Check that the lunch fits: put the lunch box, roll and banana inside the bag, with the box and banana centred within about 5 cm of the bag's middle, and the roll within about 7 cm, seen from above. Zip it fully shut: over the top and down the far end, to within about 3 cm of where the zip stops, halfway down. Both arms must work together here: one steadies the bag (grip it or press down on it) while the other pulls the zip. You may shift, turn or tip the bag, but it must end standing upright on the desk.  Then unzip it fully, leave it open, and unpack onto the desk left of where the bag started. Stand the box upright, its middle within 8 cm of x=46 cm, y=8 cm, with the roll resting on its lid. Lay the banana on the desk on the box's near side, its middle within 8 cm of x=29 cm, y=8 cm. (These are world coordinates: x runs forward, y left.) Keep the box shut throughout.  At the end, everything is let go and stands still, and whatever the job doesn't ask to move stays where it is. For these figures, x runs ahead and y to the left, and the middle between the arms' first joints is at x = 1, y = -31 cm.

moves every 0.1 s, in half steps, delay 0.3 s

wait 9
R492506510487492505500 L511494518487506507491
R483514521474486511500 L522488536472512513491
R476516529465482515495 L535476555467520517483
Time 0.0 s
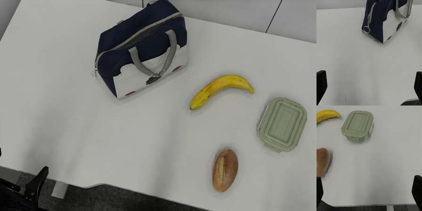C567 R575677254520556580597501475100 L433671293530554579593501464100

R475514531463484516495 L544468565469526514487
R482506525474490511500 L536474553480520509493
R482506525475492508500 L537474556485522506487
R481506530473492509500 L541474564487526505487
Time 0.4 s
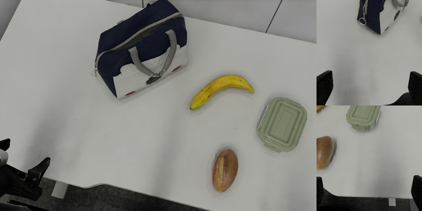C567 R572680258508572569599504484096 L437669300531571563589502454080

R481506530473492507500 L542474566488526503493
R479506532474492505500 L541478572488526503491
R480508534474496505500 L544482573486526503492
R482508536474498503500 L545486579486526503500
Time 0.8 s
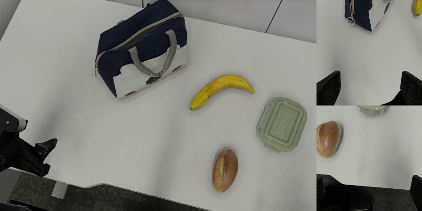C567 R569683262500583556599507488096 L443666310536578551582500442065

R489504530484500502500 L533490557490520501500
R486506533484498502495 L535496555490518501500
R480508536480500503495 L537500563488518503500
R474512542476500502500 L542500574488518503500
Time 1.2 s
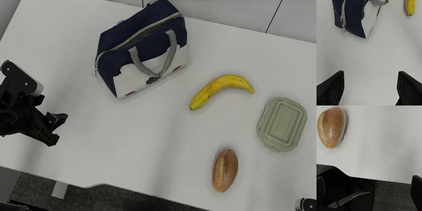C567 R566685266498590543599507489095 L448664321539583541575497434060

R478508537482500503500 L535502557490516502500
R474512542482502503500 L535506557492514502500
R467518550478506502500 L539502562494514501500
R461522558476508502500 L544504573493516504500
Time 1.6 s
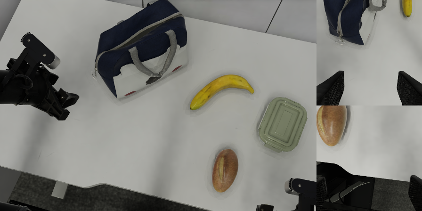C567 R563687271497595532599507489091 L453665331540586533570495429060

R469516547482506501500 L535504557494512501500
R466520552484508500495 L535506557497512503500
R462524559484510500495 L537506563499512502500
R454530570482514501495 L542506574500514502500
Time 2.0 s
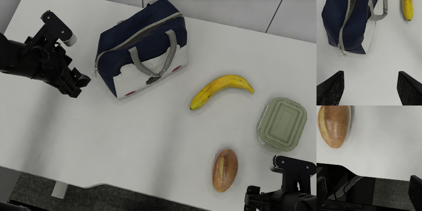C567 R559691278498598518599505485091 L458666342540587527565493425060

R463522555488512501500 L531506558500512502500
R463524555492514500495 L531506558503512503500
R460526560492516500500 L534506561503512503500
R452532570492518500500 L541506572505512503500
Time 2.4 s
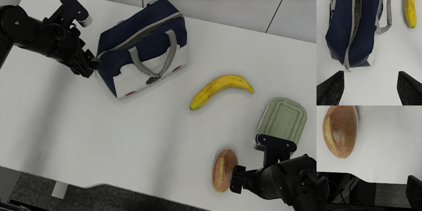C567 R553695287499600508598502480085 L463668353541588525561494421060

R461524556494514501500 L533506556504510501500
R477514533498508500500 L533506557506510500500
R489504515 L535506563509512502500
R496500507 L539504572509512502500
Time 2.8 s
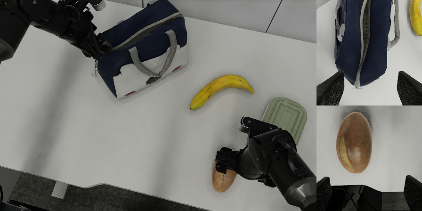C567 R547700296501600503596500472081 L469669364541588525557496418060

R495500505 L533506556507510502500
R495500505 L528506546506508500500
R495500505 L525504541508508500500
R497500505 L525502539508508500500
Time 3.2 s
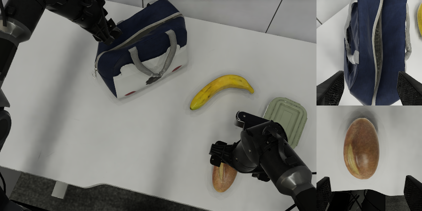C567 R546700297500600503596501470081 L473671375542587527554500416060

L523500531508506500500
L519500526506506500500
L516500521504506501500
L515500517504504501500
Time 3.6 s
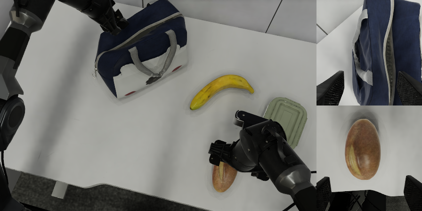C567 R545700298500600503595501470081 L477672382543586529551503414060

L514500513
L514500513504504501500
L514500513
L511500510
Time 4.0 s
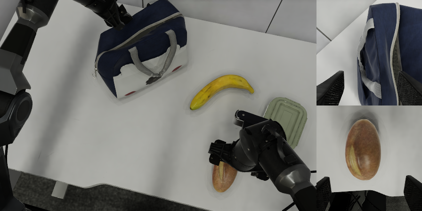C567 R545700298500600503595501470081 L478672386543585531550506414060

L509500504
L506498500
L506498499
L505498497
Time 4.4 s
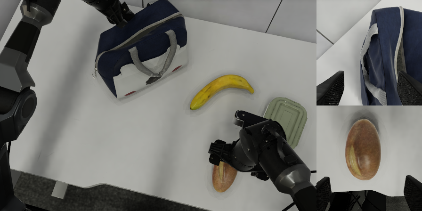C567 R545700298500600503595501470081 L479673388543585531550507413060

L505498497
L505498497
hold
hold
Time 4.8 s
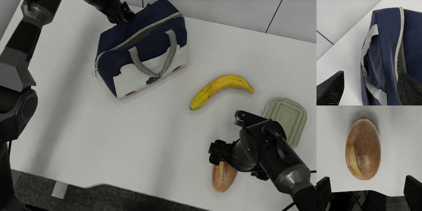C567 R545700298500600503595501470081 L480673388543585531549507413060

hold
hold
hold
R497526505498502499500 L508530498492496502500
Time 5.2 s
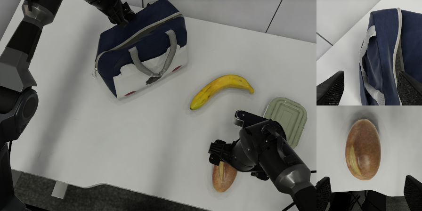C567 R545700298500600503595501470081 L480672388543585531549507413060

R494550510493502498500 L517558494485492504500
R494546508494502500500 L517554494486494503500
R494554508494502500500 L519564495484492502500
R494562508493502498500 L521568501486490503500
R495570503493502498500 L523568509490490502500
R498568499495502497500 L524566514494492501500
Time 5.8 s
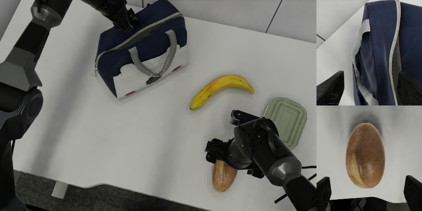C567 R544708301501600501595499469081 L483681386540588525550501413060

R500562494 L516544513
R502554493 L507522511
R502540491 L501506506
R504524491 L497500513501496498479
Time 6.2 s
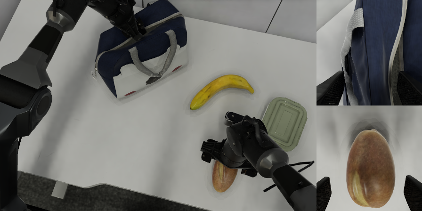C567 R543717302501600499595498468081 L486690386538590522552499415060

R504512491 L492500518501496498479
R503506489498500499495 L489500523501498498470
R505506488496500499495 L487502522501498498479
R505506488496500499491 L486504516500498498489
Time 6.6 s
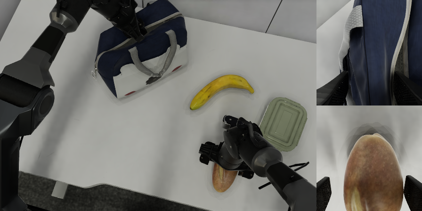C567 R543721302501600500595499468081 L487691387538590523552499415040

R505506488496498499491 L487504514498498499479
R503506489498498499491 L486504516498498499480
R502504491498500499491 L487506514498498499492
R501502496500500498491 L488506509498498499494
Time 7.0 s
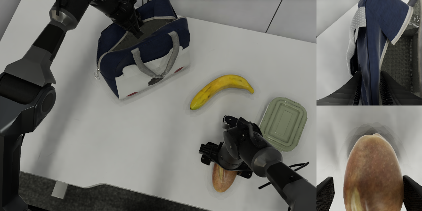C567 R543722302501600499595498468069 L485690391539589524553500415008

R500500500500500500491 L489504507498498499494
R500500500500500500491 L491504506498498499494
R500498500500500500491 L491504506
R500500500500500500491 L491504504
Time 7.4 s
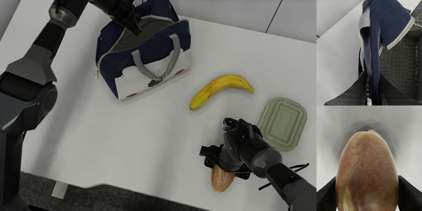C567 R543722301502600498595498468059 L485690392539589524553500415007

R500500500500500500491 L493504504
R500500502500500500495 L494504501
R500498500500500500495 L498506500
R500500500500500500495 L498506500
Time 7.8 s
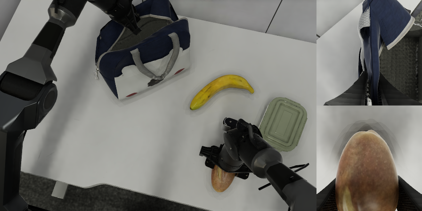C567 R543722301502600498595498468056 L484690392539589523553499415007

R500500500500500500506 L500504500
L500504500
L500504500
L500504500
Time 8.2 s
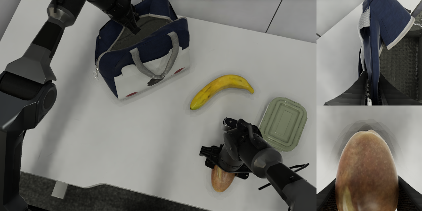C567 R543722301502600498595498468056 L484690392539589523553499415007

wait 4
R500470500 L483496482500512502494
R502440500500496500500 L465490461502522501494
R500428502 L460488457502526501494
R501422504504488501500 L461484444502530500494
R502422501507482502500 L467480430502534500494
R502436501507482502500 L479480435502532500494
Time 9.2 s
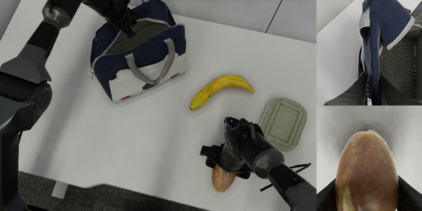C567 R544717300502600498595497468056 L480691388541589519547498412007

R502442501507478502500 L490480428504532499494
R504446501509474502500 L496478419503532497494
R504452501509476502500 L499478426503528497494
R505454503509474502500 L505476424503526497494
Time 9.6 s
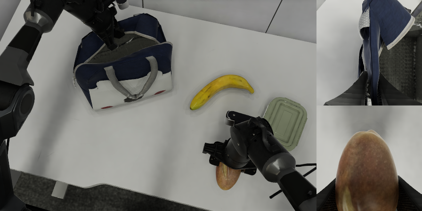C567 R544706300501600501598499479056 L474691377543590511530497405007

R507456502511472501500 L510476419503526497494
R507462502509476502500 L512476427505522497494
R507460502511476501500 L518474425505524497494
R506460500510474499500 L525474419507524494494
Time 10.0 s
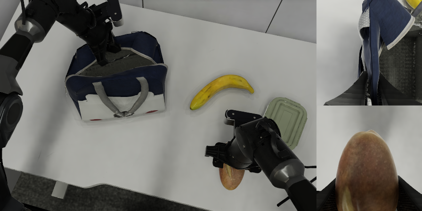C567 R544701300500600504600500491056 L473691366544590505519496402007

R506464500508476500500 L525474428507522494494
R506462500510474499500 L528476425507520494494
R507460502512470499500 L532478424507520496494
R507464504511476501500 L528478439507516496494
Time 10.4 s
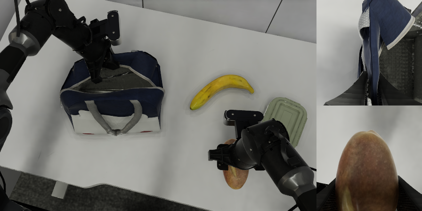C567 R545697299499600508600501504056 L474690353545589498506495400007

R507462504512474499500 L527484445507516494494
R506458507514470498500 L526490448507514494494
R502452508516466498500 L523490461507510494524
R498450509516464498500 L519486479505506495524
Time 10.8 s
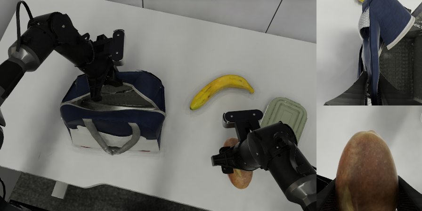C567 R545692299497599512598500520056 L476691342545589494496496400007

R495452512516464498500 L510458489507502494517
R493452514516462498500 L502432491510502491500
R488454518518462497500 L485418475510500491491
R484454519518462497500 L472412462510496489491
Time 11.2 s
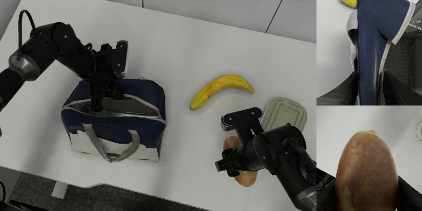C567 R545687299496598517593498536056 L478691339545589494493496400029

R477456522518464497500 L457430445508492490481
R473458525516466498500 L450452432506488490485
R475464523514474498500 L457470439502490493494
R468466529514472498500 L474506455499498496496
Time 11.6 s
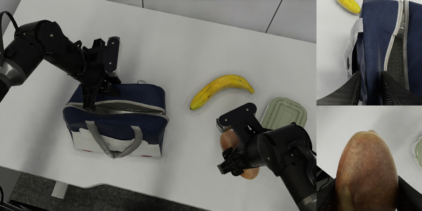C567 R543682302493597523584493553056 L473680335549587500495503400013

R461468533514468497500 L490538470494504500500
R455466541515464496500 L496554483493506498500
R449464544518464497500 L497558495497506495500
R448464546520464497500 L491554506501502489500
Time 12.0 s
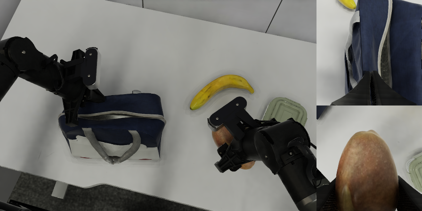C567 R537677306490595529573488567056 L467682326550587499498499400000

R446462549520464497500 L486550510503502487500
R445462551522464496500 L476536512503500481500
R443460552522464498500 L470524512504500474500
R434464548519464501500 L480510511505500480500
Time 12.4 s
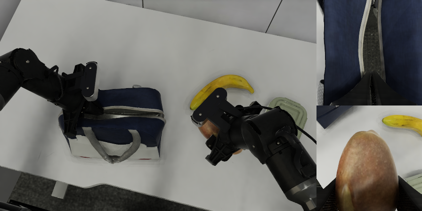C567 R530673311486594532561482578056 L465691325553585495497497400000

R427468546514462505500 L495500505505500488500
R421478539507464511500 L505492497502502493540
R417484530500464516500 L506492492499502496540
R418492519495466520500 L508492490500502498540
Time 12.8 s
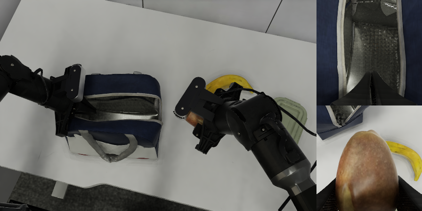C567 R521669319480591537544475586056 L460695328561579499498500400000

R421496512491468521500 L507492488500502498540
R444494506494478516500 L505492488500502498540
R452494504494482516500 L504492491500502500540
R456494505496482516500 L504492493500502500525
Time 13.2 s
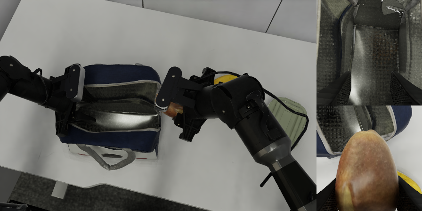C567 R508669323466589529530481594056 L461695328562579499499499400059

R454494506496482516500 L505492495502502500510
R469494506497488513500 L505492495
R474492505499490511500 L505492495
R479490505499492511500 L505494495
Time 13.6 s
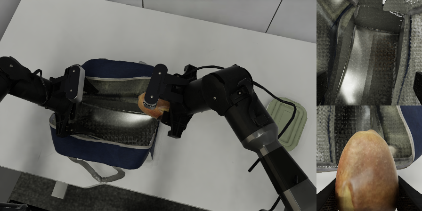C567 R500671323456587520521488597056 L461695327562579499499499400099

R479488505499490511500 L503496495
R479490505499492511500
R481490505499492511500
R481490505501492510500
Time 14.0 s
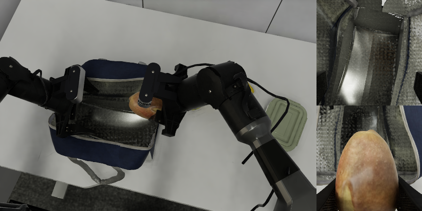C567 R497672324452586517517490598056 L461694327562579499498500400099

R481490505500492508500
R487488505501494506500
R493486504501496506500
R497486503
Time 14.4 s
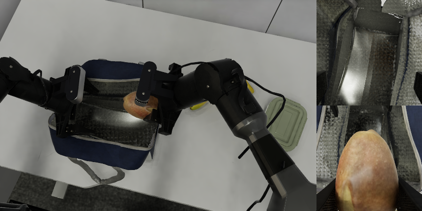C567 R494672324448584513514493599056 L461694327562579499498500400099

R497486503
R499486504
R499488504
R499490502
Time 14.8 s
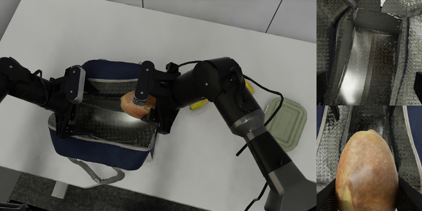C567 R493672324447584512513493599056 L461694327562579499498500400099

R500494502
R500496500
hold
hold
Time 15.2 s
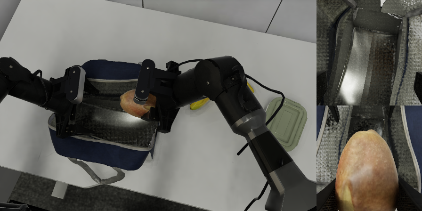C567 R493671325446583513512493599056 L461694327562579499498500400099

hold
L500500500500500500460
L500500502500500500460
L500500502500500500460
L500500502500500500474
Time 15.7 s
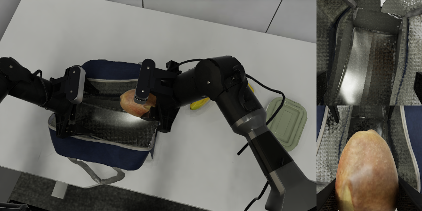C567 R493671325446583513512493599056 L461694326562579499498500400086

L500500502500500500487
hold
hold
hold
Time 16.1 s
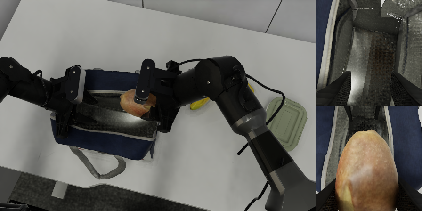C567 R493671325446583513512493599056 L461694326562579498498500400041

hold
hold
hold
L497492503499502504476
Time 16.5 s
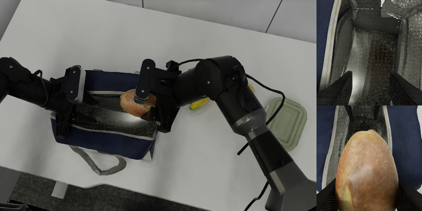C567 R493671325446583513512493599056 L462694326562579498498500400041

L492484502500504508476
L477482506502504508478
L465484507502502508490
R488500501 L453490508505500505495
R478500502 L443494513507496502500
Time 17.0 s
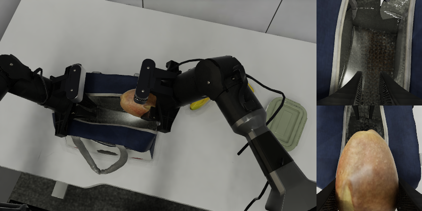C567 R493671325446583513512493599056 L461693327559581497496499400012

R480500503 L459496510506498500500
R476506502 L469508508505500495500
R476512502496504499500 L474518505504502493500
R478512504 L476522504502500491500
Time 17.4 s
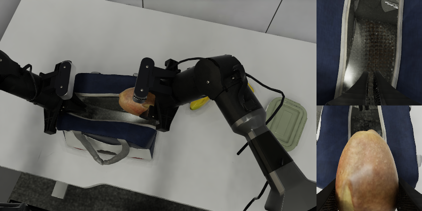C567 R491669325445582514512491599056 L453692328558581499498500400005

R478512504 L487516499499500494540
R479510505 L495510497499500496540
R478510504 L499506496498500499534
R478510504 L499504496498498499540
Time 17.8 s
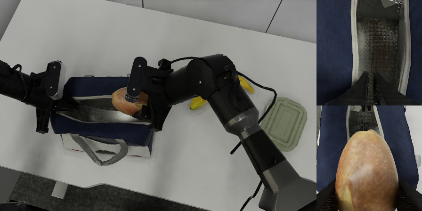C567 R488670325444582513513493599056 L450693329560580500497503400018

R480512503 L501504496498498499540
R480512503 L501502496500498498537
R482512503 L501502496500500498519
R488510501 L501502496500500498507
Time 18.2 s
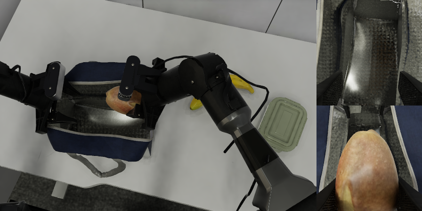C567 R485669326444582514513492599056 L450694329560580500496503400080

R494510501 L500504498
R498510500 L500504498
R498510500 L500504498
R498510500 L500504498
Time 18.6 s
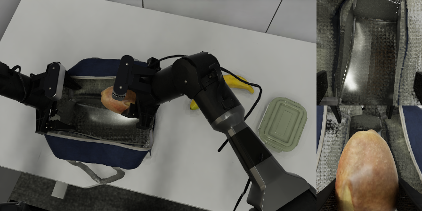C567 R483670326444582514513492599056 L450694329561580500496502400098

R498512500 L500504498
R498510500 L500504498
R498506500 L500504498
L500504498
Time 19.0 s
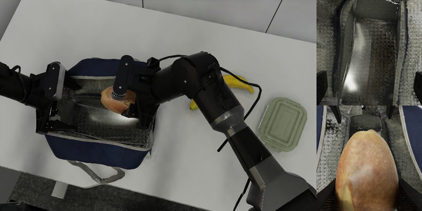C567 R483670326445583514514493599056 L451693329561579500497503400098

L498504499
L498502499
hold
hold
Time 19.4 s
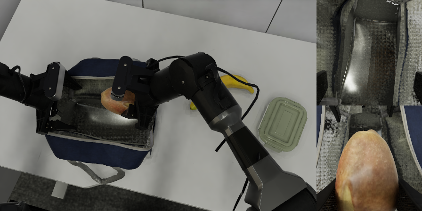C567 R482671326446583513514493599056 L451693329562579500497502400098

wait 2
R494530501500500492500
R487558505500498484500
R485562506500498484500
R484572510501496481500
R483574513501496479500
R485560514504498483500
R492568510501498481500
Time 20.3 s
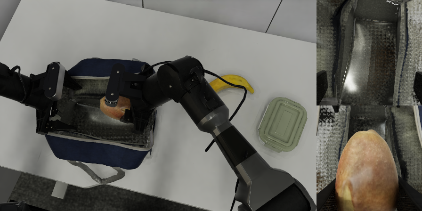C567 R480682326455588511510493599056 L451693329562579500497502400098

R500574508500500477500
R500554508502500483500
R504560507501500481500
R506566507501500479500
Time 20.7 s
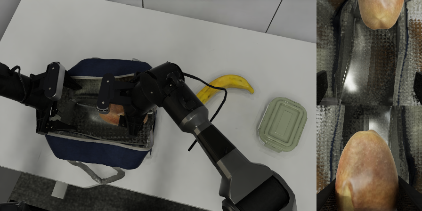C567 R478692327464593510508492599056 L451693329562579500497502400098

R505548505502502485500
R509548504500502485500
R511546503498500486500
R509538504499500490500
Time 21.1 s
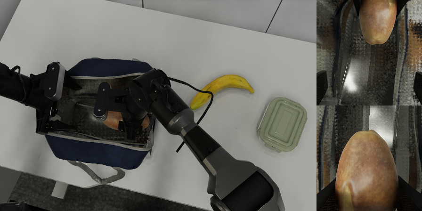C567 R479703327475596510507492599056 L451693329562579500497502400098

R511540501498500490500
R513534501498500490500
R513534501498500490500
R510526499498500492500
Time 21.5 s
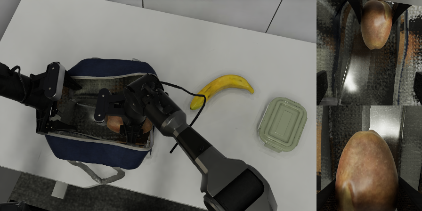C567 R480708327480598509506492600056 L451693329562579500497502400098

R510524499499500494500
R511522501499500494500
R513524501499502494500
R515526500498502492500
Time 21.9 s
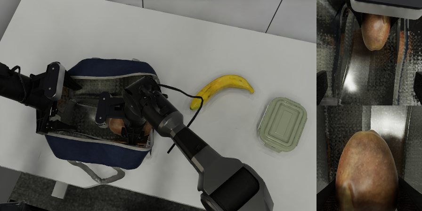C567 R481712327483598508506493600056 L451693329562579500497502400098

R515528500498500492500
R514530498498500492500
R515526500498500492500
R516520500499500494500
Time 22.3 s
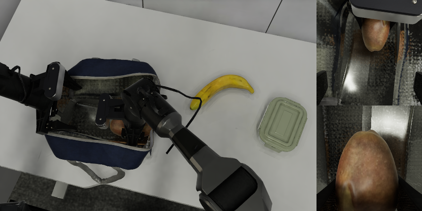C567 R481714327485599507505493600056 L451693329562579500497502400098

R515516500499502494500
R515514500
R515514500
R515514500
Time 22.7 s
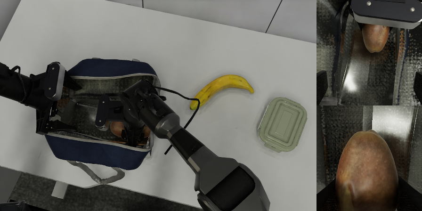C567 R481716327486599507505493600056 L451693329562579500497502400098

R515512500
R512510499
R511508501
R510506499
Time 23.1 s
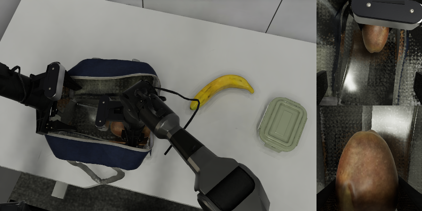C567 R481716327486599508505493600056 L451693329562579500497502400098

R510506499
R508506500
R508504500
R508504500
R508504500498500499514
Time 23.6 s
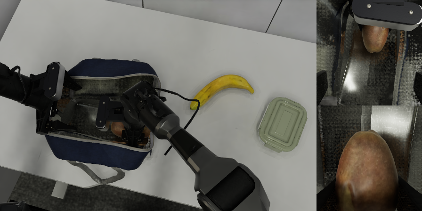C567 R481716327486599508505492600056 L451693329562579500497502400098

R508504500498500499513
R506502500500500498508
R488492501
R486490502
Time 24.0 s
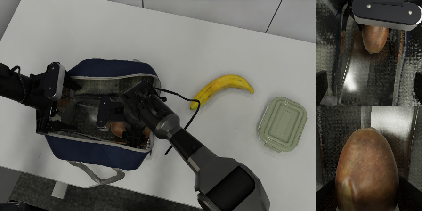C567 R484718327489599507506494600068 L451693329562579500498502400098

R486490502
R476454502504498515500
R466414505505498528500
R460378504506500540500
R451352502508498547500
R454338499509498551500
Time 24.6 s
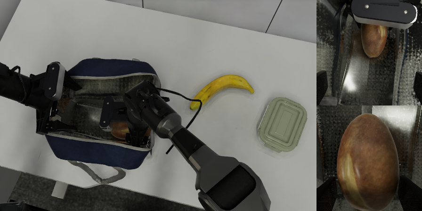C567 R483714328484599507507494600068 L451693329562579500497502400098

R457334494509498551500
R480334493511502549500
R500334494510508545500
R531372494509522529506
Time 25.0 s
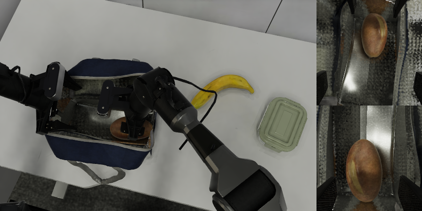C567 R479692328462592510510493599068 L451693329562579500497502400098

R554412494508534514506
R540454494503528505500
R545470499504532501505
R556474500506538499505
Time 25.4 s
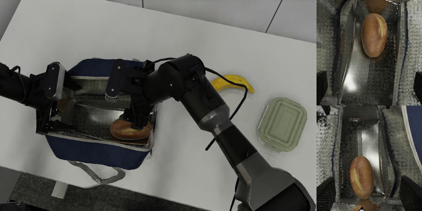C567 R485673327452586519522491597074 L451693329562579500497502400098

R572472498508546498508
R579466500512548499506
R581472500511548503507
R582480499513548509500
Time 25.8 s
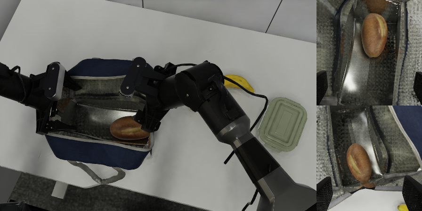C567 R494672326460587527539489592080 L451693329562579500497502400098

R554484501511534510500
R551494499510532516500
R557500496510534522500
R541498498507526519500
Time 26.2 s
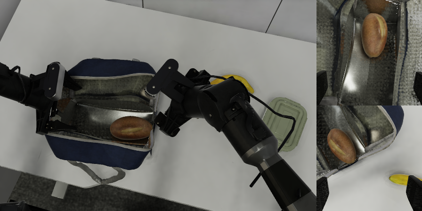C567 R510671325469586541562486577087 L451693329562579500497502400098

R540502496508528523505
R541508491507532529505
R548520488509538535500
R549526489510540539500
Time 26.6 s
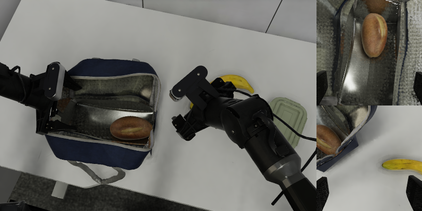C567 R518673324471584546572488568089 L451693329562579500497502400098

R547526492512540538500
R548526494511542536500
R550526493512544532500
R552526495514544529500
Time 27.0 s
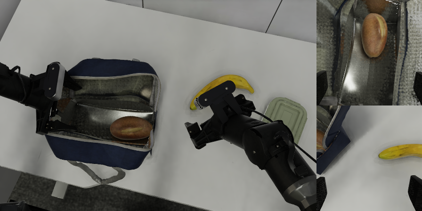C567 R529681321469578554586500550091 L451693329562579500497502400098

R556528494515546525500
R561528495516548523500
R564530494517550518505
R568532493516552514505
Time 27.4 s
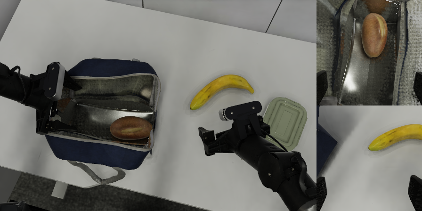C567 R538689317472572564595512528091 L451693329562579500497502400098

R547516498513536511500
R549516498512536505500
R555522496513538501500
R547520496510532499500
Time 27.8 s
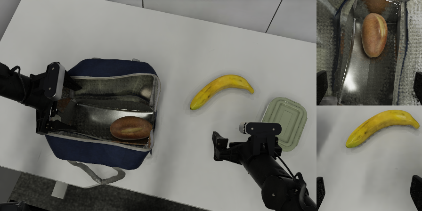C567 R548697314484567572598519504096 L451693329562579500497502400098

R552530493507534494500
R555536490506536492500
R547530492506532492500
R549528489505530488500
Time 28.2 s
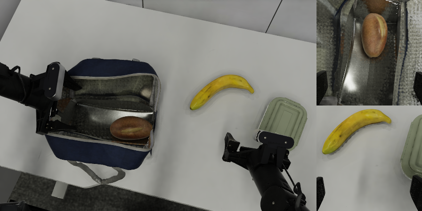C567 R557702313500564577597517486096 L451693329562579500497502400098

R546524492505528486500
R545526490502526485500
R535518493503520489500
R528514495503516489500
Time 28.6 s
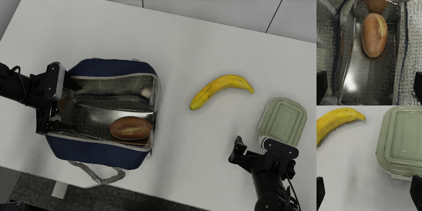C567 R563707311514563576595512472096 L451693329562579500497502400098

R524512496501514487500
R524510496501514487500
R521508495501512489500
R518506497501510489500
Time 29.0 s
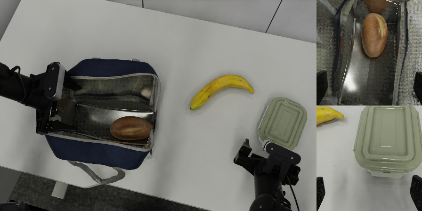C567 R568711309525563574593506464096 L451693329562579500497502400098

R518506497501508489500
R517506496501510489500
R515504496501508489500
R512500497502506493500
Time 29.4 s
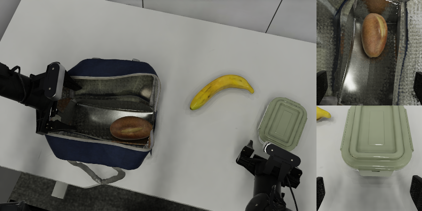C567 R571713308532562572591501458096 L451693329562579500497502400098

R506498500503504495500
R504496499
R502496500
R502496500
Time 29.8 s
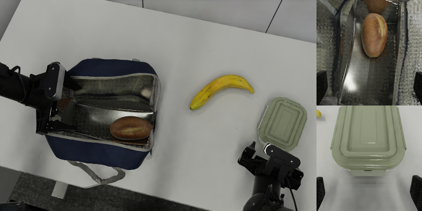C567 R573714308536561571590498456096 L451693329562579500497502400098

R502496500
R502496500
hold
hold
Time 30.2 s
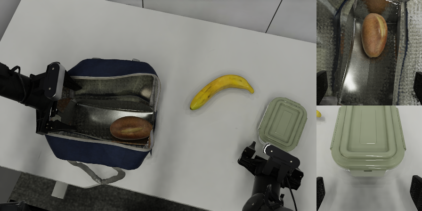C567 R573714308536560571590498456096 L451693329562579500497502400098

hold
hold
R509518520
R518534537500502500500
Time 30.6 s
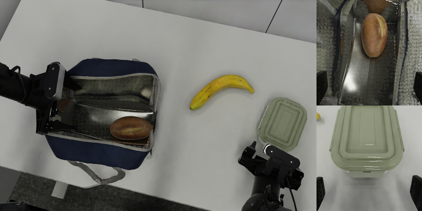C567 R573714308537560571589498455096 L451693329562579500497502400098

R517534543
R512524548
R512518546504502501500
R511516543
R508508533
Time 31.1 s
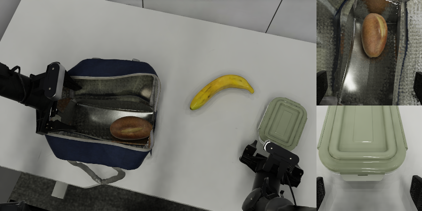C567 R576721312538561569589496454096 L451693329562579500497502400098

R507504529
R507504527
R507504527
R505504526
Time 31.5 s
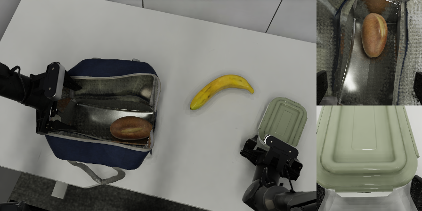C567 R578723316539561569588496453096 L451693329562579500497502400098

R505502526
R505502528
R504500524
R503496518
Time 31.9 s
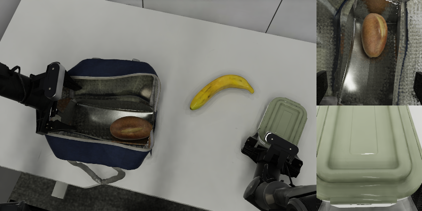C567 R579725318539561568588496453096 L451693329562579500497502400098

R502494514
R501492512504498501460
R501492512504498501460
R501494512504500501460
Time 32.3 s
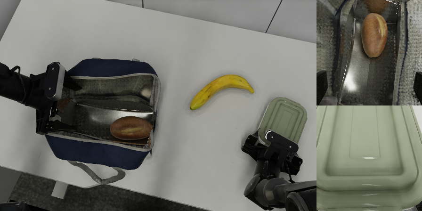C567 R579726319539561569588496453096 L451693329562579500497502400098

R501494510504500501460
R501492510504500501460
R500494508
R500494506
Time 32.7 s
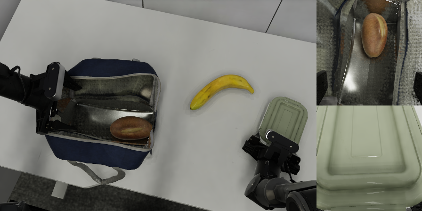C567 R579726319539561569588497453084 L451693329562579500497502400098

R500494506
R499494504
R499494504
R501494504
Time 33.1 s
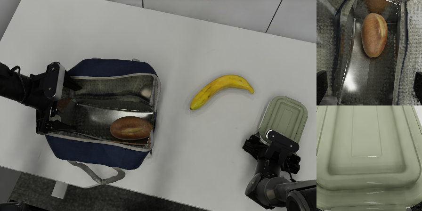C567 R579726320538561570589497454084 L451693329562579500497502400098

R501494504
R500496502
R500496502
R500496502
R500496502
R500496502
R500496502
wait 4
R500454502500500498490
R500410500499500496490
R485384498500490502490
R470386495501480510490
R449412493498466517490
R436432492498458517490
R430444491498454515490
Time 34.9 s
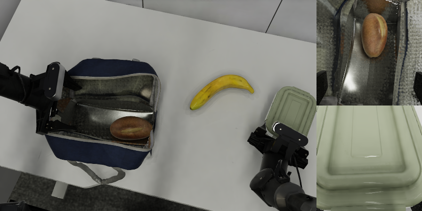C567 R578708321536558573590500455084 L451693329562579500497502400098

R428448492497450511490
R426448492497448505490
R426444494496448501490
R428442494497448497490
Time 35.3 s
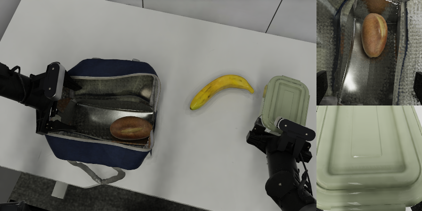C567 R568696320511560579597511478084 L451693329562579500497502400098

R430442493497450495490
R430444491494450491490
R432446491493450489490
R432452491491452488490
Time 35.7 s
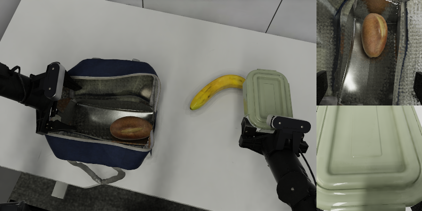C567 R559687320493560580599511501084 L451693329562579500497502400098

R432456493491452488490
R430460493491452488490
R427464496490452486490
R425472497488452486490
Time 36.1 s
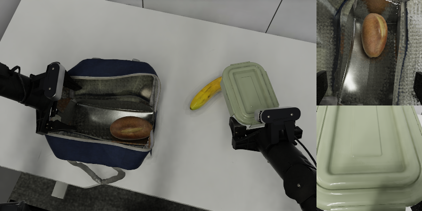C567 R550679320477562575597505525084 L451693329562579500497502400098

R425478497486452487490
R425484499487450489490
R423484499487450491490
R421486500488450493490
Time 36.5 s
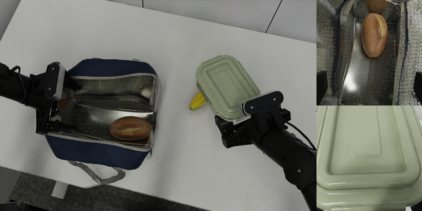C567 R538671322463567564586499550084 L451693329562579500497502400098

R418488501487450497490
R417488499489450499490
R417488497490450501490
R418488496490450502490
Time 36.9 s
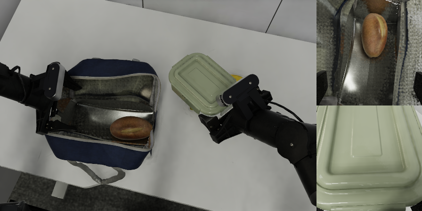C567 R528669324454572553573497568084 L451693329562579500497502400098

R418486494492448502490
R420486494493448504490
R419486492495446505490
R421490491497446505490
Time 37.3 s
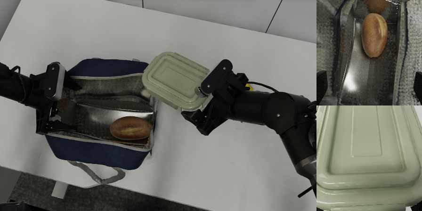C567 R516666327443573537552497585084 L451693329562579500497502400098

R421494491499446502490
R419512490499450496490
R417530490498454490490
R424554485493468481490
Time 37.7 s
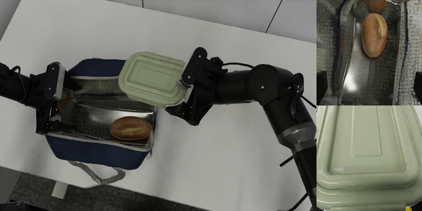C567 R505666331436573524529495595084 L451693329562579500497502400098

R435570482491478473490
R455562478489488474490
R463552478495488472490
R469544477501486471490
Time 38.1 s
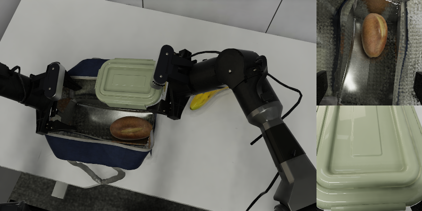C567 R494672332440579516515491599084 L451693329562579500497502400098

R478528479500488477490
R480526478504488476490
R482526478504486474490
R487522481505488478490
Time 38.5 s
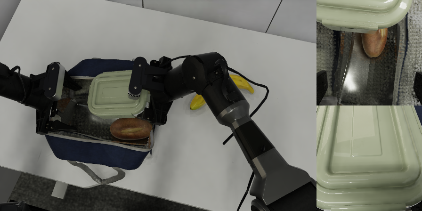C567 R489680331453587516508486599084 L451693329562579500497502400098

R489524482501490481490
R493522481498494484490
R496520485498496484490
R496520485498496484490
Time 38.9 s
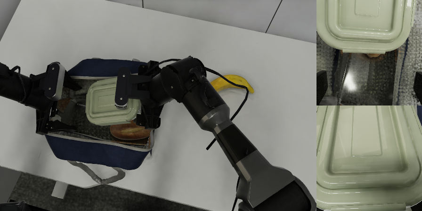C567 R487684331462591519500480598084 L451693329562579500497502400098

R496520483498496486490
R497520482497496486490
R497516482495498489490
R500512484494500493490
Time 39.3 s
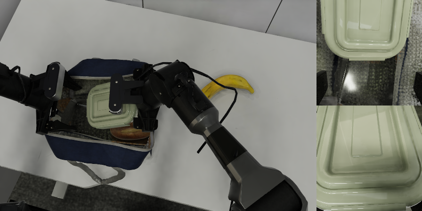C567 R486687331469593521496477597084 L451693329562579500497502400098

R502506485493500496490
R502502485493500498490
R502502485493500498490
R502502485493500498490
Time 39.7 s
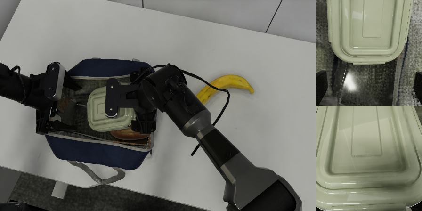C567 R485689330472593522495476597084 L451693329562579500497502400098

R500502485493500498490
R499500488
R498500492
hold
hold
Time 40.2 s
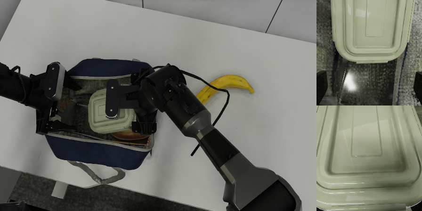C567 R486689329473594520495478597084 L451693329562579500497502400098

hold
R499510502
R498520507497502497490
R498530509497502495490
R498534509497504495490
R500522506
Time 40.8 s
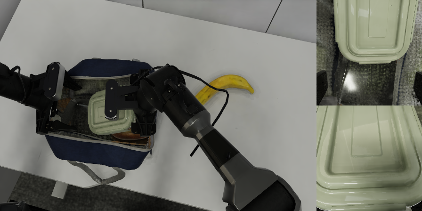C567 R485690329473595519495479598084 L451693329562579500497502400098

R500518502499500496490
R500514500
R500514500499500496490
R500518500
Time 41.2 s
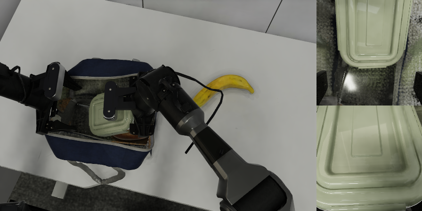C567 R485695329476596517496482598084 L451693329562579500497502400098

R500522502499500496490
R503522503499498496490
R503520505
R503514505
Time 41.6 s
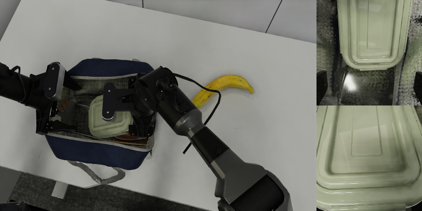C567 R484697329476596515496484599084 L451693329562579500497502400098

R503508505
R503504505
R503504505
R503504505
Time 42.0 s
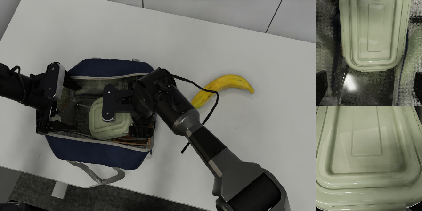C567 R484698329477596514496484599084 L451693329562579500497502400098

R503504503
R503504503
R502504501
hold
hold
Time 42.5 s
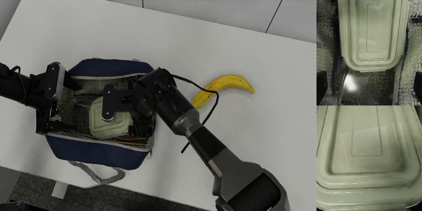C567 R484698329477596515496483599084 L451693329562579500497502400098

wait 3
R498514500496502499490
R495530503493504498490
R485538504492506500490
R474536503491508504490
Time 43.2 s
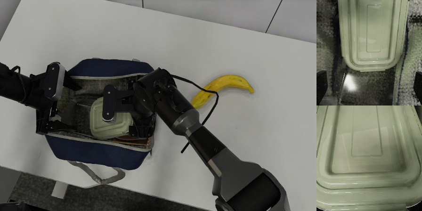C567 R484699329478596515495484599084 L451693329562579500497502400098

R479524499491508504490
R479526497489510507490
R481524497487510507490
R478524495486512510490
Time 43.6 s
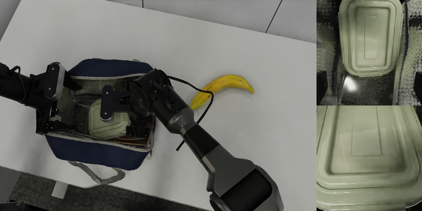C567 R481705330477596512498487599084 L451693329562579500497502400098

R484518496489508507490
R488514495489508505490
R489512497489508505490
R488514495487510507490
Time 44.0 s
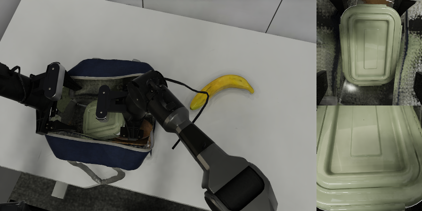C567 R478708330473596509502491600084 L451693329562579500497502400098

R488514495487510507490
R488512495487510507490
R491508496489510507490
R495506497493508504490
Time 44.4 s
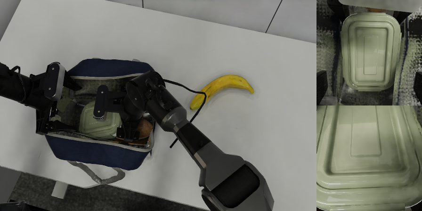C567 R476710330471595506505495600084 L451693329562579500497502400098

R500506498494506501490
R500506500496504501490
R500506500496504501490
R500506500
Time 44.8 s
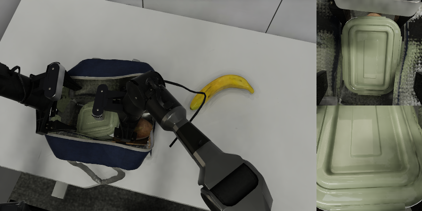C567 R475710329469595505507497600084 L451693329562579500497502400098

R500506500
R500504500
R502504500
R502504500
R504504499
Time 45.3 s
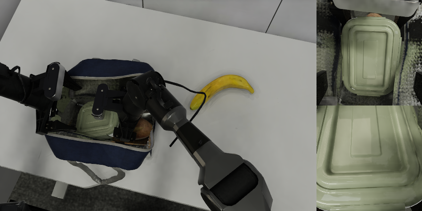C567 R475710329468595504509499600084 L451693329562579500497502400098

R502504500
R502504500
R504504499
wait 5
R502502500498500499514
R502502500498500499513
R502502500500500498512
hold
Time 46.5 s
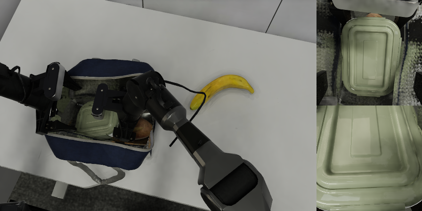C567 R475710329468595504509499600085 L451693329562579500497502400098

hold
hold
R509478502502500501500
R516454500505500503500
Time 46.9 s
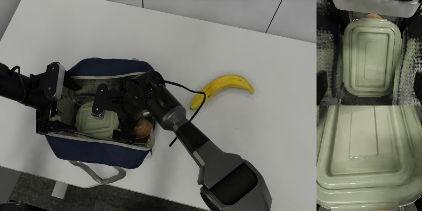C567 R475710329468595503510500600096 L451693329562579500497502400098

R522432498508500506500
R524418496510500508500
R505400495512496515491
R486388493514492521491
R483372492514492529484
R489354490515494535488
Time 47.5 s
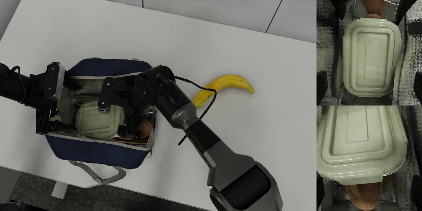C567 R479700330466594508512496599093 L451693329562579500497502400098

R513362495514508529486
R535378499514520521491
R551420507511532510492
R557450512508540500500
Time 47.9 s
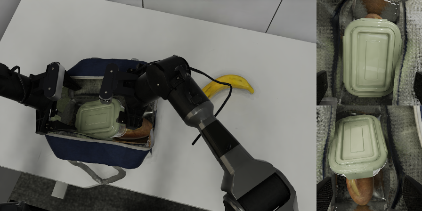C567 R479680331452586515513490599073 L451693329562579500497502400098

R560470518509544496495
R563478519509546494500
R559482520507546496495
R555486521506546499500
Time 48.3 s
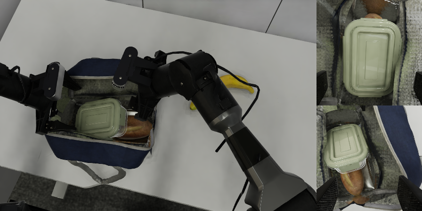C567 R488670334455584530533485593065 L450693329562579500497502400098

R550494518502546500500
R546500517500546502500
R542504518497546503500
R537508517497546505500
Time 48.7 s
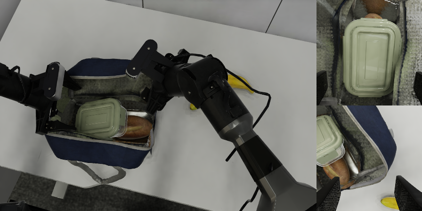C567 R498669338467584542556481581060 L450693329562579500497502400098

R533512516495546505500
R531520515493546506500
R529524515493546506500
R528530513491546506500
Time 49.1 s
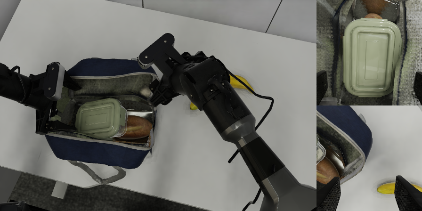C567 R505670341478585548576484563060 L450693329562579500497502400098

R526532514491546506495
R524534512491546506495
R524534512491546506500
R522530513493546506500
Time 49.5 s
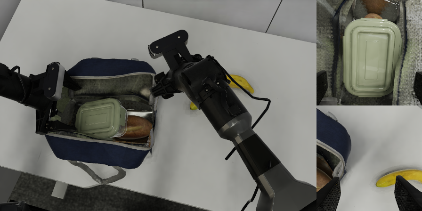C567 R510674344488586550590489541058 L450693329562579500497502400098

R522526513495546505500
R522524513497546505500
R524526512500548506500
R524526514500548506500
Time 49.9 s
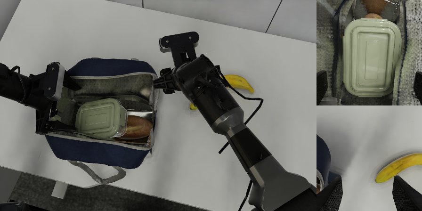C567 R515681347499588548598493516056 L450693329562579500497502400098

R524526514501548506500
R524526514501546504500
R524526512503546503500
R524526512505546505500
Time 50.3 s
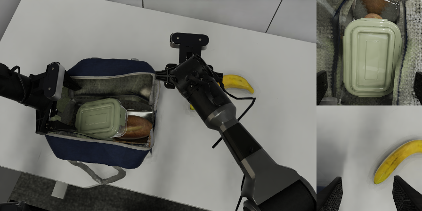C567 R519686349508588547599496489056 L450693329562579500497502400098

R524526514507548504500
R522524515507548504500
R524524514509546504500
R524524512509546504500
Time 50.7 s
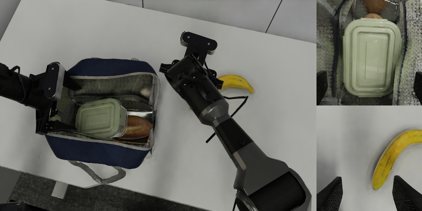C567 R523692352520587545592500460056 L450693329562579500497502400098

R524522512511544503500
R521518511511538501500
R517514508508532500500
R511506501504520499500
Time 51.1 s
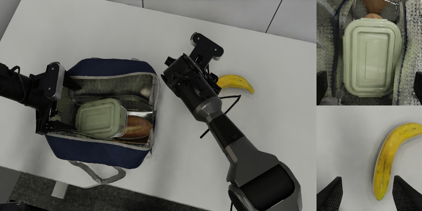C567 R527698355528585544579506439056 L450693329562579500497502400098

R508504500504516499500
R508502500506516499500
R509504504506518500500
R511506503506518500500
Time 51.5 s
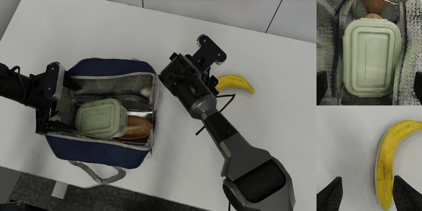C567 R529700356533584543571508430056 L450693329562579500497502400098

R509506502506516499500
R506502500504512499500
R503496497501506498500
R501494496
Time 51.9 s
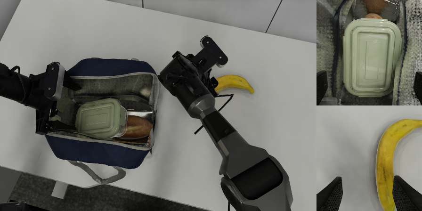C567 R530702357536583543563512424056 L450693329562579500497502400098

R501492496
R501492496
R501492496
R499494496
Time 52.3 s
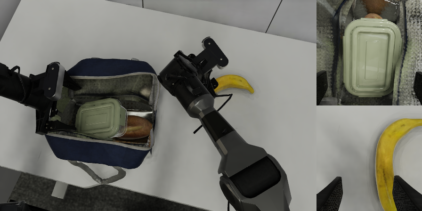C567 R531702357537582543562513422056 L450693329562579500497502400098

R497496497
R497496497
hold
hold
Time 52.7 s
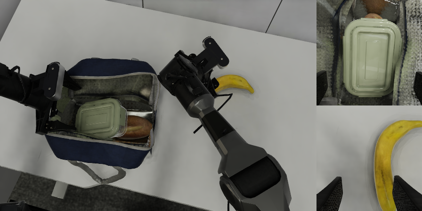C567 R531702357538582542561512422056 L450693329562579500497502400098

hold
hold
hold
hold
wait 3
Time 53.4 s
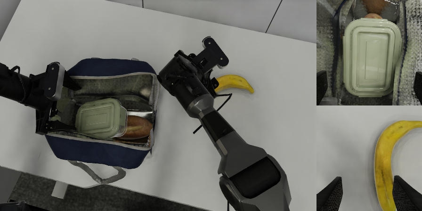C567 R531701357538582543562512422056 L450693329562579500497502400098

hold
hold
hold
R509530502498502492500
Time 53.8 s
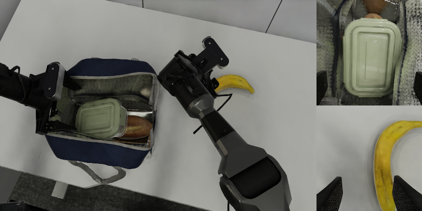C567 R531702357538582542562512422056 L450693329562579500497502400098

R519556503494504485500
R519560503494504485500
R525576502491502482500
R527576501493504481500
R526568504494504483500
R524562506495502489500
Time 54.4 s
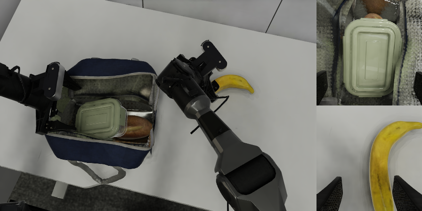C567 R533709357545580540562505421056 L450693329562579500497502400098

R523550511496502493500
R522540513
R518532514499502496500
R516526514
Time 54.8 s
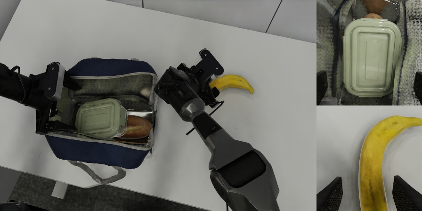C567 R537719357552577537561497421056 L450693329562579500497502400098

R512522515
R512518515
R513518517
R513518517
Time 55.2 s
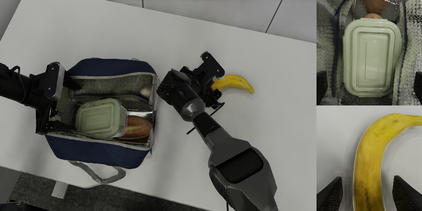C567 R539722358553577536561495421056 L450693329562579500497502400098

R512518515
R510514514
R505510513
R502508510
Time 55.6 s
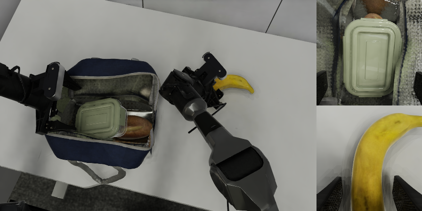C567 R541725359553577536561495421056 L450693329562579500497502400098

R502506510
R502504508
R502504508
R502504508
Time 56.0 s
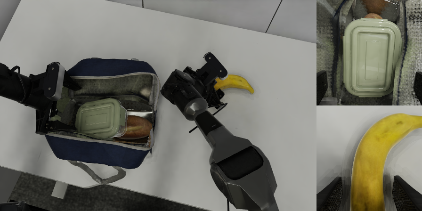C567 R541725360553577536561495421056 L450693329562579500497502400098

R501502506
hold
hold
hold
hold
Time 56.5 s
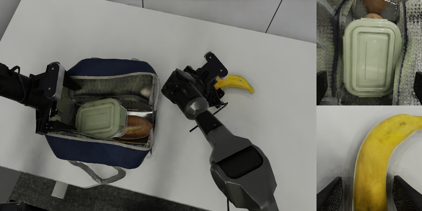C567 R541726361553577536560496420056 L450693329562579500497502400098

R500500500500500500469
R500500500500500500469
R500500500500500500482
R500500498500500500490
R500500500500500500491
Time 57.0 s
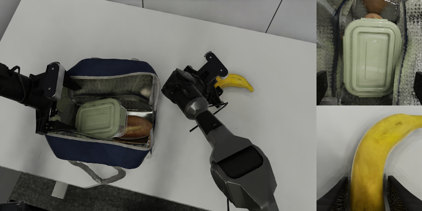C567 R541726361553577536561496420035 L450693329562579500497502400098

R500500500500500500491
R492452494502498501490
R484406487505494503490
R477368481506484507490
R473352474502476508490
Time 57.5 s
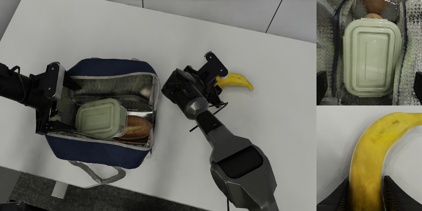C567 R541725361553577537560496420034 L450693329562579500497502400098

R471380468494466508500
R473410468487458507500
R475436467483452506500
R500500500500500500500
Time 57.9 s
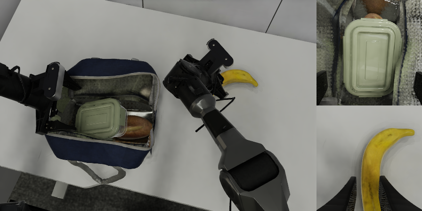C567 R539702359545577545568503427024 L450693329562579500497502400098

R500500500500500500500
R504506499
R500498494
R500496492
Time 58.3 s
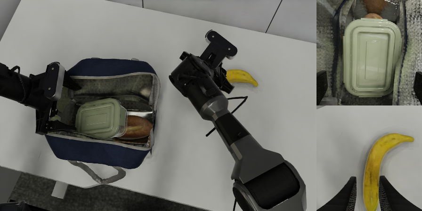C567 R537696358538579547575503434024 L450693329562579500497502400098

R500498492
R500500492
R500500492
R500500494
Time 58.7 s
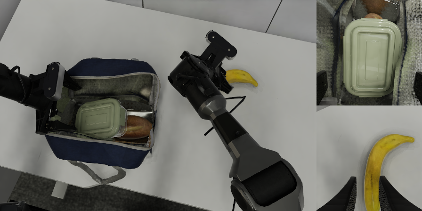C567 R537696358538579548576502435024 L450693329562579500497502400098

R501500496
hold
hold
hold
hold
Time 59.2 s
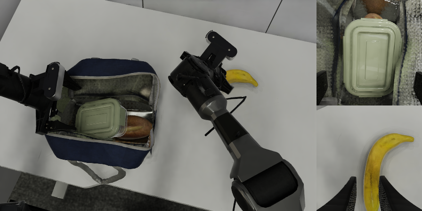C567 R536696357538580547576502436024 L450693329562579500497502400098

R505526503499506496512
R508552506497512495512
R511574510496518491519
R511582512498520490513
R512576515500518492514
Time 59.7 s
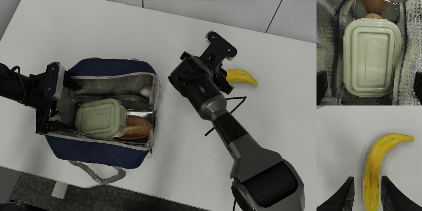C567 R537698357539580546576501435035 L450693329562579500497502400098

R513568517502516491508
R516558521505512495500
R520550522505508497500
R515530519504504499500
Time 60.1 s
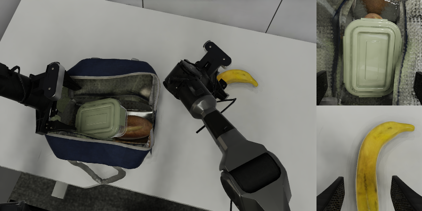C567 R539713358548579539569494428055 L450693329562579500497502400098

R514526521
R509524520
R509526520
R506518517
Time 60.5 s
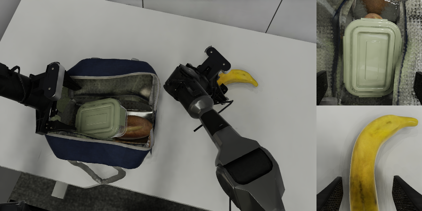C567 R542719360550578537567493426055 L450693329562579500497502400098

R506516517
R506514517
R506516517
R506518517
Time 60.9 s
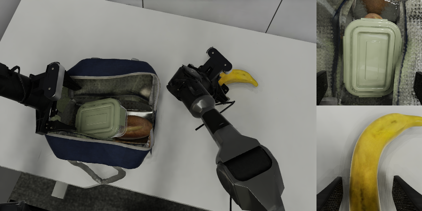C567 R543722361549578537567493426055 L450693329562579500497502400098

R506516517
R504514517506500500500
R502508514506500500500
R501504512
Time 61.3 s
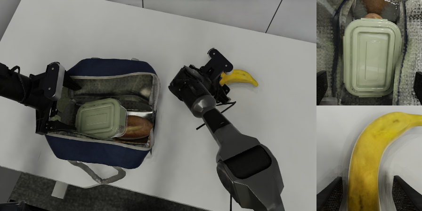C567 R544725362550578537567493426055 L450693329562579500497502400098

R501502510504502501468
R500504508504502501468
R500504508504500499480
R500502508504500499489
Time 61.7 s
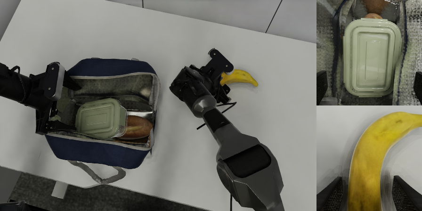C567 R544725362549578538567494426042 L450693329562579500497502400098

R500502508502500500489
R499502504502500501489
R499502502
hold
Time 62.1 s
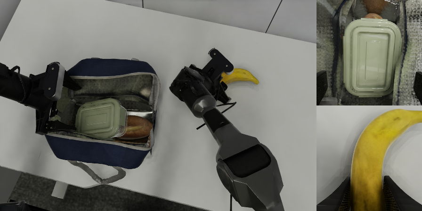C567 R544725363550578539567494426034 L450693329562579500497502400098

R501504498
hold
hold
hold
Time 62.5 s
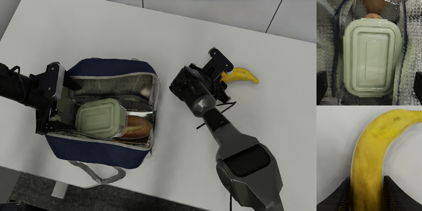C567 R544725364550577540567495426034 L450693329562579500497502400098

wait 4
R494464493
R489426488500498500490
R482394486502494501490
R480370485505492503490
R472370480500480506490
R469380475492468508490
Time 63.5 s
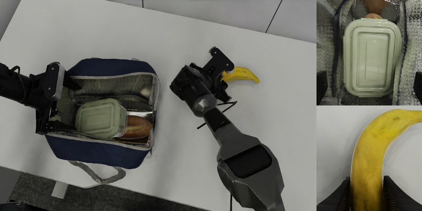C567 R544720363549578540567496426034 L450693329562579500497502400098

R470400473487460507490
R472416472487454507490
R475430475489452507490
R474438480491450506490
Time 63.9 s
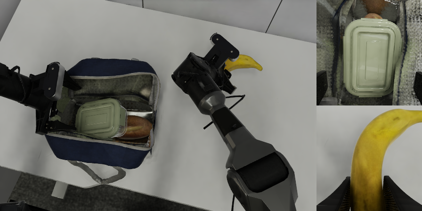C567 R541701360540580544576497435034 L450693329562579500497502400098

R475438484496450507490
R475438484498450507490
R475438482501448506490
R475438482503448505490
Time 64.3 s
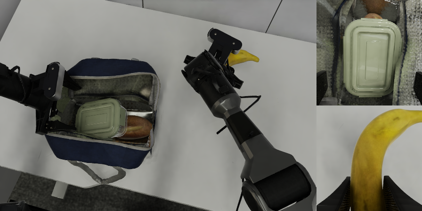C567 R538693356526585546590495457033 L450693329562579500497502400098

R473436484508448506490
R473434484510448506490
R471434483512448505490
R471434483513450503490
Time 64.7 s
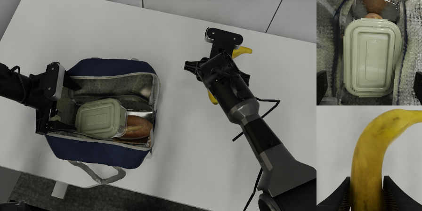C567 R535685352509586550599498486033 L450693329562579500497502400098

R468438481515450500490
R466440480515450500490
R463442478514448498490
R462444479516448498490
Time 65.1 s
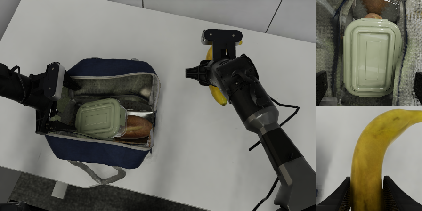C567 R532679349496585553600499509033 L450693329562579500497502400098

R461446477516450498490
R459448477516450498490
R459452477514450498490
R457454476514450497490
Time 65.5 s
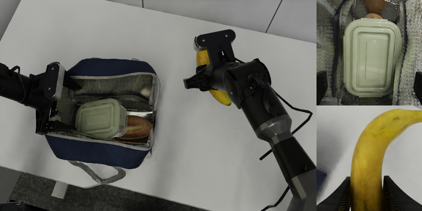C567 R526673345482583553592496538033 L450693329562579500497502400098

R456460474512450497490
R455464470510448498490
R453464469510448498490
R453462471510448499490
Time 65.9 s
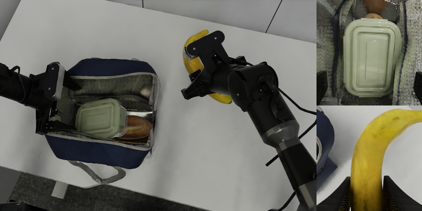C567 R520670341470582549579492561033 L450693329562579500497502400098

R454458473513448501490
R452458473513448501490
R452460475513450503490
R452464475513450503490
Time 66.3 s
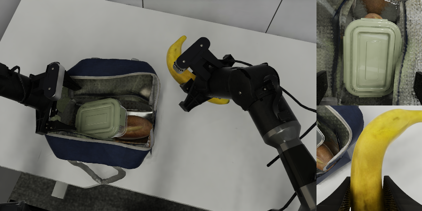C567 R514669336459582541559489580033 L450693329562579500497502400098

R452468473514448505490
R452470473514448507490
R452470473515448509490
R454470473515450509490
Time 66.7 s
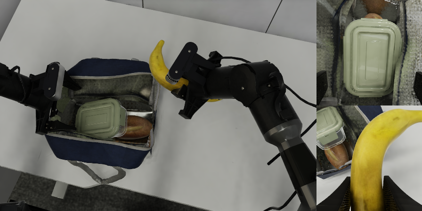C567 R509666333451580534539486591033 L450693329562579500497502400098

R454470475517450510490
R454470475518450512490
R440482476515450511490
R430494477512452507490
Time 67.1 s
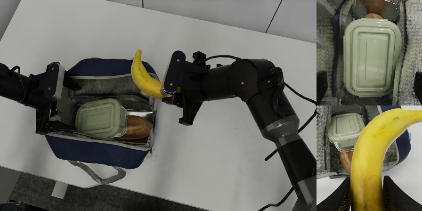C567 R503665328441577523514482597033 L450693329562579500497502400098

R444496483509466504490
R447502487504478501490
R455502493502488500490
R456504497501492498490
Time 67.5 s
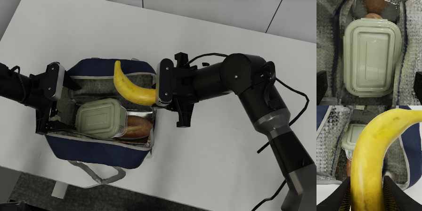C567 R494668325435575511491478597033 L450693329562579500497502400098

R462504495501494498490
R467502498501494498490
R473496499
R475492500502496500490
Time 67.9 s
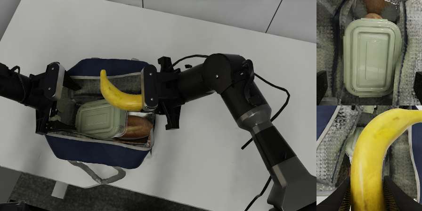C567 R489671325437578508487479597033 L450693329562579500497502400098

R475492498
R475492498
R476492496502496500490
R479488497
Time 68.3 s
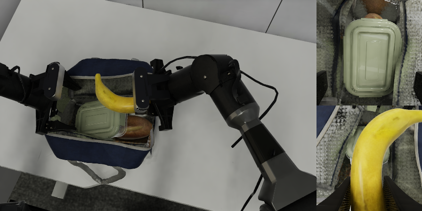C567 R487674326439579507486480597033 L450693329562579500497502400098

R483484498
R487480497
R489480497
R489480497
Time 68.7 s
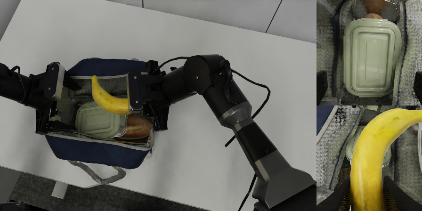C567 R485675326440580507485481597033 L450693329562579500497502400098

R489480497503498505490
R491482496
R493488496
R493488498
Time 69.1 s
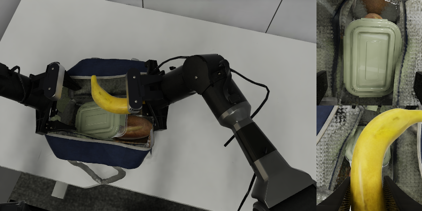C567 R485674326440580507485480597033 L450693329562579500497502400098

R496490499
R498490499
R500494500
hold
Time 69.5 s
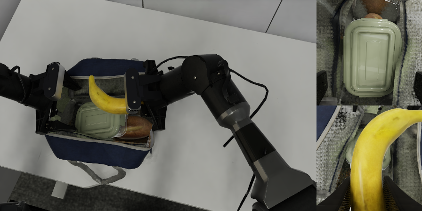C567 R484674325439579507484480597033 L450693329562579500497502400098

hold
hold
hold
R490524501504490493490
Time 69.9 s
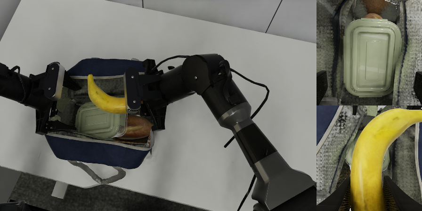C567 R484673325439579507485479597033 L450693329562579500497502400098

R481548499509480485490
R470568497510474481490
R467580498507476480490
R465578501504484483490
R468570504500490485490
R475554506499494490490
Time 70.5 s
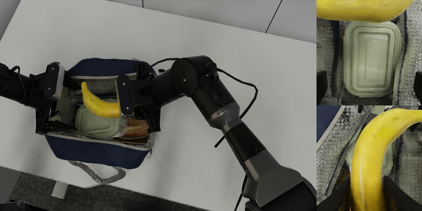C567 R479680324443582504473477594033 L450693329562579500497502400098

R479544507499498490490
R483538506500498492490
R485534504500500492490
R490526502499500494490
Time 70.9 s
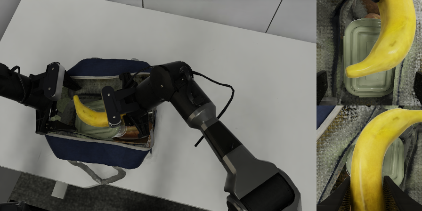C567 R474689324448585501467479592033 L450693329562579500497502400098

R493524504
R495522505
R493524504499500494490
R491526504499500494490
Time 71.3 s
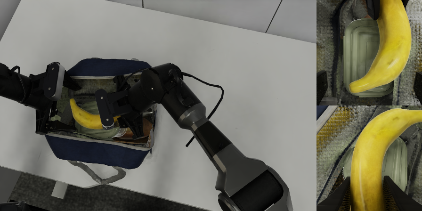C567 R471692324450586500466480592033 L450693329562579500497502400098

R490526502499500494490
R496524501499500494490
R500518500
R502514501
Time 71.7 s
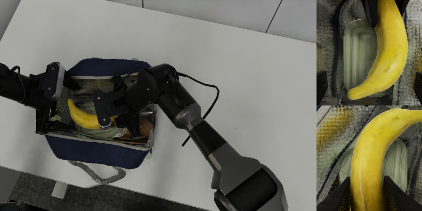C567 R469694325450587500466480592033 L450693329562579500497502400098

R504510501
R504510501
R504512501
R502510501
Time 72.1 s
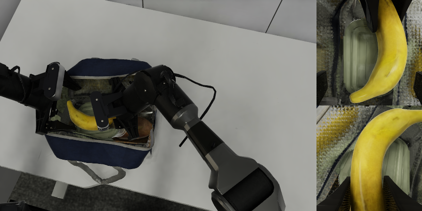C567 R469695325451587500465480592033 L450693329562579500497502400098

R502508500
R502504500
hold
hold
R500504502
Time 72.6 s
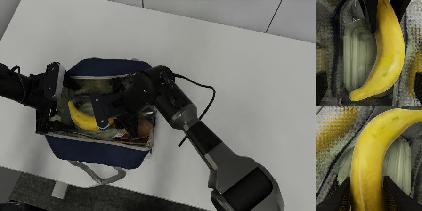C567 R469696325452588500465481592033 L450693329562579500497502400098

R501508506
R501508504500500500522
R503508503500500500522
R502506501500500498515
R502506501
R502506501
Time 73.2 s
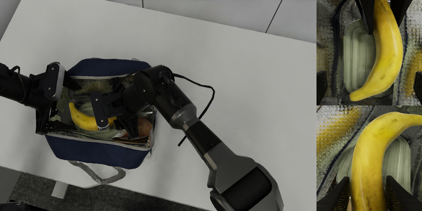C567 R469696325452588500465481592053 L450693329562579500497502400098

R502504501
hold
hold
hold
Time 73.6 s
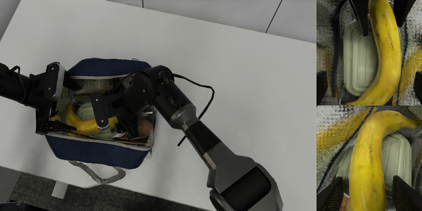C567 R469697325452588500465481592054 L450693329562579500497502400098

R515472500503502503500
R531446500505502505500
R543422499508504506500
R550410502511506510500
R554416501508516506500
R554426501507528502500
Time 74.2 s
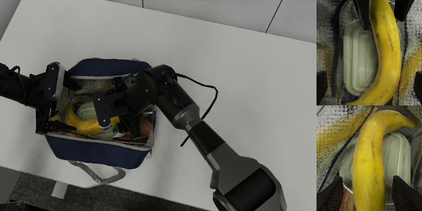C567 R473692325451587503467479592054 L450693329562579500497502400098

R550442502504538501500
R549456504502546500500
R545466507502548500495
R544470509502550500495
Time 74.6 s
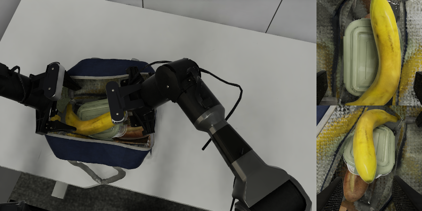C567 R481679325451586512478475594054 L450693329562579500497502400098

R541470508502548501495
R541468508505548503500
R538468505506548507500
R538466505506548509500
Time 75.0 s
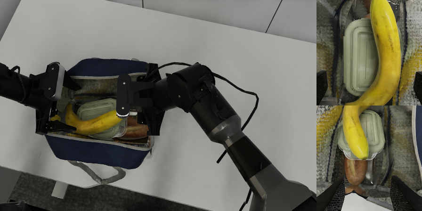C567 R489674326457587524503475597049 L450693329562579500497502400098

R538466505507546511495
R541466506509546512495
R541466506510546514495
R541466506510546516500
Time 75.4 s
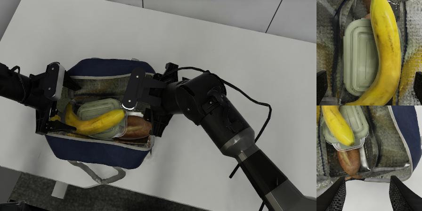C567 R495669326463586536529473592046 L450693329562579500497502400098

R526474504509530512500
R511482503506516507500
R502490501505504503500
R498494500
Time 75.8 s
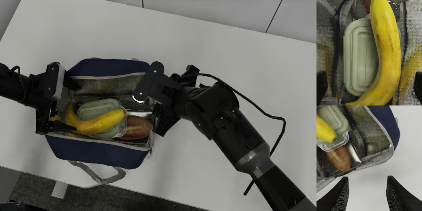C567 R502665327469582548552472581041 L450693329562579500497502400098

R498494500
R498494500
R500496500
hold
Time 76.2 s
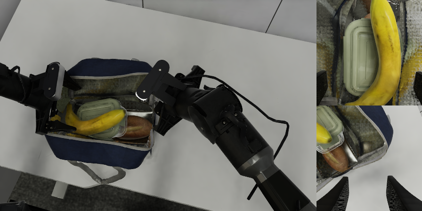C567 R502664327469581549553472580041 L450693329562579500497502400098

hold
hold
hold
R529498493495504503493 L496490501500494502475
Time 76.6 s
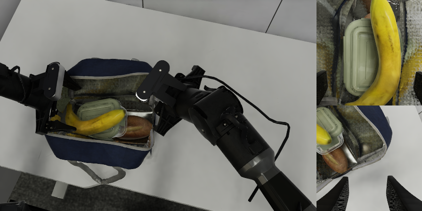C567 R502664327468580550553471580041 L450693329562579500497502400098

R559498487491508506493 L494478500501488506475
R553498488491506506500 L494476501503488505486
R560500485490508509492 L498458507507484504477
R569502480488508511492 L500448508510484506478
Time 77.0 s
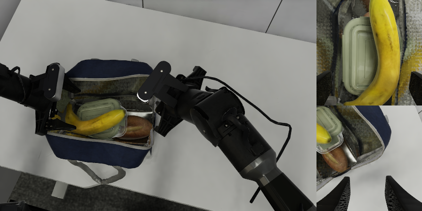C567 R506663326468581550555473579035 L449694328560580499497502400075

R558504483490506509500 L502452508509486502489
R561502482492508510493 L504442509511488503486
R567502481490510511493 L507432511516488504487
R553502482492508508500 L509438510514490505492
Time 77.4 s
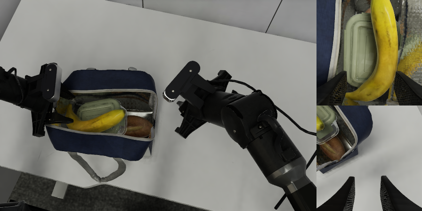C567 R517663324467581549561479576028 L448690327555583505503504400053

R554500484494510510493 L520426513516490504500
R557502481493512512493 L529414517518492506500
R555502482493510512500 L529412517518492506500
R554500484495512512494 L546424527513496503519
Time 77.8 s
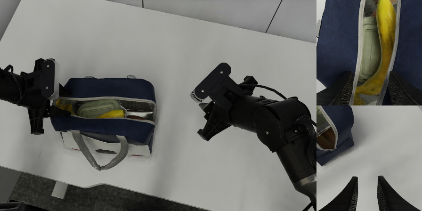C567 R526662322466580549566484573018 L448684328551585512506510401040

R549500483497510511494 L558440533506500499519
R545502484497510511500 L562450534501502498510
R538502486496508509500 L557460529
R534502489496508509493 L539468517
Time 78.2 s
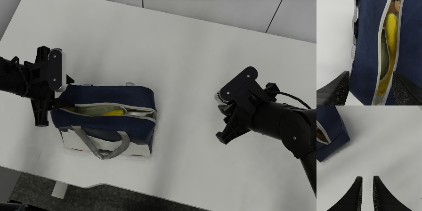C567 R536662319465579550573490567008 L453675332546587517505517402057

R530502490498506507493 L523474509
R528502489498506507500 L513478503
R522502488498504507500 L511478501
R518500489498504507500 L513478501
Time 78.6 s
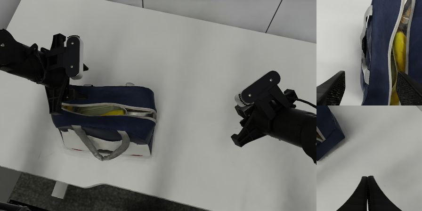C567 R543662318464577553578494562000 L459673336546588516503516401057

R514502490497502505500 L513478501
R514502492497502505500 L510480499
R514502492497502505500 L508486498
R510502491 L505490497
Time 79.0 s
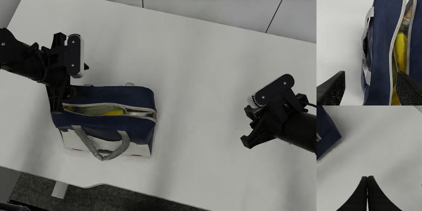C567 R546662317464576554580495560000 L460672336546587517504517401057

R504502493 L503494497
R500504494 L501496498
R499504494
R497504495
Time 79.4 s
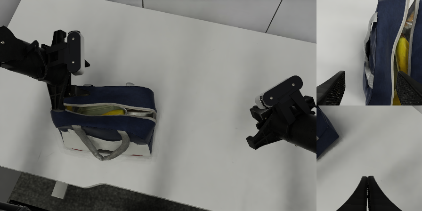C567 R549661317464576555581496558000 L460671337547586517505517402057

R497502495
R497502497
hold
hold
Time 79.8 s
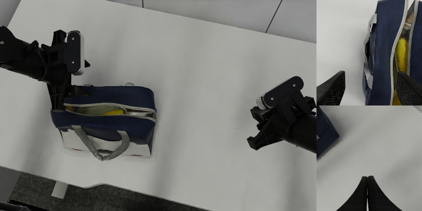C567 R548662316464576554581497558000 L461670336547586517505517402057

hold
hold
L508530500490506511500
L516558500483508521500
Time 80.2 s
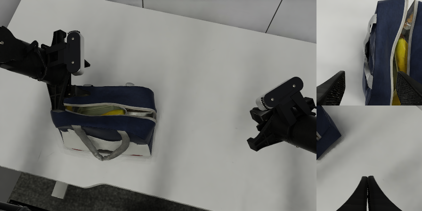C567 R548662316463576553581498559000 L461670336547586517505517402057

L515556500484506519500
L511566501483506521500
L511568503483506521500
L509558504486506518500
L509554504487504514500
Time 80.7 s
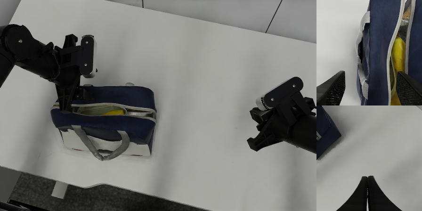C567 R548662316463576553581498559000 L464677336541591509500510400057

L509548504490504509500
L509542504491502506500
L505530505493502506500
L499520504
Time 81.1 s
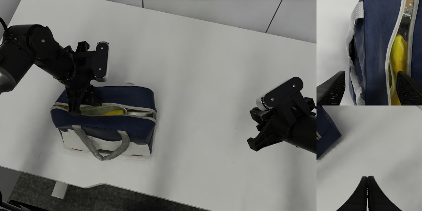C567 R548662316463576553581498559000 L466685335535594500496502400057

L497512513499500502481
L497510521500498502481
L497510528500498502470
L497510528500500502479
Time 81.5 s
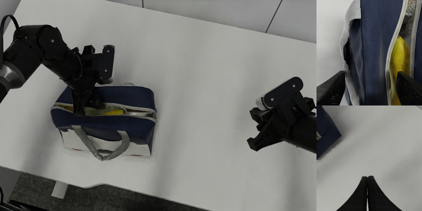C567 R548662316463576553581498559000 L467687335534594497495499400049

L496510524500500502489
L495510522500500502479
L495512520500500502480
L495510520500500502493
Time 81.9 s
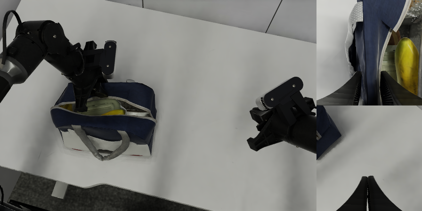C567 R548662316463576553581498559000 L468687339534594498495500400014

L495512512499500502495
L494512510499498502495
L494512508499498502495
L494510508
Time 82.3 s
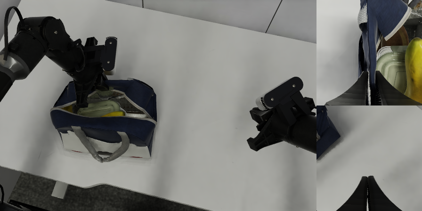C567 R548662316463576553581498559000 L468687340534594498494500400006

L494512508
L494512508
L493510506
L493510504
L495510503
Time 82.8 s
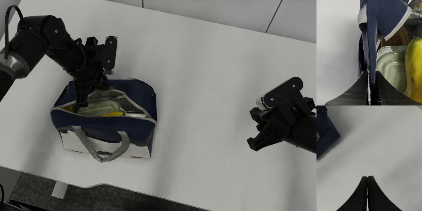C567 R548662316463576553581498559000 L468687341534594498494500400006

L495508503
L495508503
L499502502499484502495
L504494501499468504495
L508494500497454505495
L512494497499448502495
L515494496502448501495
L518494497504448501495
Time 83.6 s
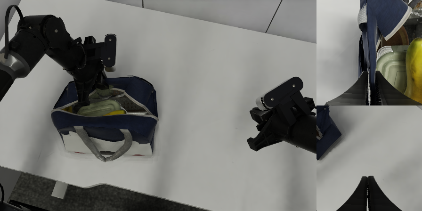C567 R548662316463576553581498559000 L468687341532595500507497400006

L517494496504448501495
L519494493504448501495
L520494491502448501495
L520494489502450500495
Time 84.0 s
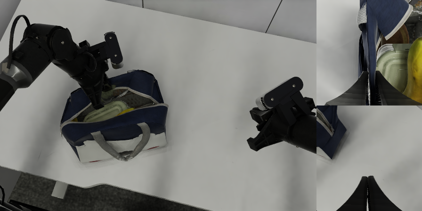C567 R548662316463576553581498559000 L470687340528596509537498407006

L519494487502450500495
L519494485504450499495
L521496484503448497495
L522496482501448498495
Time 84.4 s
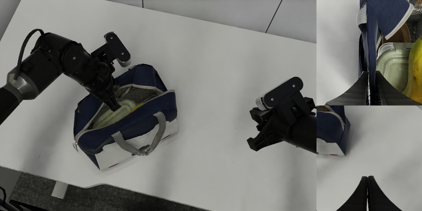C567 R548662316463576553581498559000 L473688339523596516558499418006

L524496481501448498495
L526494479501448496495
L528496478501448496495
L527496477501448496495
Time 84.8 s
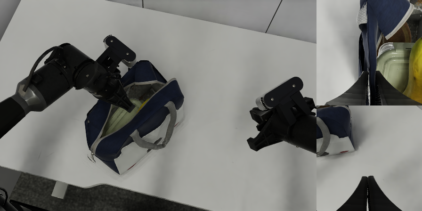C567 R548662316463576553581498559000 L476688337516596523578502437006

L531494476501448496495
L533494475501448496495
L535494475501448496495
L536496472501448496495
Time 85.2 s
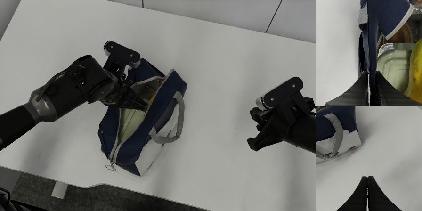C567 R548662316463576553581498559000 L479688335508596528592504460006

L536496472503450495495
L535496475503454495495
L528496478503464495495
L525500483503470495495
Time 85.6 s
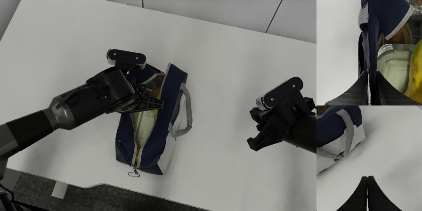C567 R548662316463576553581498559000 L484687331500595530599504487006

L525502483502476493495
L525506485504478493495
L527508485504480493495
L527510485504480493495
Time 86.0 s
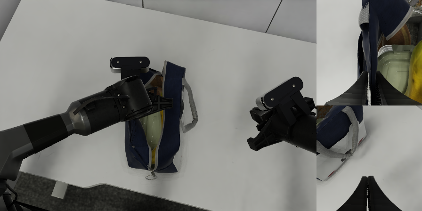C567 R548662316463576553581498559000 L486687329494595531600505504006

L526510487502484491494
L522510490502488493494
L520510491500494494494
L518510491500496494494
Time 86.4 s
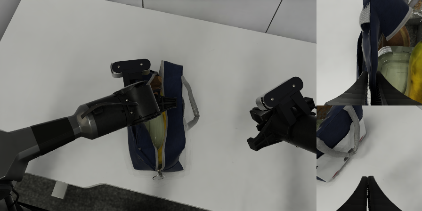C567 R548662316463576553581498559000 L488687328492594532599504513006

L518510491500498494494
L518510491500498494494
L518510491500498494494
L518510491
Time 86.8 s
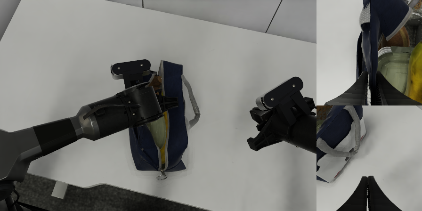C567 R548662316463576553581498559000 L488687328492594532599503515006

L518510491
R490500511500494502500 L519510493500498494524
R481502523501488504500 L519510493500498494524
R475502531503482505500 L520484489506504490518
R471502532503478505500 L513448486512510489500
R471502530503478505500 L503430479518520489500
R469502531505478505500 L495422474522526490500
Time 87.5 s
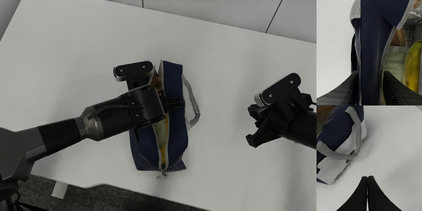C567 R546662320458575552577499563000 L491689327495594533599500516029

R468502529506478507500 L486434462525534492500
R468502529506478507500 L480450456525540494500
R465502525506478507500 L479462452524544496500
R465504524506478507500 L481468449524544496500
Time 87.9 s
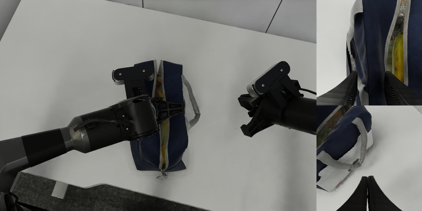C567 R542663325452573549571500571000 L492681323504591541600493506029

R461506518506478507500 L487474448522546496500
R460506514506478507500 L490480445522546496500
R457508511506476507500 L495490441518546499496
R454510508506476507500 L499498438519546501500
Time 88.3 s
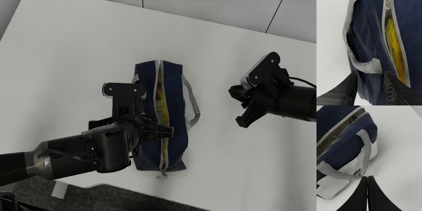C567 R537664330444569545563500578000 L489678314516586548598491483029

R449512503506476507500 L500506436517548502500
R448514499506476507500 L504512435516548504500
R446516497506476507500 L508518434516548504500
R446516497506476507500 L510522433516546504500
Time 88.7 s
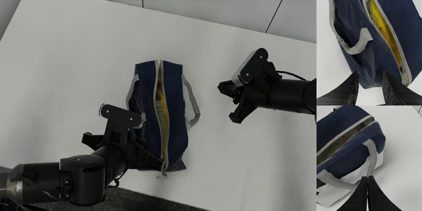C567 R531667332436566540553500585000 L489680301529583548589495456026

R449514495505478505500 L518532440517540502500
R453512494503482505500 L522540449516532498500
R459510492503484505500 L524542459514524497500
R471506493503488503500 L518528475510514498500
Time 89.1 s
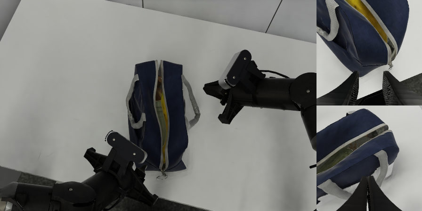C567 R524670333430563535544499590000 L490685291537581546577501437026

R476504494503490503500 L517524487507508496500
R478504493503490503500 L517522496505502497500
R478504493501490504500 L516524498505500497500
R480504493501492504500 L516520498505500497500
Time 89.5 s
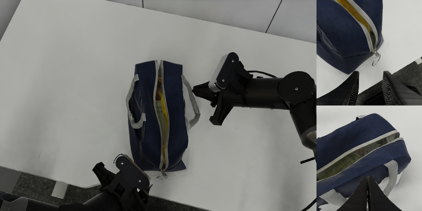C567 R519671333427561531538499592000 L493693285542578546571503430026

R481504490500492502500 L512516499505502497500
R481502490500494502500 L510512499
R483502492500494502500 L508508500
R483502492500494502500 L508508500
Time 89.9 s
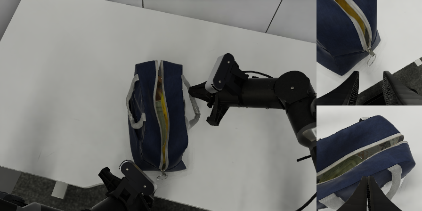C567 R517672333426560530536498593000 L495697285543578547572502431026

R486504493500494502500 L509508502506500499500
R486502493 L507506502
R488502493 L505500503
R490500494 L503494503
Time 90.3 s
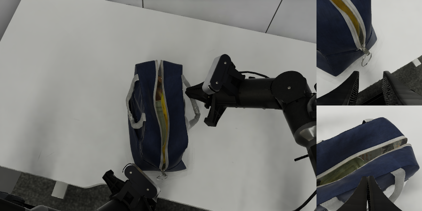C567 R516673332425560528534498594000 L497700284543577547572502431026

R492498494 L501492504
R495500495 L501492504
R495498495 L501492504
R495500495 L499492504
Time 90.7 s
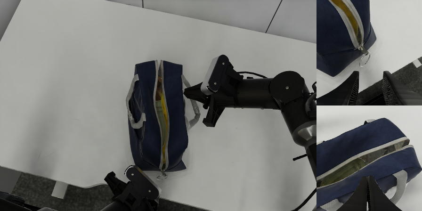C567 R515673332425559528534498594000 L498701284543577547572502431026

R495500495 L499494502
R497500497 L499494502
L497496503
L497496505
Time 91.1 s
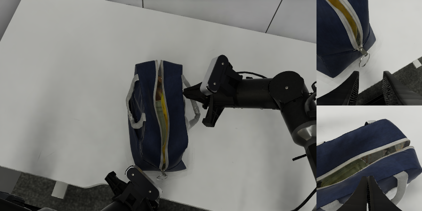C567 R515673332424559528533498594000 L498701284544576547572502430026

L497496505
hold
hold
hold
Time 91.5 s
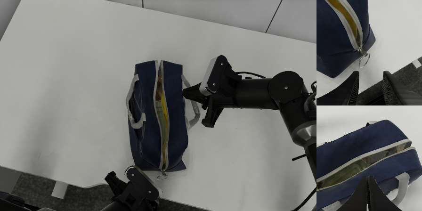C567 R514673332424559527533498595000 L498700284544576547572502430026

hold
R491516498 L504524517500502498500
R483530496500504500500 L511548534500506498500
R479544497 L518560537498506500500
R482548503500508500500 L524562531495506503500
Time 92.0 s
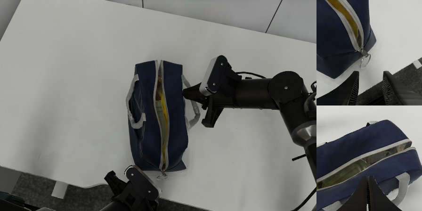C567 R514673331424559526532499595000 L498701286545575548571503429026

R493548506502506500500 L526552522493504504500
R500546506 L525546518493502504500
R503536505 L521530509494500501500
R505544503 L517516502
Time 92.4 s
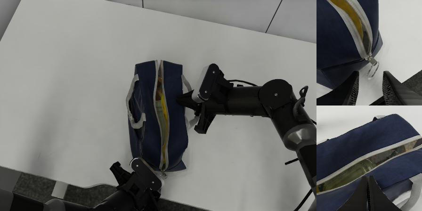C567 R511679330424558528534499594000 L500709291544576547569505428026

R506554500495504495500 L513504501
R508560500494504493500 L511502501
R511558501492504492500 L509502502
R513564501492504492500 L509500502498498499474
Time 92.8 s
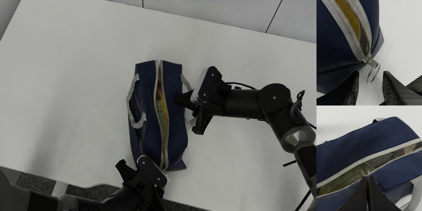C567 R510679331422555530533497594000 L501713292543578546568505427026

R514570498491504490500 L507500502498498499474
R514576498491502490500 L504500499498500500487
R514580498489502488500
R516582498488504486500
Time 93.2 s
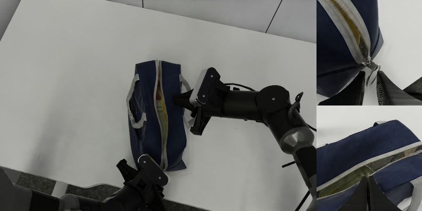C567 R509679331421552531534495594000 L502713292544578545568503427002

R518582497486504487500
R520582497486504487500
R522582496486504485500
R522582496486506485500
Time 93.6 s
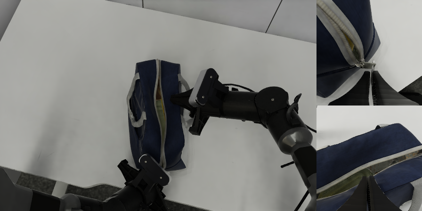C567 R508679331420551531533494594000 L502713292544578545569503427002

R522580496486506485500
R522580496486506485500
R522578498486504485500
R522578498486504485500
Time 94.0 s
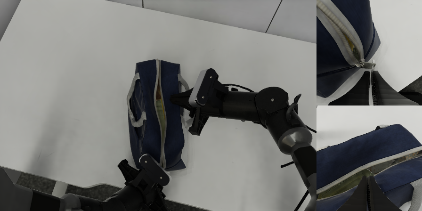C567 R508679331420551531533494594000 L502713292544578545569503427002

R522580496486506485500
R522584496486506485500
R522584496486504485500
R522580498486504485500
R522582498486504485500
R522594496486506485500
R522598496484506486500
R522594496486506485500
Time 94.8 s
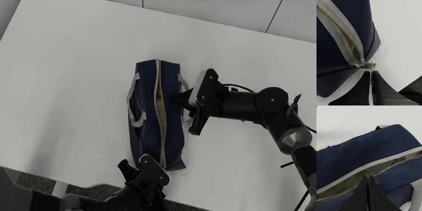C567 R508679331419550531533494594000 L502713292544578545569503427002

R524594498485504483500
R524596496485504483500
R524598496483504482500
R524600496483504482500
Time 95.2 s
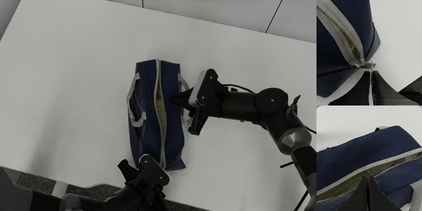C567 R507679331419549532533494594000 L502713292544578545569503427002

R526602495483504482500
R526604495483504482500
R526604495483504482500
R526606495483506482500
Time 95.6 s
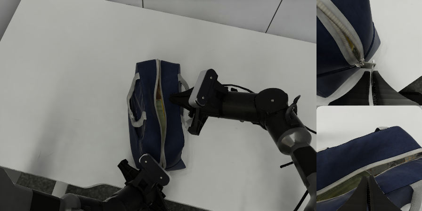C567 R507679331419549532533493594000 L502713292544578545569503427002

R526608495483506482500
R525608494483504482500
R527610493482504480500
R527610493482504480500
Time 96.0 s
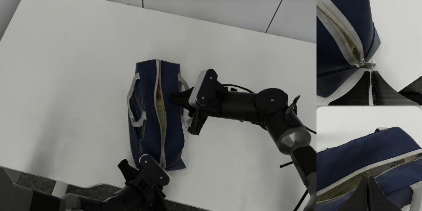C567 R507679332418548532533493594000 L502713292544578545569503427002

R527612493482504480500
R527612493482504480500 L500476475501500496499
R527612493482504480500 L500454452500500492499
R527614493480504480500 L500424459498496490499
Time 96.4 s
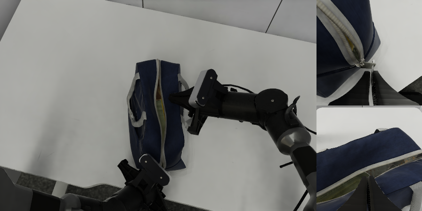C567 R507679332418547532533493594000 L502713292544578545569503427002

R527614493482504478500 L507402469495496489499
R527612493482504478500 L513390495491494488499
R527612493482504480500 L514386515489490488499
R527612493482504480500 L515392535485482489499
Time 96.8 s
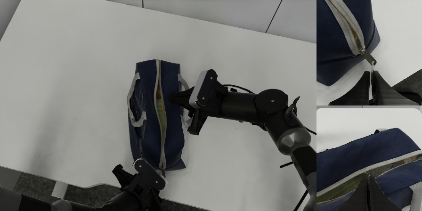C567 R507679332418547533533493594000 L500706289542578546573501432002

R527612491482504480500 L518396553483476490499
R526614489482504478500 L516410570481470490499
R523618486480502478500 L513424581481470490499
R523618484480502478500 L511446565487478491499
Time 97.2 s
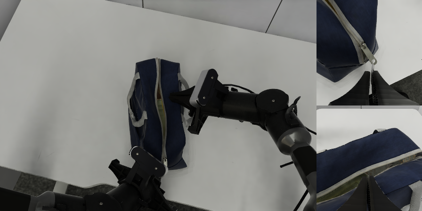C567 R508679333418546534535492594000 L501692292539581543580492441002

R523618484480500478500 L509464568488480493499
R523618484480502478500 L504480573486480495499
R523618484480502478500 L501488562487484497499
R525618483480500478500 L497490567487484499499
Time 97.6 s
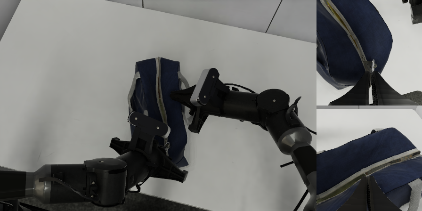C567 R508679333418546535535492593000 L503682304537583541588483456002

R525618483480500478500 L497490577489484497499
R525618483480500478500 L497490567491488498499
R522616482480500478500 L496490571493488498499
R522616482480500478500 L494488580495488495499
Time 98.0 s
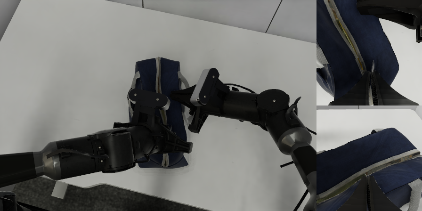C567 R508679333418546535535492593000 L504681314535587536592476470002

R522616482480500478500 L495488569497490495499
R522616482480500478500 L494484574495490495499
R522616482480500478500 L494484580494488493499
R522616482480500478500 L495484569497490495499
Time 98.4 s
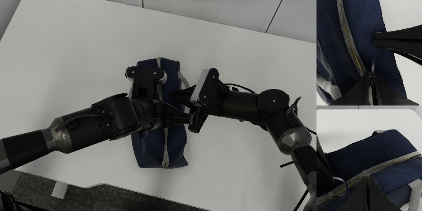C567 R508679333418546535535492593000 L503681327533588533594472480002

R522616482480500478500 L494482574494488493499
R522616482480500478500 L496478580490488492499
R522616482480500478500 L497478569490490492499
R522616482480500478500 L498476573487488491499
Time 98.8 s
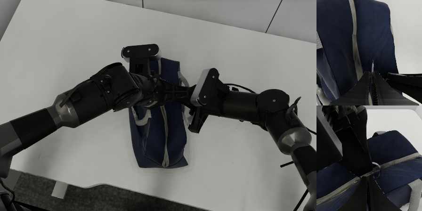C567 R508679333418546535535492593000 L503681336533589531594469489002

R522616482480500478500 L500472579485486489499
R522616482480500478500 L501474570489490488499
R522616482480500478500 L504482573484490486499
R522616482480500478500 L508492580479490481499
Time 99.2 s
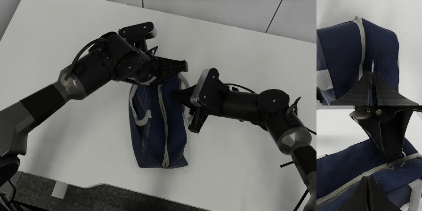C567 R508679333418546535535492593000 L501680347533592522594466501002

R522616482480500478500 L509492566483492484499
R522616482480500478500 L511512557485496481499
R522616482480500478500 L515530552486502479499
R522616482480500478500 L514530546489502482499
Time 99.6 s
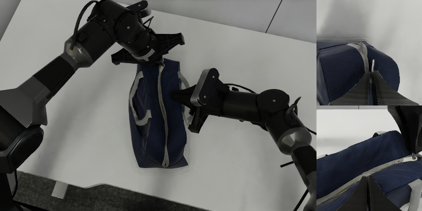C567 R508679333418546535535492593000 L501682359537592510591462515002

R522616482480500478500 L512546540489506482499
R522616482480500478500 L509560537490508484499
R522616482480500478500 L503556534493506489499
R522616482480500478500 L501574527490506494499
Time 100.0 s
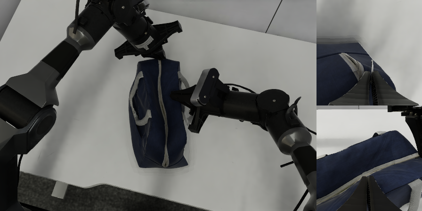C567 R508679333418546535535492593000 L503687363545589500588455518002

R522616482480500478500 L501588518490508501499
R522616482480500478500 L501596512488508503499
R522616482480500478500 L499584502489506505499
R522616482480500478500 L500566498491506504499
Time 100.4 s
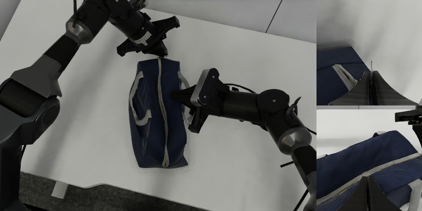C567 R508679333418546535535492593000 L504691368553585496584448517002

R522616482480500478500 L502546500497506503499
R522616482480500478500 L504536501499506502499
R522616482480500478500 L504530501
R522616482480500478500 L504528501500504500499
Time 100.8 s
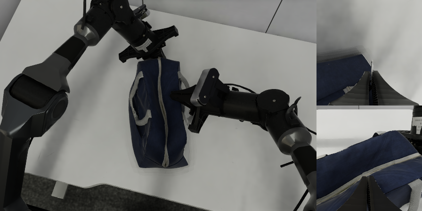C567 R508679333418546535535492593000 L503704368550586489586452518002

R522616482480500478500 L506532500
R522616482480500478500 L506536499499504502499
R522616482480500478500 L506538499
R522616482480500478500 L506538500499504502499
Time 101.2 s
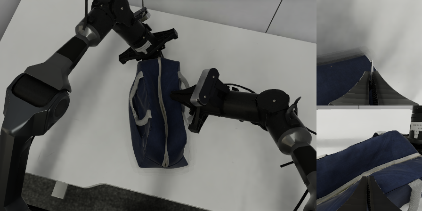C567 R508679333418546535535492593000 L503705368551585488586452517002

R522616482480500478500 L506532500
R522616482480500478500 L508526500
R522616482480500478500 L507522502
R522616482480500478500 L507522502
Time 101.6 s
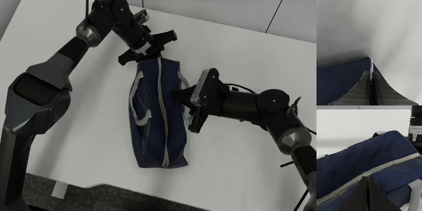C567 R508679333418546535535492593000 L503708368550585486586452519002

R522616482480500478500 L507522502
R522616482480500478500 L507522502
R522616482479500476500 L507522502
R522616482479500476500 L507522502
R522616482480500478500 L504488507508500500499
R524616481480502478500 L502456514515496500499
R524616481480502478500 L500428508519492501499
R524618481479500476500 L499400504522488505499
R524618481479500476500 L500380492524486506499
R525618483479500476500 L499374480524486506499
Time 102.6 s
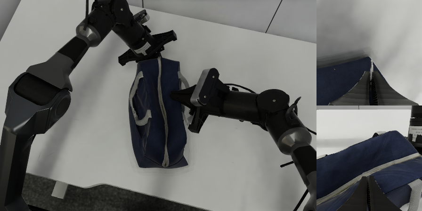C567 R508679333418546535535492593000 L502707368549586488587453517002

R525618483479500476500 L501378463527490510499
R524618481479500476500 L504386443528494511499
R525616483479500476500 L512408416531502515499
R525616483479500476500 L524428399533510514499
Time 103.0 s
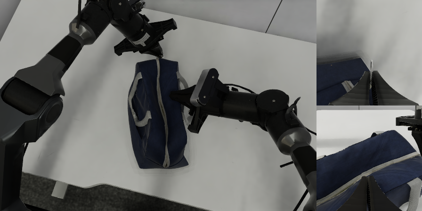C567 R507679333418546535535492593000 L499689370543590508588456517002

R524616481479500476500 L526454425525510508499
R525616483479502476500 L521470430526512504499
R525616483479502476500 L523484412524516504499
R525618483479502476500 L522494416517516504499
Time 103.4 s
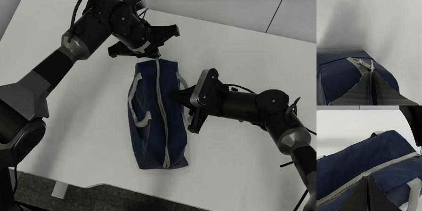C567 R507679333418546535535492593000 L499680360534592521593463508002

R525618483479502476500 L524504407516518506499
R525618483479502476500 L524512399516520506499
R527618485479502476500 L520512416513516503499
R527618485479502476500 L520510416511516503499
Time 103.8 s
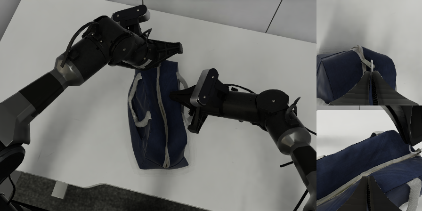C567 R507679333418546535535492593000 L499677350533590530594466497002

R527618485479502476500 L519504414511516503499
R525618483479502476500 L517500430511514501499
R525618483479502476500 L516494426513514501499
R525618483479502476500 L514488420513516501499
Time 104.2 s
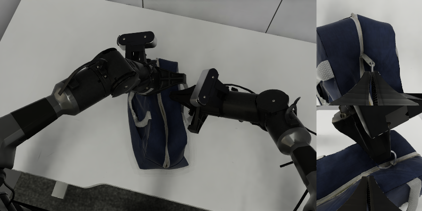C567 R507679333418546535535492593000 L501681335531590532595473485002

R527618483479502476500 L514484432512512499499
R527618485479502476500 L513482429514514498499
R527620485479502476500 L511482421516516498499
R525620483479502476500 L509482432514514497499
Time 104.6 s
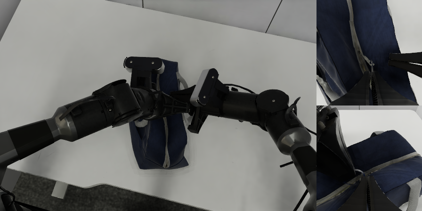C567 R507679333418546535535492593000 L502683325529589535595478476002

R525618483479502476500 L506484428514518497499
R525618483479502476500 L504486420515520496499
R527618483479502476500 L503486433514518497499
R527618485479502476500 L501494432515520496499
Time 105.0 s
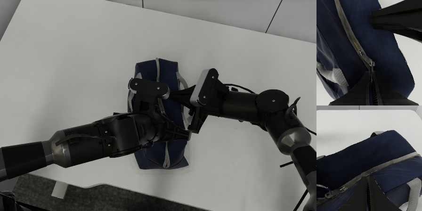C567 R507679333418546535535492593000 L503683314531587538592483465002

R527620485479502476500 L498500426518524497499
R525620483479502476500 L498500436515520496499
R525618483479500476500 L497514441519522495499
R525618483479502476500 L499526438521528495499
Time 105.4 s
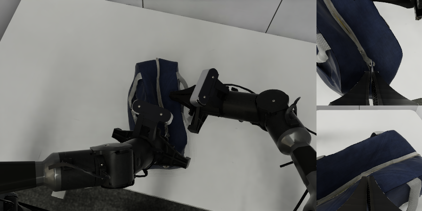C567 R507679333418546535535492593000 L503685304534585541588488453002

R525618483479502476500 L498524451515522494499
R525616483479500476500 L499534457513522495499
R527618483479502476500 L502548458513524495499
R525618483479502476500 L501544463511520495499
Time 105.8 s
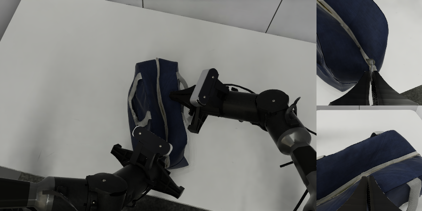C567 R507679333418546535535492593000 L502690296540580546579496439002

R525618483479502476500 L504554468508516498499
R525618483479502476500 L505560472504512499499
R527618485479502476500 L503566472500510502499
R527618485479502476500 L500550475498508500499
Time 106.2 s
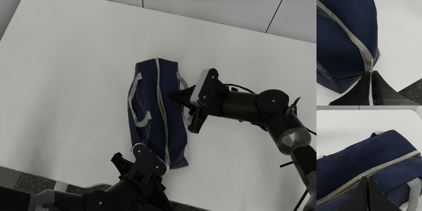C567 R507679333418546535535492593000 L502696293545575548574500432002

R525618483479502476500 L497544480497506503499
R525618483479502476500 L496542485495504503499
R525618483479502476500 L497540488495504505499
R527620485479502476500 L496536491495502505499
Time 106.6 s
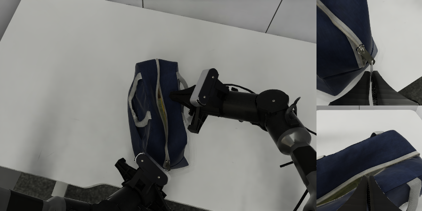C567 R507679333418546535535492593000 L503703291546575548571501429002

R527620485479502476500 L498530492
R527618483479502476500 L499524494
R525618483479502476500 L499522494496502501499
R525618483479500476500 L499522496
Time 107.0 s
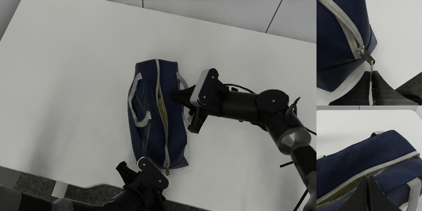C567 R507679333418546535535492593000 L502708290544576547569504428002

R525620483479502476500 L499520496
R525618483479502476500 L499514494
R525618483479502476500 L499508494
R527618485479502476500 L499504494
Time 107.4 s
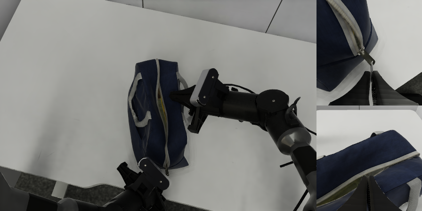C567 R507679333418546535535492593000 L502711291544577546569504428002

R527618485479502476500 L499504494
R527618483479502476500 L498504492
R525618483479502476500 L498504492
R525618483479500476500 L499504494
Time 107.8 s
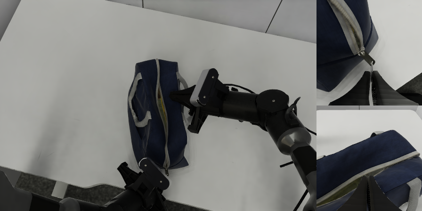C567 R507679333418546535535492593000 L502712291544577546569504428002

R525618483479502476500 L499504494
R525618483479502476500 L499502496
R525618483479502476500 L499502496
R527618483479502476500 L497502497
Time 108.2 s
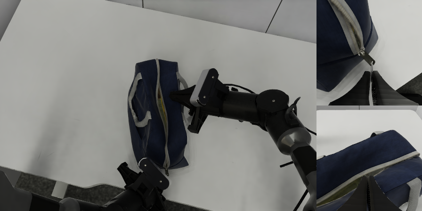C567 R507679333418546535535492593000 L502712291544577546569504428002

R527618485479502476500
R527618483479502476500
R525618483479502476500
R525618483479502476500
R525590483479500476514 L500502498500500502523
R527560483480500478507 L500502500500500502523
R525538483478500479500 L502500500500500502515
R522500480478498479500 L484458486
R516464481480500480505 L463422468505504503500
R510460483476506477512 L445412477504508509506
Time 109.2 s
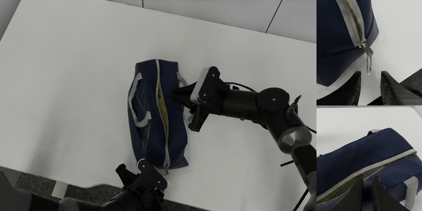C567 R509679333420549535536493593006 L501714290543579544569503428023

R505458488473512474510 L431424497503510518506
R501468489472520472510 L432442516500512523508
R503478489472524472507 L434450523496514524505
R504486493474530472509 L437452529493516520507
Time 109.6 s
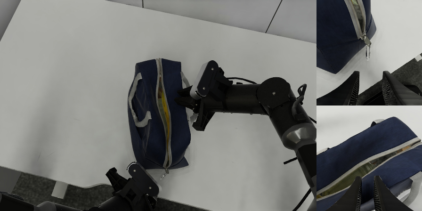C567 R511675331428563528537501593016 L494703285542580543567504426028

R505486495478534472506 L441450528489518515505
R505488497483538473509 L443450527490518509508
R506488499485540475506 L442450525489518505505
R506486500490542478508 L444448525491518498507
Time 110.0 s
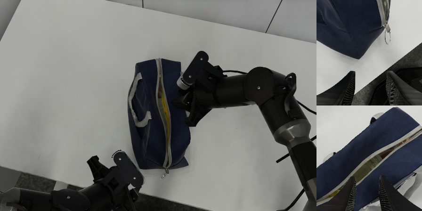C567 R510673329442578524549509587028 L483697288535587535560508420037

R507486502493544481506 L444448523492518494505
R505488503496546483509 L448448522497516488508
R505486505498542486506 L454452520502512485506
R505484505501534489500 L464460513503510487500
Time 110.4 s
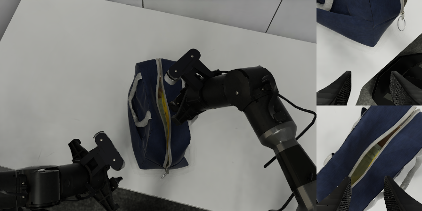C567 R510673327459587527567508574038 L473690293536589526554503416046

R506486507504528493505 L470470510507508488505
R504488507507524494505 L473476509508506490505
R504486507507522496500 L477478508508504492500
R504484509507520496500 L481478507508502492500
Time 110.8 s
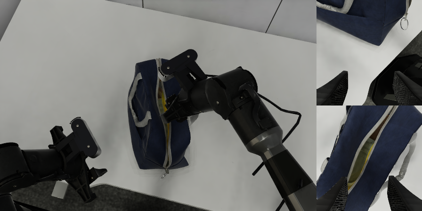C567 R510672326471590531580505560046 L466685296544586525550499413053

R504484509508516498500 L485480504508502492500
R502482508508514498500 L485482504507502494500
R502484508506512499500 L488486503505504495500
R502480508510522498506 L494488501
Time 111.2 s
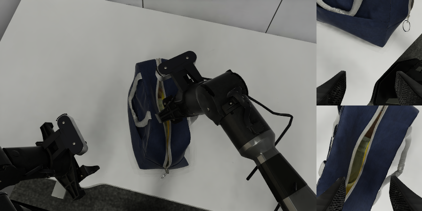C567 R510672326477591534585502552048 L463682297548583527550500413055

R503480505511534495506 L498490499
R501480506515544494507 L500492498
R503478505517546496505 L500492498
R504478507516534498500 L500492500
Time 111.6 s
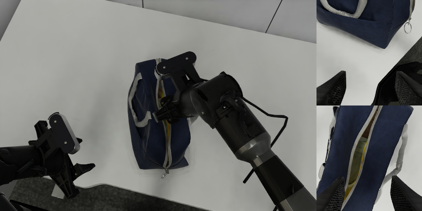C567 R510672326482591537590499544054 L461681298550582528549500413055

R506482509512520499500 L500492500
R506484507508508500500 L500494500
R506486507506504500500 L500494502
R506488507506502500500 L500494502
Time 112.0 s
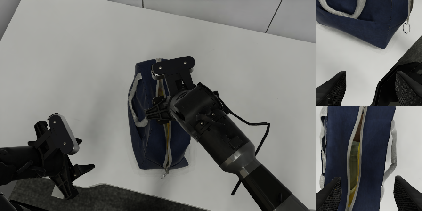C567 R509670325493589545596495526058 L461681297551582528549500413055

R506486507506502500500 L502494501
R503488505 L502496501
R501494506
R501496504
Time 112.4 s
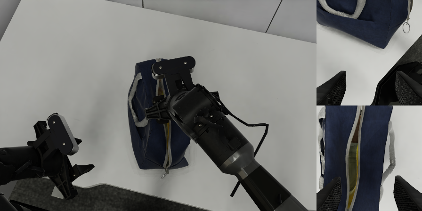C567 R510669326494588546597494525058 L461680298551581528549500413055

R499498502
hold
hold
hold
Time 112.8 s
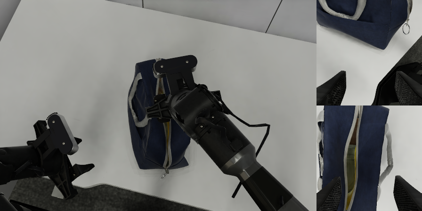C567 R510669326494588547597494525058 L461680298551581529549500413055

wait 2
R497528511491506498500
R493556522483512496500
R493554522483512496500
R496564524479512497500
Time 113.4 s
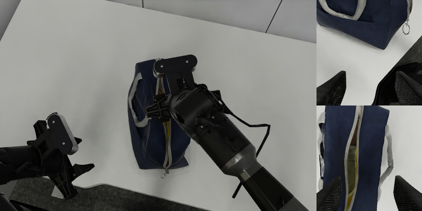C567 R510669326494588547597494524058 L461680298551581529549500413055

R496562524479512499500
R495550520484510500500
R498548515487508499500
R497544513492504500500
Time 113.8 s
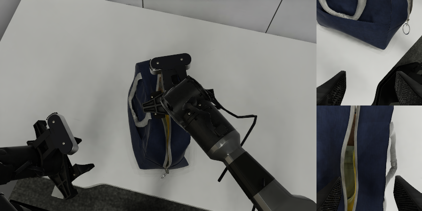C567 R509679331498592540598494519058 L461680298551581529549500413055

R499538513494504500500
R497526511
R497514505
R505506505499502502481
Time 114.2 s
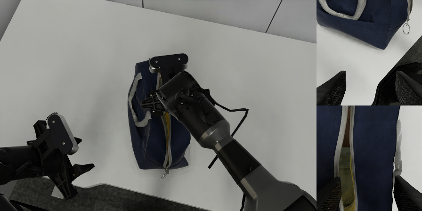C567 R509686333500594535598493517058 L461680298551581529549500413055

R514502507499502502481
R520504507499500502471
R521504503498500500480
R517502502498500500489
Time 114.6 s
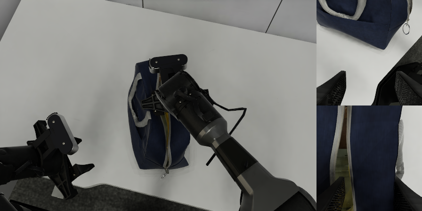C567 R509687334501594535598493516040 L461680298551581529549500413055

R511502501498498500478
R511502501499498502479
R513504501499498502492
R506504500
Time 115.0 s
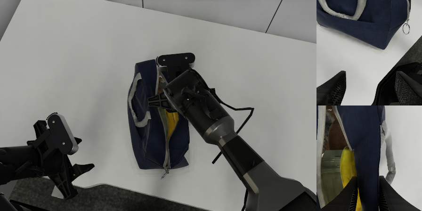C567 R513687334501594534599493515009 L461680298551581529549500413055

R502504500
hold
hold
hold
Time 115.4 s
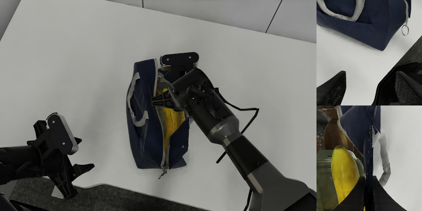C567 R514687335500594534599494515006 L461680298551581529549500413055

hold
hold
hold
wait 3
R517494496500484498496
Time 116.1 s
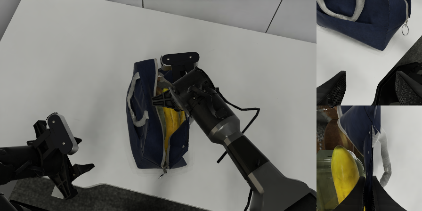C567 R514687335500594534599494515006 L461680298551581529549500413055

R535486493500468498496
R551488489500456498496
R557488487500452498496
R556488484500452498496
R550488485500450498496
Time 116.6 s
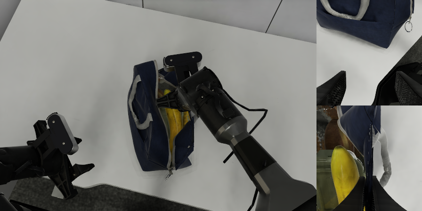C567 R519687334494594533595495531006 L461680298551581529549500413055

R547488484502450500496
R547488482502450500496
R544488480502450500496
R544486480502450500496
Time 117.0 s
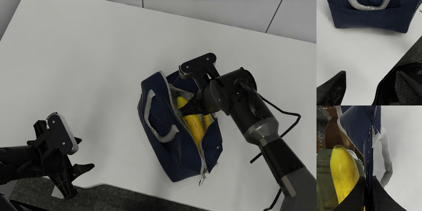C567 R527687332487595529585496552006 L461680298551581529549500413055

R543486481502450500496
R544486478502450500496
R540486477502452501496
R533486477504456501496
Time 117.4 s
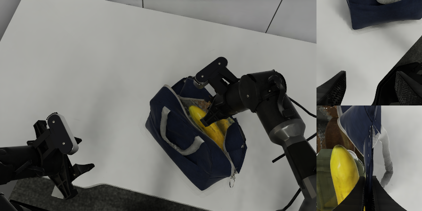C567 R534687330478595524569497572006 L461680298551581529549500413055

R526486481504464501496
R519490485502472501496
R515492488502478501496
R514494488502480501496
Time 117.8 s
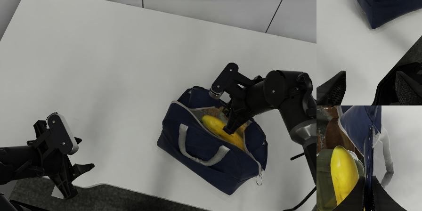C567 R541687327472594518549498587006 L461680298551581529549500413055

R514496488502480500496
R515500488502480500496
R516502490500482500496
R512500491500488500496
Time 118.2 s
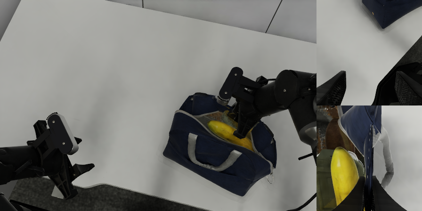C567 R542687325469594516539497592006 L461680298551581529549500413055

R509500494500494498496
R505500495
R503500495
R503500495
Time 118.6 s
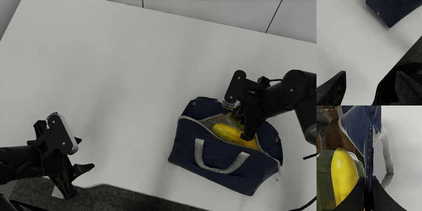C567 R544687325468593515534497594006 L461680298551581529549500413055

R503500495
R503500495
R503500497
hold
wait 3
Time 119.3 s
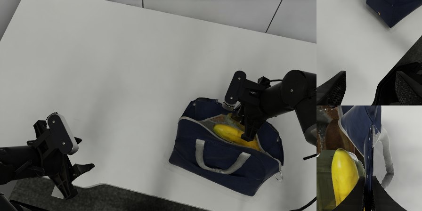C567 R544687324468594515534497594006 L461680298551581529549500413055

R500498500500500500526 L514488515497506505500
R500498500500500500526 L528476530494512510500
R501472496505500505518 L539468540495518512500
R500446494513502509500 L541468539492522510500
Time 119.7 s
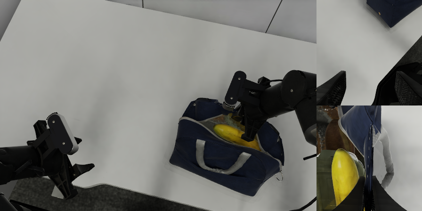C567 R544687324468594515534497594020 L463679299550582528548501412055

R508434473517500516490 L540470535492524508500
R511432454518498520490 L540472533491526506500
R514454434514496523481 L537474530493526504500
R517472423512494524486 L534476526494526501500
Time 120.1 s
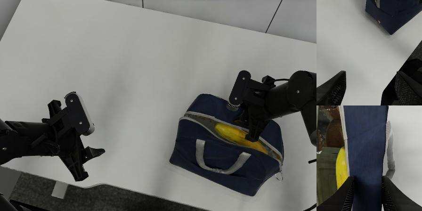C567 R547679322465591521534491594024 L470673307549585520538501407055

R512486435510496522494 L525482516496520499500
R502520458500492516496 L528484513496522499500
R492548477488490511500 L533484514496524499500
R495566487484488510500 L539484517498526499500
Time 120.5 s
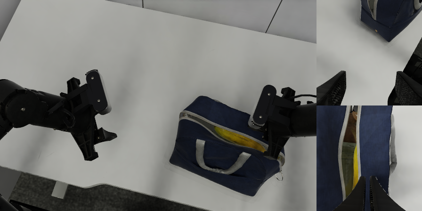C567 R551675311456586526533488594004 L476670313550586514527499404055

R498572492485490512500 L541484516498528499500
R506568492489494515500 L544488511498528499500
R510562491492496517500 L548490508498528499500
R519548493499498521500 L554494501498528499500
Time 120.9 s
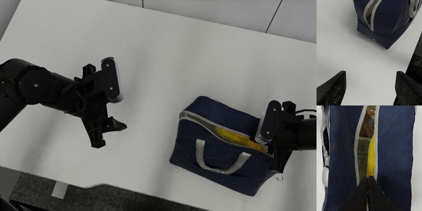C567 R551683308451585519527495596000 L482667317552585508516499401055

R525538492503500526500 L559498495498530500500
R515522494504502522500 L565504489498530500500
R505514497502502514500 L567506489496530501500
R496508501498500507540 L569510486498528500500
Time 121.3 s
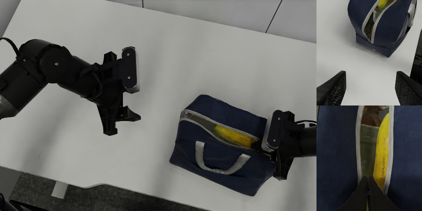C567 R556691306442579517525498597000 L492666321553585500500500400055

R493504504497500505540 L568510484499526502500
R491502506497502505540 L570510482499524502500
R492500508497502505540 L570510482500522502500
R492500508497502505540 L566514485500522502500
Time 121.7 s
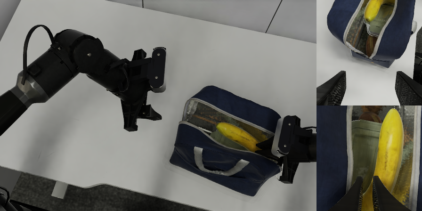C567 R557692305440578518525498597031 L503668321553585494488500401055

R491500506497502503540 L564514485502522501500
R491500506497502503524 L565514487504520501500
R493502506497502503509 L565514487504520501500
R495504505 L552526487506516507500
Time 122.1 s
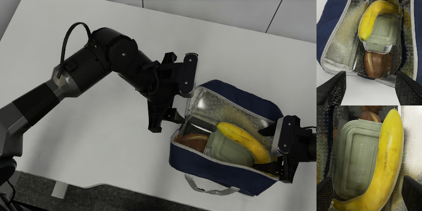C567 R557692305439578518525498597091 L516670320552585490478502402055

R497504505 L534536487507510511500
R497504505 L520540489507508513500
R499504502 L509526494504504509500
R500504500 L510518498506502507500
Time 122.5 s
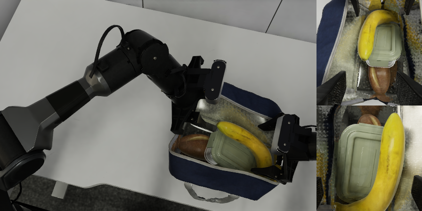C567 R556691306439577517525498597099 L526675319550586489469505405055

R502506500 L510514498505500505500
R502504500 L510512498505500505500
R502504500 L510512498505500505500
R502504500 L508512498
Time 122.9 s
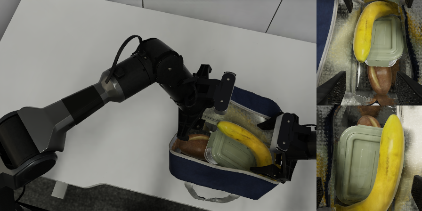C567 R556691306438577517526499597099 L528679318545589490467506406055

R502504500 L508512498503500503500
R502504500 L508512498503502503500
R502504500 L505508497
R502504500 L501502498
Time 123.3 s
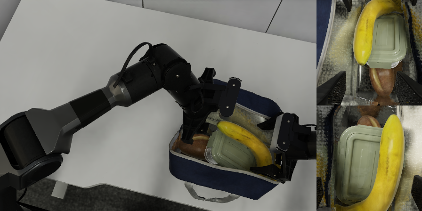C567 R556691306438577517526499597099 L530682318543590493467508406055

R502504500
R502504500 L498496499
R502504500 L498496499
R502504500 L500496498
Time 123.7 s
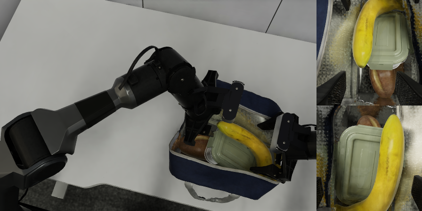C567 R556691306438577517526499597099 L531684317541591493466508406055

R502504500 L498496499
R502504500 L498496499
R502504500 L498496499
R502504500
R502504500
R502504500
R502504500 L520508497514508497500
R502504500 L540518494525514492500
R502504500 L558532493532520488495
R502504500 L565544496534524487495
R502504500 L556552500525518492500
R502504500 L546560503515512496500
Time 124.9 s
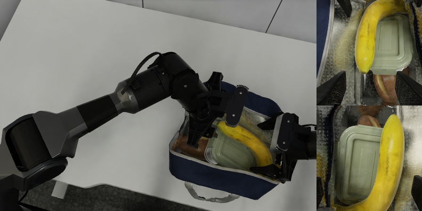C567 R556691306438577517526499597099 L535685316545589499462519410054

R502504500 L534558504508506500500
R502504500 L526552506
R502504500 L520546505
R502504500 L516532504
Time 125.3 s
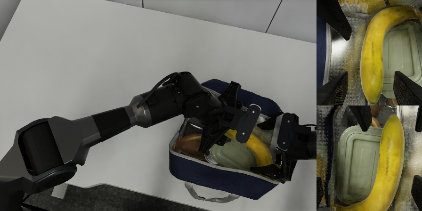C567 R556691306438577517526499597099 L543692316549587505456530416051

R502504500 L513524503
R502504500 L513518503
R502504500 L515518502
R502504500 L516520504
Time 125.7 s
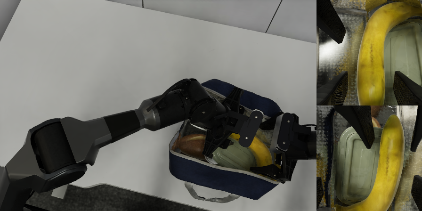C567 R556691306438577517526499597099 L545698316548587505455530416051

R502504500 L516522504
R502504500 L516522504
R502504500 L511516503
R502504500 L509510502
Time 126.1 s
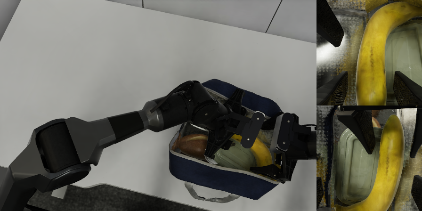C567 R556691306438577517526499597099 L547700317548587505455530416051

R502504500 L506506500502502500470
R502504500 L505506503502502500470
R502504500 L505506503502502500483
R502504500 L504506501502502500489
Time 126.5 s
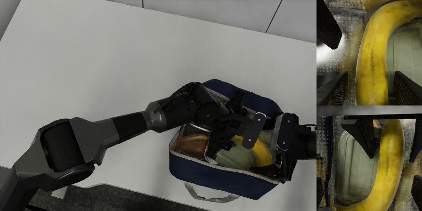C567 R556691306438577517526499597099 L548701317548587505455530416038

R502504500 L504506501502500500490
R502504500 L502506501500500500490
R502504500 L502504501
R502504500 L500504502
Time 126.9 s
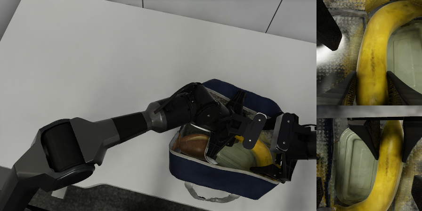C567 R556691306438577517526499597099 L548701317549587505455530416031

R502504500 L500504502
R502504500
R502504500
R502504500
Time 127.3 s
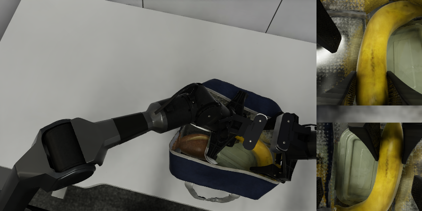C567 R556691306438577517526499597099 L548701317549587506454531417031

R500504498
R502504500
R502504500
R502504500 L495490503499498496490
R500504498 L489478507499498494490
R500504498 L477470514498498492490
R502504500 L466460519496496493490
R502504500 L453452525498492492490
R501504498 L447446526500490492490
R500504498 L438436524500486494490
R502504500 L434426523500482494490
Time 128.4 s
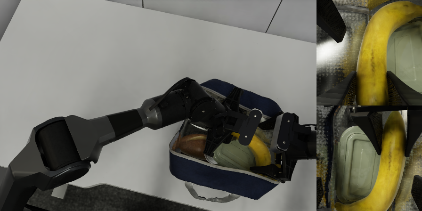C567 R556691306438577517526499597099 L545699319551586505458530414031

R502504500 L452440514500488494490
R502504500 L472460505501494496490
R500504498 L485480500
R501504498 L490488494
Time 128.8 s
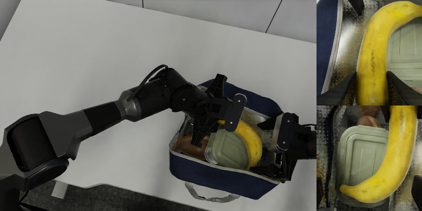C567 R556691306438577517526499597099 L536690324553584510467531411031

R502504500 L492488494
R502504500 L492486494
R501504498 L495486495
R500504498 L497490497
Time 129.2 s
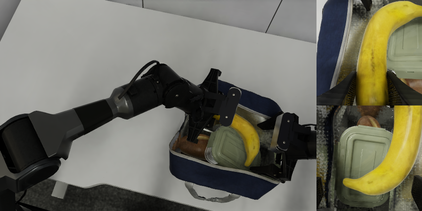C567 R556691306438577517526499597099 L535689324553584510467532411031

R500504498 L498496499
R501504498
R502504500
R502504500
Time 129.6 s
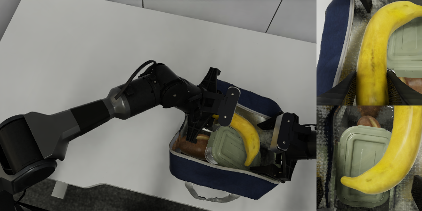C567 R556691306438577517526499597099 L535688324554583511468532411031

R501504498
R501504498 L471468501497494497490
R500504498 L448436505496486491490
R500504498 L431422503484478487490
R502504500 L424422503474474486490
R502504500 L427442496462474489490
R502504500 L430460491458474490490
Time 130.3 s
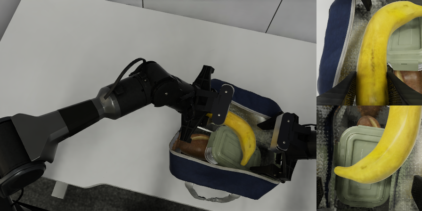C567 R556691306438577517526499597099 L528680324556582512473532409031

R500504498 L428474492460474490490
R501504498 L422480495465474491490
R502504500 L435486498473478492490
R502504500 L434494500482478492490
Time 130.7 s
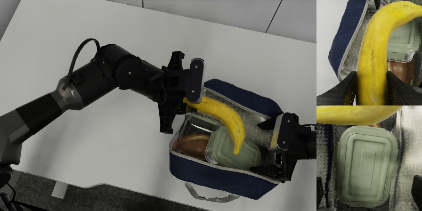C567 R556691306438577517526499597099 L516671324560580505489515402031

R500504498 L427500504488476493490
R501504498 L419504506490474492490
R501504498 L443502511494480493490
R502504500 L444502514500478494490
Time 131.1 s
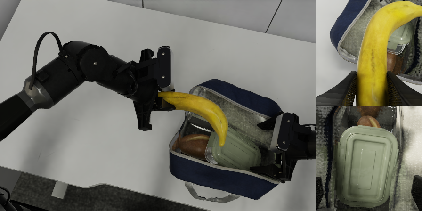C567 R556691306438577517526499597099 L503669323562578503502503400031

R500504500 L437506518507472494490
R500504498 L432508517507470496490
R501504498 L425512521515468502490
R502504500 L423516522522466507490
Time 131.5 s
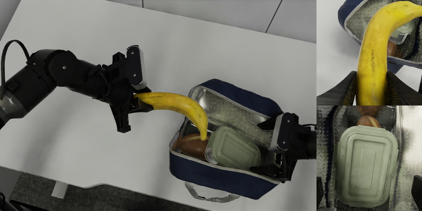C567 R556691306438577517526499597099 L492670324563577510515500401031

R502504500 L445514518518474506490
R501504498 L445518520523474509490
R501504498 L441520521528474511490
R500504500 L431526522536472513490
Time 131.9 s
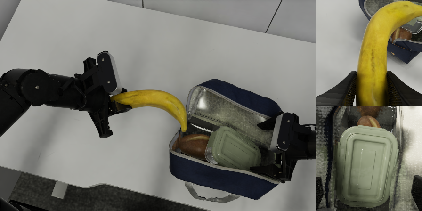C567 R556691306438577517526499597099 L479673326558577528531511406031

R500504498 L431528522541474514490
R501504498 L431530522544478511490
R502504500 L431528522546480509490
R502504500 L431528522545484507490
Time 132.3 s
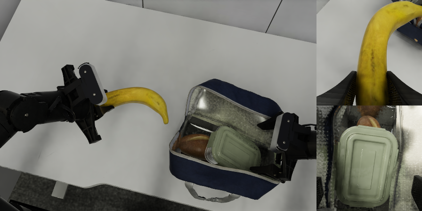C567 R556691306438577517526499597099 L469677327547575546541527413031

R501504498 L431526520546484503490
R501504498 L449516517535490501490
R502504500 L447514518531488498490
R500504498 L440516517528486497490
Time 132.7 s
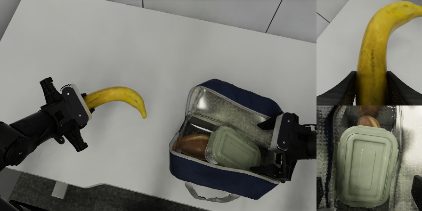C567 R556691306438577517526499597099 L456684329537565566546548426031

R500504498 L438520516528484495490
R502504500 L434524515521484495490
R502504500 L436520516517482494490
R502504500 L457510511508490490490
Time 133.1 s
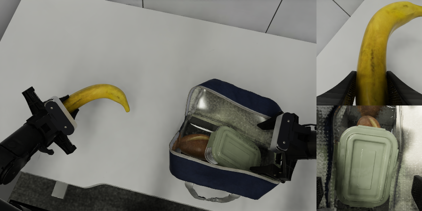C567 R556691306438577517526499597099 L445690331530556577553558438031

R501504498 L465512509504494491490
R500504498 L460522506496492485490
R500504498 L446536506488486478490
R501504498 L458532505488486476490
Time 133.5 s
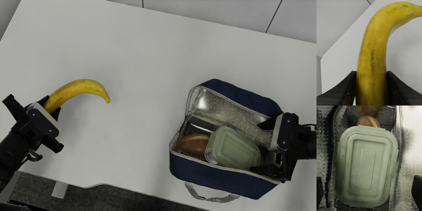C567 R556691306438577517526499597099 L435692333522549585560562449031

R502504500 L464530503484488471490
R502504500 L460532504481488468490
R501504498 L453534504475488461490
R501504498 L456532505474492457490
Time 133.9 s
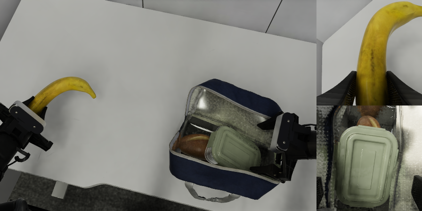C567 R556691306438577517526499597099 L425697334518551584570553453031

R500504500 L460532506474498455490
R500504498 L464538505474502455490
R501504498 L472554503474510463490
R502504500 L478564502478516471490
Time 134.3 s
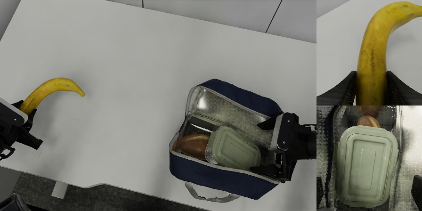C567 R556691306438577517526499597099 L416703334522559577583530453031

R502504500 L486556502484516479490
R501504498 L494550500491518490490
R501504498 L500546500495518497490
R502504500 L504544499496518499490
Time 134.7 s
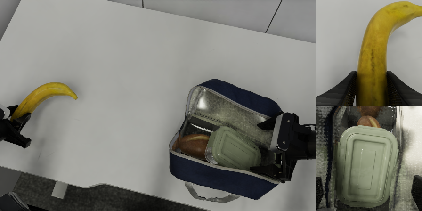C567 R556691306438577517526499597099 L411713334536565567584508447031

R500504498 L502538500498514500490
R500504498 L502532501498512500490
R501504498 L502522501498508500490
R502504500 L500520502
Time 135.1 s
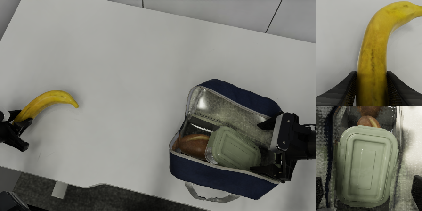C567 R556691306438577517526499597099 L411720333541567562580506440031

R502504500 L500520502
R501504498 L502522501
R500504498 L503522503
R500504498 L503522503
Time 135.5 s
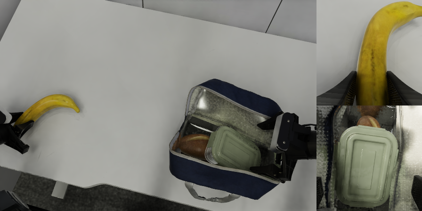C567 R556691306438577517526499597099 L410723333542568560578506438031

R501504498 L504516501
R502504500 L504510501
R502504500 L504506501
R501504498 L506506500
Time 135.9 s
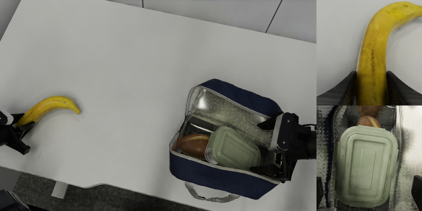C567 R556691306438577517526499597099 L410726333542568560578507438031

R501504498 L506506500
R501504498 L506506500
R500504500 L504504501
R500504498 L504504501
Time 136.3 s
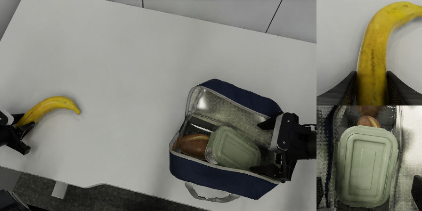C567 R556691306438577517526499597099 L410726333542568560578507438031

R502504500 L504504499
R502504500 L501504498
R502504500 L501504498
R501504498 L501502498
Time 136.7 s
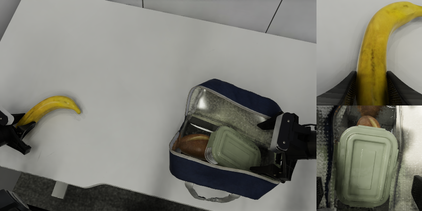C567 R556691306438577517526499597099 L411726334543567561578506438031

R502504500 L501502498498502500523
R502504500 L501504498498502500523
R500504498 L500502498498502500515
R500504498
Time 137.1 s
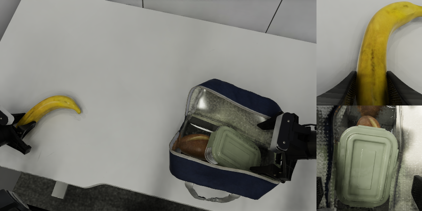C567 R556691306438577517526499597099 L411726334543567560578506438038

R502504500 L498496500
R502504500 L498496500
R501504498 L496496501
R501504498 L496464499503488495500
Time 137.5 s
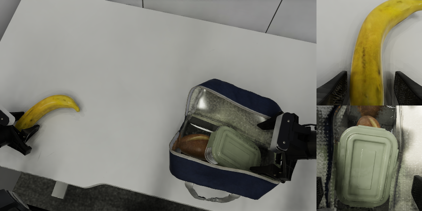C567 R556691306438577517526499597099 L411727333544568559577506436053

R501504498 L496430499505478488500
R500504498 L499406496510472489500
R500504498 L508398492513470493500
R502504500 L522416490518478508500
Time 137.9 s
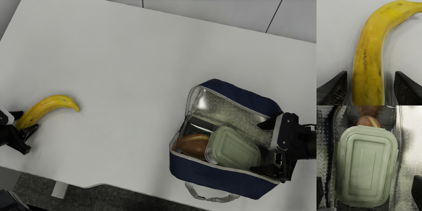C567 R556691306438577517526499597099 L409723334541567562580507440053

R502504500 L529434493520486522500
R501504498 L533454493521494532500
R501504498 L532466496520498538500
R501504498 L534474497521504542505
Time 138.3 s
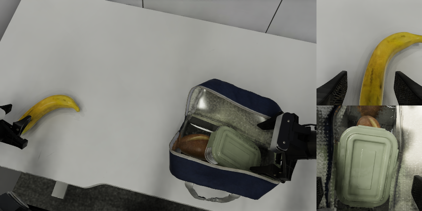C567 R556691306438577517526499597099 L412708333530562572586514451053

R500504498 L534476497522508544505
R500504498 L538476496523510542505
R502504500 L540474496523512540500
R502504500 L550468493520518536500
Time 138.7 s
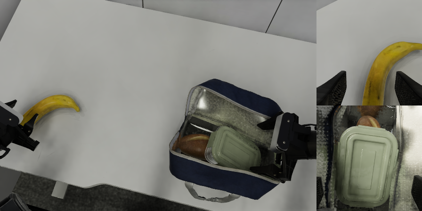C567 R556691306438577517526499597099 L418702333519558579578540452057

R501504498 L558464493517520535500
R501504498 L570458492509522527507
R502504500 L577454493500524523507
R502504500 L579448494485522512507
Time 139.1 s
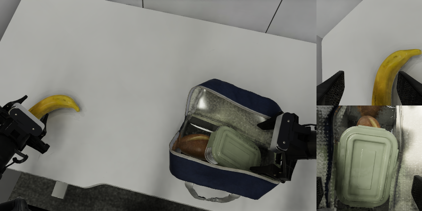C567 R556691306438577517526499597099 L427697332516552584561562450059

R500504498 L571452496479514507500
R500504498 L552466493478512502500
R502504500 L551472489468514496500
R502504500 L561470488459516494500
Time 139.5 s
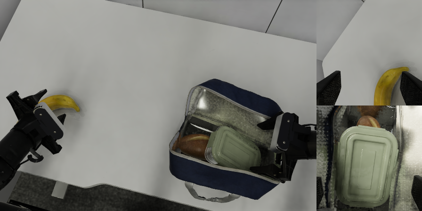C567 R556691306438577517526499597099 L440689332522556580546566441069

R501504498 L573468487454520489505
R501504498 L573468487453520485505
R502504500 L569474486455522485505
R500504498 L566474485456522482500
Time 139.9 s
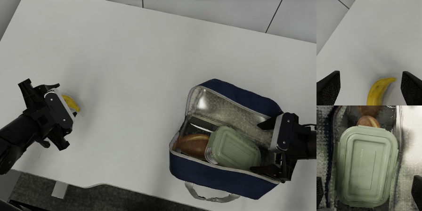C567 R556691306438577517526499597099 L449682331529569567543553427071

R500504498 L566476485460524479500
R501504498 L569474486461528477500
R502504500 L573476485465532478500
R502504500 L575476485467534477500
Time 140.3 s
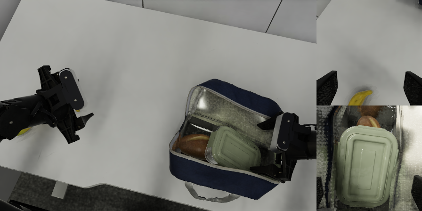C567 R556691306438577517526499597099 L460678329542579544538529412075

R501504498 L582478483470536481505
R501504498 L586480482473538482505
R501504498 L590486479479538489505
R500504498 L594490474484540496500
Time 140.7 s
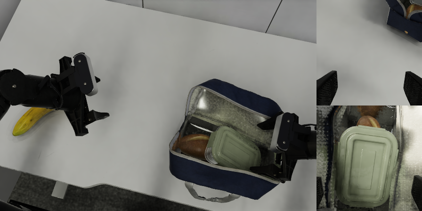C567 R556691306438577517526499597099 L473674327558580518522506403078

R500504498 L587494476487536499500
R501504498 L585496476490530502500
R502504500 L585498476495528505500
R502504500 L587500476498526509500
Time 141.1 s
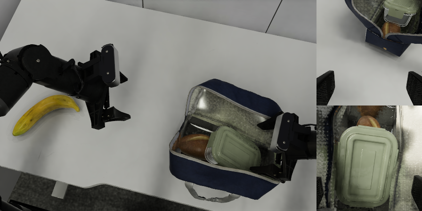C567 R556691306438577517526499597099 L488672325561579500502498400082

R501504498 L563502482498520507500
R501504498 L563504482500518508500
R501504498 L569504480500518508500
R500504498 L583502477502520508500
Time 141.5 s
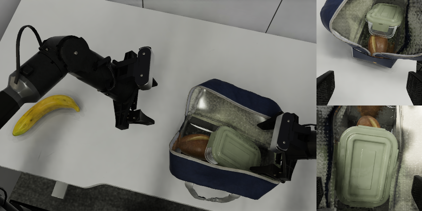C567 R556691306438577517526499597099 L499672323559581492490498401082

R501504498 L563502482501516506500
R502504500 L563502482501514506505
R502504500 L570502482503514505505
R501504498 L581502479505514505500
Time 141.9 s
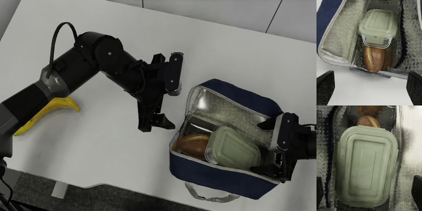C567 R556691306438577517526499597099 L512672320554583488480499402083

R501504498 L561504482503510503500
R501504498 L558520483504508509500
R500504498 L558536485507508513500
R500504500 L558542485508508514500
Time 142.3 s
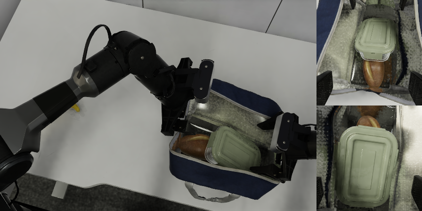C567 R556691306438577517526499597099 L523673317551585487473501404086

R502504500 L540562486505506519500
R502504500 L520576491504504522500
R501504498 L507572494503502520500
R501504498 L501568496502502516500
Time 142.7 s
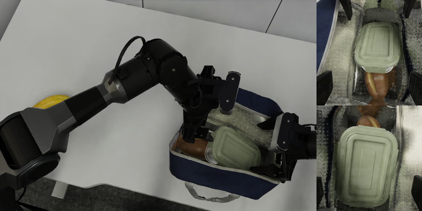C567 R556691306438577517526499597099 L532680316545589489469503405086

R501504498 L501558496501502510500
R502504500 L501554498498502509500
R500504498 L504538499
R500504498 L503534497
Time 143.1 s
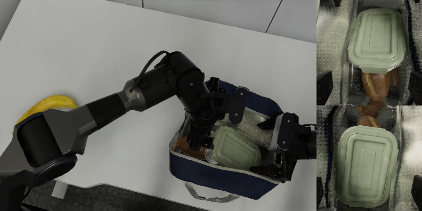C567 R556691306438577517526499597099 L532691315534593489468501405086

R502504500 L503530497
R502504500 L503530497
R501504498 L503526497500502502500
R501504498 L503524497
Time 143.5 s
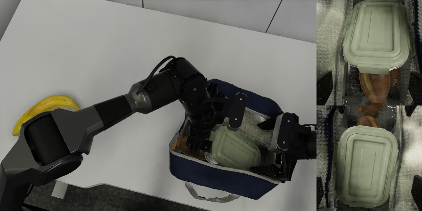C567 R556691306438577517526499597099 L531696315532594488468499405086

R501504498 L503524495
R501504498 L503522495
R500504500 L503522497500504500500
R500504498 L503516497
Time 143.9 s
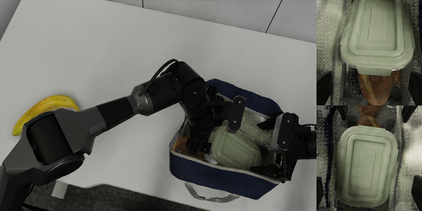C567 R556691306438577517526499597099 L531699315531594488468499405086

R501504498 L503512495
R502504500 L501512496
R502504500 L501512496
R501504498 L501512496
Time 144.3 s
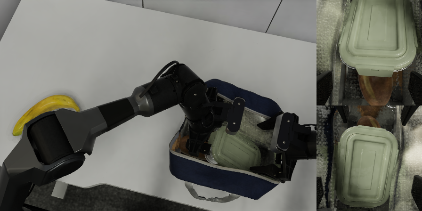C567 R556691306438577517526499597099 L531701315531594489468499405086

R501504498 L501512496
R502504500 L501510496
R501504498 L501510496
R501504498 L501508496
R502504500 L499508496
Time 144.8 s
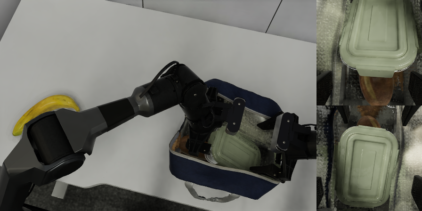C567 R555691306438577517526499597099 L532701315532594489467500406086

R502504500 L499506496
R502504500 L497506497
R502504500 L497506497
R504504499 L497504497
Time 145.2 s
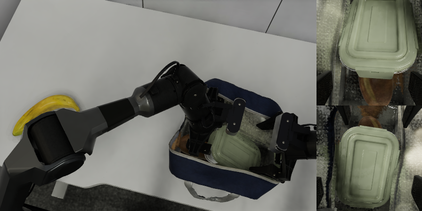C567 R555691306438577517525499597099 L532701315532594489466500406086

R504504499 L498504499
R504504499 L498504499
R504502499 L498504499
R504502499
R504502499
R504502499
R504502499
L497518497488500493500
L495532495477504483500
R504502499 L496542493475504482505
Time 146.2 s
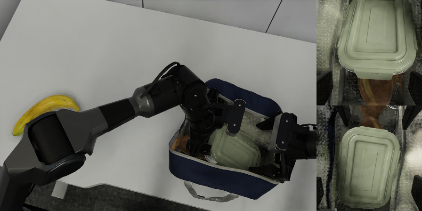C567 R555691306438577517525499597099 L532701315532594489466500406086

R501502498 L493546498478500485505
R499498494 L491536504484494494500
R497496495 L492540508490492502500
R497496495 L492542510494492508500
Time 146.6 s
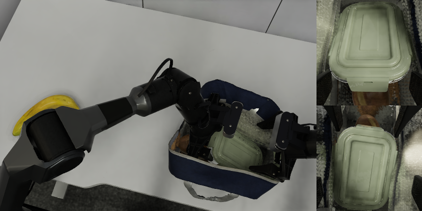C567 R556692307439577518527500596099 L535704311543587477461495408090

R497496495 L494546510494492508500
R497496495 L494544510494492508500
R497496495 L496548507494492510500
R497496495 L497552505494492510500
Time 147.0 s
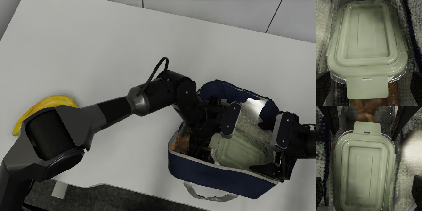C567 R556692307439577518528500596099 L536705310545586476460495408091

R497496495 L500556502494492510500
R497498497 L503560503492492510500
R497498497 L503560503492492510500
L499558502492492510500
L494558501492492510500
L491556498491492513500
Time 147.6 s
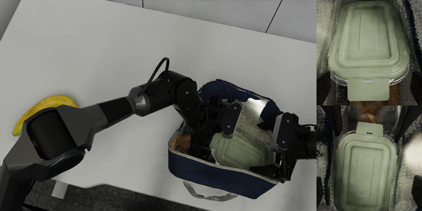C567 R556692306439577517526500596099 L537705311546585477461496408091

L488554501491492513500
L487554499491492513500
L487554499491492513500
L487554499491492513500
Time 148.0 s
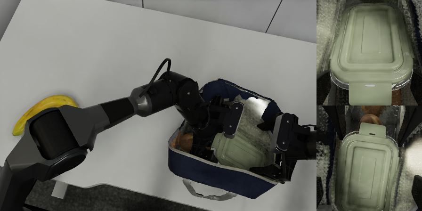C567 R556692306439577517526500597099 L538706311547585477461497408091

L487554499491492513500
L487554499491494513500
L487554499491492513500
L480538503498492517500
L473522507505490519500
L468508510508488523500
L464492513512488522500
L465470515512492522500
L467446515509496520500
L472424518508496516493
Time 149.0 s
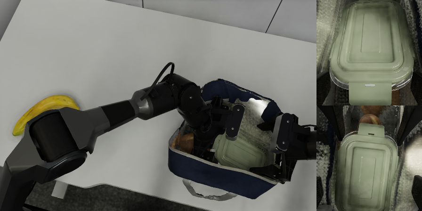C567 R556692306439577517526500597099 L537706311543589482465498406091

L482404519509494510493
L494410518507492502495
L500426515505492497500
L503442514504494493500
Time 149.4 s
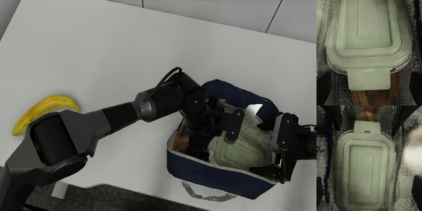C567 R556692306438577517527500596099 L531704311529595485463496407085

L505450513504494491500
L505450513504494491500
L507450513506494490500
L506456509504496491500
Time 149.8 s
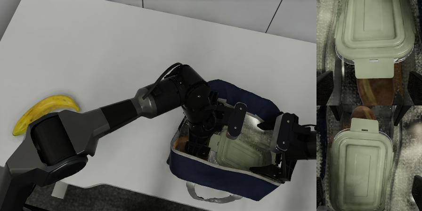C567 R556692306438577517526499597099 L530701312527595485464496407084

L504464507504496493500
L501476506505500495500
R507504502 L501494504
R507504502 L500512502
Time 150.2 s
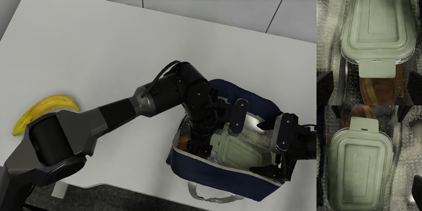C567 R555691306438577517524499597099 L531695313530595487468497405084

R505504503 L498516500
R505504503 L498516500
R505502503 L498514500
R504502501 L500512500
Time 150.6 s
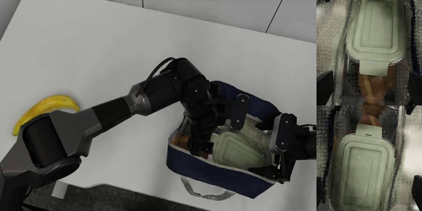C567 R555691306438577517525499597099 L531692313532594488468499405084

L500510502
L500506502
hold
hold
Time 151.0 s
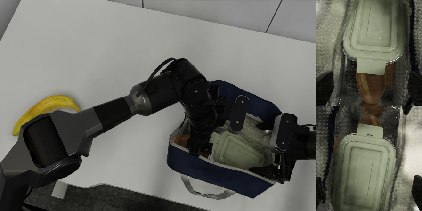C567 R555692306438577517525500597099 L531694313531594488467498406084

hold
hold
L500500500500500498516
L500500500500500498516
L500498500500500500509
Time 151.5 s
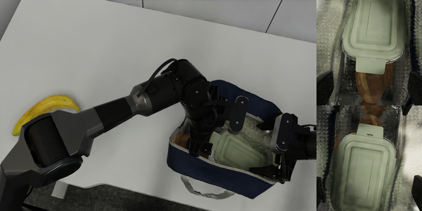C567 R555692306438577517526500597099 L531694313530595488467499406084

L502496500
L502494500
L502494500
R500500498500502500479 L500496500
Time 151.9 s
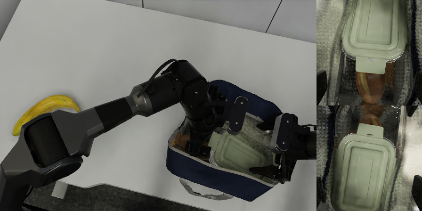C567 R555692306438577517526500597099 L531695313530595488467499406099

R499498496500506500479
R499496494500508500467
R496492491500508500478
R496490491500508500467
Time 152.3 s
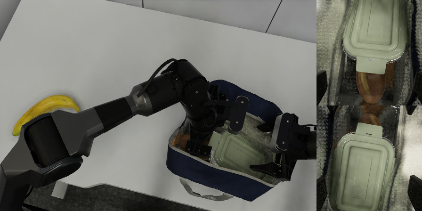C567 R556692307439577518527499596080 L531694313531594488467499406099

R494488493500508500477
R493486498504504499488
R492484500
R494484500507496502500
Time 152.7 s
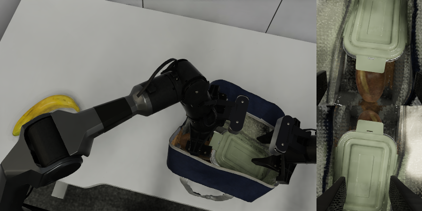C567 R557693305441578519533502594037 L531694313531594488467499406099

R497486497507494504500
R502486493507494504500
R502488491508494506500
R494486493507492504522
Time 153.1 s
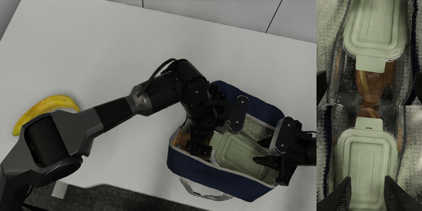C567 R558694304442579521536502593036 L531694313531594488467499406099

R489484497507492504522
R486480502507492504533
R484480502507492504522
R485482504507494504533
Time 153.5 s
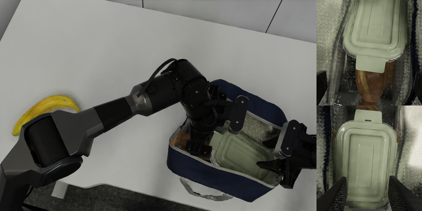C567 R560694303442579521536502593062 L531694313531594488467499406099

R486486503505494505523
R490492502505494503514
R496504501502494500500
R496504499500494500500
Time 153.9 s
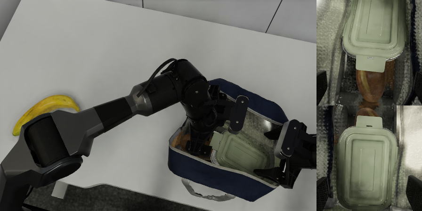C567 R558691304440576523536500593096 L531694313531594488467499406099

R496504499
R496504499
R496506499
R496506499
R496504499
R496504499
R496504499
R496504499
R496504499
R496504499 L503500505504502499468
R496504499 L509502510510502499468
R496504499 L512504514514504498481
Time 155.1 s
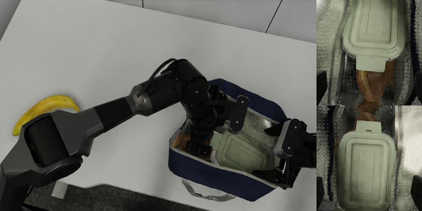C567 R558691304440576523536500593097 L531694313531594488467499406093

R496504499 L512504515518504497500
R496504499 L518504514520504497500
R496504499 L517502510515504496500
R496506499 L517502510515504496463
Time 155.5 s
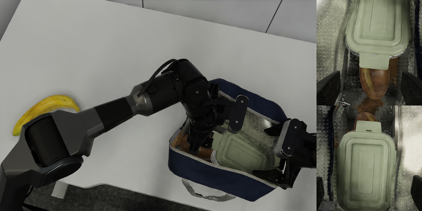C567 R558691304440576523536500593097 L531695315530595492466503406068

R496504499 L518504512515504496463
R496504499 L518506512518506497477
R496504499 L520508513520506497495
R496506499 L519508512520506497500
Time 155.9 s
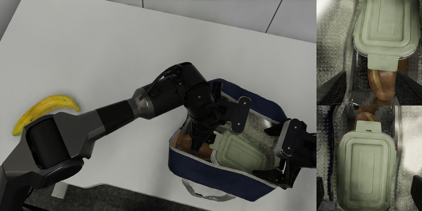C567 R558691304440576523536500593097 L533695317531595499465511407036

R496504499 L513508503515504496477
R496504499 L507512494510504498477
R496504499 L503512487506504499489
R496504499 L502504485505502497500
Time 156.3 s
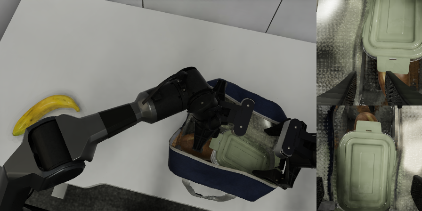C567 R558691304440576523536500593097 L534697319531595507462519410015

R496506499 L502500485503502497492
R496504499 L500500485500500498492
R496504499 L498502486496500501500
R496506499 L497504482492500502500
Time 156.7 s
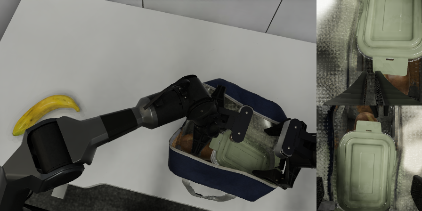C567 R558691304440576523536500593097 L534699318530595508461520410000

R496506499 L495510481489500505500
R496504499 L493514479484500508500
R496504499 L490516478480502509500
R496506499 L491514480482502509500
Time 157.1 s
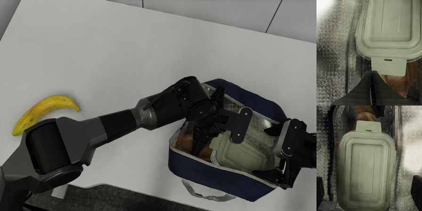C567 R558691304440576523535500594097 L534699317531595507461519410000

R496506499 L494508483487502507500
R496506499 L498504486493502504500
R496506499 L499502488
R496506499 L501500487
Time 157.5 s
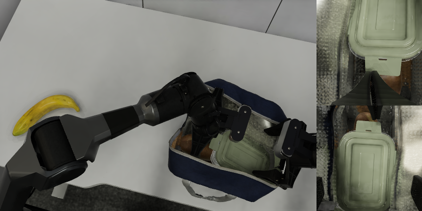C567 R558691304440576523535499594097 L532701316527596499462510408000

R496506499 L501502487
R498506499 L499502490
R498506499 L500500492
R496506499 L500500492
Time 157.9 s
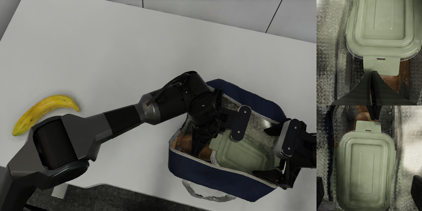C567 R558691304440576523535499594097 L532701315526596498462508408000

R496506499 L500500494
R498506499 L501500496
R498506499
R496506499
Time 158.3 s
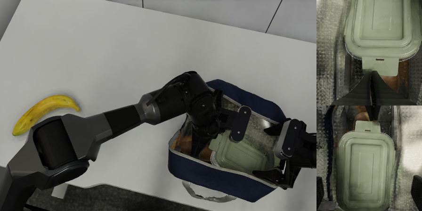C567 R558691304440576523534499594098 L532701315526597497461507408000

R496506499
R498506499
R498506499
R498506499 L500506500
R498506499 L500512500
R498506500 L500512500
R498506500 L500516500
R498506500 L500520500
R498506500 L502518501
R498506500 L502518501
R498506500 L502522500
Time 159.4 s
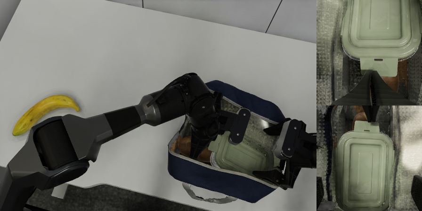C567 R558691304439576523534498594098 L531703314525597496461506408000

R498506500 L502522500
R498506500 L502526500
R498506500 L502532500
R498506500 L501532498
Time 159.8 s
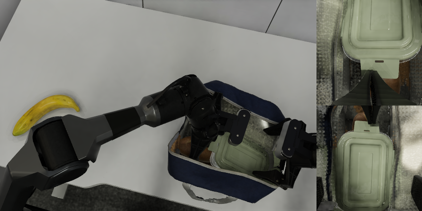C567 R558691304439576523534498594098 L532703314526596497461508408000

R498506500 L503534497
R498506500 L505538495
R498506500 L505538495
R498506500 L508538492
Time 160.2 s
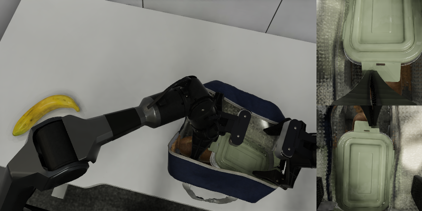C567 R558691304439576523534498594098 L533703314528596498461509408000

R498506500 L510540491497500505500
R498506499 L500500500500500500500
R498506500 L500500500
R498506500 L500506498
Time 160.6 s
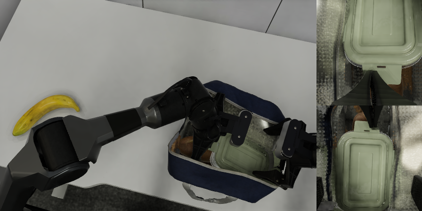C567 R558691304439576523534498594098 L534703314528596498461510408000

R498506499 L502506500
R498506500 L500498502513500493500
R498506499 L499492504526500487500
R498506499 L494494500522500488500
R498508500 L491494498513500493500
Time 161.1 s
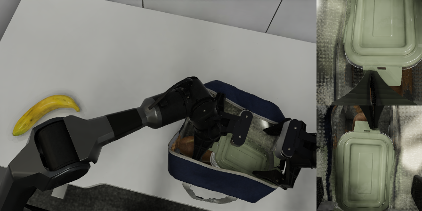C567 R558691304439576523533498594098 L534703314529596499461510408000

R498508500 L493492506497496497500
R498508500 L494492510485494500500
R498508500 L492496508478496504500
R498506500 L493496506472496505500
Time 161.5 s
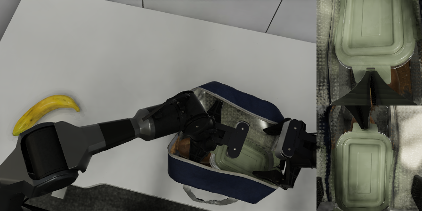C567 R558691304439576523533498594098 L532704310531595504459517410000

R498506500 L497496511478496502500
R498506499 L502494514485494500500
R498506499 L504490515493494498500
R498506500 L506488517499494496500
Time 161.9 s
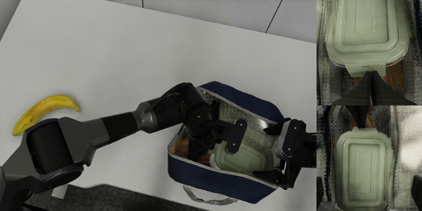C567 R558691304439576523533498594098 L531706309526596491458503409000

R498508499 L506488517500494494500
R498506499 L506488517500494494500
R498506500 L506488517500494494500
R498506500 L504488515501494496500
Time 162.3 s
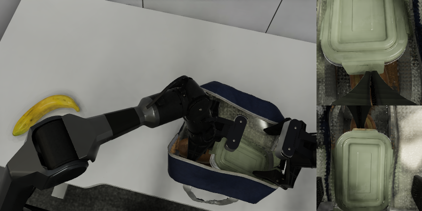C567 R558691304439576523533498594098 L530706309525596488458499409000

R496506499 L503490512
R496506499 L502492508
R496506499 L503494503
R498506500 L503496503
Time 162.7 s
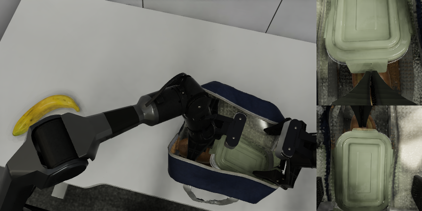C567 R558691304439576523534498594098 L530705310526596488460499408000

R498506500 L502496501
R496506499
R496506499
R496506499 L501502504
R496506499 L501506506
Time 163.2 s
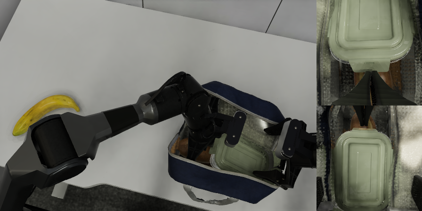C567 R558691304440576523534498594098 L531705311526596488461499408000

R496506499 L504510507
R496506499 L504514507
R496506499 L507518504
R496506499 L508524500
R496506499 L512524497
R496506499 L515526496
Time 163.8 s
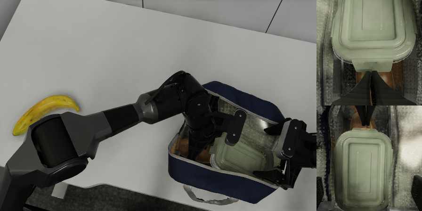C567 R558691304440576523534498594098 L531705312527595489461500408000

R496506499 L517524494
R496506499 L516522492
R496508499 L520522489
R496508499 L523522486
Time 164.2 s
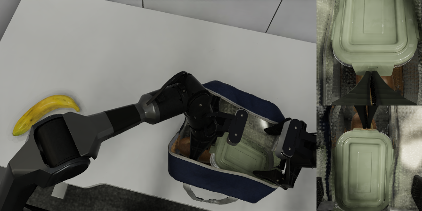C567 R558691304440576523534498594098 L532705312528595489462500407000

R495508497 L521522484
R495508497 L518522483
R495508497 L516522481
R495508497 L514522482
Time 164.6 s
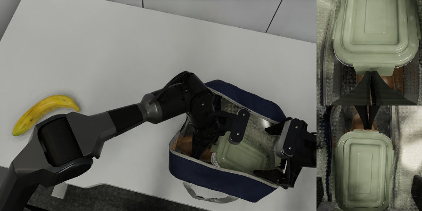C567 R559691304440576524535498594098 L533706313527596489462501407000

R493508498 L500500500500500500500
R493508498
R493508496
R493506496
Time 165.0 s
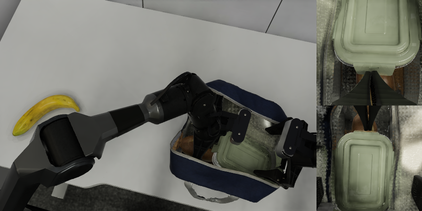C567 R559691304440576524535498594098 L534706313527596490463501407000

R493508498 L496506499
R493508498 L492508500
R493508496 L490512501
R493506498 L486516502
R493508498 L486518502
R493508498 L486522502
R493506498 L486522502
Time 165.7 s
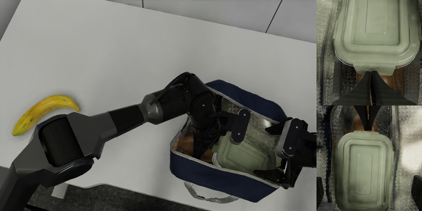C567 R559691304440576524535498594098 L534706313529595490464501407000

R493506498 L486520502
R493508498 L486520502499504504500
R493508498 L486520502499504504500
R493506498 L486520502501504506500
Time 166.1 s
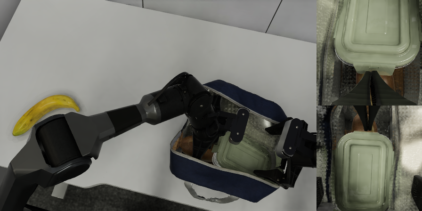C567 R559691304440576524535498594098 L534706313530595490465501407000

R493506498 L486520502501504506500
R493508498 L490516501501504504500
R493508498 L492510502
R493506498 L495506505
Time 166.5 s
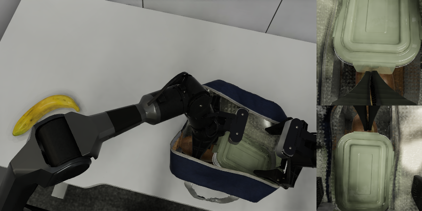C567 R559691304440576524535498594098 L533707312529595489464500407000

R493506498 L497502505
R493508498 L497502505
R493508498 L499500504
R493506498 L499500504
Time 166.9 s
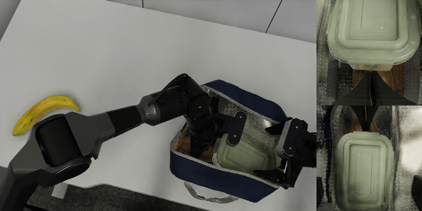C567 R559691304440576524535498594098 L532708312528595489463500407000

R493508498
R493508498
R493506498
R493506498
R493508498 L502500500500500500522
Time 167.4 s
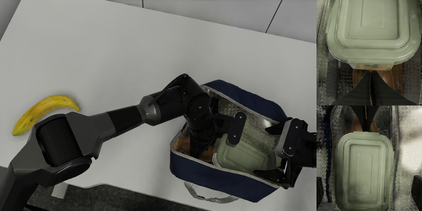C567 R559691304440576524535498594098 L532709312528595489462500407000

R493508498 L502502500500500500522
R493506498 L503502497500500500538
R493508498 L503504497500500500525
R493506498 L506504499500500500535
R493506498 L506504499500500500524
R493506498 L506504499500500500535
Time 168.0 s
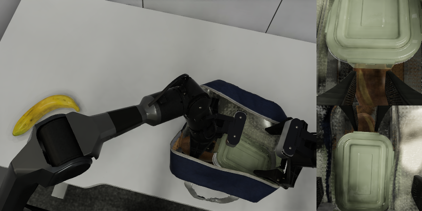C567 R559691304440576524535498594098 L532709312527596489462500407049

R493506498 L507502496500500498524
R493508498 L507500496500500498512
R493506498 L505498497
R493506498 L509502494497500497500
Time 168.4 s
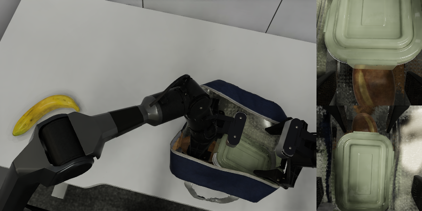C567 R559691304440576524535498594098 L532710312527596489462500407089

R493506498 L513506493494502493500
R493506498 L514508492492502494500
R493508498 L516510490490502492500
R493506498 L514512490490502492500
R493506498 L514508492492502492500
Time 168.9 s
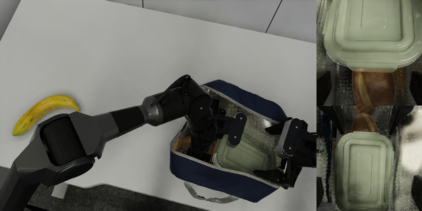C567 R559691304440576524535498594098 L533711311528595487462499408089

R493506498 L515508494492502492500
R493508498 L514510492492502494500
R493508498 L513510493492500494500
R495506497 L515506494497500495500
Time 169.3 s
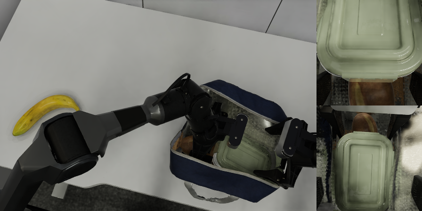C567 R559691304440576524535498594098 L535713310531594483460496408089

R493506498 L516504492
R493506498 L515506494
R495506497 L519510493
R495506497 L523512492
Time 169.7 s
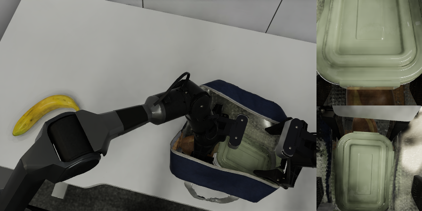C567 R559691304440576524535498594098 L536715310532593480460494409089

R495506497 L520512491
R493506498 L516512492
R493506498 L512512491
R493506498 L512512491
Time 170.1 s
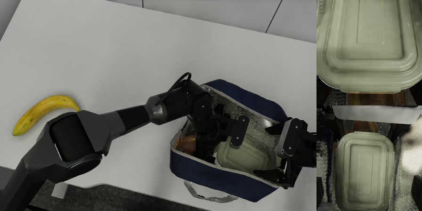C567 R559691304440576524535499594098 L537715310533592480460495409089

R495506497 L512512491
R495506497 L512512491
R495506497 L510512491
R493506498 L510512491
R493506498 L510512491
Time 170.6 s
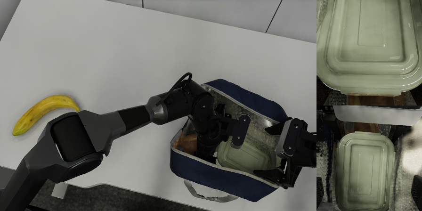C567 R559691304440576524535499594098 L538715310533592481460495408089

R493506498 L508512490
R493506496 L508512490
R495506497 L508512490
R495506497 L508512490
R493506498 L508512490
R493506496 L514512490
R493506496 L518514489
R495506497 L516514490
R495506497 L514514488
R493506496 L509514487
R493506498 L507514488
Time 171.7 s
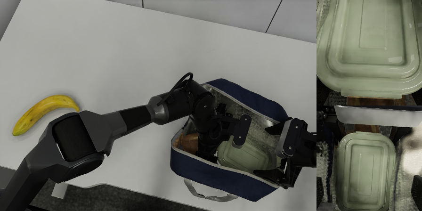C567 R559691304440576524535499594098 L539715310534592481461495408089

R493506496 L507514486
R493506496 L507514486
R495506497 L507514486
R495506497 L507514486
R493506498 L507514486
R493506496 L507514486
R493506496 L507514486498502500493
R493506498 L507514486498502500493
R495506497 L507514486498502500494
R495506495 L507510486
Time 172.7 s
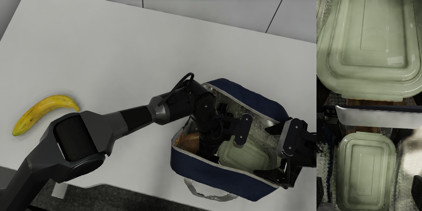C567 R559691304440576523535499594098 L539715310533592481461495408086

R493506496 L507506488
R493506496 L507506488
R493506496 L507506488
R493506496 L507504488
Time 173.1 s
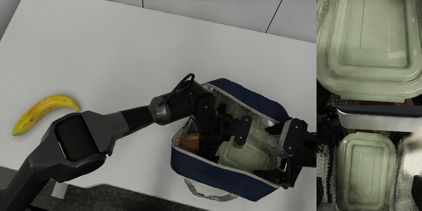C567 R559691304440576524535499594099 L539716310533592481461495408084

R495506497 L507506488
R495506495 L507506488
R493506496 L507506488498502500460
R493506496 L507504488498502500460
R493506496 L507504488498502499460
R493506496 L505504486498502500460
R493506496 L505504486498500500460
R493506496 L505504486
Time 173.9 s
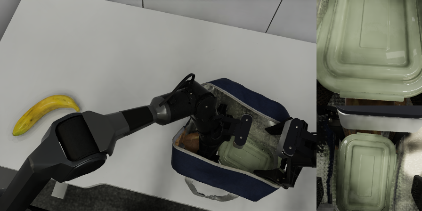C567 R559691304440576524535499594099 L539716310533592481461495408081

R493506496 L505504486
R493506496 L505504488
R493506496 L505504486
R493506496 L505504486
R493506496 L505504486
R493506496 L505504486
R493506496 L505504486
R493506496 L501502489499498502490
R493506496 L496500493499496504490
R493506496 L492498494499492504490
R493506496 L489496497500490506490
R493506496 L485496500501490510490
R493506496 L482494503503492512490
R493506496 L477492506503492514490
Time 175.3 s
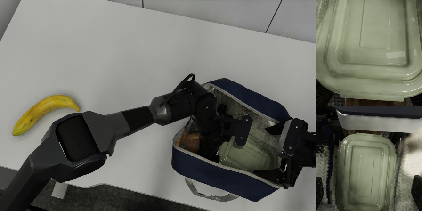C567 R559691304440577524535498594099 L539716310533593481462495408081

R493506496 L473490509504494517490
R493506496 L470488512507496519490
R493506496 L469488516507496519490
R493506496 L471492516506498515490
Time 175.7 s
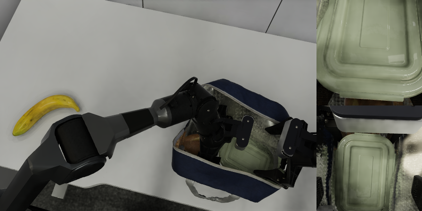C567 R559691304440577524535498594099 L539715309530594484464495407081

R495506495 L475494515503498512490
R495506495 L477496514502498508490
R495506495 L478496512500498508490
R495506495 L478496512500498508490
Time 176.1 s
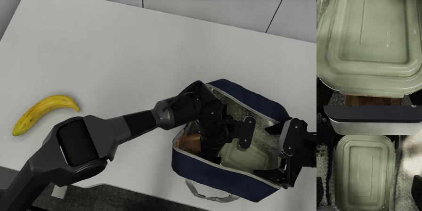C567 R559691304440576524535498594099 L538714310526596487465496406081

R495504495 L478496512502498508490
R495506495 L482498511501500506490
R495506495 L485498506
R495506495 L489500505
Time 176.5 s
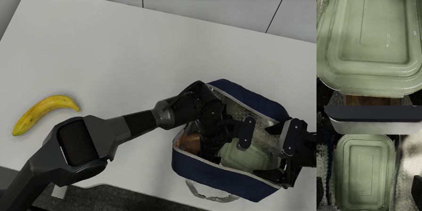C567 R559691304440576524535498594099 L537714310525596487466496406081

R495506495 L492500502
R495506495 L494500501
R495506495
R495506495
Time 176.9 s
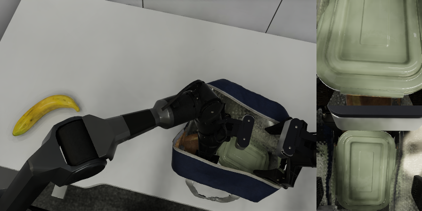C567 R559691304440576524535498594099 L536713311523597488466496406081

R495504495
R495506495
R495506495
R495504495 L501500498500500500514
R495506495 L502500500500500500509
R495506495 L502500500500500500507
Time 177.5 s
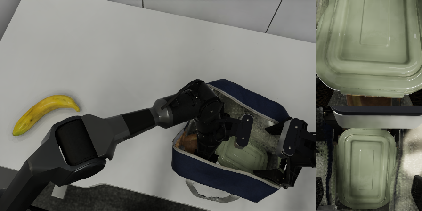C567 R559691304440576524535498594099 L535713311523597488466496406081

R495506495 L505498497
R495506495 L510496498
R495506495 L510496498
R495506495 L510496498
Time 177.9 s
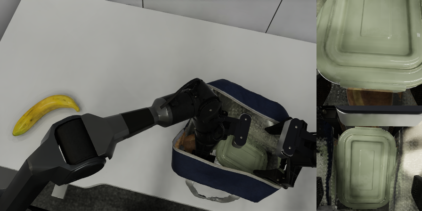C567 R559691304440576523534498594099 L534714312521597488466495406090

R495506495 L508496498
R495504495 L509498496493502487500
R495506495 L513498495486506477500
R495506495 L513500495483506465500
R495506495 L513500495484506461500
R495506495 L515502494487504466500
R495506495 L515502494492502475500
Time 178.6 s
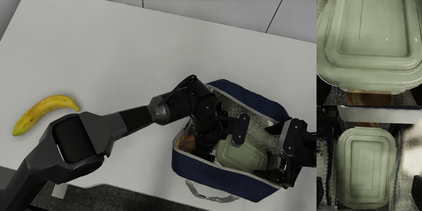C567 R558691304440576523534498594099 L535714311529594481464493407089

R495506495 L514506492496500485500
R495506495 L515510494498500492500
R495504495 L509512496
R495506495 L505512497
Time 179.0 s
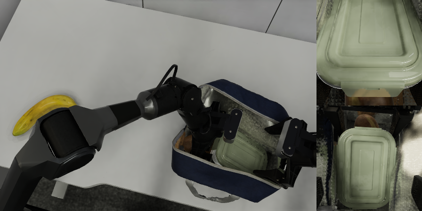C567 R558691304440576523534498594099 L537713310543587476461494408089

R495506495 L505512497
R495506495 L505512497
R495506495 L505512497
R495504495 L505512497
R495506495 L503510497
R495506495 L503510497
R495506495 L501510498
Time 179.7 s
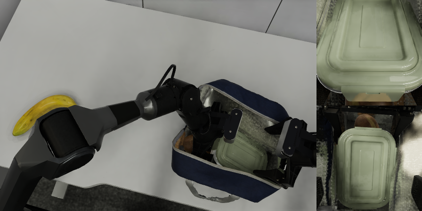C567 R558691304440576523534498594099 L538713310545586475461494408089

R495506495 L501510498
R495506495 L501510498500500502493
R495506495 L501510498500500502493
R495504495 L500506498
R495504495
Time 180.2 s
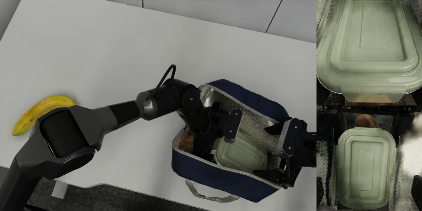C567 R558691304440576523534498594099 L539714310545586476462494408086

R495506495 L498504499
R495506495
R495504495 L503502497
R495504495 L507502494
R495504495 L511502493
R495504497 L514502490
R495504497 L512502491
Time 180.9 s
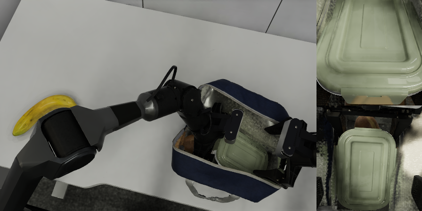C567 R558691304440576523534498594099 L539714310545586476462494408085

R495504497 L510502491
R495504495 L509500494
R495504495 L509500494
R495504497 L508502492
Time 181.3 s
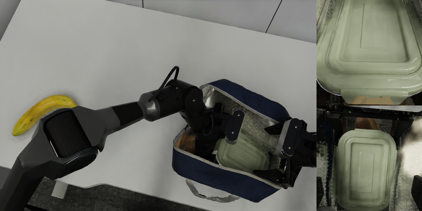C567 R558691304440576523534498594099 L539714310544586476461494408085

R495504497 L509502494
R495504495 L507500494
R495504497 L507500494
R495504497 L507500494
R495504495 L507500494
R495504495 L507500494500498500460
R495504497 L507500494500498500460
R495504495 L507500494500500500460
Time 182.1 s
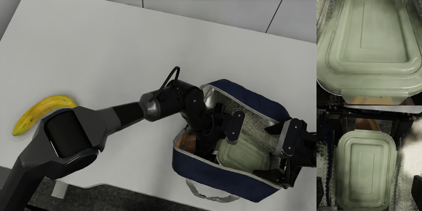C567 R558691304440576523534498594099 L540714310544586476461494408085

R495504495 L507500494
R495504497 L507500494
R495504497 L507500494
R495504495 L507500494
R495504495 L499496496501498506490
R495504497 L492492500503498512490
R495504497 L485488504504498517490
R495504495 L477488508505498521490
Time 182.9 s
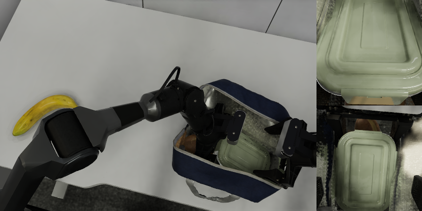C567 R558691304440576523534498594099 L540714310544586476461494408085

R495504497 L471486514508496523490
R495504495 L465484517508496523490
R495504497 L469488516507498519490
R497504497 L474490513503500512490
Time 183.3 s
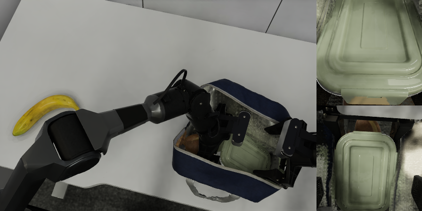C567 R558691304440576523534498594099 L540713309538590479463494407085

R497504497 L482492509502500508490
R497504497 L485492506
R497504497 L485492506
R497504495 L485492506
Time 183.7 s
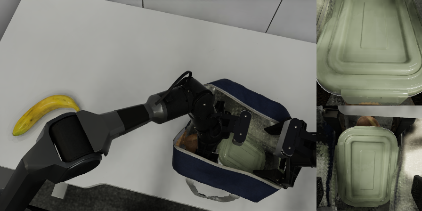C567 R558691304440576523534498594099 L538712311533593482464494407085

R497504497 L487494505
R497504497 L488494503
R497504497 L490494502
R497504497 L492494502
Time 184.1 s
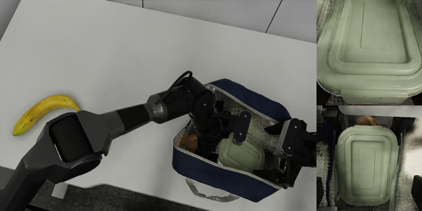C567 R558691304440576523534498594099 L537712311531593482465493406085

R497504497 L496496501
R497504497 L499496502
R497504497
R497504497
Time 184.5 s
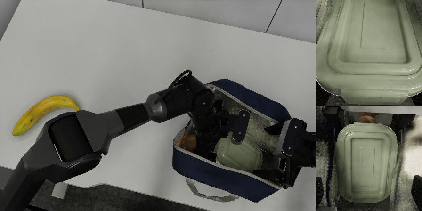C567 R558691304440576523534498594099 L536712311530594482465493407085

R497504497
R497504497
R497504497 L496494501500500500490
R497504497 L492490502499498502490
R497504497 L488488503497498505490
R497504497 L488484503495496505490
R497504497 L488484503495496505490
R497504497 L491482504497496503490
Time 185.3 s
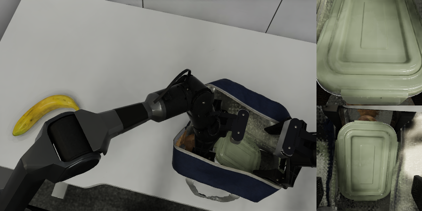C567 R558691304440576523534498594099 L535712311529594481465492407085

R497504497 L489482507497494503490
R497504497 L489478507497494503490
R497504497 L487476507497494503490
R497504497 L486476510497494503490
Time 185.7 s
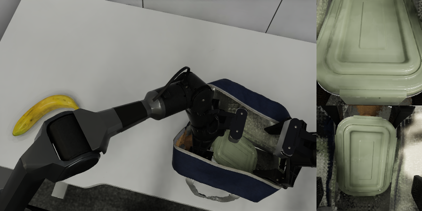C567 R558691304440576523534498594099 L533711311526594480465489407085

R497504497 L486474510
R497504497 L486474512
R499504496 L486474512500494498490
R499504496 L486474512500494498490
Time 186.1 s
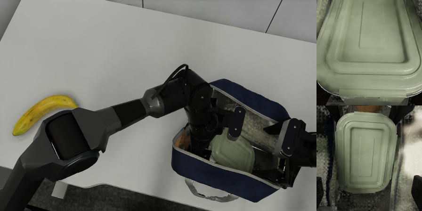C567 R558691304440576523534499594099 L531709312524595478467487407085

R499504496 L486476510500494498490
R499504496 L490474509499494496490
R499504496 L494472508501494496490
R499504496 L496468507500494494490
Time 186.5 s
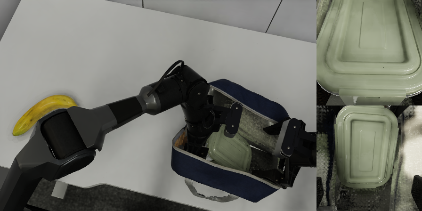C567 R558691304440576523534499594099 L529707312523595478468486406085

R501504498 L496464507502494493490
R501504498 L498462509502494493490
R503506497 L502458510502494491490
R504506499 L506456509501494489490
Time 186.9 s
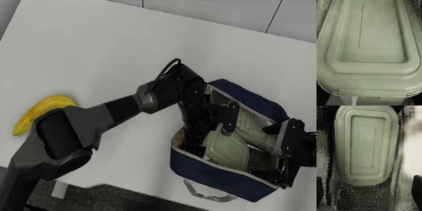C567 R557691304439576522533498595099 L527707312523595478469486406085

R504506499 L506452509503494487490
R503506497 L509448510503496487490
R506506499 L511448510503496487490
R506506499 L515446511502496485490
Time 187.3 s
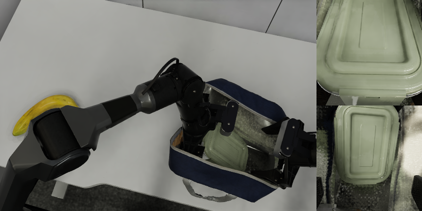C567 R557691304439576522532499595099 L526706312523595478469486406085

R506506499 L517444510502496483490
R506506499 L519440510503496481490
R506506499 L523436511503496481490
R506506499 L525438510503496481490
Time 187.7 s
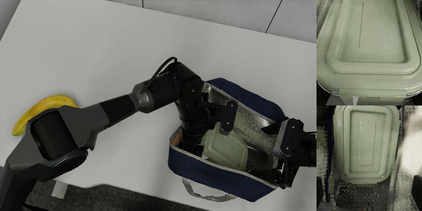C567 R557691304438576522532499595099 L526704313524595479468487406085

R506506499 L523442509501496481490
R506506499 L523446509502494483490
R506504499 L523450509502494483490
R506504499 L522450507502494483490
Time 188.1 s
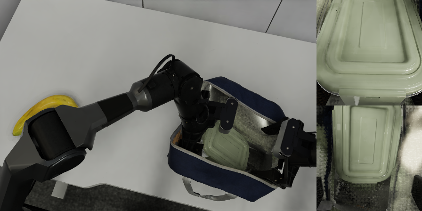C567 R557691304438576522532499595099 L526703313525594479467488406085

R504504499 L522452507502494483490
R504504499 L522452507502494485490
R504504499 L520456507502494485490
R504504499 L520460507503494487490
R504504499 L518466506503496487490
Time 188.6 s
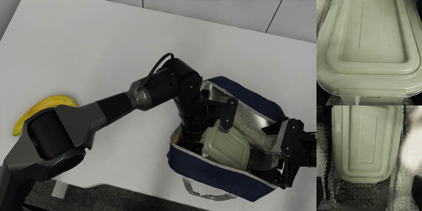C567 R557691304439576522532499595099 L526702313526594478467488407085

R504504499 L518472506501496489490
R504504499 L500500500500500500490
R504504499 L500500500500500500490
hold
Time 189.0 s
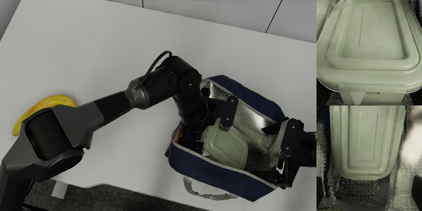C567 R557691304439576522532499595099 L527699313528594478467488406085

L498506500
L498508500
L498510500
L498512500
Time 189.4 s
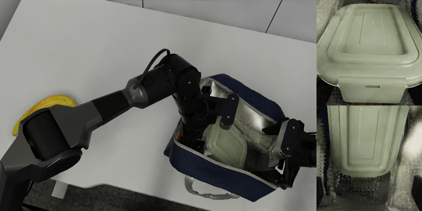C567 R557692304439576522532499595099 L527697313530593478467489406085

L496514501
L496514501
L496522501
L499530502
L499536502
L499540502
L497542503
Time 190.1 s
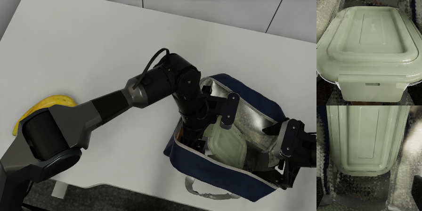C567 R557692304439576522533499595099 L528697313530593478467489406084

L495546503
L495550503500502506490
L492552502500502506490
L492550502500502508490
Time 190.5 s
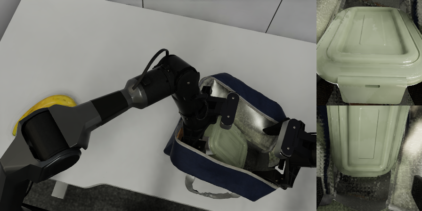C567 R558692304439576522534500594099 L528698313532592479468489406084

L490548502500502508490
L490544501500504508490
L490544501501504510490
L488542501501504510490
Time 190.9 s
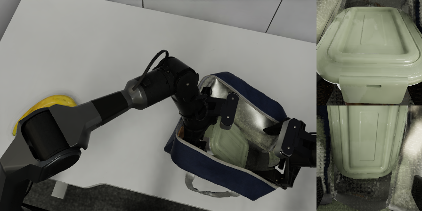C567 R558692304440577522534500594099 L529699313533592479468490406084

L488542501501504510490
L490538501500504508490
L489532499500504508490
L489520497500502506490
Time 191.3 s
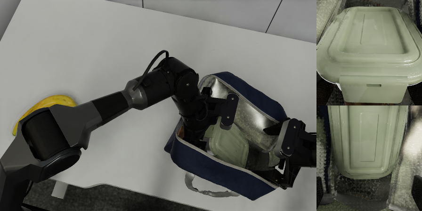C567 R558692304439576522534500594099 L529700313533592479468490406084

L488510495500502506490
L490508494
L492506494
L493504496
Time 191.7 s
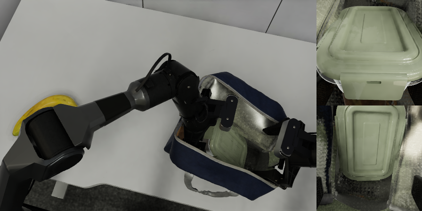C567 R558692304439576522534500594099 L529703314532592479469490406084

L493504498
L495504497
L495502497
L497502497
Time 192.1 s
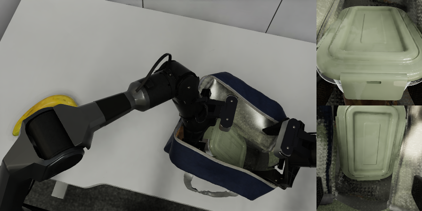C567 R557692304439576522534500594099 L528703314531593480468490406084

L498502499
L498502499
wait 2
L494496500
L490492502
L488490503
L487486505
L486482508
L484478510500500498490
L483476513
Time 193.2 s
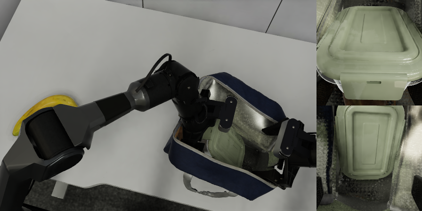C567 R557692304439576522533500594099 L527703314530593479468489406084

R504500501 L481472515501498496490
R506502500 L479470516501496496490
R506502500 L482470517501496496490
R507502502 L482468519501496496490
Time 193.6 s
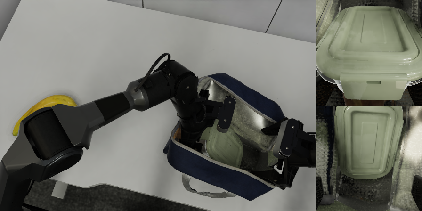C567 R556691304438576521533500594099 L526702314529593479466489406084

R506502500 L482466519502496493490
R508502500 L481464521502496493490
R508502500 L500500500500500500490
R506502500 L500500500
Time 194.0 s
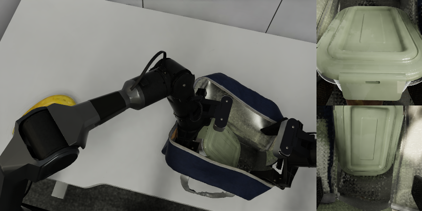C567 R556691304438575521533501594099 L524701314529593479466489407084

R506502500
R506502500 L502494501
R506502500 L505492503
R506502500 L505492503
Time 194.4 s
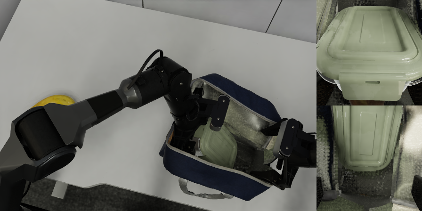C567 R556691303438575521533501594099 L523702314528593478465489407084

R506502500 L505492503
R501502504 L500490506
R495502505 L494490510
R493502506 L492490510
R488502509 L489490515
R486502510 L486486518
R486502510 L486486518
R486504512 L486484516
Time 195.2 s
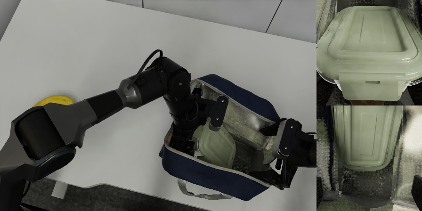C567 R555691304438576521533501595099 L522702314528594478466488407084

R486504512 L486484516
R488506509 L486482516
R500500500500500500500 L500500500500500500490
R500500500 L500500500
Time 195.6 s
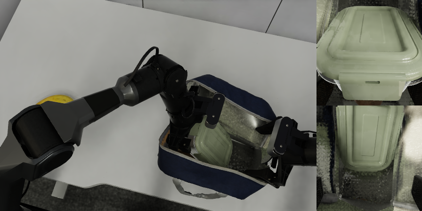C567 R553691305438575521533501594099 L520702316527594478465488407084

hold
hold
L502492500501496498490
L501486498503492497490
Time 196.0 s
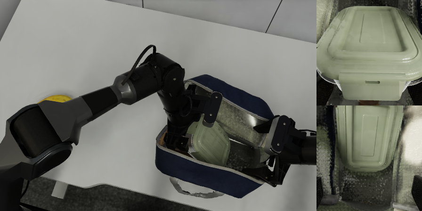C567 R552691305438575521534501594099 L519702316527594478465488407084

L501484498505492497490
L504480499505492497490
L507476502507492496490
L507474502507494494490
L507472504505494495490
L509470504504496493490
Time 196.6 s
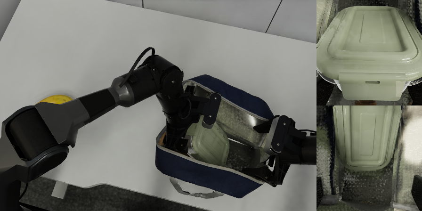C567 R552691305438575521534501594099 L518701315527594480468489406084

L509468504504496493490
L509464504504496493490
L511460503504498493490
L513460503504498491490
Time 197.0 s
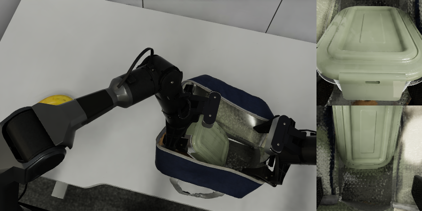C567 R552691305438575521534501594099 L518700316527594482470490405084

L513458501504498491490
L515456500504498491490
L515454500504498491490
L516452500503500489490
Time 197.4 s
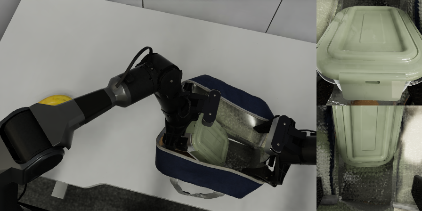C567 R552691305438575521534501594099 L517698316527595483471491405084

L516452500505500488490
L519454501505500488490
L519460501505498488490
L519466501505498488490
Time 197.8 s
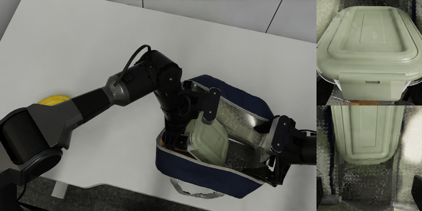C567 R552691305438575521534501594099 L517695316527595482471491405084

L521468501505500488490
L521470501503500489490
L520472499503500489490
L518476499503500489490
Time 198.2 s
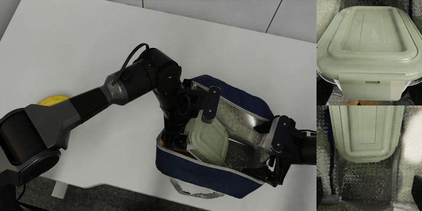C567 R552691305438575521534501594099 L516694316527595483471491405084

L514482497502500491490
L512490499500500494490
L509494502
L505498503
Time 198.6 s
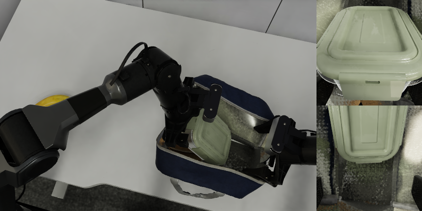C567 R552691305438575521534501594099 L518691316530594484471493405084

hold
hold
hold
hold
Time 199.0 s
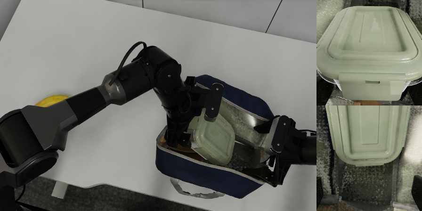C567 R552691305438575521534501594099 L519690316531594484471494404084

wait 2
L498472500501504489490
L497440503505508478490
L486414508505508470490
L475400515503506464490
L451404525499494463490
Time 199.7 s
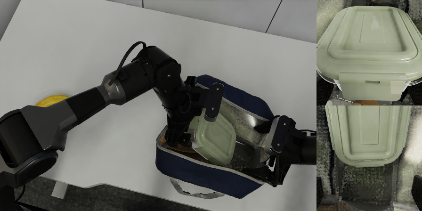C567 R552691305438575521534501594099 L519687315535592484469495405084

L433412530492486463490
L425432536489478466490
L428446539490474470490
L451466527495480479490
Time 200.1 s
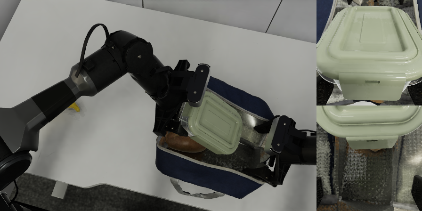C567 R552691305438575521534501594099 L512670320556582485472502404084

L452482529496474483490
L447492534496468483490
L441500542494462483490
L437504551496458483490
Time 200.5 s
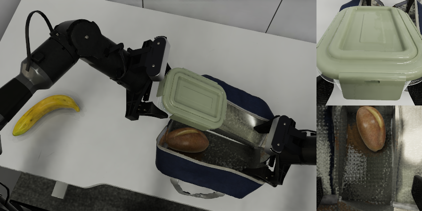C567 R552691305438575521534501594099 L504664325566574490484502401084

L437506553498456486490
L437508551500456485490
L436510549502454491490
L436514549505454495490
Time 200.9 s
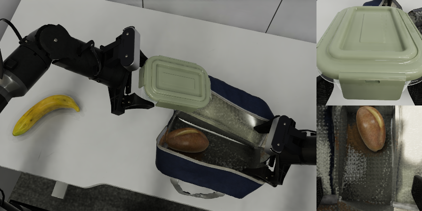C567 R552691305438575521534501594099 L493664332573568505506500400084

L438518549507454502490
L438522549506454507490
L438526547507456513490
L433530546510456516490
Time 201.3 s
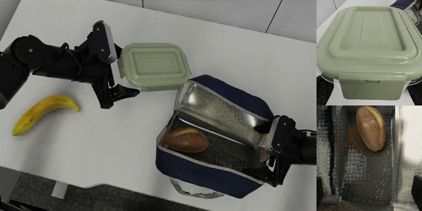C567 R552691305438575521534501594099 L484666340571566525530504405084

L433534546513458519490
L433536546516460521490
L436538547520462522490
L435538546524464521490
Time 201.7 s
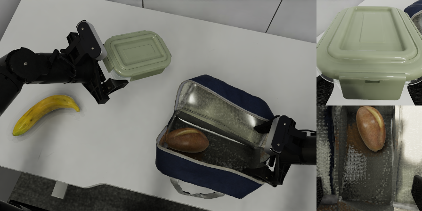C567 R552691305438575521534501594099 L474671347557570543551511415084

L434538548528466520490
L431536553531468517490
L449522544526476512490
L452520545526482506490
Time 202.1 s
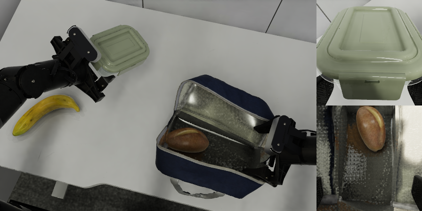C567 R552691305438575521534501594099 L462680353536571561565528429084

L446526549525484502490
L443532550525484502490
L439530551523484500490
L457518540517492496490
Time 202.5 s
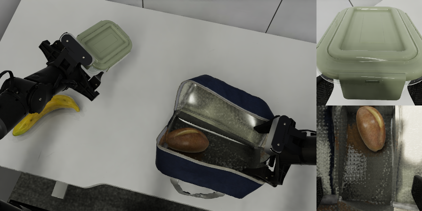C567 R552691305438575521534501594099 L455685358527566571570537439084

L457518542516496490490
L461522541515500488490
L455530543511502479490
L451536544508502473490
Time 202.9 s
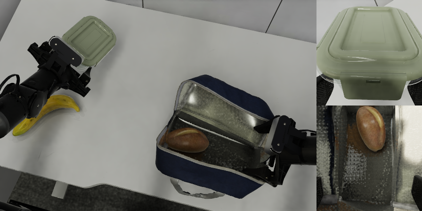C567 R552691305438575521534501594099 L444691365520559578576541449084

L458532538505504470490
L462534537499508465490
L459534540497512457490
L474518529500510467490
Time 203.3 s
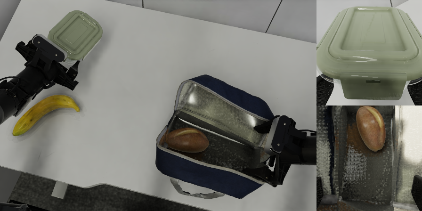C567 R552691305438575521534501594099 L434698372525555580581533452084

L476522527497514466490
L474530527492518463490
L476548527491522465490
L477556516491520471490
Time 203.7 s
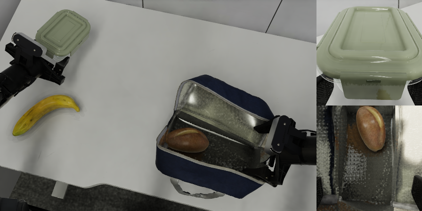C567 R552691305438575521534501594099 L427704377536552577585516449084

L487554507493518479490
L499532502496514485490
L504524499499512490490
L506520499500510494490
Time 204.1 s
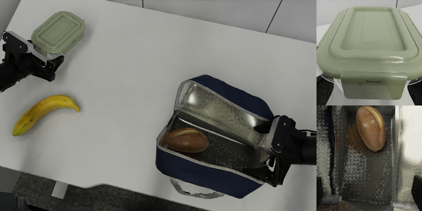C567 R552691305438575521534501594099 L423714381548551571582502443084

L505522497500510494490
L505522495501508496490
L505518495503508495490
L505514497503508497490
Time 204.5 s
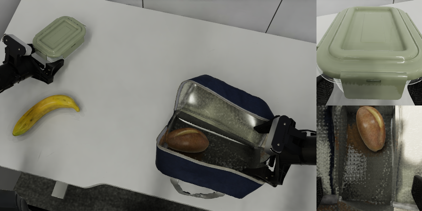C567 R552691305438575521534501594099 L422718381551551569580499441084

L505512497503508497490
L503510497503506497490
L505510497503506495490
L505504497503506495490
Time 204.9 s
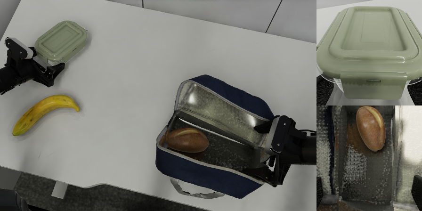C567 R552691305438575521534501594099 L422721381552552568579499439084

L505498497503506495490
L505494497503504495490
L507494496503504495490
L509494496503506495490
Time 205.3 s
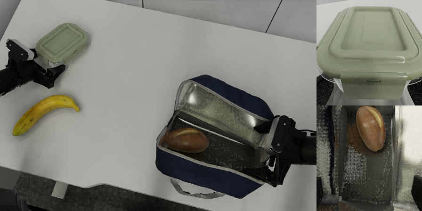C567 R552691305438575521534501594099 L422723381553552567579500439084

L509494494503506495490
L507496496503504495490
L503498497
hold
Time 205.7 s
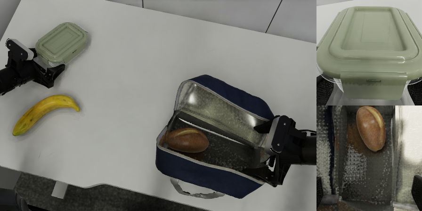C567 R552691305438575521534501594099 L422723381554551567578499438084

hold
hold
hold
hold
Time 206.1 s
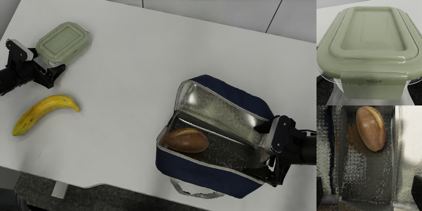C567 R552691305438575521534501594099 L422722381555549567578499437084

L506456490496500501490
L510410481492502502490
L515382469494494510490
L518378464498484517490
L519412460503474526490
L523442459506470531490
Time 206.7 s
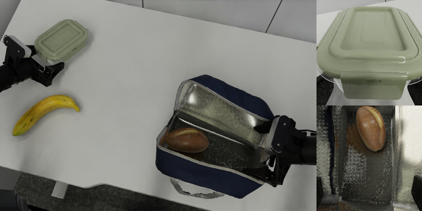C567 R552691305438575521534501594099 L423711379555551566577500436084

L520466458506470538490
L516474457507470542490
L517474452503472545490
L520474447497474544490
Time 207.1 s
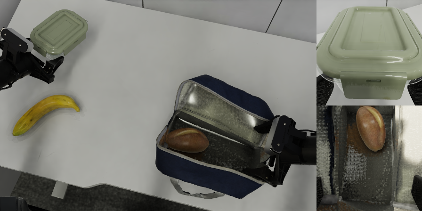C567 R552691305438575521534501594099 L428698372539555574582515445084

L524472440485478539490
L526474433475482531490
L528476431463488518490
L530474430456494507490
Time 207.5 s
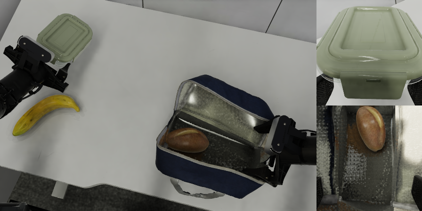C567 R552691305438575521534501594099 L433693364516561578581536454084

L538476430451502494490
L546478428449506486490
L544484431450508484490
L542488429452508481490
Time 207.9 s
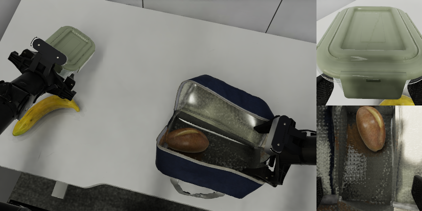C567 R552691305438575521534501594099 L437689354508576564581532452084

L541494425452508483490
L540500422453508485490
L540510413451506494490
L538518408451504500490
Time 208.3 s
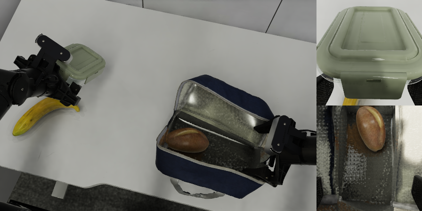C567 R552691305438575521534501594099 L444687344517589543582511443084

L529518427462502504490
L523522430466502511490
L518522433470502518490
L516524434471502522490
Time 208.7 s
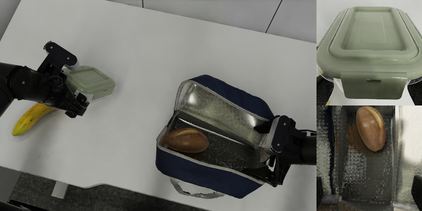C567 R552691305438575521534501594099 L450689332521595523581496441084

L509518446476500519490
L505516453480502518490
L502512458484502519490
L502512458484504519490
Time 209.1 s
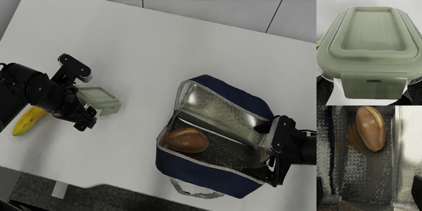C567 R552691305438575521534501594099 L454692325514598512580496441084

L498512461484502519490
L495510466486502516490
L494508469487502516490
L494508469487502516490
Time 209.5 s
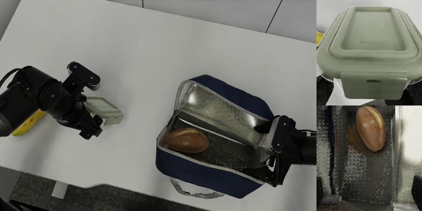C567 R552691305438575521534501594099 L455693321508599507580498440084

L494508469486502516490
L493506471487502516490
L490504476489500513490
L487502481490500511490
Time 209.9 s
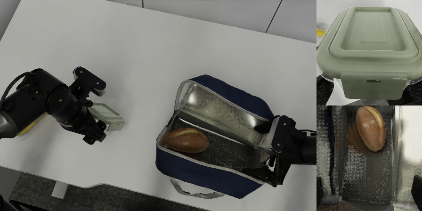C567 R552691305438575521534501594099 L457694318505600504579499439084

L485502483492500510490
L485502483492500510490
L485502483492500510490
L488502486492500508490
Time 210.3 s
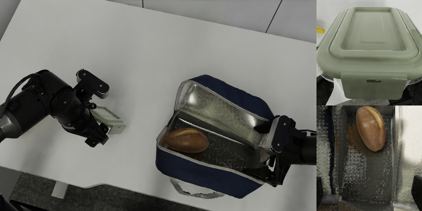C567 R552691305438575521534501594099 L457694317503600503579499439084

L491502490495500505490
L497500495
hold
hold
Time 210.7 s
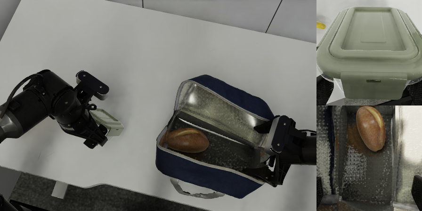C567 R552691305438575521534501594099 L455695315500600500579500439084

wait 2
L503504503
L506508507498500500490
L506510509
L509510512
L510510514498502500490
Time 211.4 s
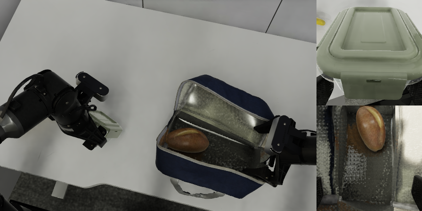C567 R552691305438575521534501594099 L455695315499600499579501439084

L510508516
L512510515
L510510516
L510510516500500500490
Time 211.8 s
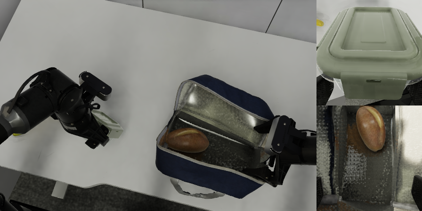C567 R552691305438575521534501594099 L456697316497600497579501439084

L511510518
L513510517
L510510516
L510510516
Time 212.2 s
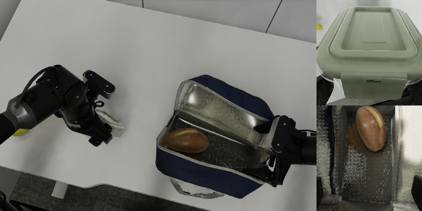C567 R552691305438575521534501594099 L458698318496600496579501439084

L512510515
L510510516502500500490
L510510516
L510512516
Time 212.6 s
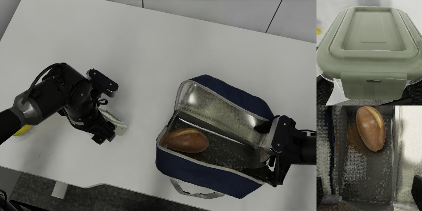C567 R552691305438575521534501594099 L459700319496600496579501439084

L510512516500500498490
L512512515
L512512515
L510514516
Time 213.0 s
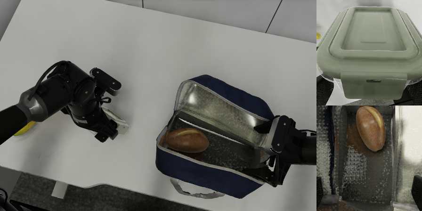C567 R552691305438575521534501594099 L460702321495600495579501439084

L510514516
L510514516
L510512516
L510512516502500500490
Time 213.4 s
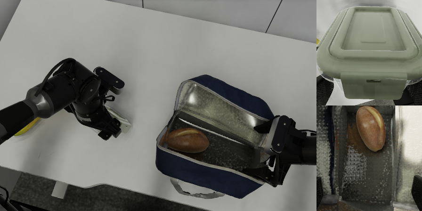C567 R552691305438575521534501594099 L461704322495600495579501439084

L510514514
L508518514
L509520512
L509524512
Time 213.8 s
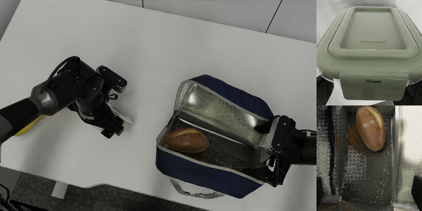C567 R552691305438575521534501594099 L463705324495600495579501439084

L500500500
L500500500
hold
hold
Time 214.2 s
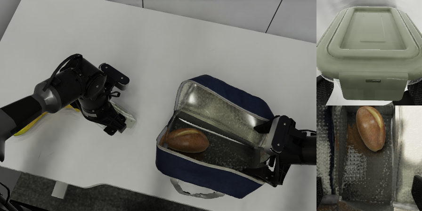C567 R552691305438575521534501594099 L464705326496600496579501439084

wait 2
L501474504507500494490
L504444509512500489490
L490428527519500479490
L478420543523500469490
L461434556528500464490
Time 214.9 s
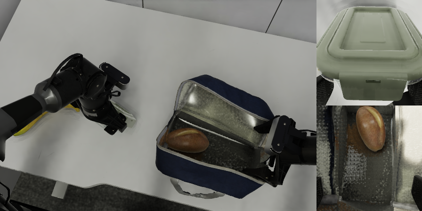C567 R552691305438575521534501594099 L464703326497600498579501439084

L452448564532500463490
L467468550527500470490
L466472552531500477490
L462468559539498482490
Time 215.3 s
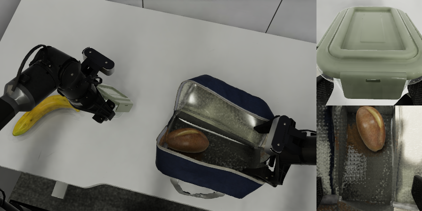C567 R552691305438575521534501594099 L457693335515598511579495439084

L471472549533498485490
L468474554540496494490
L464476559546494501490
L458482562551492507490
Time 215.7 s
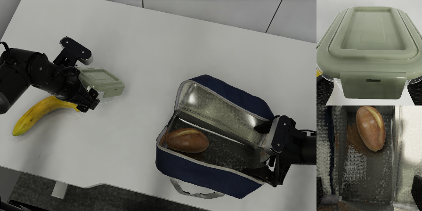C567 R552691305438575521534501594099 L452691341522595523579496439084

L453484568555492513490
L453488568558492516490
L453490568557490514490
L454494570560492507490
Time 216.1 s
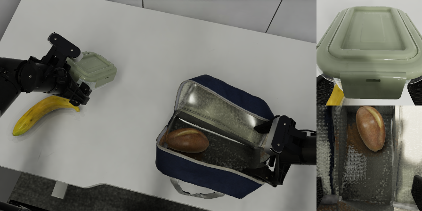C567 R552691305438575521534501594099 L447691348518589542580512441084

L454494572560496501490
L457498573555502488490
L457502575548506479490
L464502569534514464490
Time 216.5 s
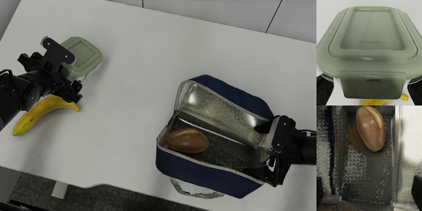C567 R552691305438575521534501594099 L437696358508575566580534451084

L473502563523520453490
L484504552511526448490
L488502549505528447490
L487508545499530449490
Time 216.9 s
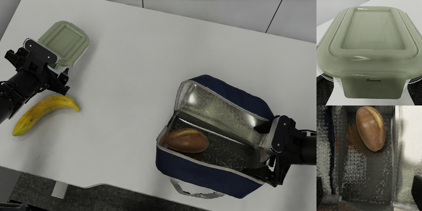C567 R552691305438575521534501594099 L427701368520563575583529453084

L486518543496532452490
L490536534498526461490
L496544524501518471490
L498540517505512478490
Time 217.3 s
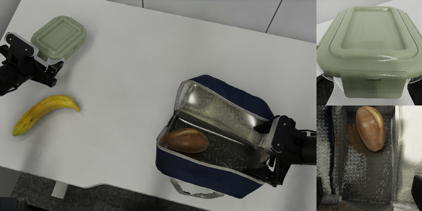C567 R552691305438575521534501594099 L424707375542558570582509443084

L502514514509508485490
L502502514512504489490
L502498514514502490490
L500498515514500490490
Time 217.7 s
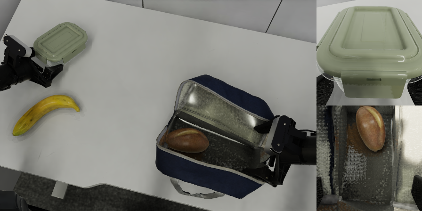C567 R552691305438575521534501594099 L422719377553557563578498437084

L500498515512500491490
L500492515513500493490
L499490513511498493490
L498494509509498494490
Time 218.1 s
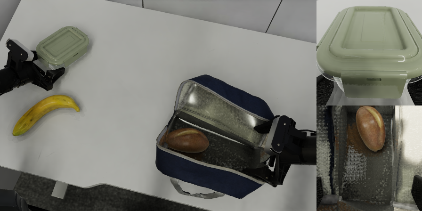C567 R552691305438575521534501594099 L423723378554555564577498436084

L498498509508498492490
L498502507507498494490
L497500505505498495490
L497498503503498495490
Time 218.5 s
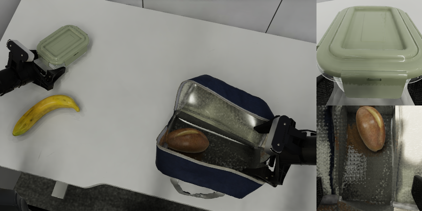C567 R552691305438575521534501594099 L423723380555552565577499436084

L496498501503498495490
L498496499503498495490
L498496499503498495490
L498496499500496494490
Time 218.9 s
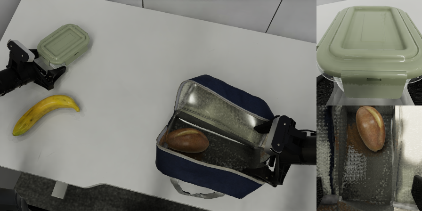C567 R552691305438575521534501594099 L423724380555551566576501435084

L498496499501496496490
L498496499
L500496498
L500496498
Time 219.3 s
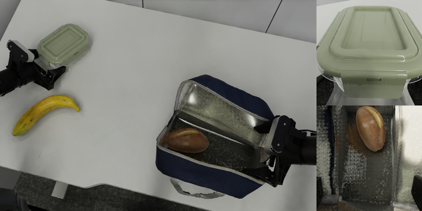C567 R552691305438575521534501594099 L422724380555551566577500436084

hold
hold
L502496501
L502496501
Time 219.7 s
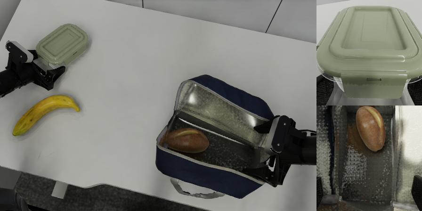C567 R552691305438575521534501594099 L422724380555550567578499437084

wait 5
L502504500
L502510500501502498490
L502510500
L500514500
L498518500501500498490
L496518501
L496522501
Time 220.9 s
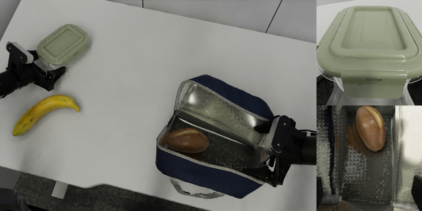C567 R552691305438575521534501594099 L422724380556549567577499436084

L496526501
L496524501498500500490
L496528499
L493532498498498500490
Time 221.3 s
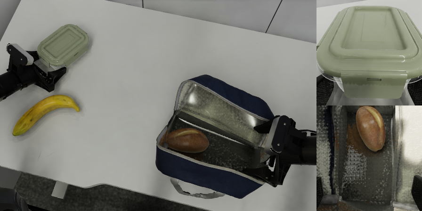C567 R552691305438575521534501594099 L423725380557546568577499436084

L493532498
L493530498
L493528496493498504490
L493526496493498504490
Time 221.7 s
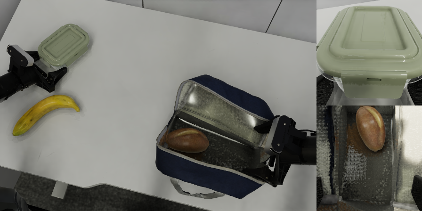C567 R552691305438575521534501594099 L423726381558543569577500436084

L493526496493498504490
L493524496493498504490
L495524495493498504490
L500500500500500500490
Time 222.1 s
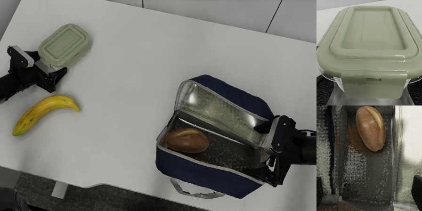C567 R552691305438575521534501594099 L423726381558543569577500436084

L500500500
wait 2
L500500500500500500514
L500500500500500500514
L500500500500500500513
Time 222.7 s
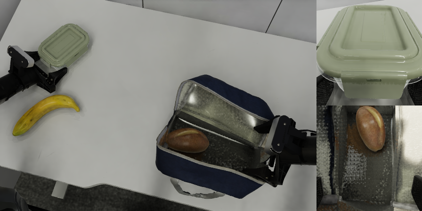C567 R552691305438575521534501594099 L423726381558543569577501436084

L500492502
L502488501
L502490501
L502490501
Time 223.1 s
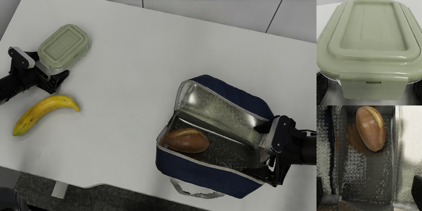C567 R552691305438575521534501594099 L423728381557544569577500436098

L487480483495500503500
L473470466487500507500
L465456451480498511500
L465454445477496514500
L487424456481492513500
L506396467486488510500
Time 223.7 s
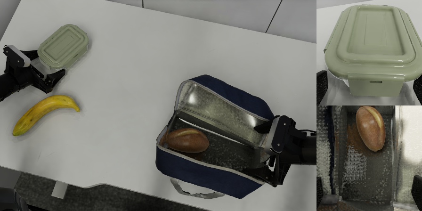C567 R552691305438575521534501594099 L419723378556548568577500437098

L529390470500482516500
L545400468508478525500
L558432460515482535496
L556450463517484541500
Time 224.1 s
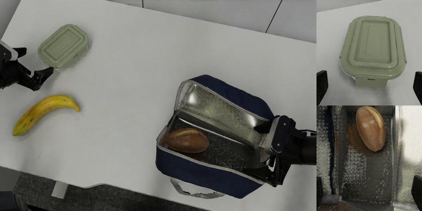C567 R552691305438575521534501594099 L417706372548555568582501442098

L556462461516492545495
L558466460514494546500
L541478469509496535500
L543480466504500530500
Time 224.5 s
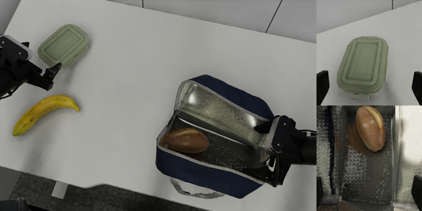C567 R552691305438575521534501594099 L428694367531556577583524450093

L548478463499504527500
L555474459495506528500
L559472456490508525495
L551468464488506519495
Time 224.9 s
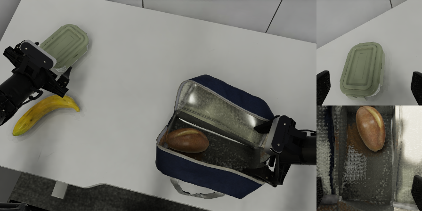C567 R552691305438575521534501594099 L436689362521556580576541451092

L541474473488508511500
L544474470484512510500
L556472463477520506500
L567466456470524504500
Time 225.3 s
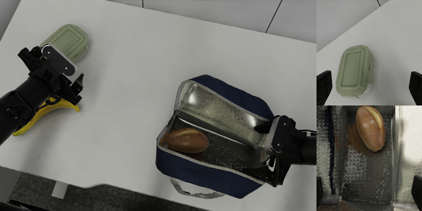C567 R552691305438575521534501594099 L445685356517562577570547446088

L558470460473522501500
L561472457472526497500
L563472455469528493500
L569470453466536490495
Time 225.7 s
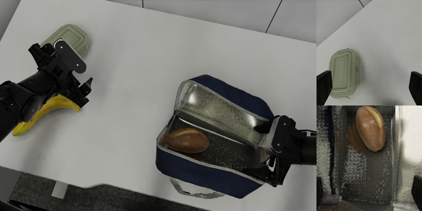C567 R552691305438575521534501594099 L454680351523572566563540434088

L570474453464540487495
L569480455467542486500
L567482456470544487500
L570484457474546488500
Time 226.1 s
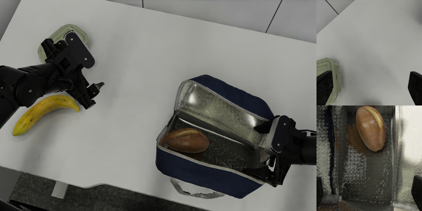C567 R552691305438575521534501594099 L465673344539580546551523417083

L571486457476546488500
L577490455481548490500
L581492454483550492500
L587498453489550499495
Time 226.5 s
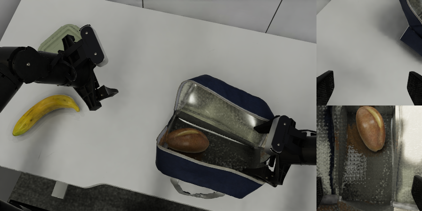C567 R552691305438575521534501594099 L474670339552581528535509407083

L591502452493548504495
L574504460496540507500
L573506463500536508500
L573510463503536512500
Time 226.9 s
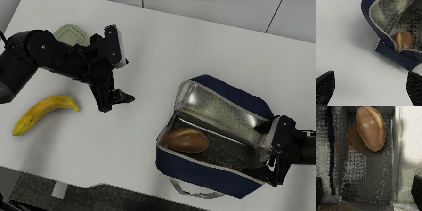C567 R552691305438575521534501594099 L487669333559580509512502401079

L573512463503536512500
L574512460505536511500
L577512462507534511500
L581512461507534511500
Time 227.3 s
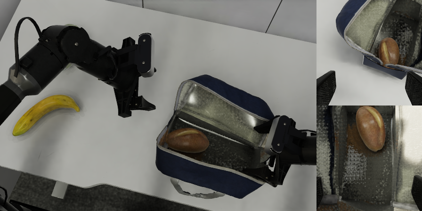C567 R552691305438575521534501594099 L501669328557582499491505400079

L554510470504524509500
L552518470507522511500
L555524471511520512500
L560528470512520514500
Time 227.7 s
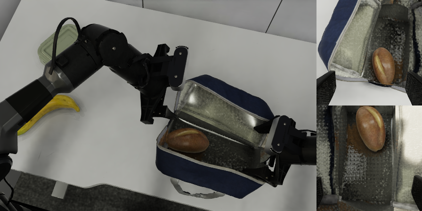C567 R552691305438575521534501594099 L513671324553585494476508403079

L551526474511516512500
L533530483511510512500
L518534489513506511500
L513534495513502511500
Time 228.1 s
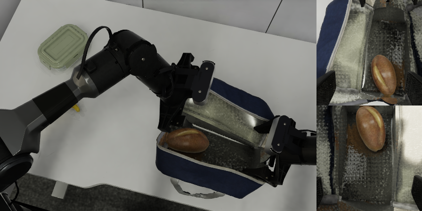C567 R552691305438575521534501594099 L521674321549587494467513406079

L510532498511500510500
L507532496508500508500
L505530497508500508500
L507528494508502508500
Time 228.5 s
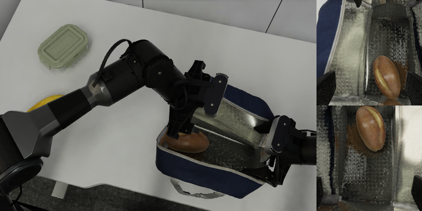C567 R552691305438575521534501594099 L523678320544590500464517408079

L507528494508502508500
L507528494506502507500
L505522495503500505500
L503516495
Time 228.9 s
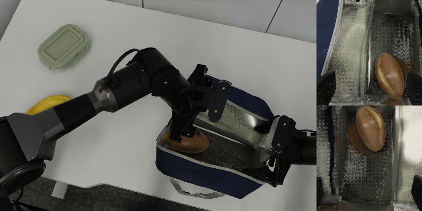C567 R552691305438575521534501594099 L524681320542591504464520409079

L501510496
L500510494
L500510494
L501508496
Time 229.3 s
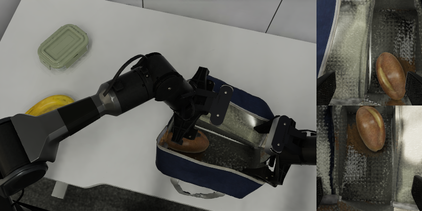C567 R552691305438575521534501594099 L525682320541591505464521409079

L501506498
hold
hold
hold
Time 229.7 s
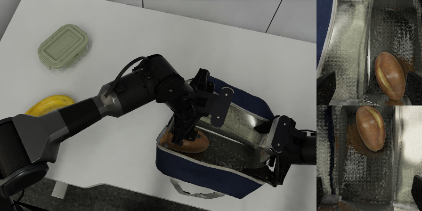C567 R552691305438575521534501594099 L525684319539592505463521409079

hold
L500506500
L500512500501500504500
L500516500501498504500
L500518500501498506500
L500518500501496506500
L500518502501496506500
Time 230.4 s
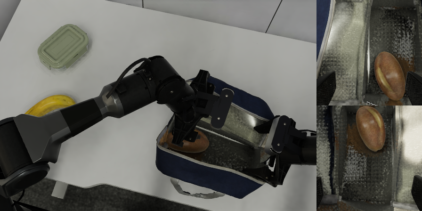C567 R552691305438575521534501594099 L525685319538592506463521409079

L500518502
L500516502499498504500
L500518502499498504500
L500518500499496504500
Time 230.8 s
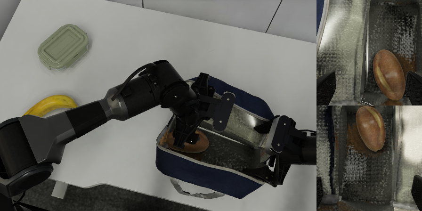C567 R552691305438575521534501594099 L525688319535593507464520409079

L500516500499496504500
L500516500500496506500
L500518500500496506500
L500518500501498506500
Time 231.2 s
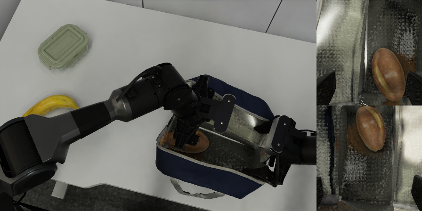C567 R552691305438575521534501594099 L525691319533594507465519408079

L500516500501498504500
L500514500501498504500
L500514498497496505500
L500518498496496507500
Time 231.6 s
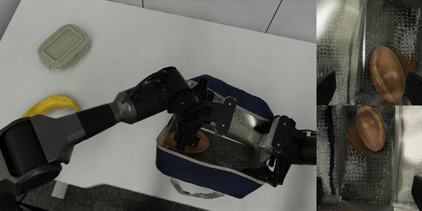C567 R552691305438575521534501594099 L524694319530595508466518408079

L497518497496494507500
L497514495496494507500
L495512495496494509500
L495512495494496510500
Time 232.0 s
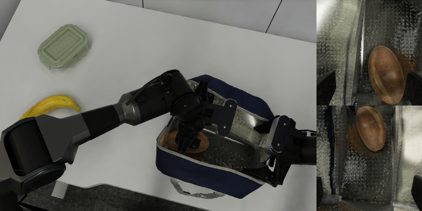C567 R552691305438575521534501594099 L525697319527596507468516407079

L495514495494496510500
L495512495494496508500
L495512495496496507500
L495512497498496507500
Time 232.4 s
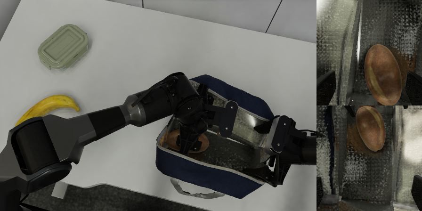C567 R552691305438575521534501594099 L524700319523597506470512405079

L497512497498496507500
L495516497496496509500
L493520496496496509500
L493526496494498510500
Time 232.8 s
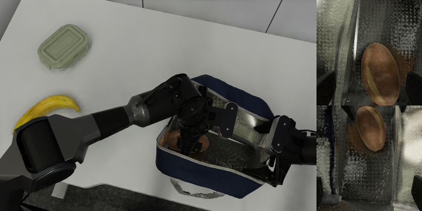C567 R552691305438575521534501594099 L524702318520598505473511404079

L492528494494498510500
L490526494494498510500
L500500500500500500500
L500500500
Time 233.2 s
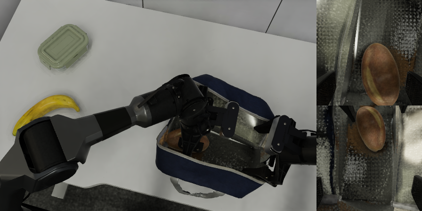C567 R552691305438575522534502594099 L525702319519598506474511404079

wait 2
L496504493
L493504487497502503500
L491506482495504503500
L488506478495504505500
L489512480494504508500
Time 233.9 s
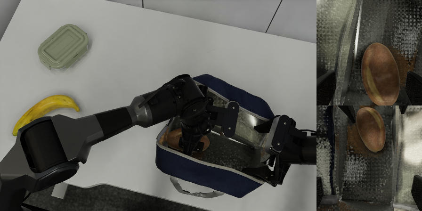C567 R552691305438575522535502594099 L525702319519598506474511404079

L489518480494502508500
L489522482494502508500
L490526484494500508500
L487532483492500510500
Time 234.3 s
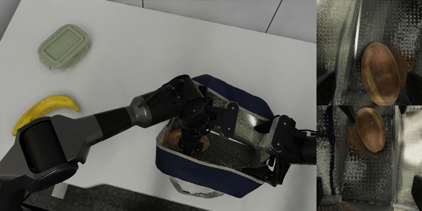C567 R552691305438575522534502594099 L524703319519598506474511404079

L487538483493498512500
L487540483493498512500
L485544483491498515500
L485548483491498515500
L485552483491498515500
R502504500 L487554483491498515500
R504504499 L487554481491500515500
R503504497 L487552483491500513500
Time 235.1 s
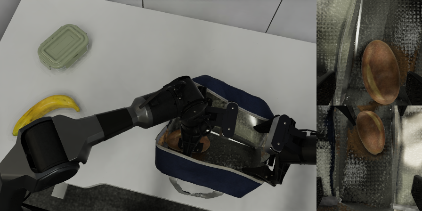C567 R552690305437575522535502594099 L524704319517598507476511404079

R503504497 L485558483489500515500
R504504499 L483562484489500515500
R504504499 L500500500500500500500
R504504499
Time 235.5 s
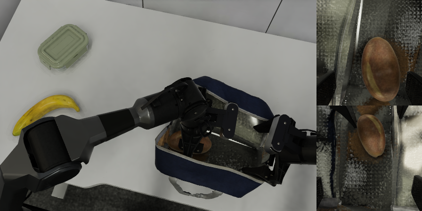C567 R552690305437575522535502594099 L524705319517598507476511404079

R504504499 L497508497
R504504499 L497508497
R504504499 L497500497504506499500
R504504499 L498492499509512496500
R504504499 L496486493515514494500
R502504500 L496478491520514491500
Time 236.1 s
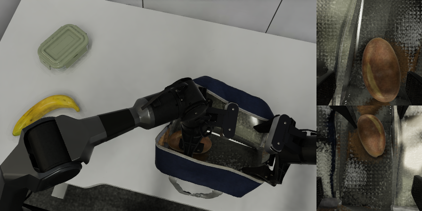C567 R552690305437575522535502594099 L524705319517598507476512404079

R502504500 L499476494516510492500
R502504500 L502480500511506493500
R502504500 L501484504505502497500
R501504498 L500488502
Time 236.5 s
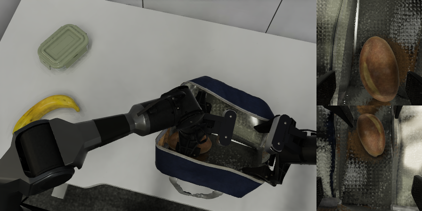C567 R552691305437575522535502594099 L523705317521597513470519407079

R501504498 L499488502
R502504500 L500488500
R502504500 L500490500
L500494500
hold
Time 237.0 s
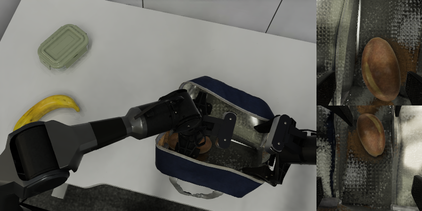C567 R552691305437575522535502594099 L524704317522597515470521407079

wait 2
L500506500
L500512498498500500500
L500516498
L500520500499498502500
L500522500497498505500
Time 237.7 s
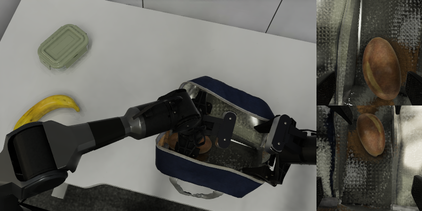C567 R552691305437575522535502594099 L523703317522596515470521407079

L500524500
L500528498497498505500
L500528498495496505500
L500530498495496505500
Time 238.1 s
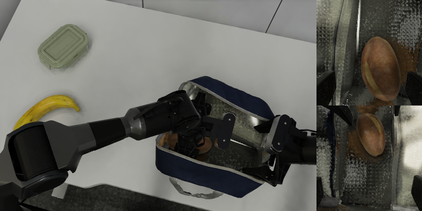C567 R552691305438575522535502594099 L523705317521597514470521407079

L500530498493496506500
L500530500493496506500
L500528500493494506500
L500526500493494506500
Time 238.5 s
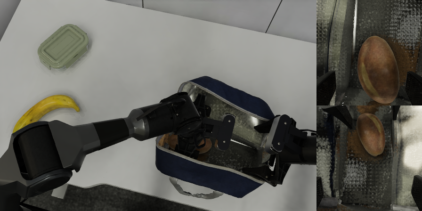C567 R552691305438575522535502594099 L523708317519597513470519406079

L498524500493492506500
L496526499491492506500
L496526499491492506500
L496526501490492509500
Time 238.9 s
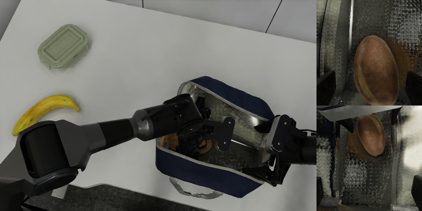C567 R552691305438575522535502594099 L523711317517598512471517406079

L496526501490492509500
L494526501490492509500
L492526502491492506500
L492524502491492506500
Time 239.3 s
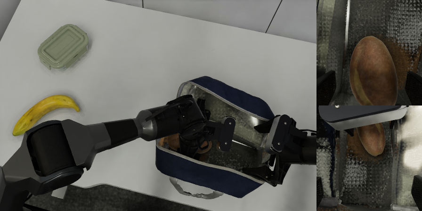C567 R552691305438575522535502594099 L524714316515598510473514405079

L492526502492494508500
L492528500492494508500
L491532498492494508500
L491534498492494508500
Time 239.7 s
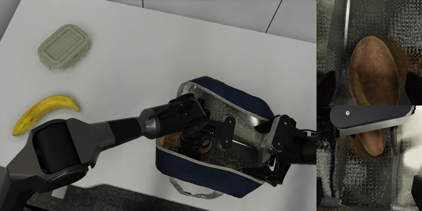C567 R552691305438575522535502594099 L524716317513599508475511404079

L491536498492492510500
L489540499492492510500
L489538497492492510500
R500504498 L489536499492494508500
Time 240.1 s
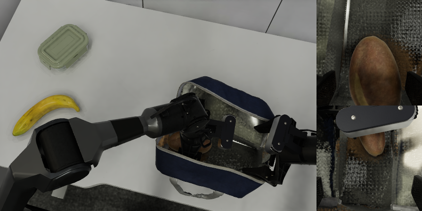C567 R552691305437575522535502594099 L523717317511599507476510403078

L489536499492494508500
L489534499494494508500
L489534499494496508500
L489534499494496508500
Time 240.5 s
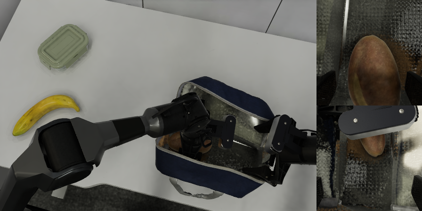C567 R552691305437575522535502594099 L523717317511599507477509403078

L489534499494496508500
L489534499494496508500
L487540499485500512500
L485542500475504515500
L487540499477504514500
L486534503486502510500
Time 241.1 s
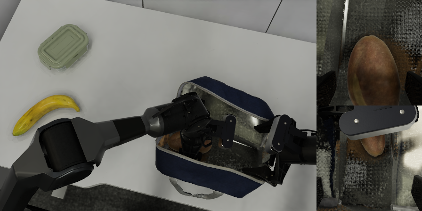C567 R552691305437575522535502594099 L523718316509600503476505403078

R500504498 L500500500500500500500
R500504498 L500500500500500500500
R500504498 L498504500
R500504498 L497504503
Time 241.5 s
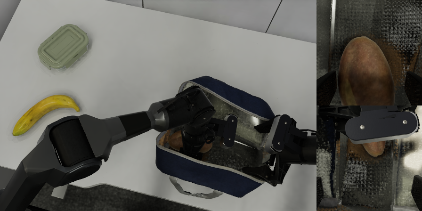C567 R552691305438575522535502593099 L523719315507600497474499403077

R500504498 L495510505497498503500
R500504498 L494514508495498505500
R500504498 L494514508495498505500
R500504498 L494518508495498505500
R500504498 L492524510493496506500
R500504498 L493524512493496506500
R500504498 L493522512495496503500
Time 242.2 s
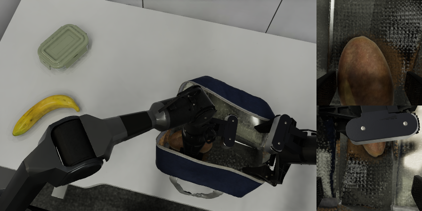C567 R552691305438575522536502593099 L523719315505600496474497403077

R500504498 L491522513
L491522513497496503495
R500504498 L491522513497496503495
R500504498 L491522513499498504491
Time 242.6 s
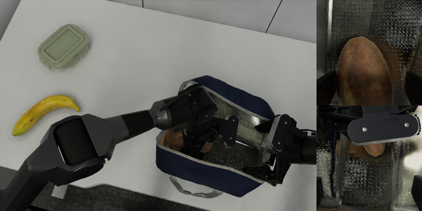C567 R552691305438575522536502593099 L524719315505600494474496404077

R500504498 L490520511499498504491
R500504498501494498500 L490520509497498505491
R500504498501494498500 L490520509497498505491
R500504498503494497500 L488520509497498505491
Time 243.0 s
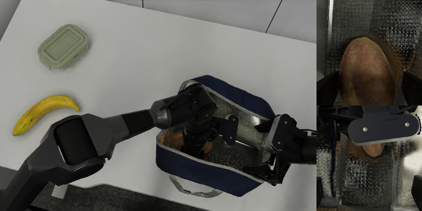C567 R552691306438575522536502593099 L524720315505600494474496403066

R501504498503494497500 L488520509497498505491
R501504498503494497500 L487520507497498505491
R500504498503494497500 L487520507497498505491
R500504498503494497500 L487520507497498505491
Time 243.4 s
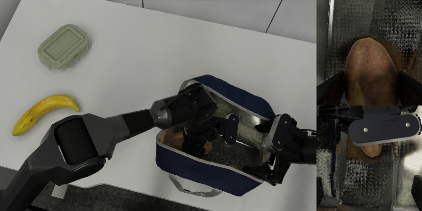C567 R552691306438575523537502593099 L524720315505600494474496403057

R499504496503494497500 L487520507497498505495
R499504496501494498500 L487520507497498505495
R499504496501494498500 L487520507497498505495
R499504496501494498500 L487520507497498505506
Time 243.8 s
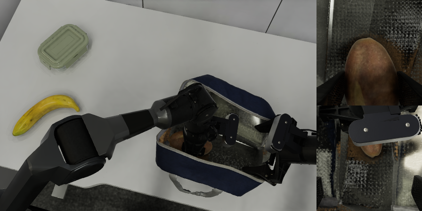C567 R552691306438575523537503593099 L524720315505600494474496403056

R500504498503494497500 L487520507
R500504498503494497500 L487520507
R500504498503494497500 L487520507
R499504496503494497500 L487520507
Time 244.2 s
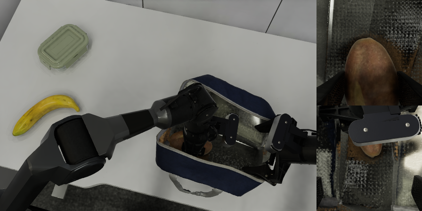C567 R552691306438575523537503593099 L524720316505600494474496404056

R499504496501494498500 L487520507
R499504496501494498500 L487520507
R499504496501494498500 L487520507497498505500
R500504498503494497500 L487520507497498505500
R500504498503494497500 L487520507497498505500
R499504496503494497500 L487520507497498505500
R499504496503494497500 L487520507497498505500
R499504496501494498500 L487520507497498505500
R499504496501494498500 L493498506504498501500
R499504496503494497500 L499478502512502497500
R499504496503494497500 L502462501516502492500
R499504496503494497500 L506442500519504487500
R499504496501494498500 L512422499524512481500
R499504496501494498500 L516408500529516476500
R499504496501494498500 L516404506523516476500
R500504498501494498500 L515404511516516475500
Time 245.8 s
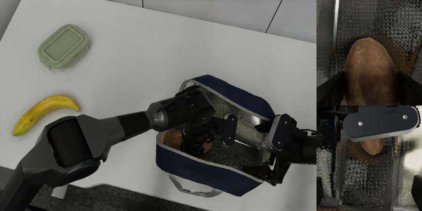C567 R552691306438575523537502593099 L524716316509600502473504404056

R500504498501494498500 L513400511506516476500
R500504498501494498500 L513394509498516476500
R499504496501494498500 L510412508497512480500
R497504497501494498500 L506398499493508479500
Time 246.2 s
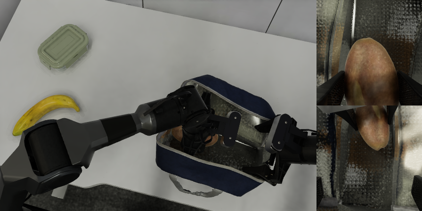C567 R553691306438575523537502593099 L526703318521597509466516407056

R493502498502494500500 L499390490488506476500
R492500500 L498390486485508475500
R490496501 L488386486484504471500
R493492504504496501500 L477388489482502472500
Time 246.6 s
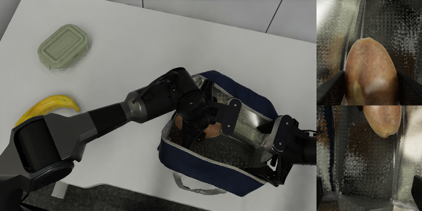C567 R554692305439577522536502593099 L527694320529596505465515408056

R495490503 L471396491482500472500
R495490503 L452416500486496479500
R497490503 L437432506490490484500
R497492505 L424444511491486488500
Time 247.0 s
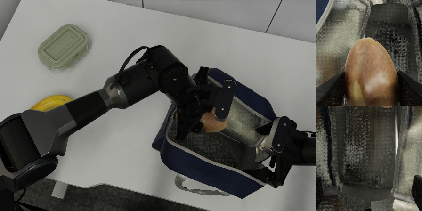C567 R553693305439577520535503594099 L525679320542591495468510406056

R499492502 L442458507494490491500
R504486501503498497474 L438464514497486495500
R508478500503496495474 L431470520497482497500
R510472499504494493485 L423470522498478499500
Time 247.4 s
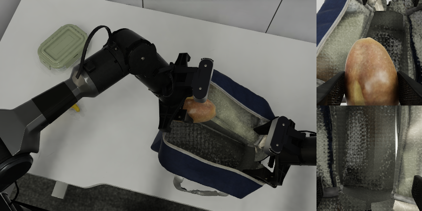C567 R553692305439576520534502594094 L514671323549587494478506403056

R510462498503496489478 L421476531500470502500
R510456498505500486479 L423484536501466506500
R509462496503502489489 L442488530504472507500
R503454497505504488486 L444494539507470511500
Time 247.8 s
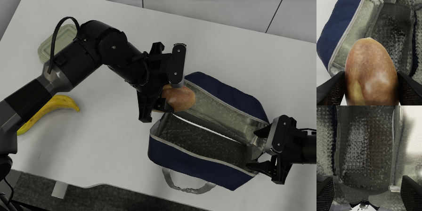C567 R554690305440578520532499595064 L504669328549587499489505401056

R502446500507508488487 L442498546509466512500
R500456500506508492493 L457496534508474508500
R494442500508512492500 L454496539508472508500
R487428499508516490500 L451496544511468510500
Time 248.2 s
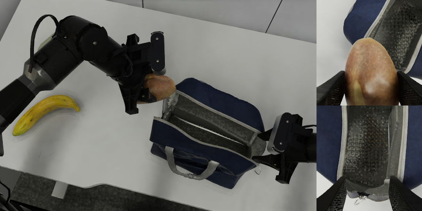C567 R555683305447581524534494594041 L493671335541591509508506400056

R487432499508516490500 L458494538510472508500
R501444498505524497505 L451496544511470510500
R515456496502530501505 L445498549511468510500
R518466497501528504500 L451496544510472508500
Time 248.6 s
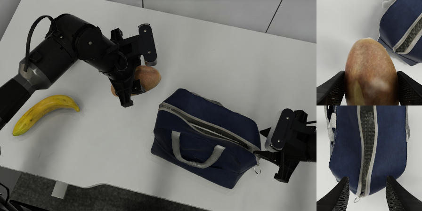C567 R553674305452583530539489591040 L487673340533593516521509403056

R522472498501528506500 L446500547508472508500
R526474497501530506500 L443504550506472509500
R528474497502530508500 L440508555506472509500
R526478495502530508508 L436512558504472507500
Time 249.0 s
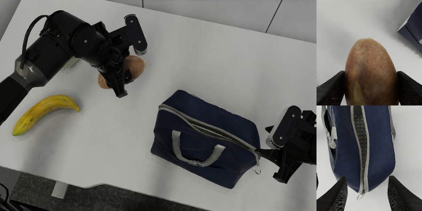C567 R554670304456582536551490586045 L479674347524594524535514408056

R525480494502530508508 L436514558503474505500
R526480495502532510500 L435512560503476503500
R520484499502524508500 L454504545503484503500
R518484499502524510505 L454502547502484501500
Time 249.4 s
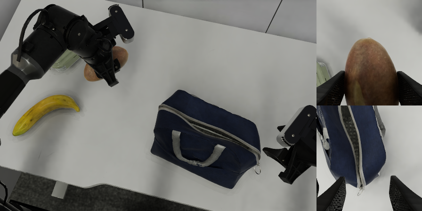C567 R559667303459581543565492576052 L467679357514595527550516415056

R520482499504526509505 L449502550502484501500
R524480498504530509500 L440508557502482501500
R518482499504524507500 L453502543502486501500
R520482499504524509500 L453502543502488501500
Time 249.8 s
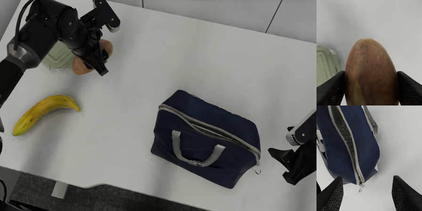C567 R562665302461579547572495569056 L460682363510596526557516419056

R522482498504526509500 L451504550504488501500
R524480498505530511500 L442508556504486501500
R518482499504524507500 L454502545504488501500
R511488501503516505500 L454502545504490501500
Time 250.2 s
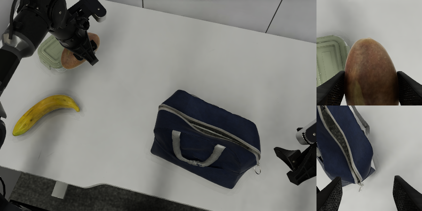C567 R565663301464577552580497559056 L451686370506597525564516425056

R507492502503508503500 L451502550504490501500
R505494503502506501500 L444504556504488501500
R505494503 L454502545504490499500
R502494501 L462500537504492499500
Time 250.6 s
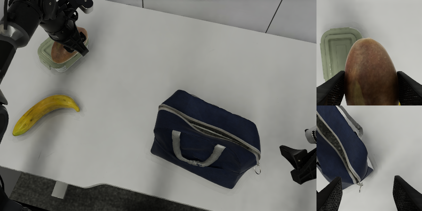C567 R567662301467576555585499552056 L443690377503597525570515430056

R502494501 L469496531504496499500
R502496501 L473494530506496499500
L476492527506496499500
L481490523
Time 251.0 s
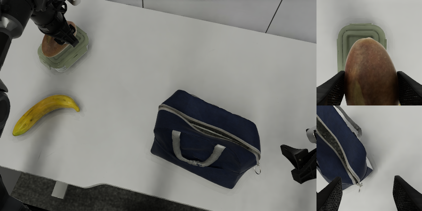C567 R567661301467576556586499551056 L434694384501597525575516436056

L487488520506498500500
L490486519
L492486517
L488486518506500500500
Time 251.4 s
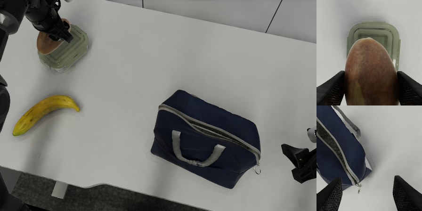C567 R567661301468576557586499550056 L430695387501597525577515438056

L488486518
L491484515506500499500
L497482511
L500482506
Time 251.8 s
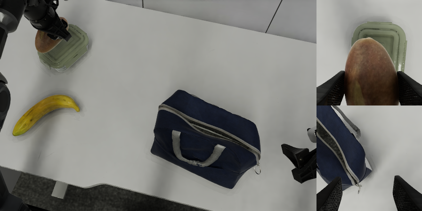C567 R567661301468576557586499550056 L429696389500597525577516439056

L503480505
L503480505
L503480505
L503482505
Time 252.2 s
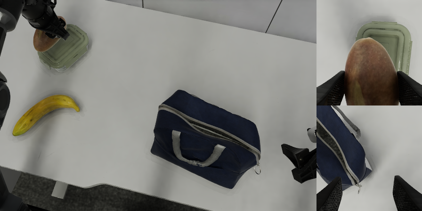C567 R567661301468576557586499550056 L428696389500597525578516439056

L503486503
L500490502
L500492500
L500494500
hold
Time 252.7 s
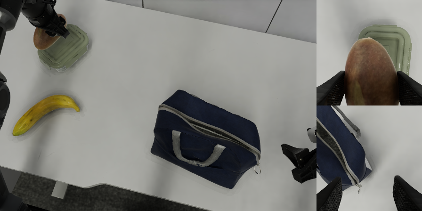C567 R567661301468576557586499550056 L428695390501596527577516439056

hold
hold
hold
L502506500498500500500
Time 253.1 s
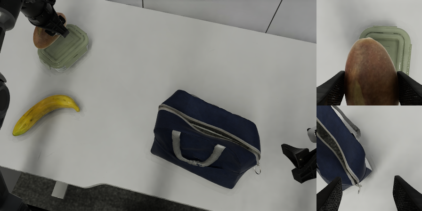C567 R567661301468576557586499550056 L428694390501596528577517439056

L504512501496502499500
L504518501493504498500
L506524500491504496500
L504528499491504496500
L504530499489504497500
L504530501491504498500
L504530501491504496500
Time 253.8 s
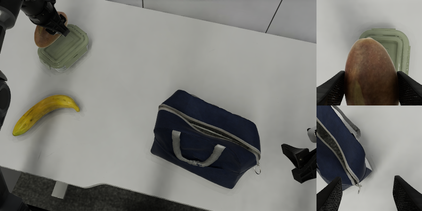C567 R567661301468576557586499550056 L429695391503597526576515437056

L506532499491504496500
L504530499491504496500
L504528499491504498500
L504528499491504496500
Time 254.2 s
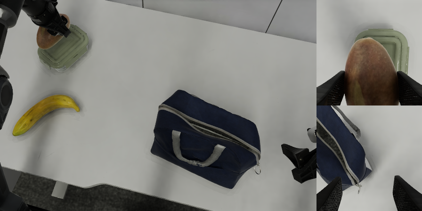C567 R567661301468576557586499550056 L430698392506597523575511435056

L506530499491506496500
L506532499491506496500
L504530499491504496500
L503528497491502498500
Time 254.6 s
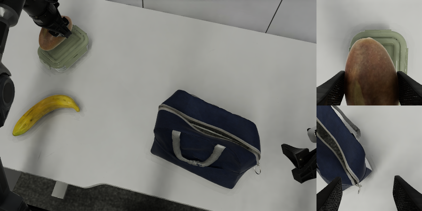C567 R567661301468576557586499550056 L430700392508598521574508433056

L501528498491502498500
L501530498494502500500
L501532496
L501532496
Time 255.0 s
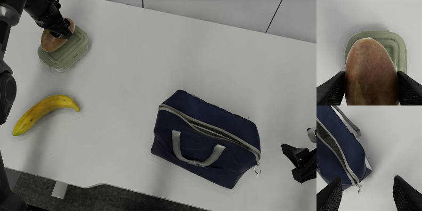C567 R567661301468576557586499550056 L431703392510598518573505432056

L501532496
L501534498
L501536498
L502534500
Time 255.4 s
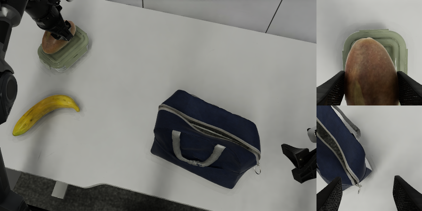C567 R567661301468576557586499550056 L431705392510598517572505431056

L502536500
L501538498
L501540498
L500500500500500500500
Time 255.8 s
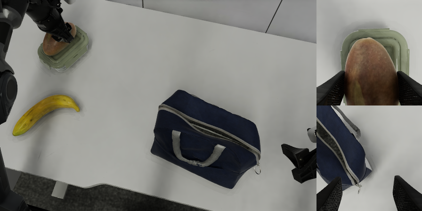C567 R567661301468576557586499550056 L431707392510598517572505431056

L500500500
L500506500
L500508498
L499510496
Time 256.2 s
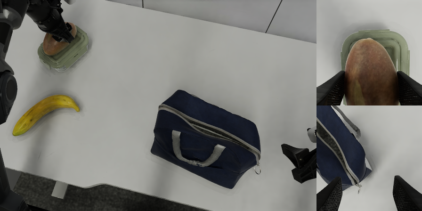C567 R567661301468576557586499550056 L431707393510598518573505431056

L499510496
L501510496
L500512494
L502512491
L503512487
L504514484
L505512488
L504510493
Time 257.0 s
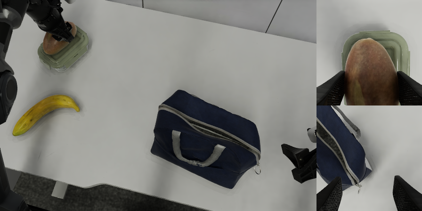C567 R567661301468576557586499550056 L431707392510598518573505431056

L502510493
L502510493
L502510493
L502510493
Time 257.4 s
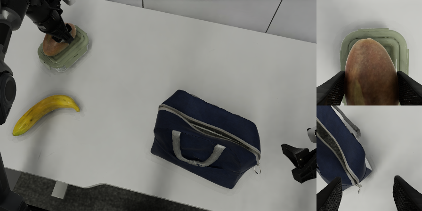C567 R567661301468576557586499550056 L431707392510598519573505432056

L503510495
L503510495
L503508495
L501508496
L501508496
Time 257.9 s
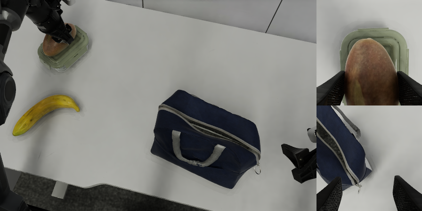C567 R567661301468576557586499550056 L431707392510598519573506432056

L501508496
L501506496
L501506498
L501506498
L501506498
L501504498
L502504500
L502504500
L500504500500500500524
L500504500500500500524
L500500502502500500514
L498482509
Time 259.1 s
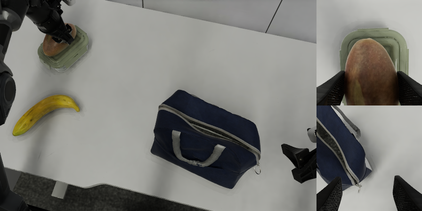C567 R567661301468576557586499550056 L431708391510598518573505431065

L497474511508500500500
L499474511508498500500
L498478509506498499500
L494452501508498498500
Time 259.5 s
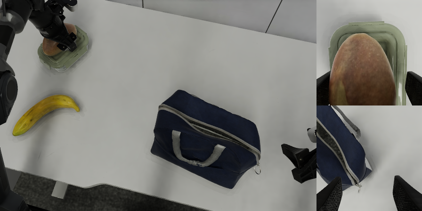C567 R567661301468576557586499550056 L432711389510598515572503431079

L490426492508500500500
L491408473508496500500
L488404460506490499500
L492416430505476497500
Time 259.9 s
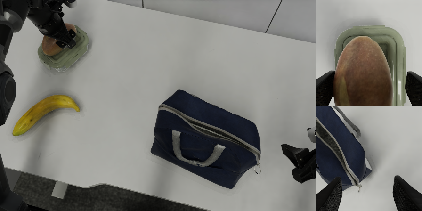C567 R567661301468576557586499550056 L432705390510598520572506431079

L496432406505462495500
L499448401507460494500
L503456417511462493500
L507462430513468493500
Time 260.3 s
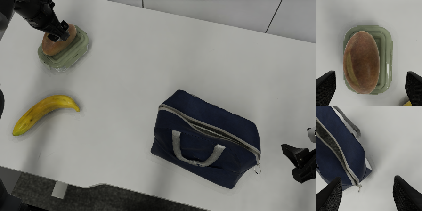C567 R567661301468576557586499550056 L431687378509596525580508441079

L508464434516470492500
L507464432518472491500
L507466438518474491500
L507466440520476489500
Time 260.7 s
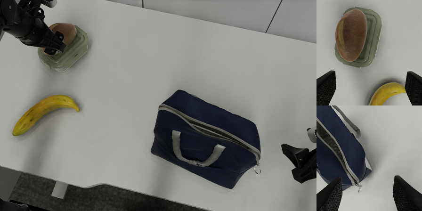C567 R567661301468576557586499550056 L432680367507594532589508455079

L508468442521478486500
L507472449519480487500
L504482466514486490500
L504486474512488491500
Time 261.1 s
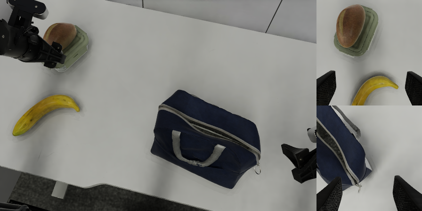C567 R567661301468576557586499550056 L433673356508590543595507468079

L502490477513490493500
L503490479513492493500
L502492483511494493500
L503494487509494494500
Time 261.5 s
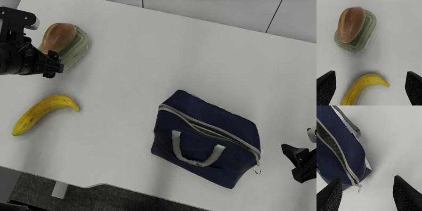C567 R567661301468576557586499550056 L434669349509586551597504476079

L503494489507494494500
L503496489507494494500
L503496489507496496500
L502496491505496497500
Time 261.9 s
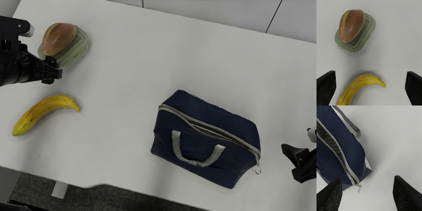C567 R567661301468576557586499550056 L434667346510583555598502479079

L501500496
hold
L500506502
L501506504
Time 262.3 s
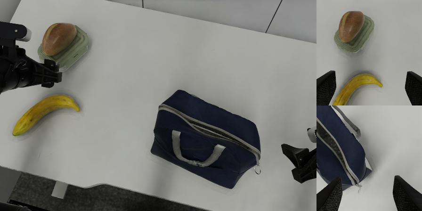C567 R567661301468576557586499550056 L435665344511581558598500481079

L501504504
L501504504
L500504502
hold
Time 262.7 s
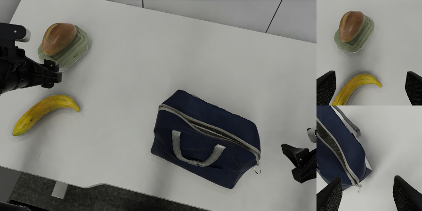C567 R567661301468576557586499550056 L435666344511581558598500481079

hold
hold
hold
hold
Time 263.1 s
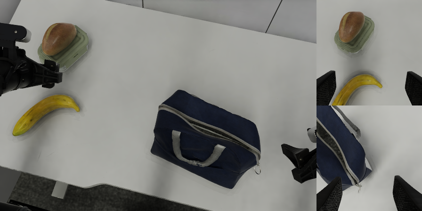C567 R567661301468576557586499550056 L435666344511580558598500482079

hold
hold
hold
hold
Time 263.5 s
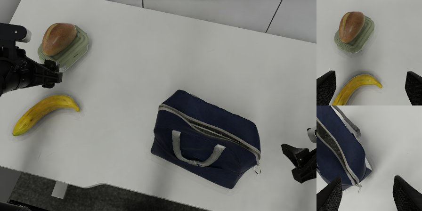C567 R567661301468576557586499550056 L435666344511580559598500482079

hold
hold
hold
hold
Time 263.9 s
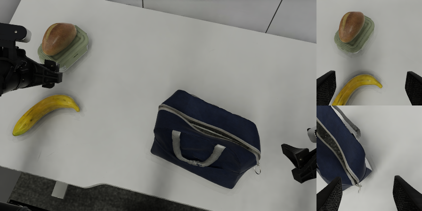C567 R567661301468576557586499550056 L435666344511580559598500482079

hold
hold
hold
hold
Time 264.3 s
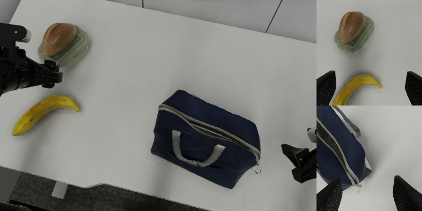C567 R567661301468576557586499550056 L435666344511580559598500482079

done
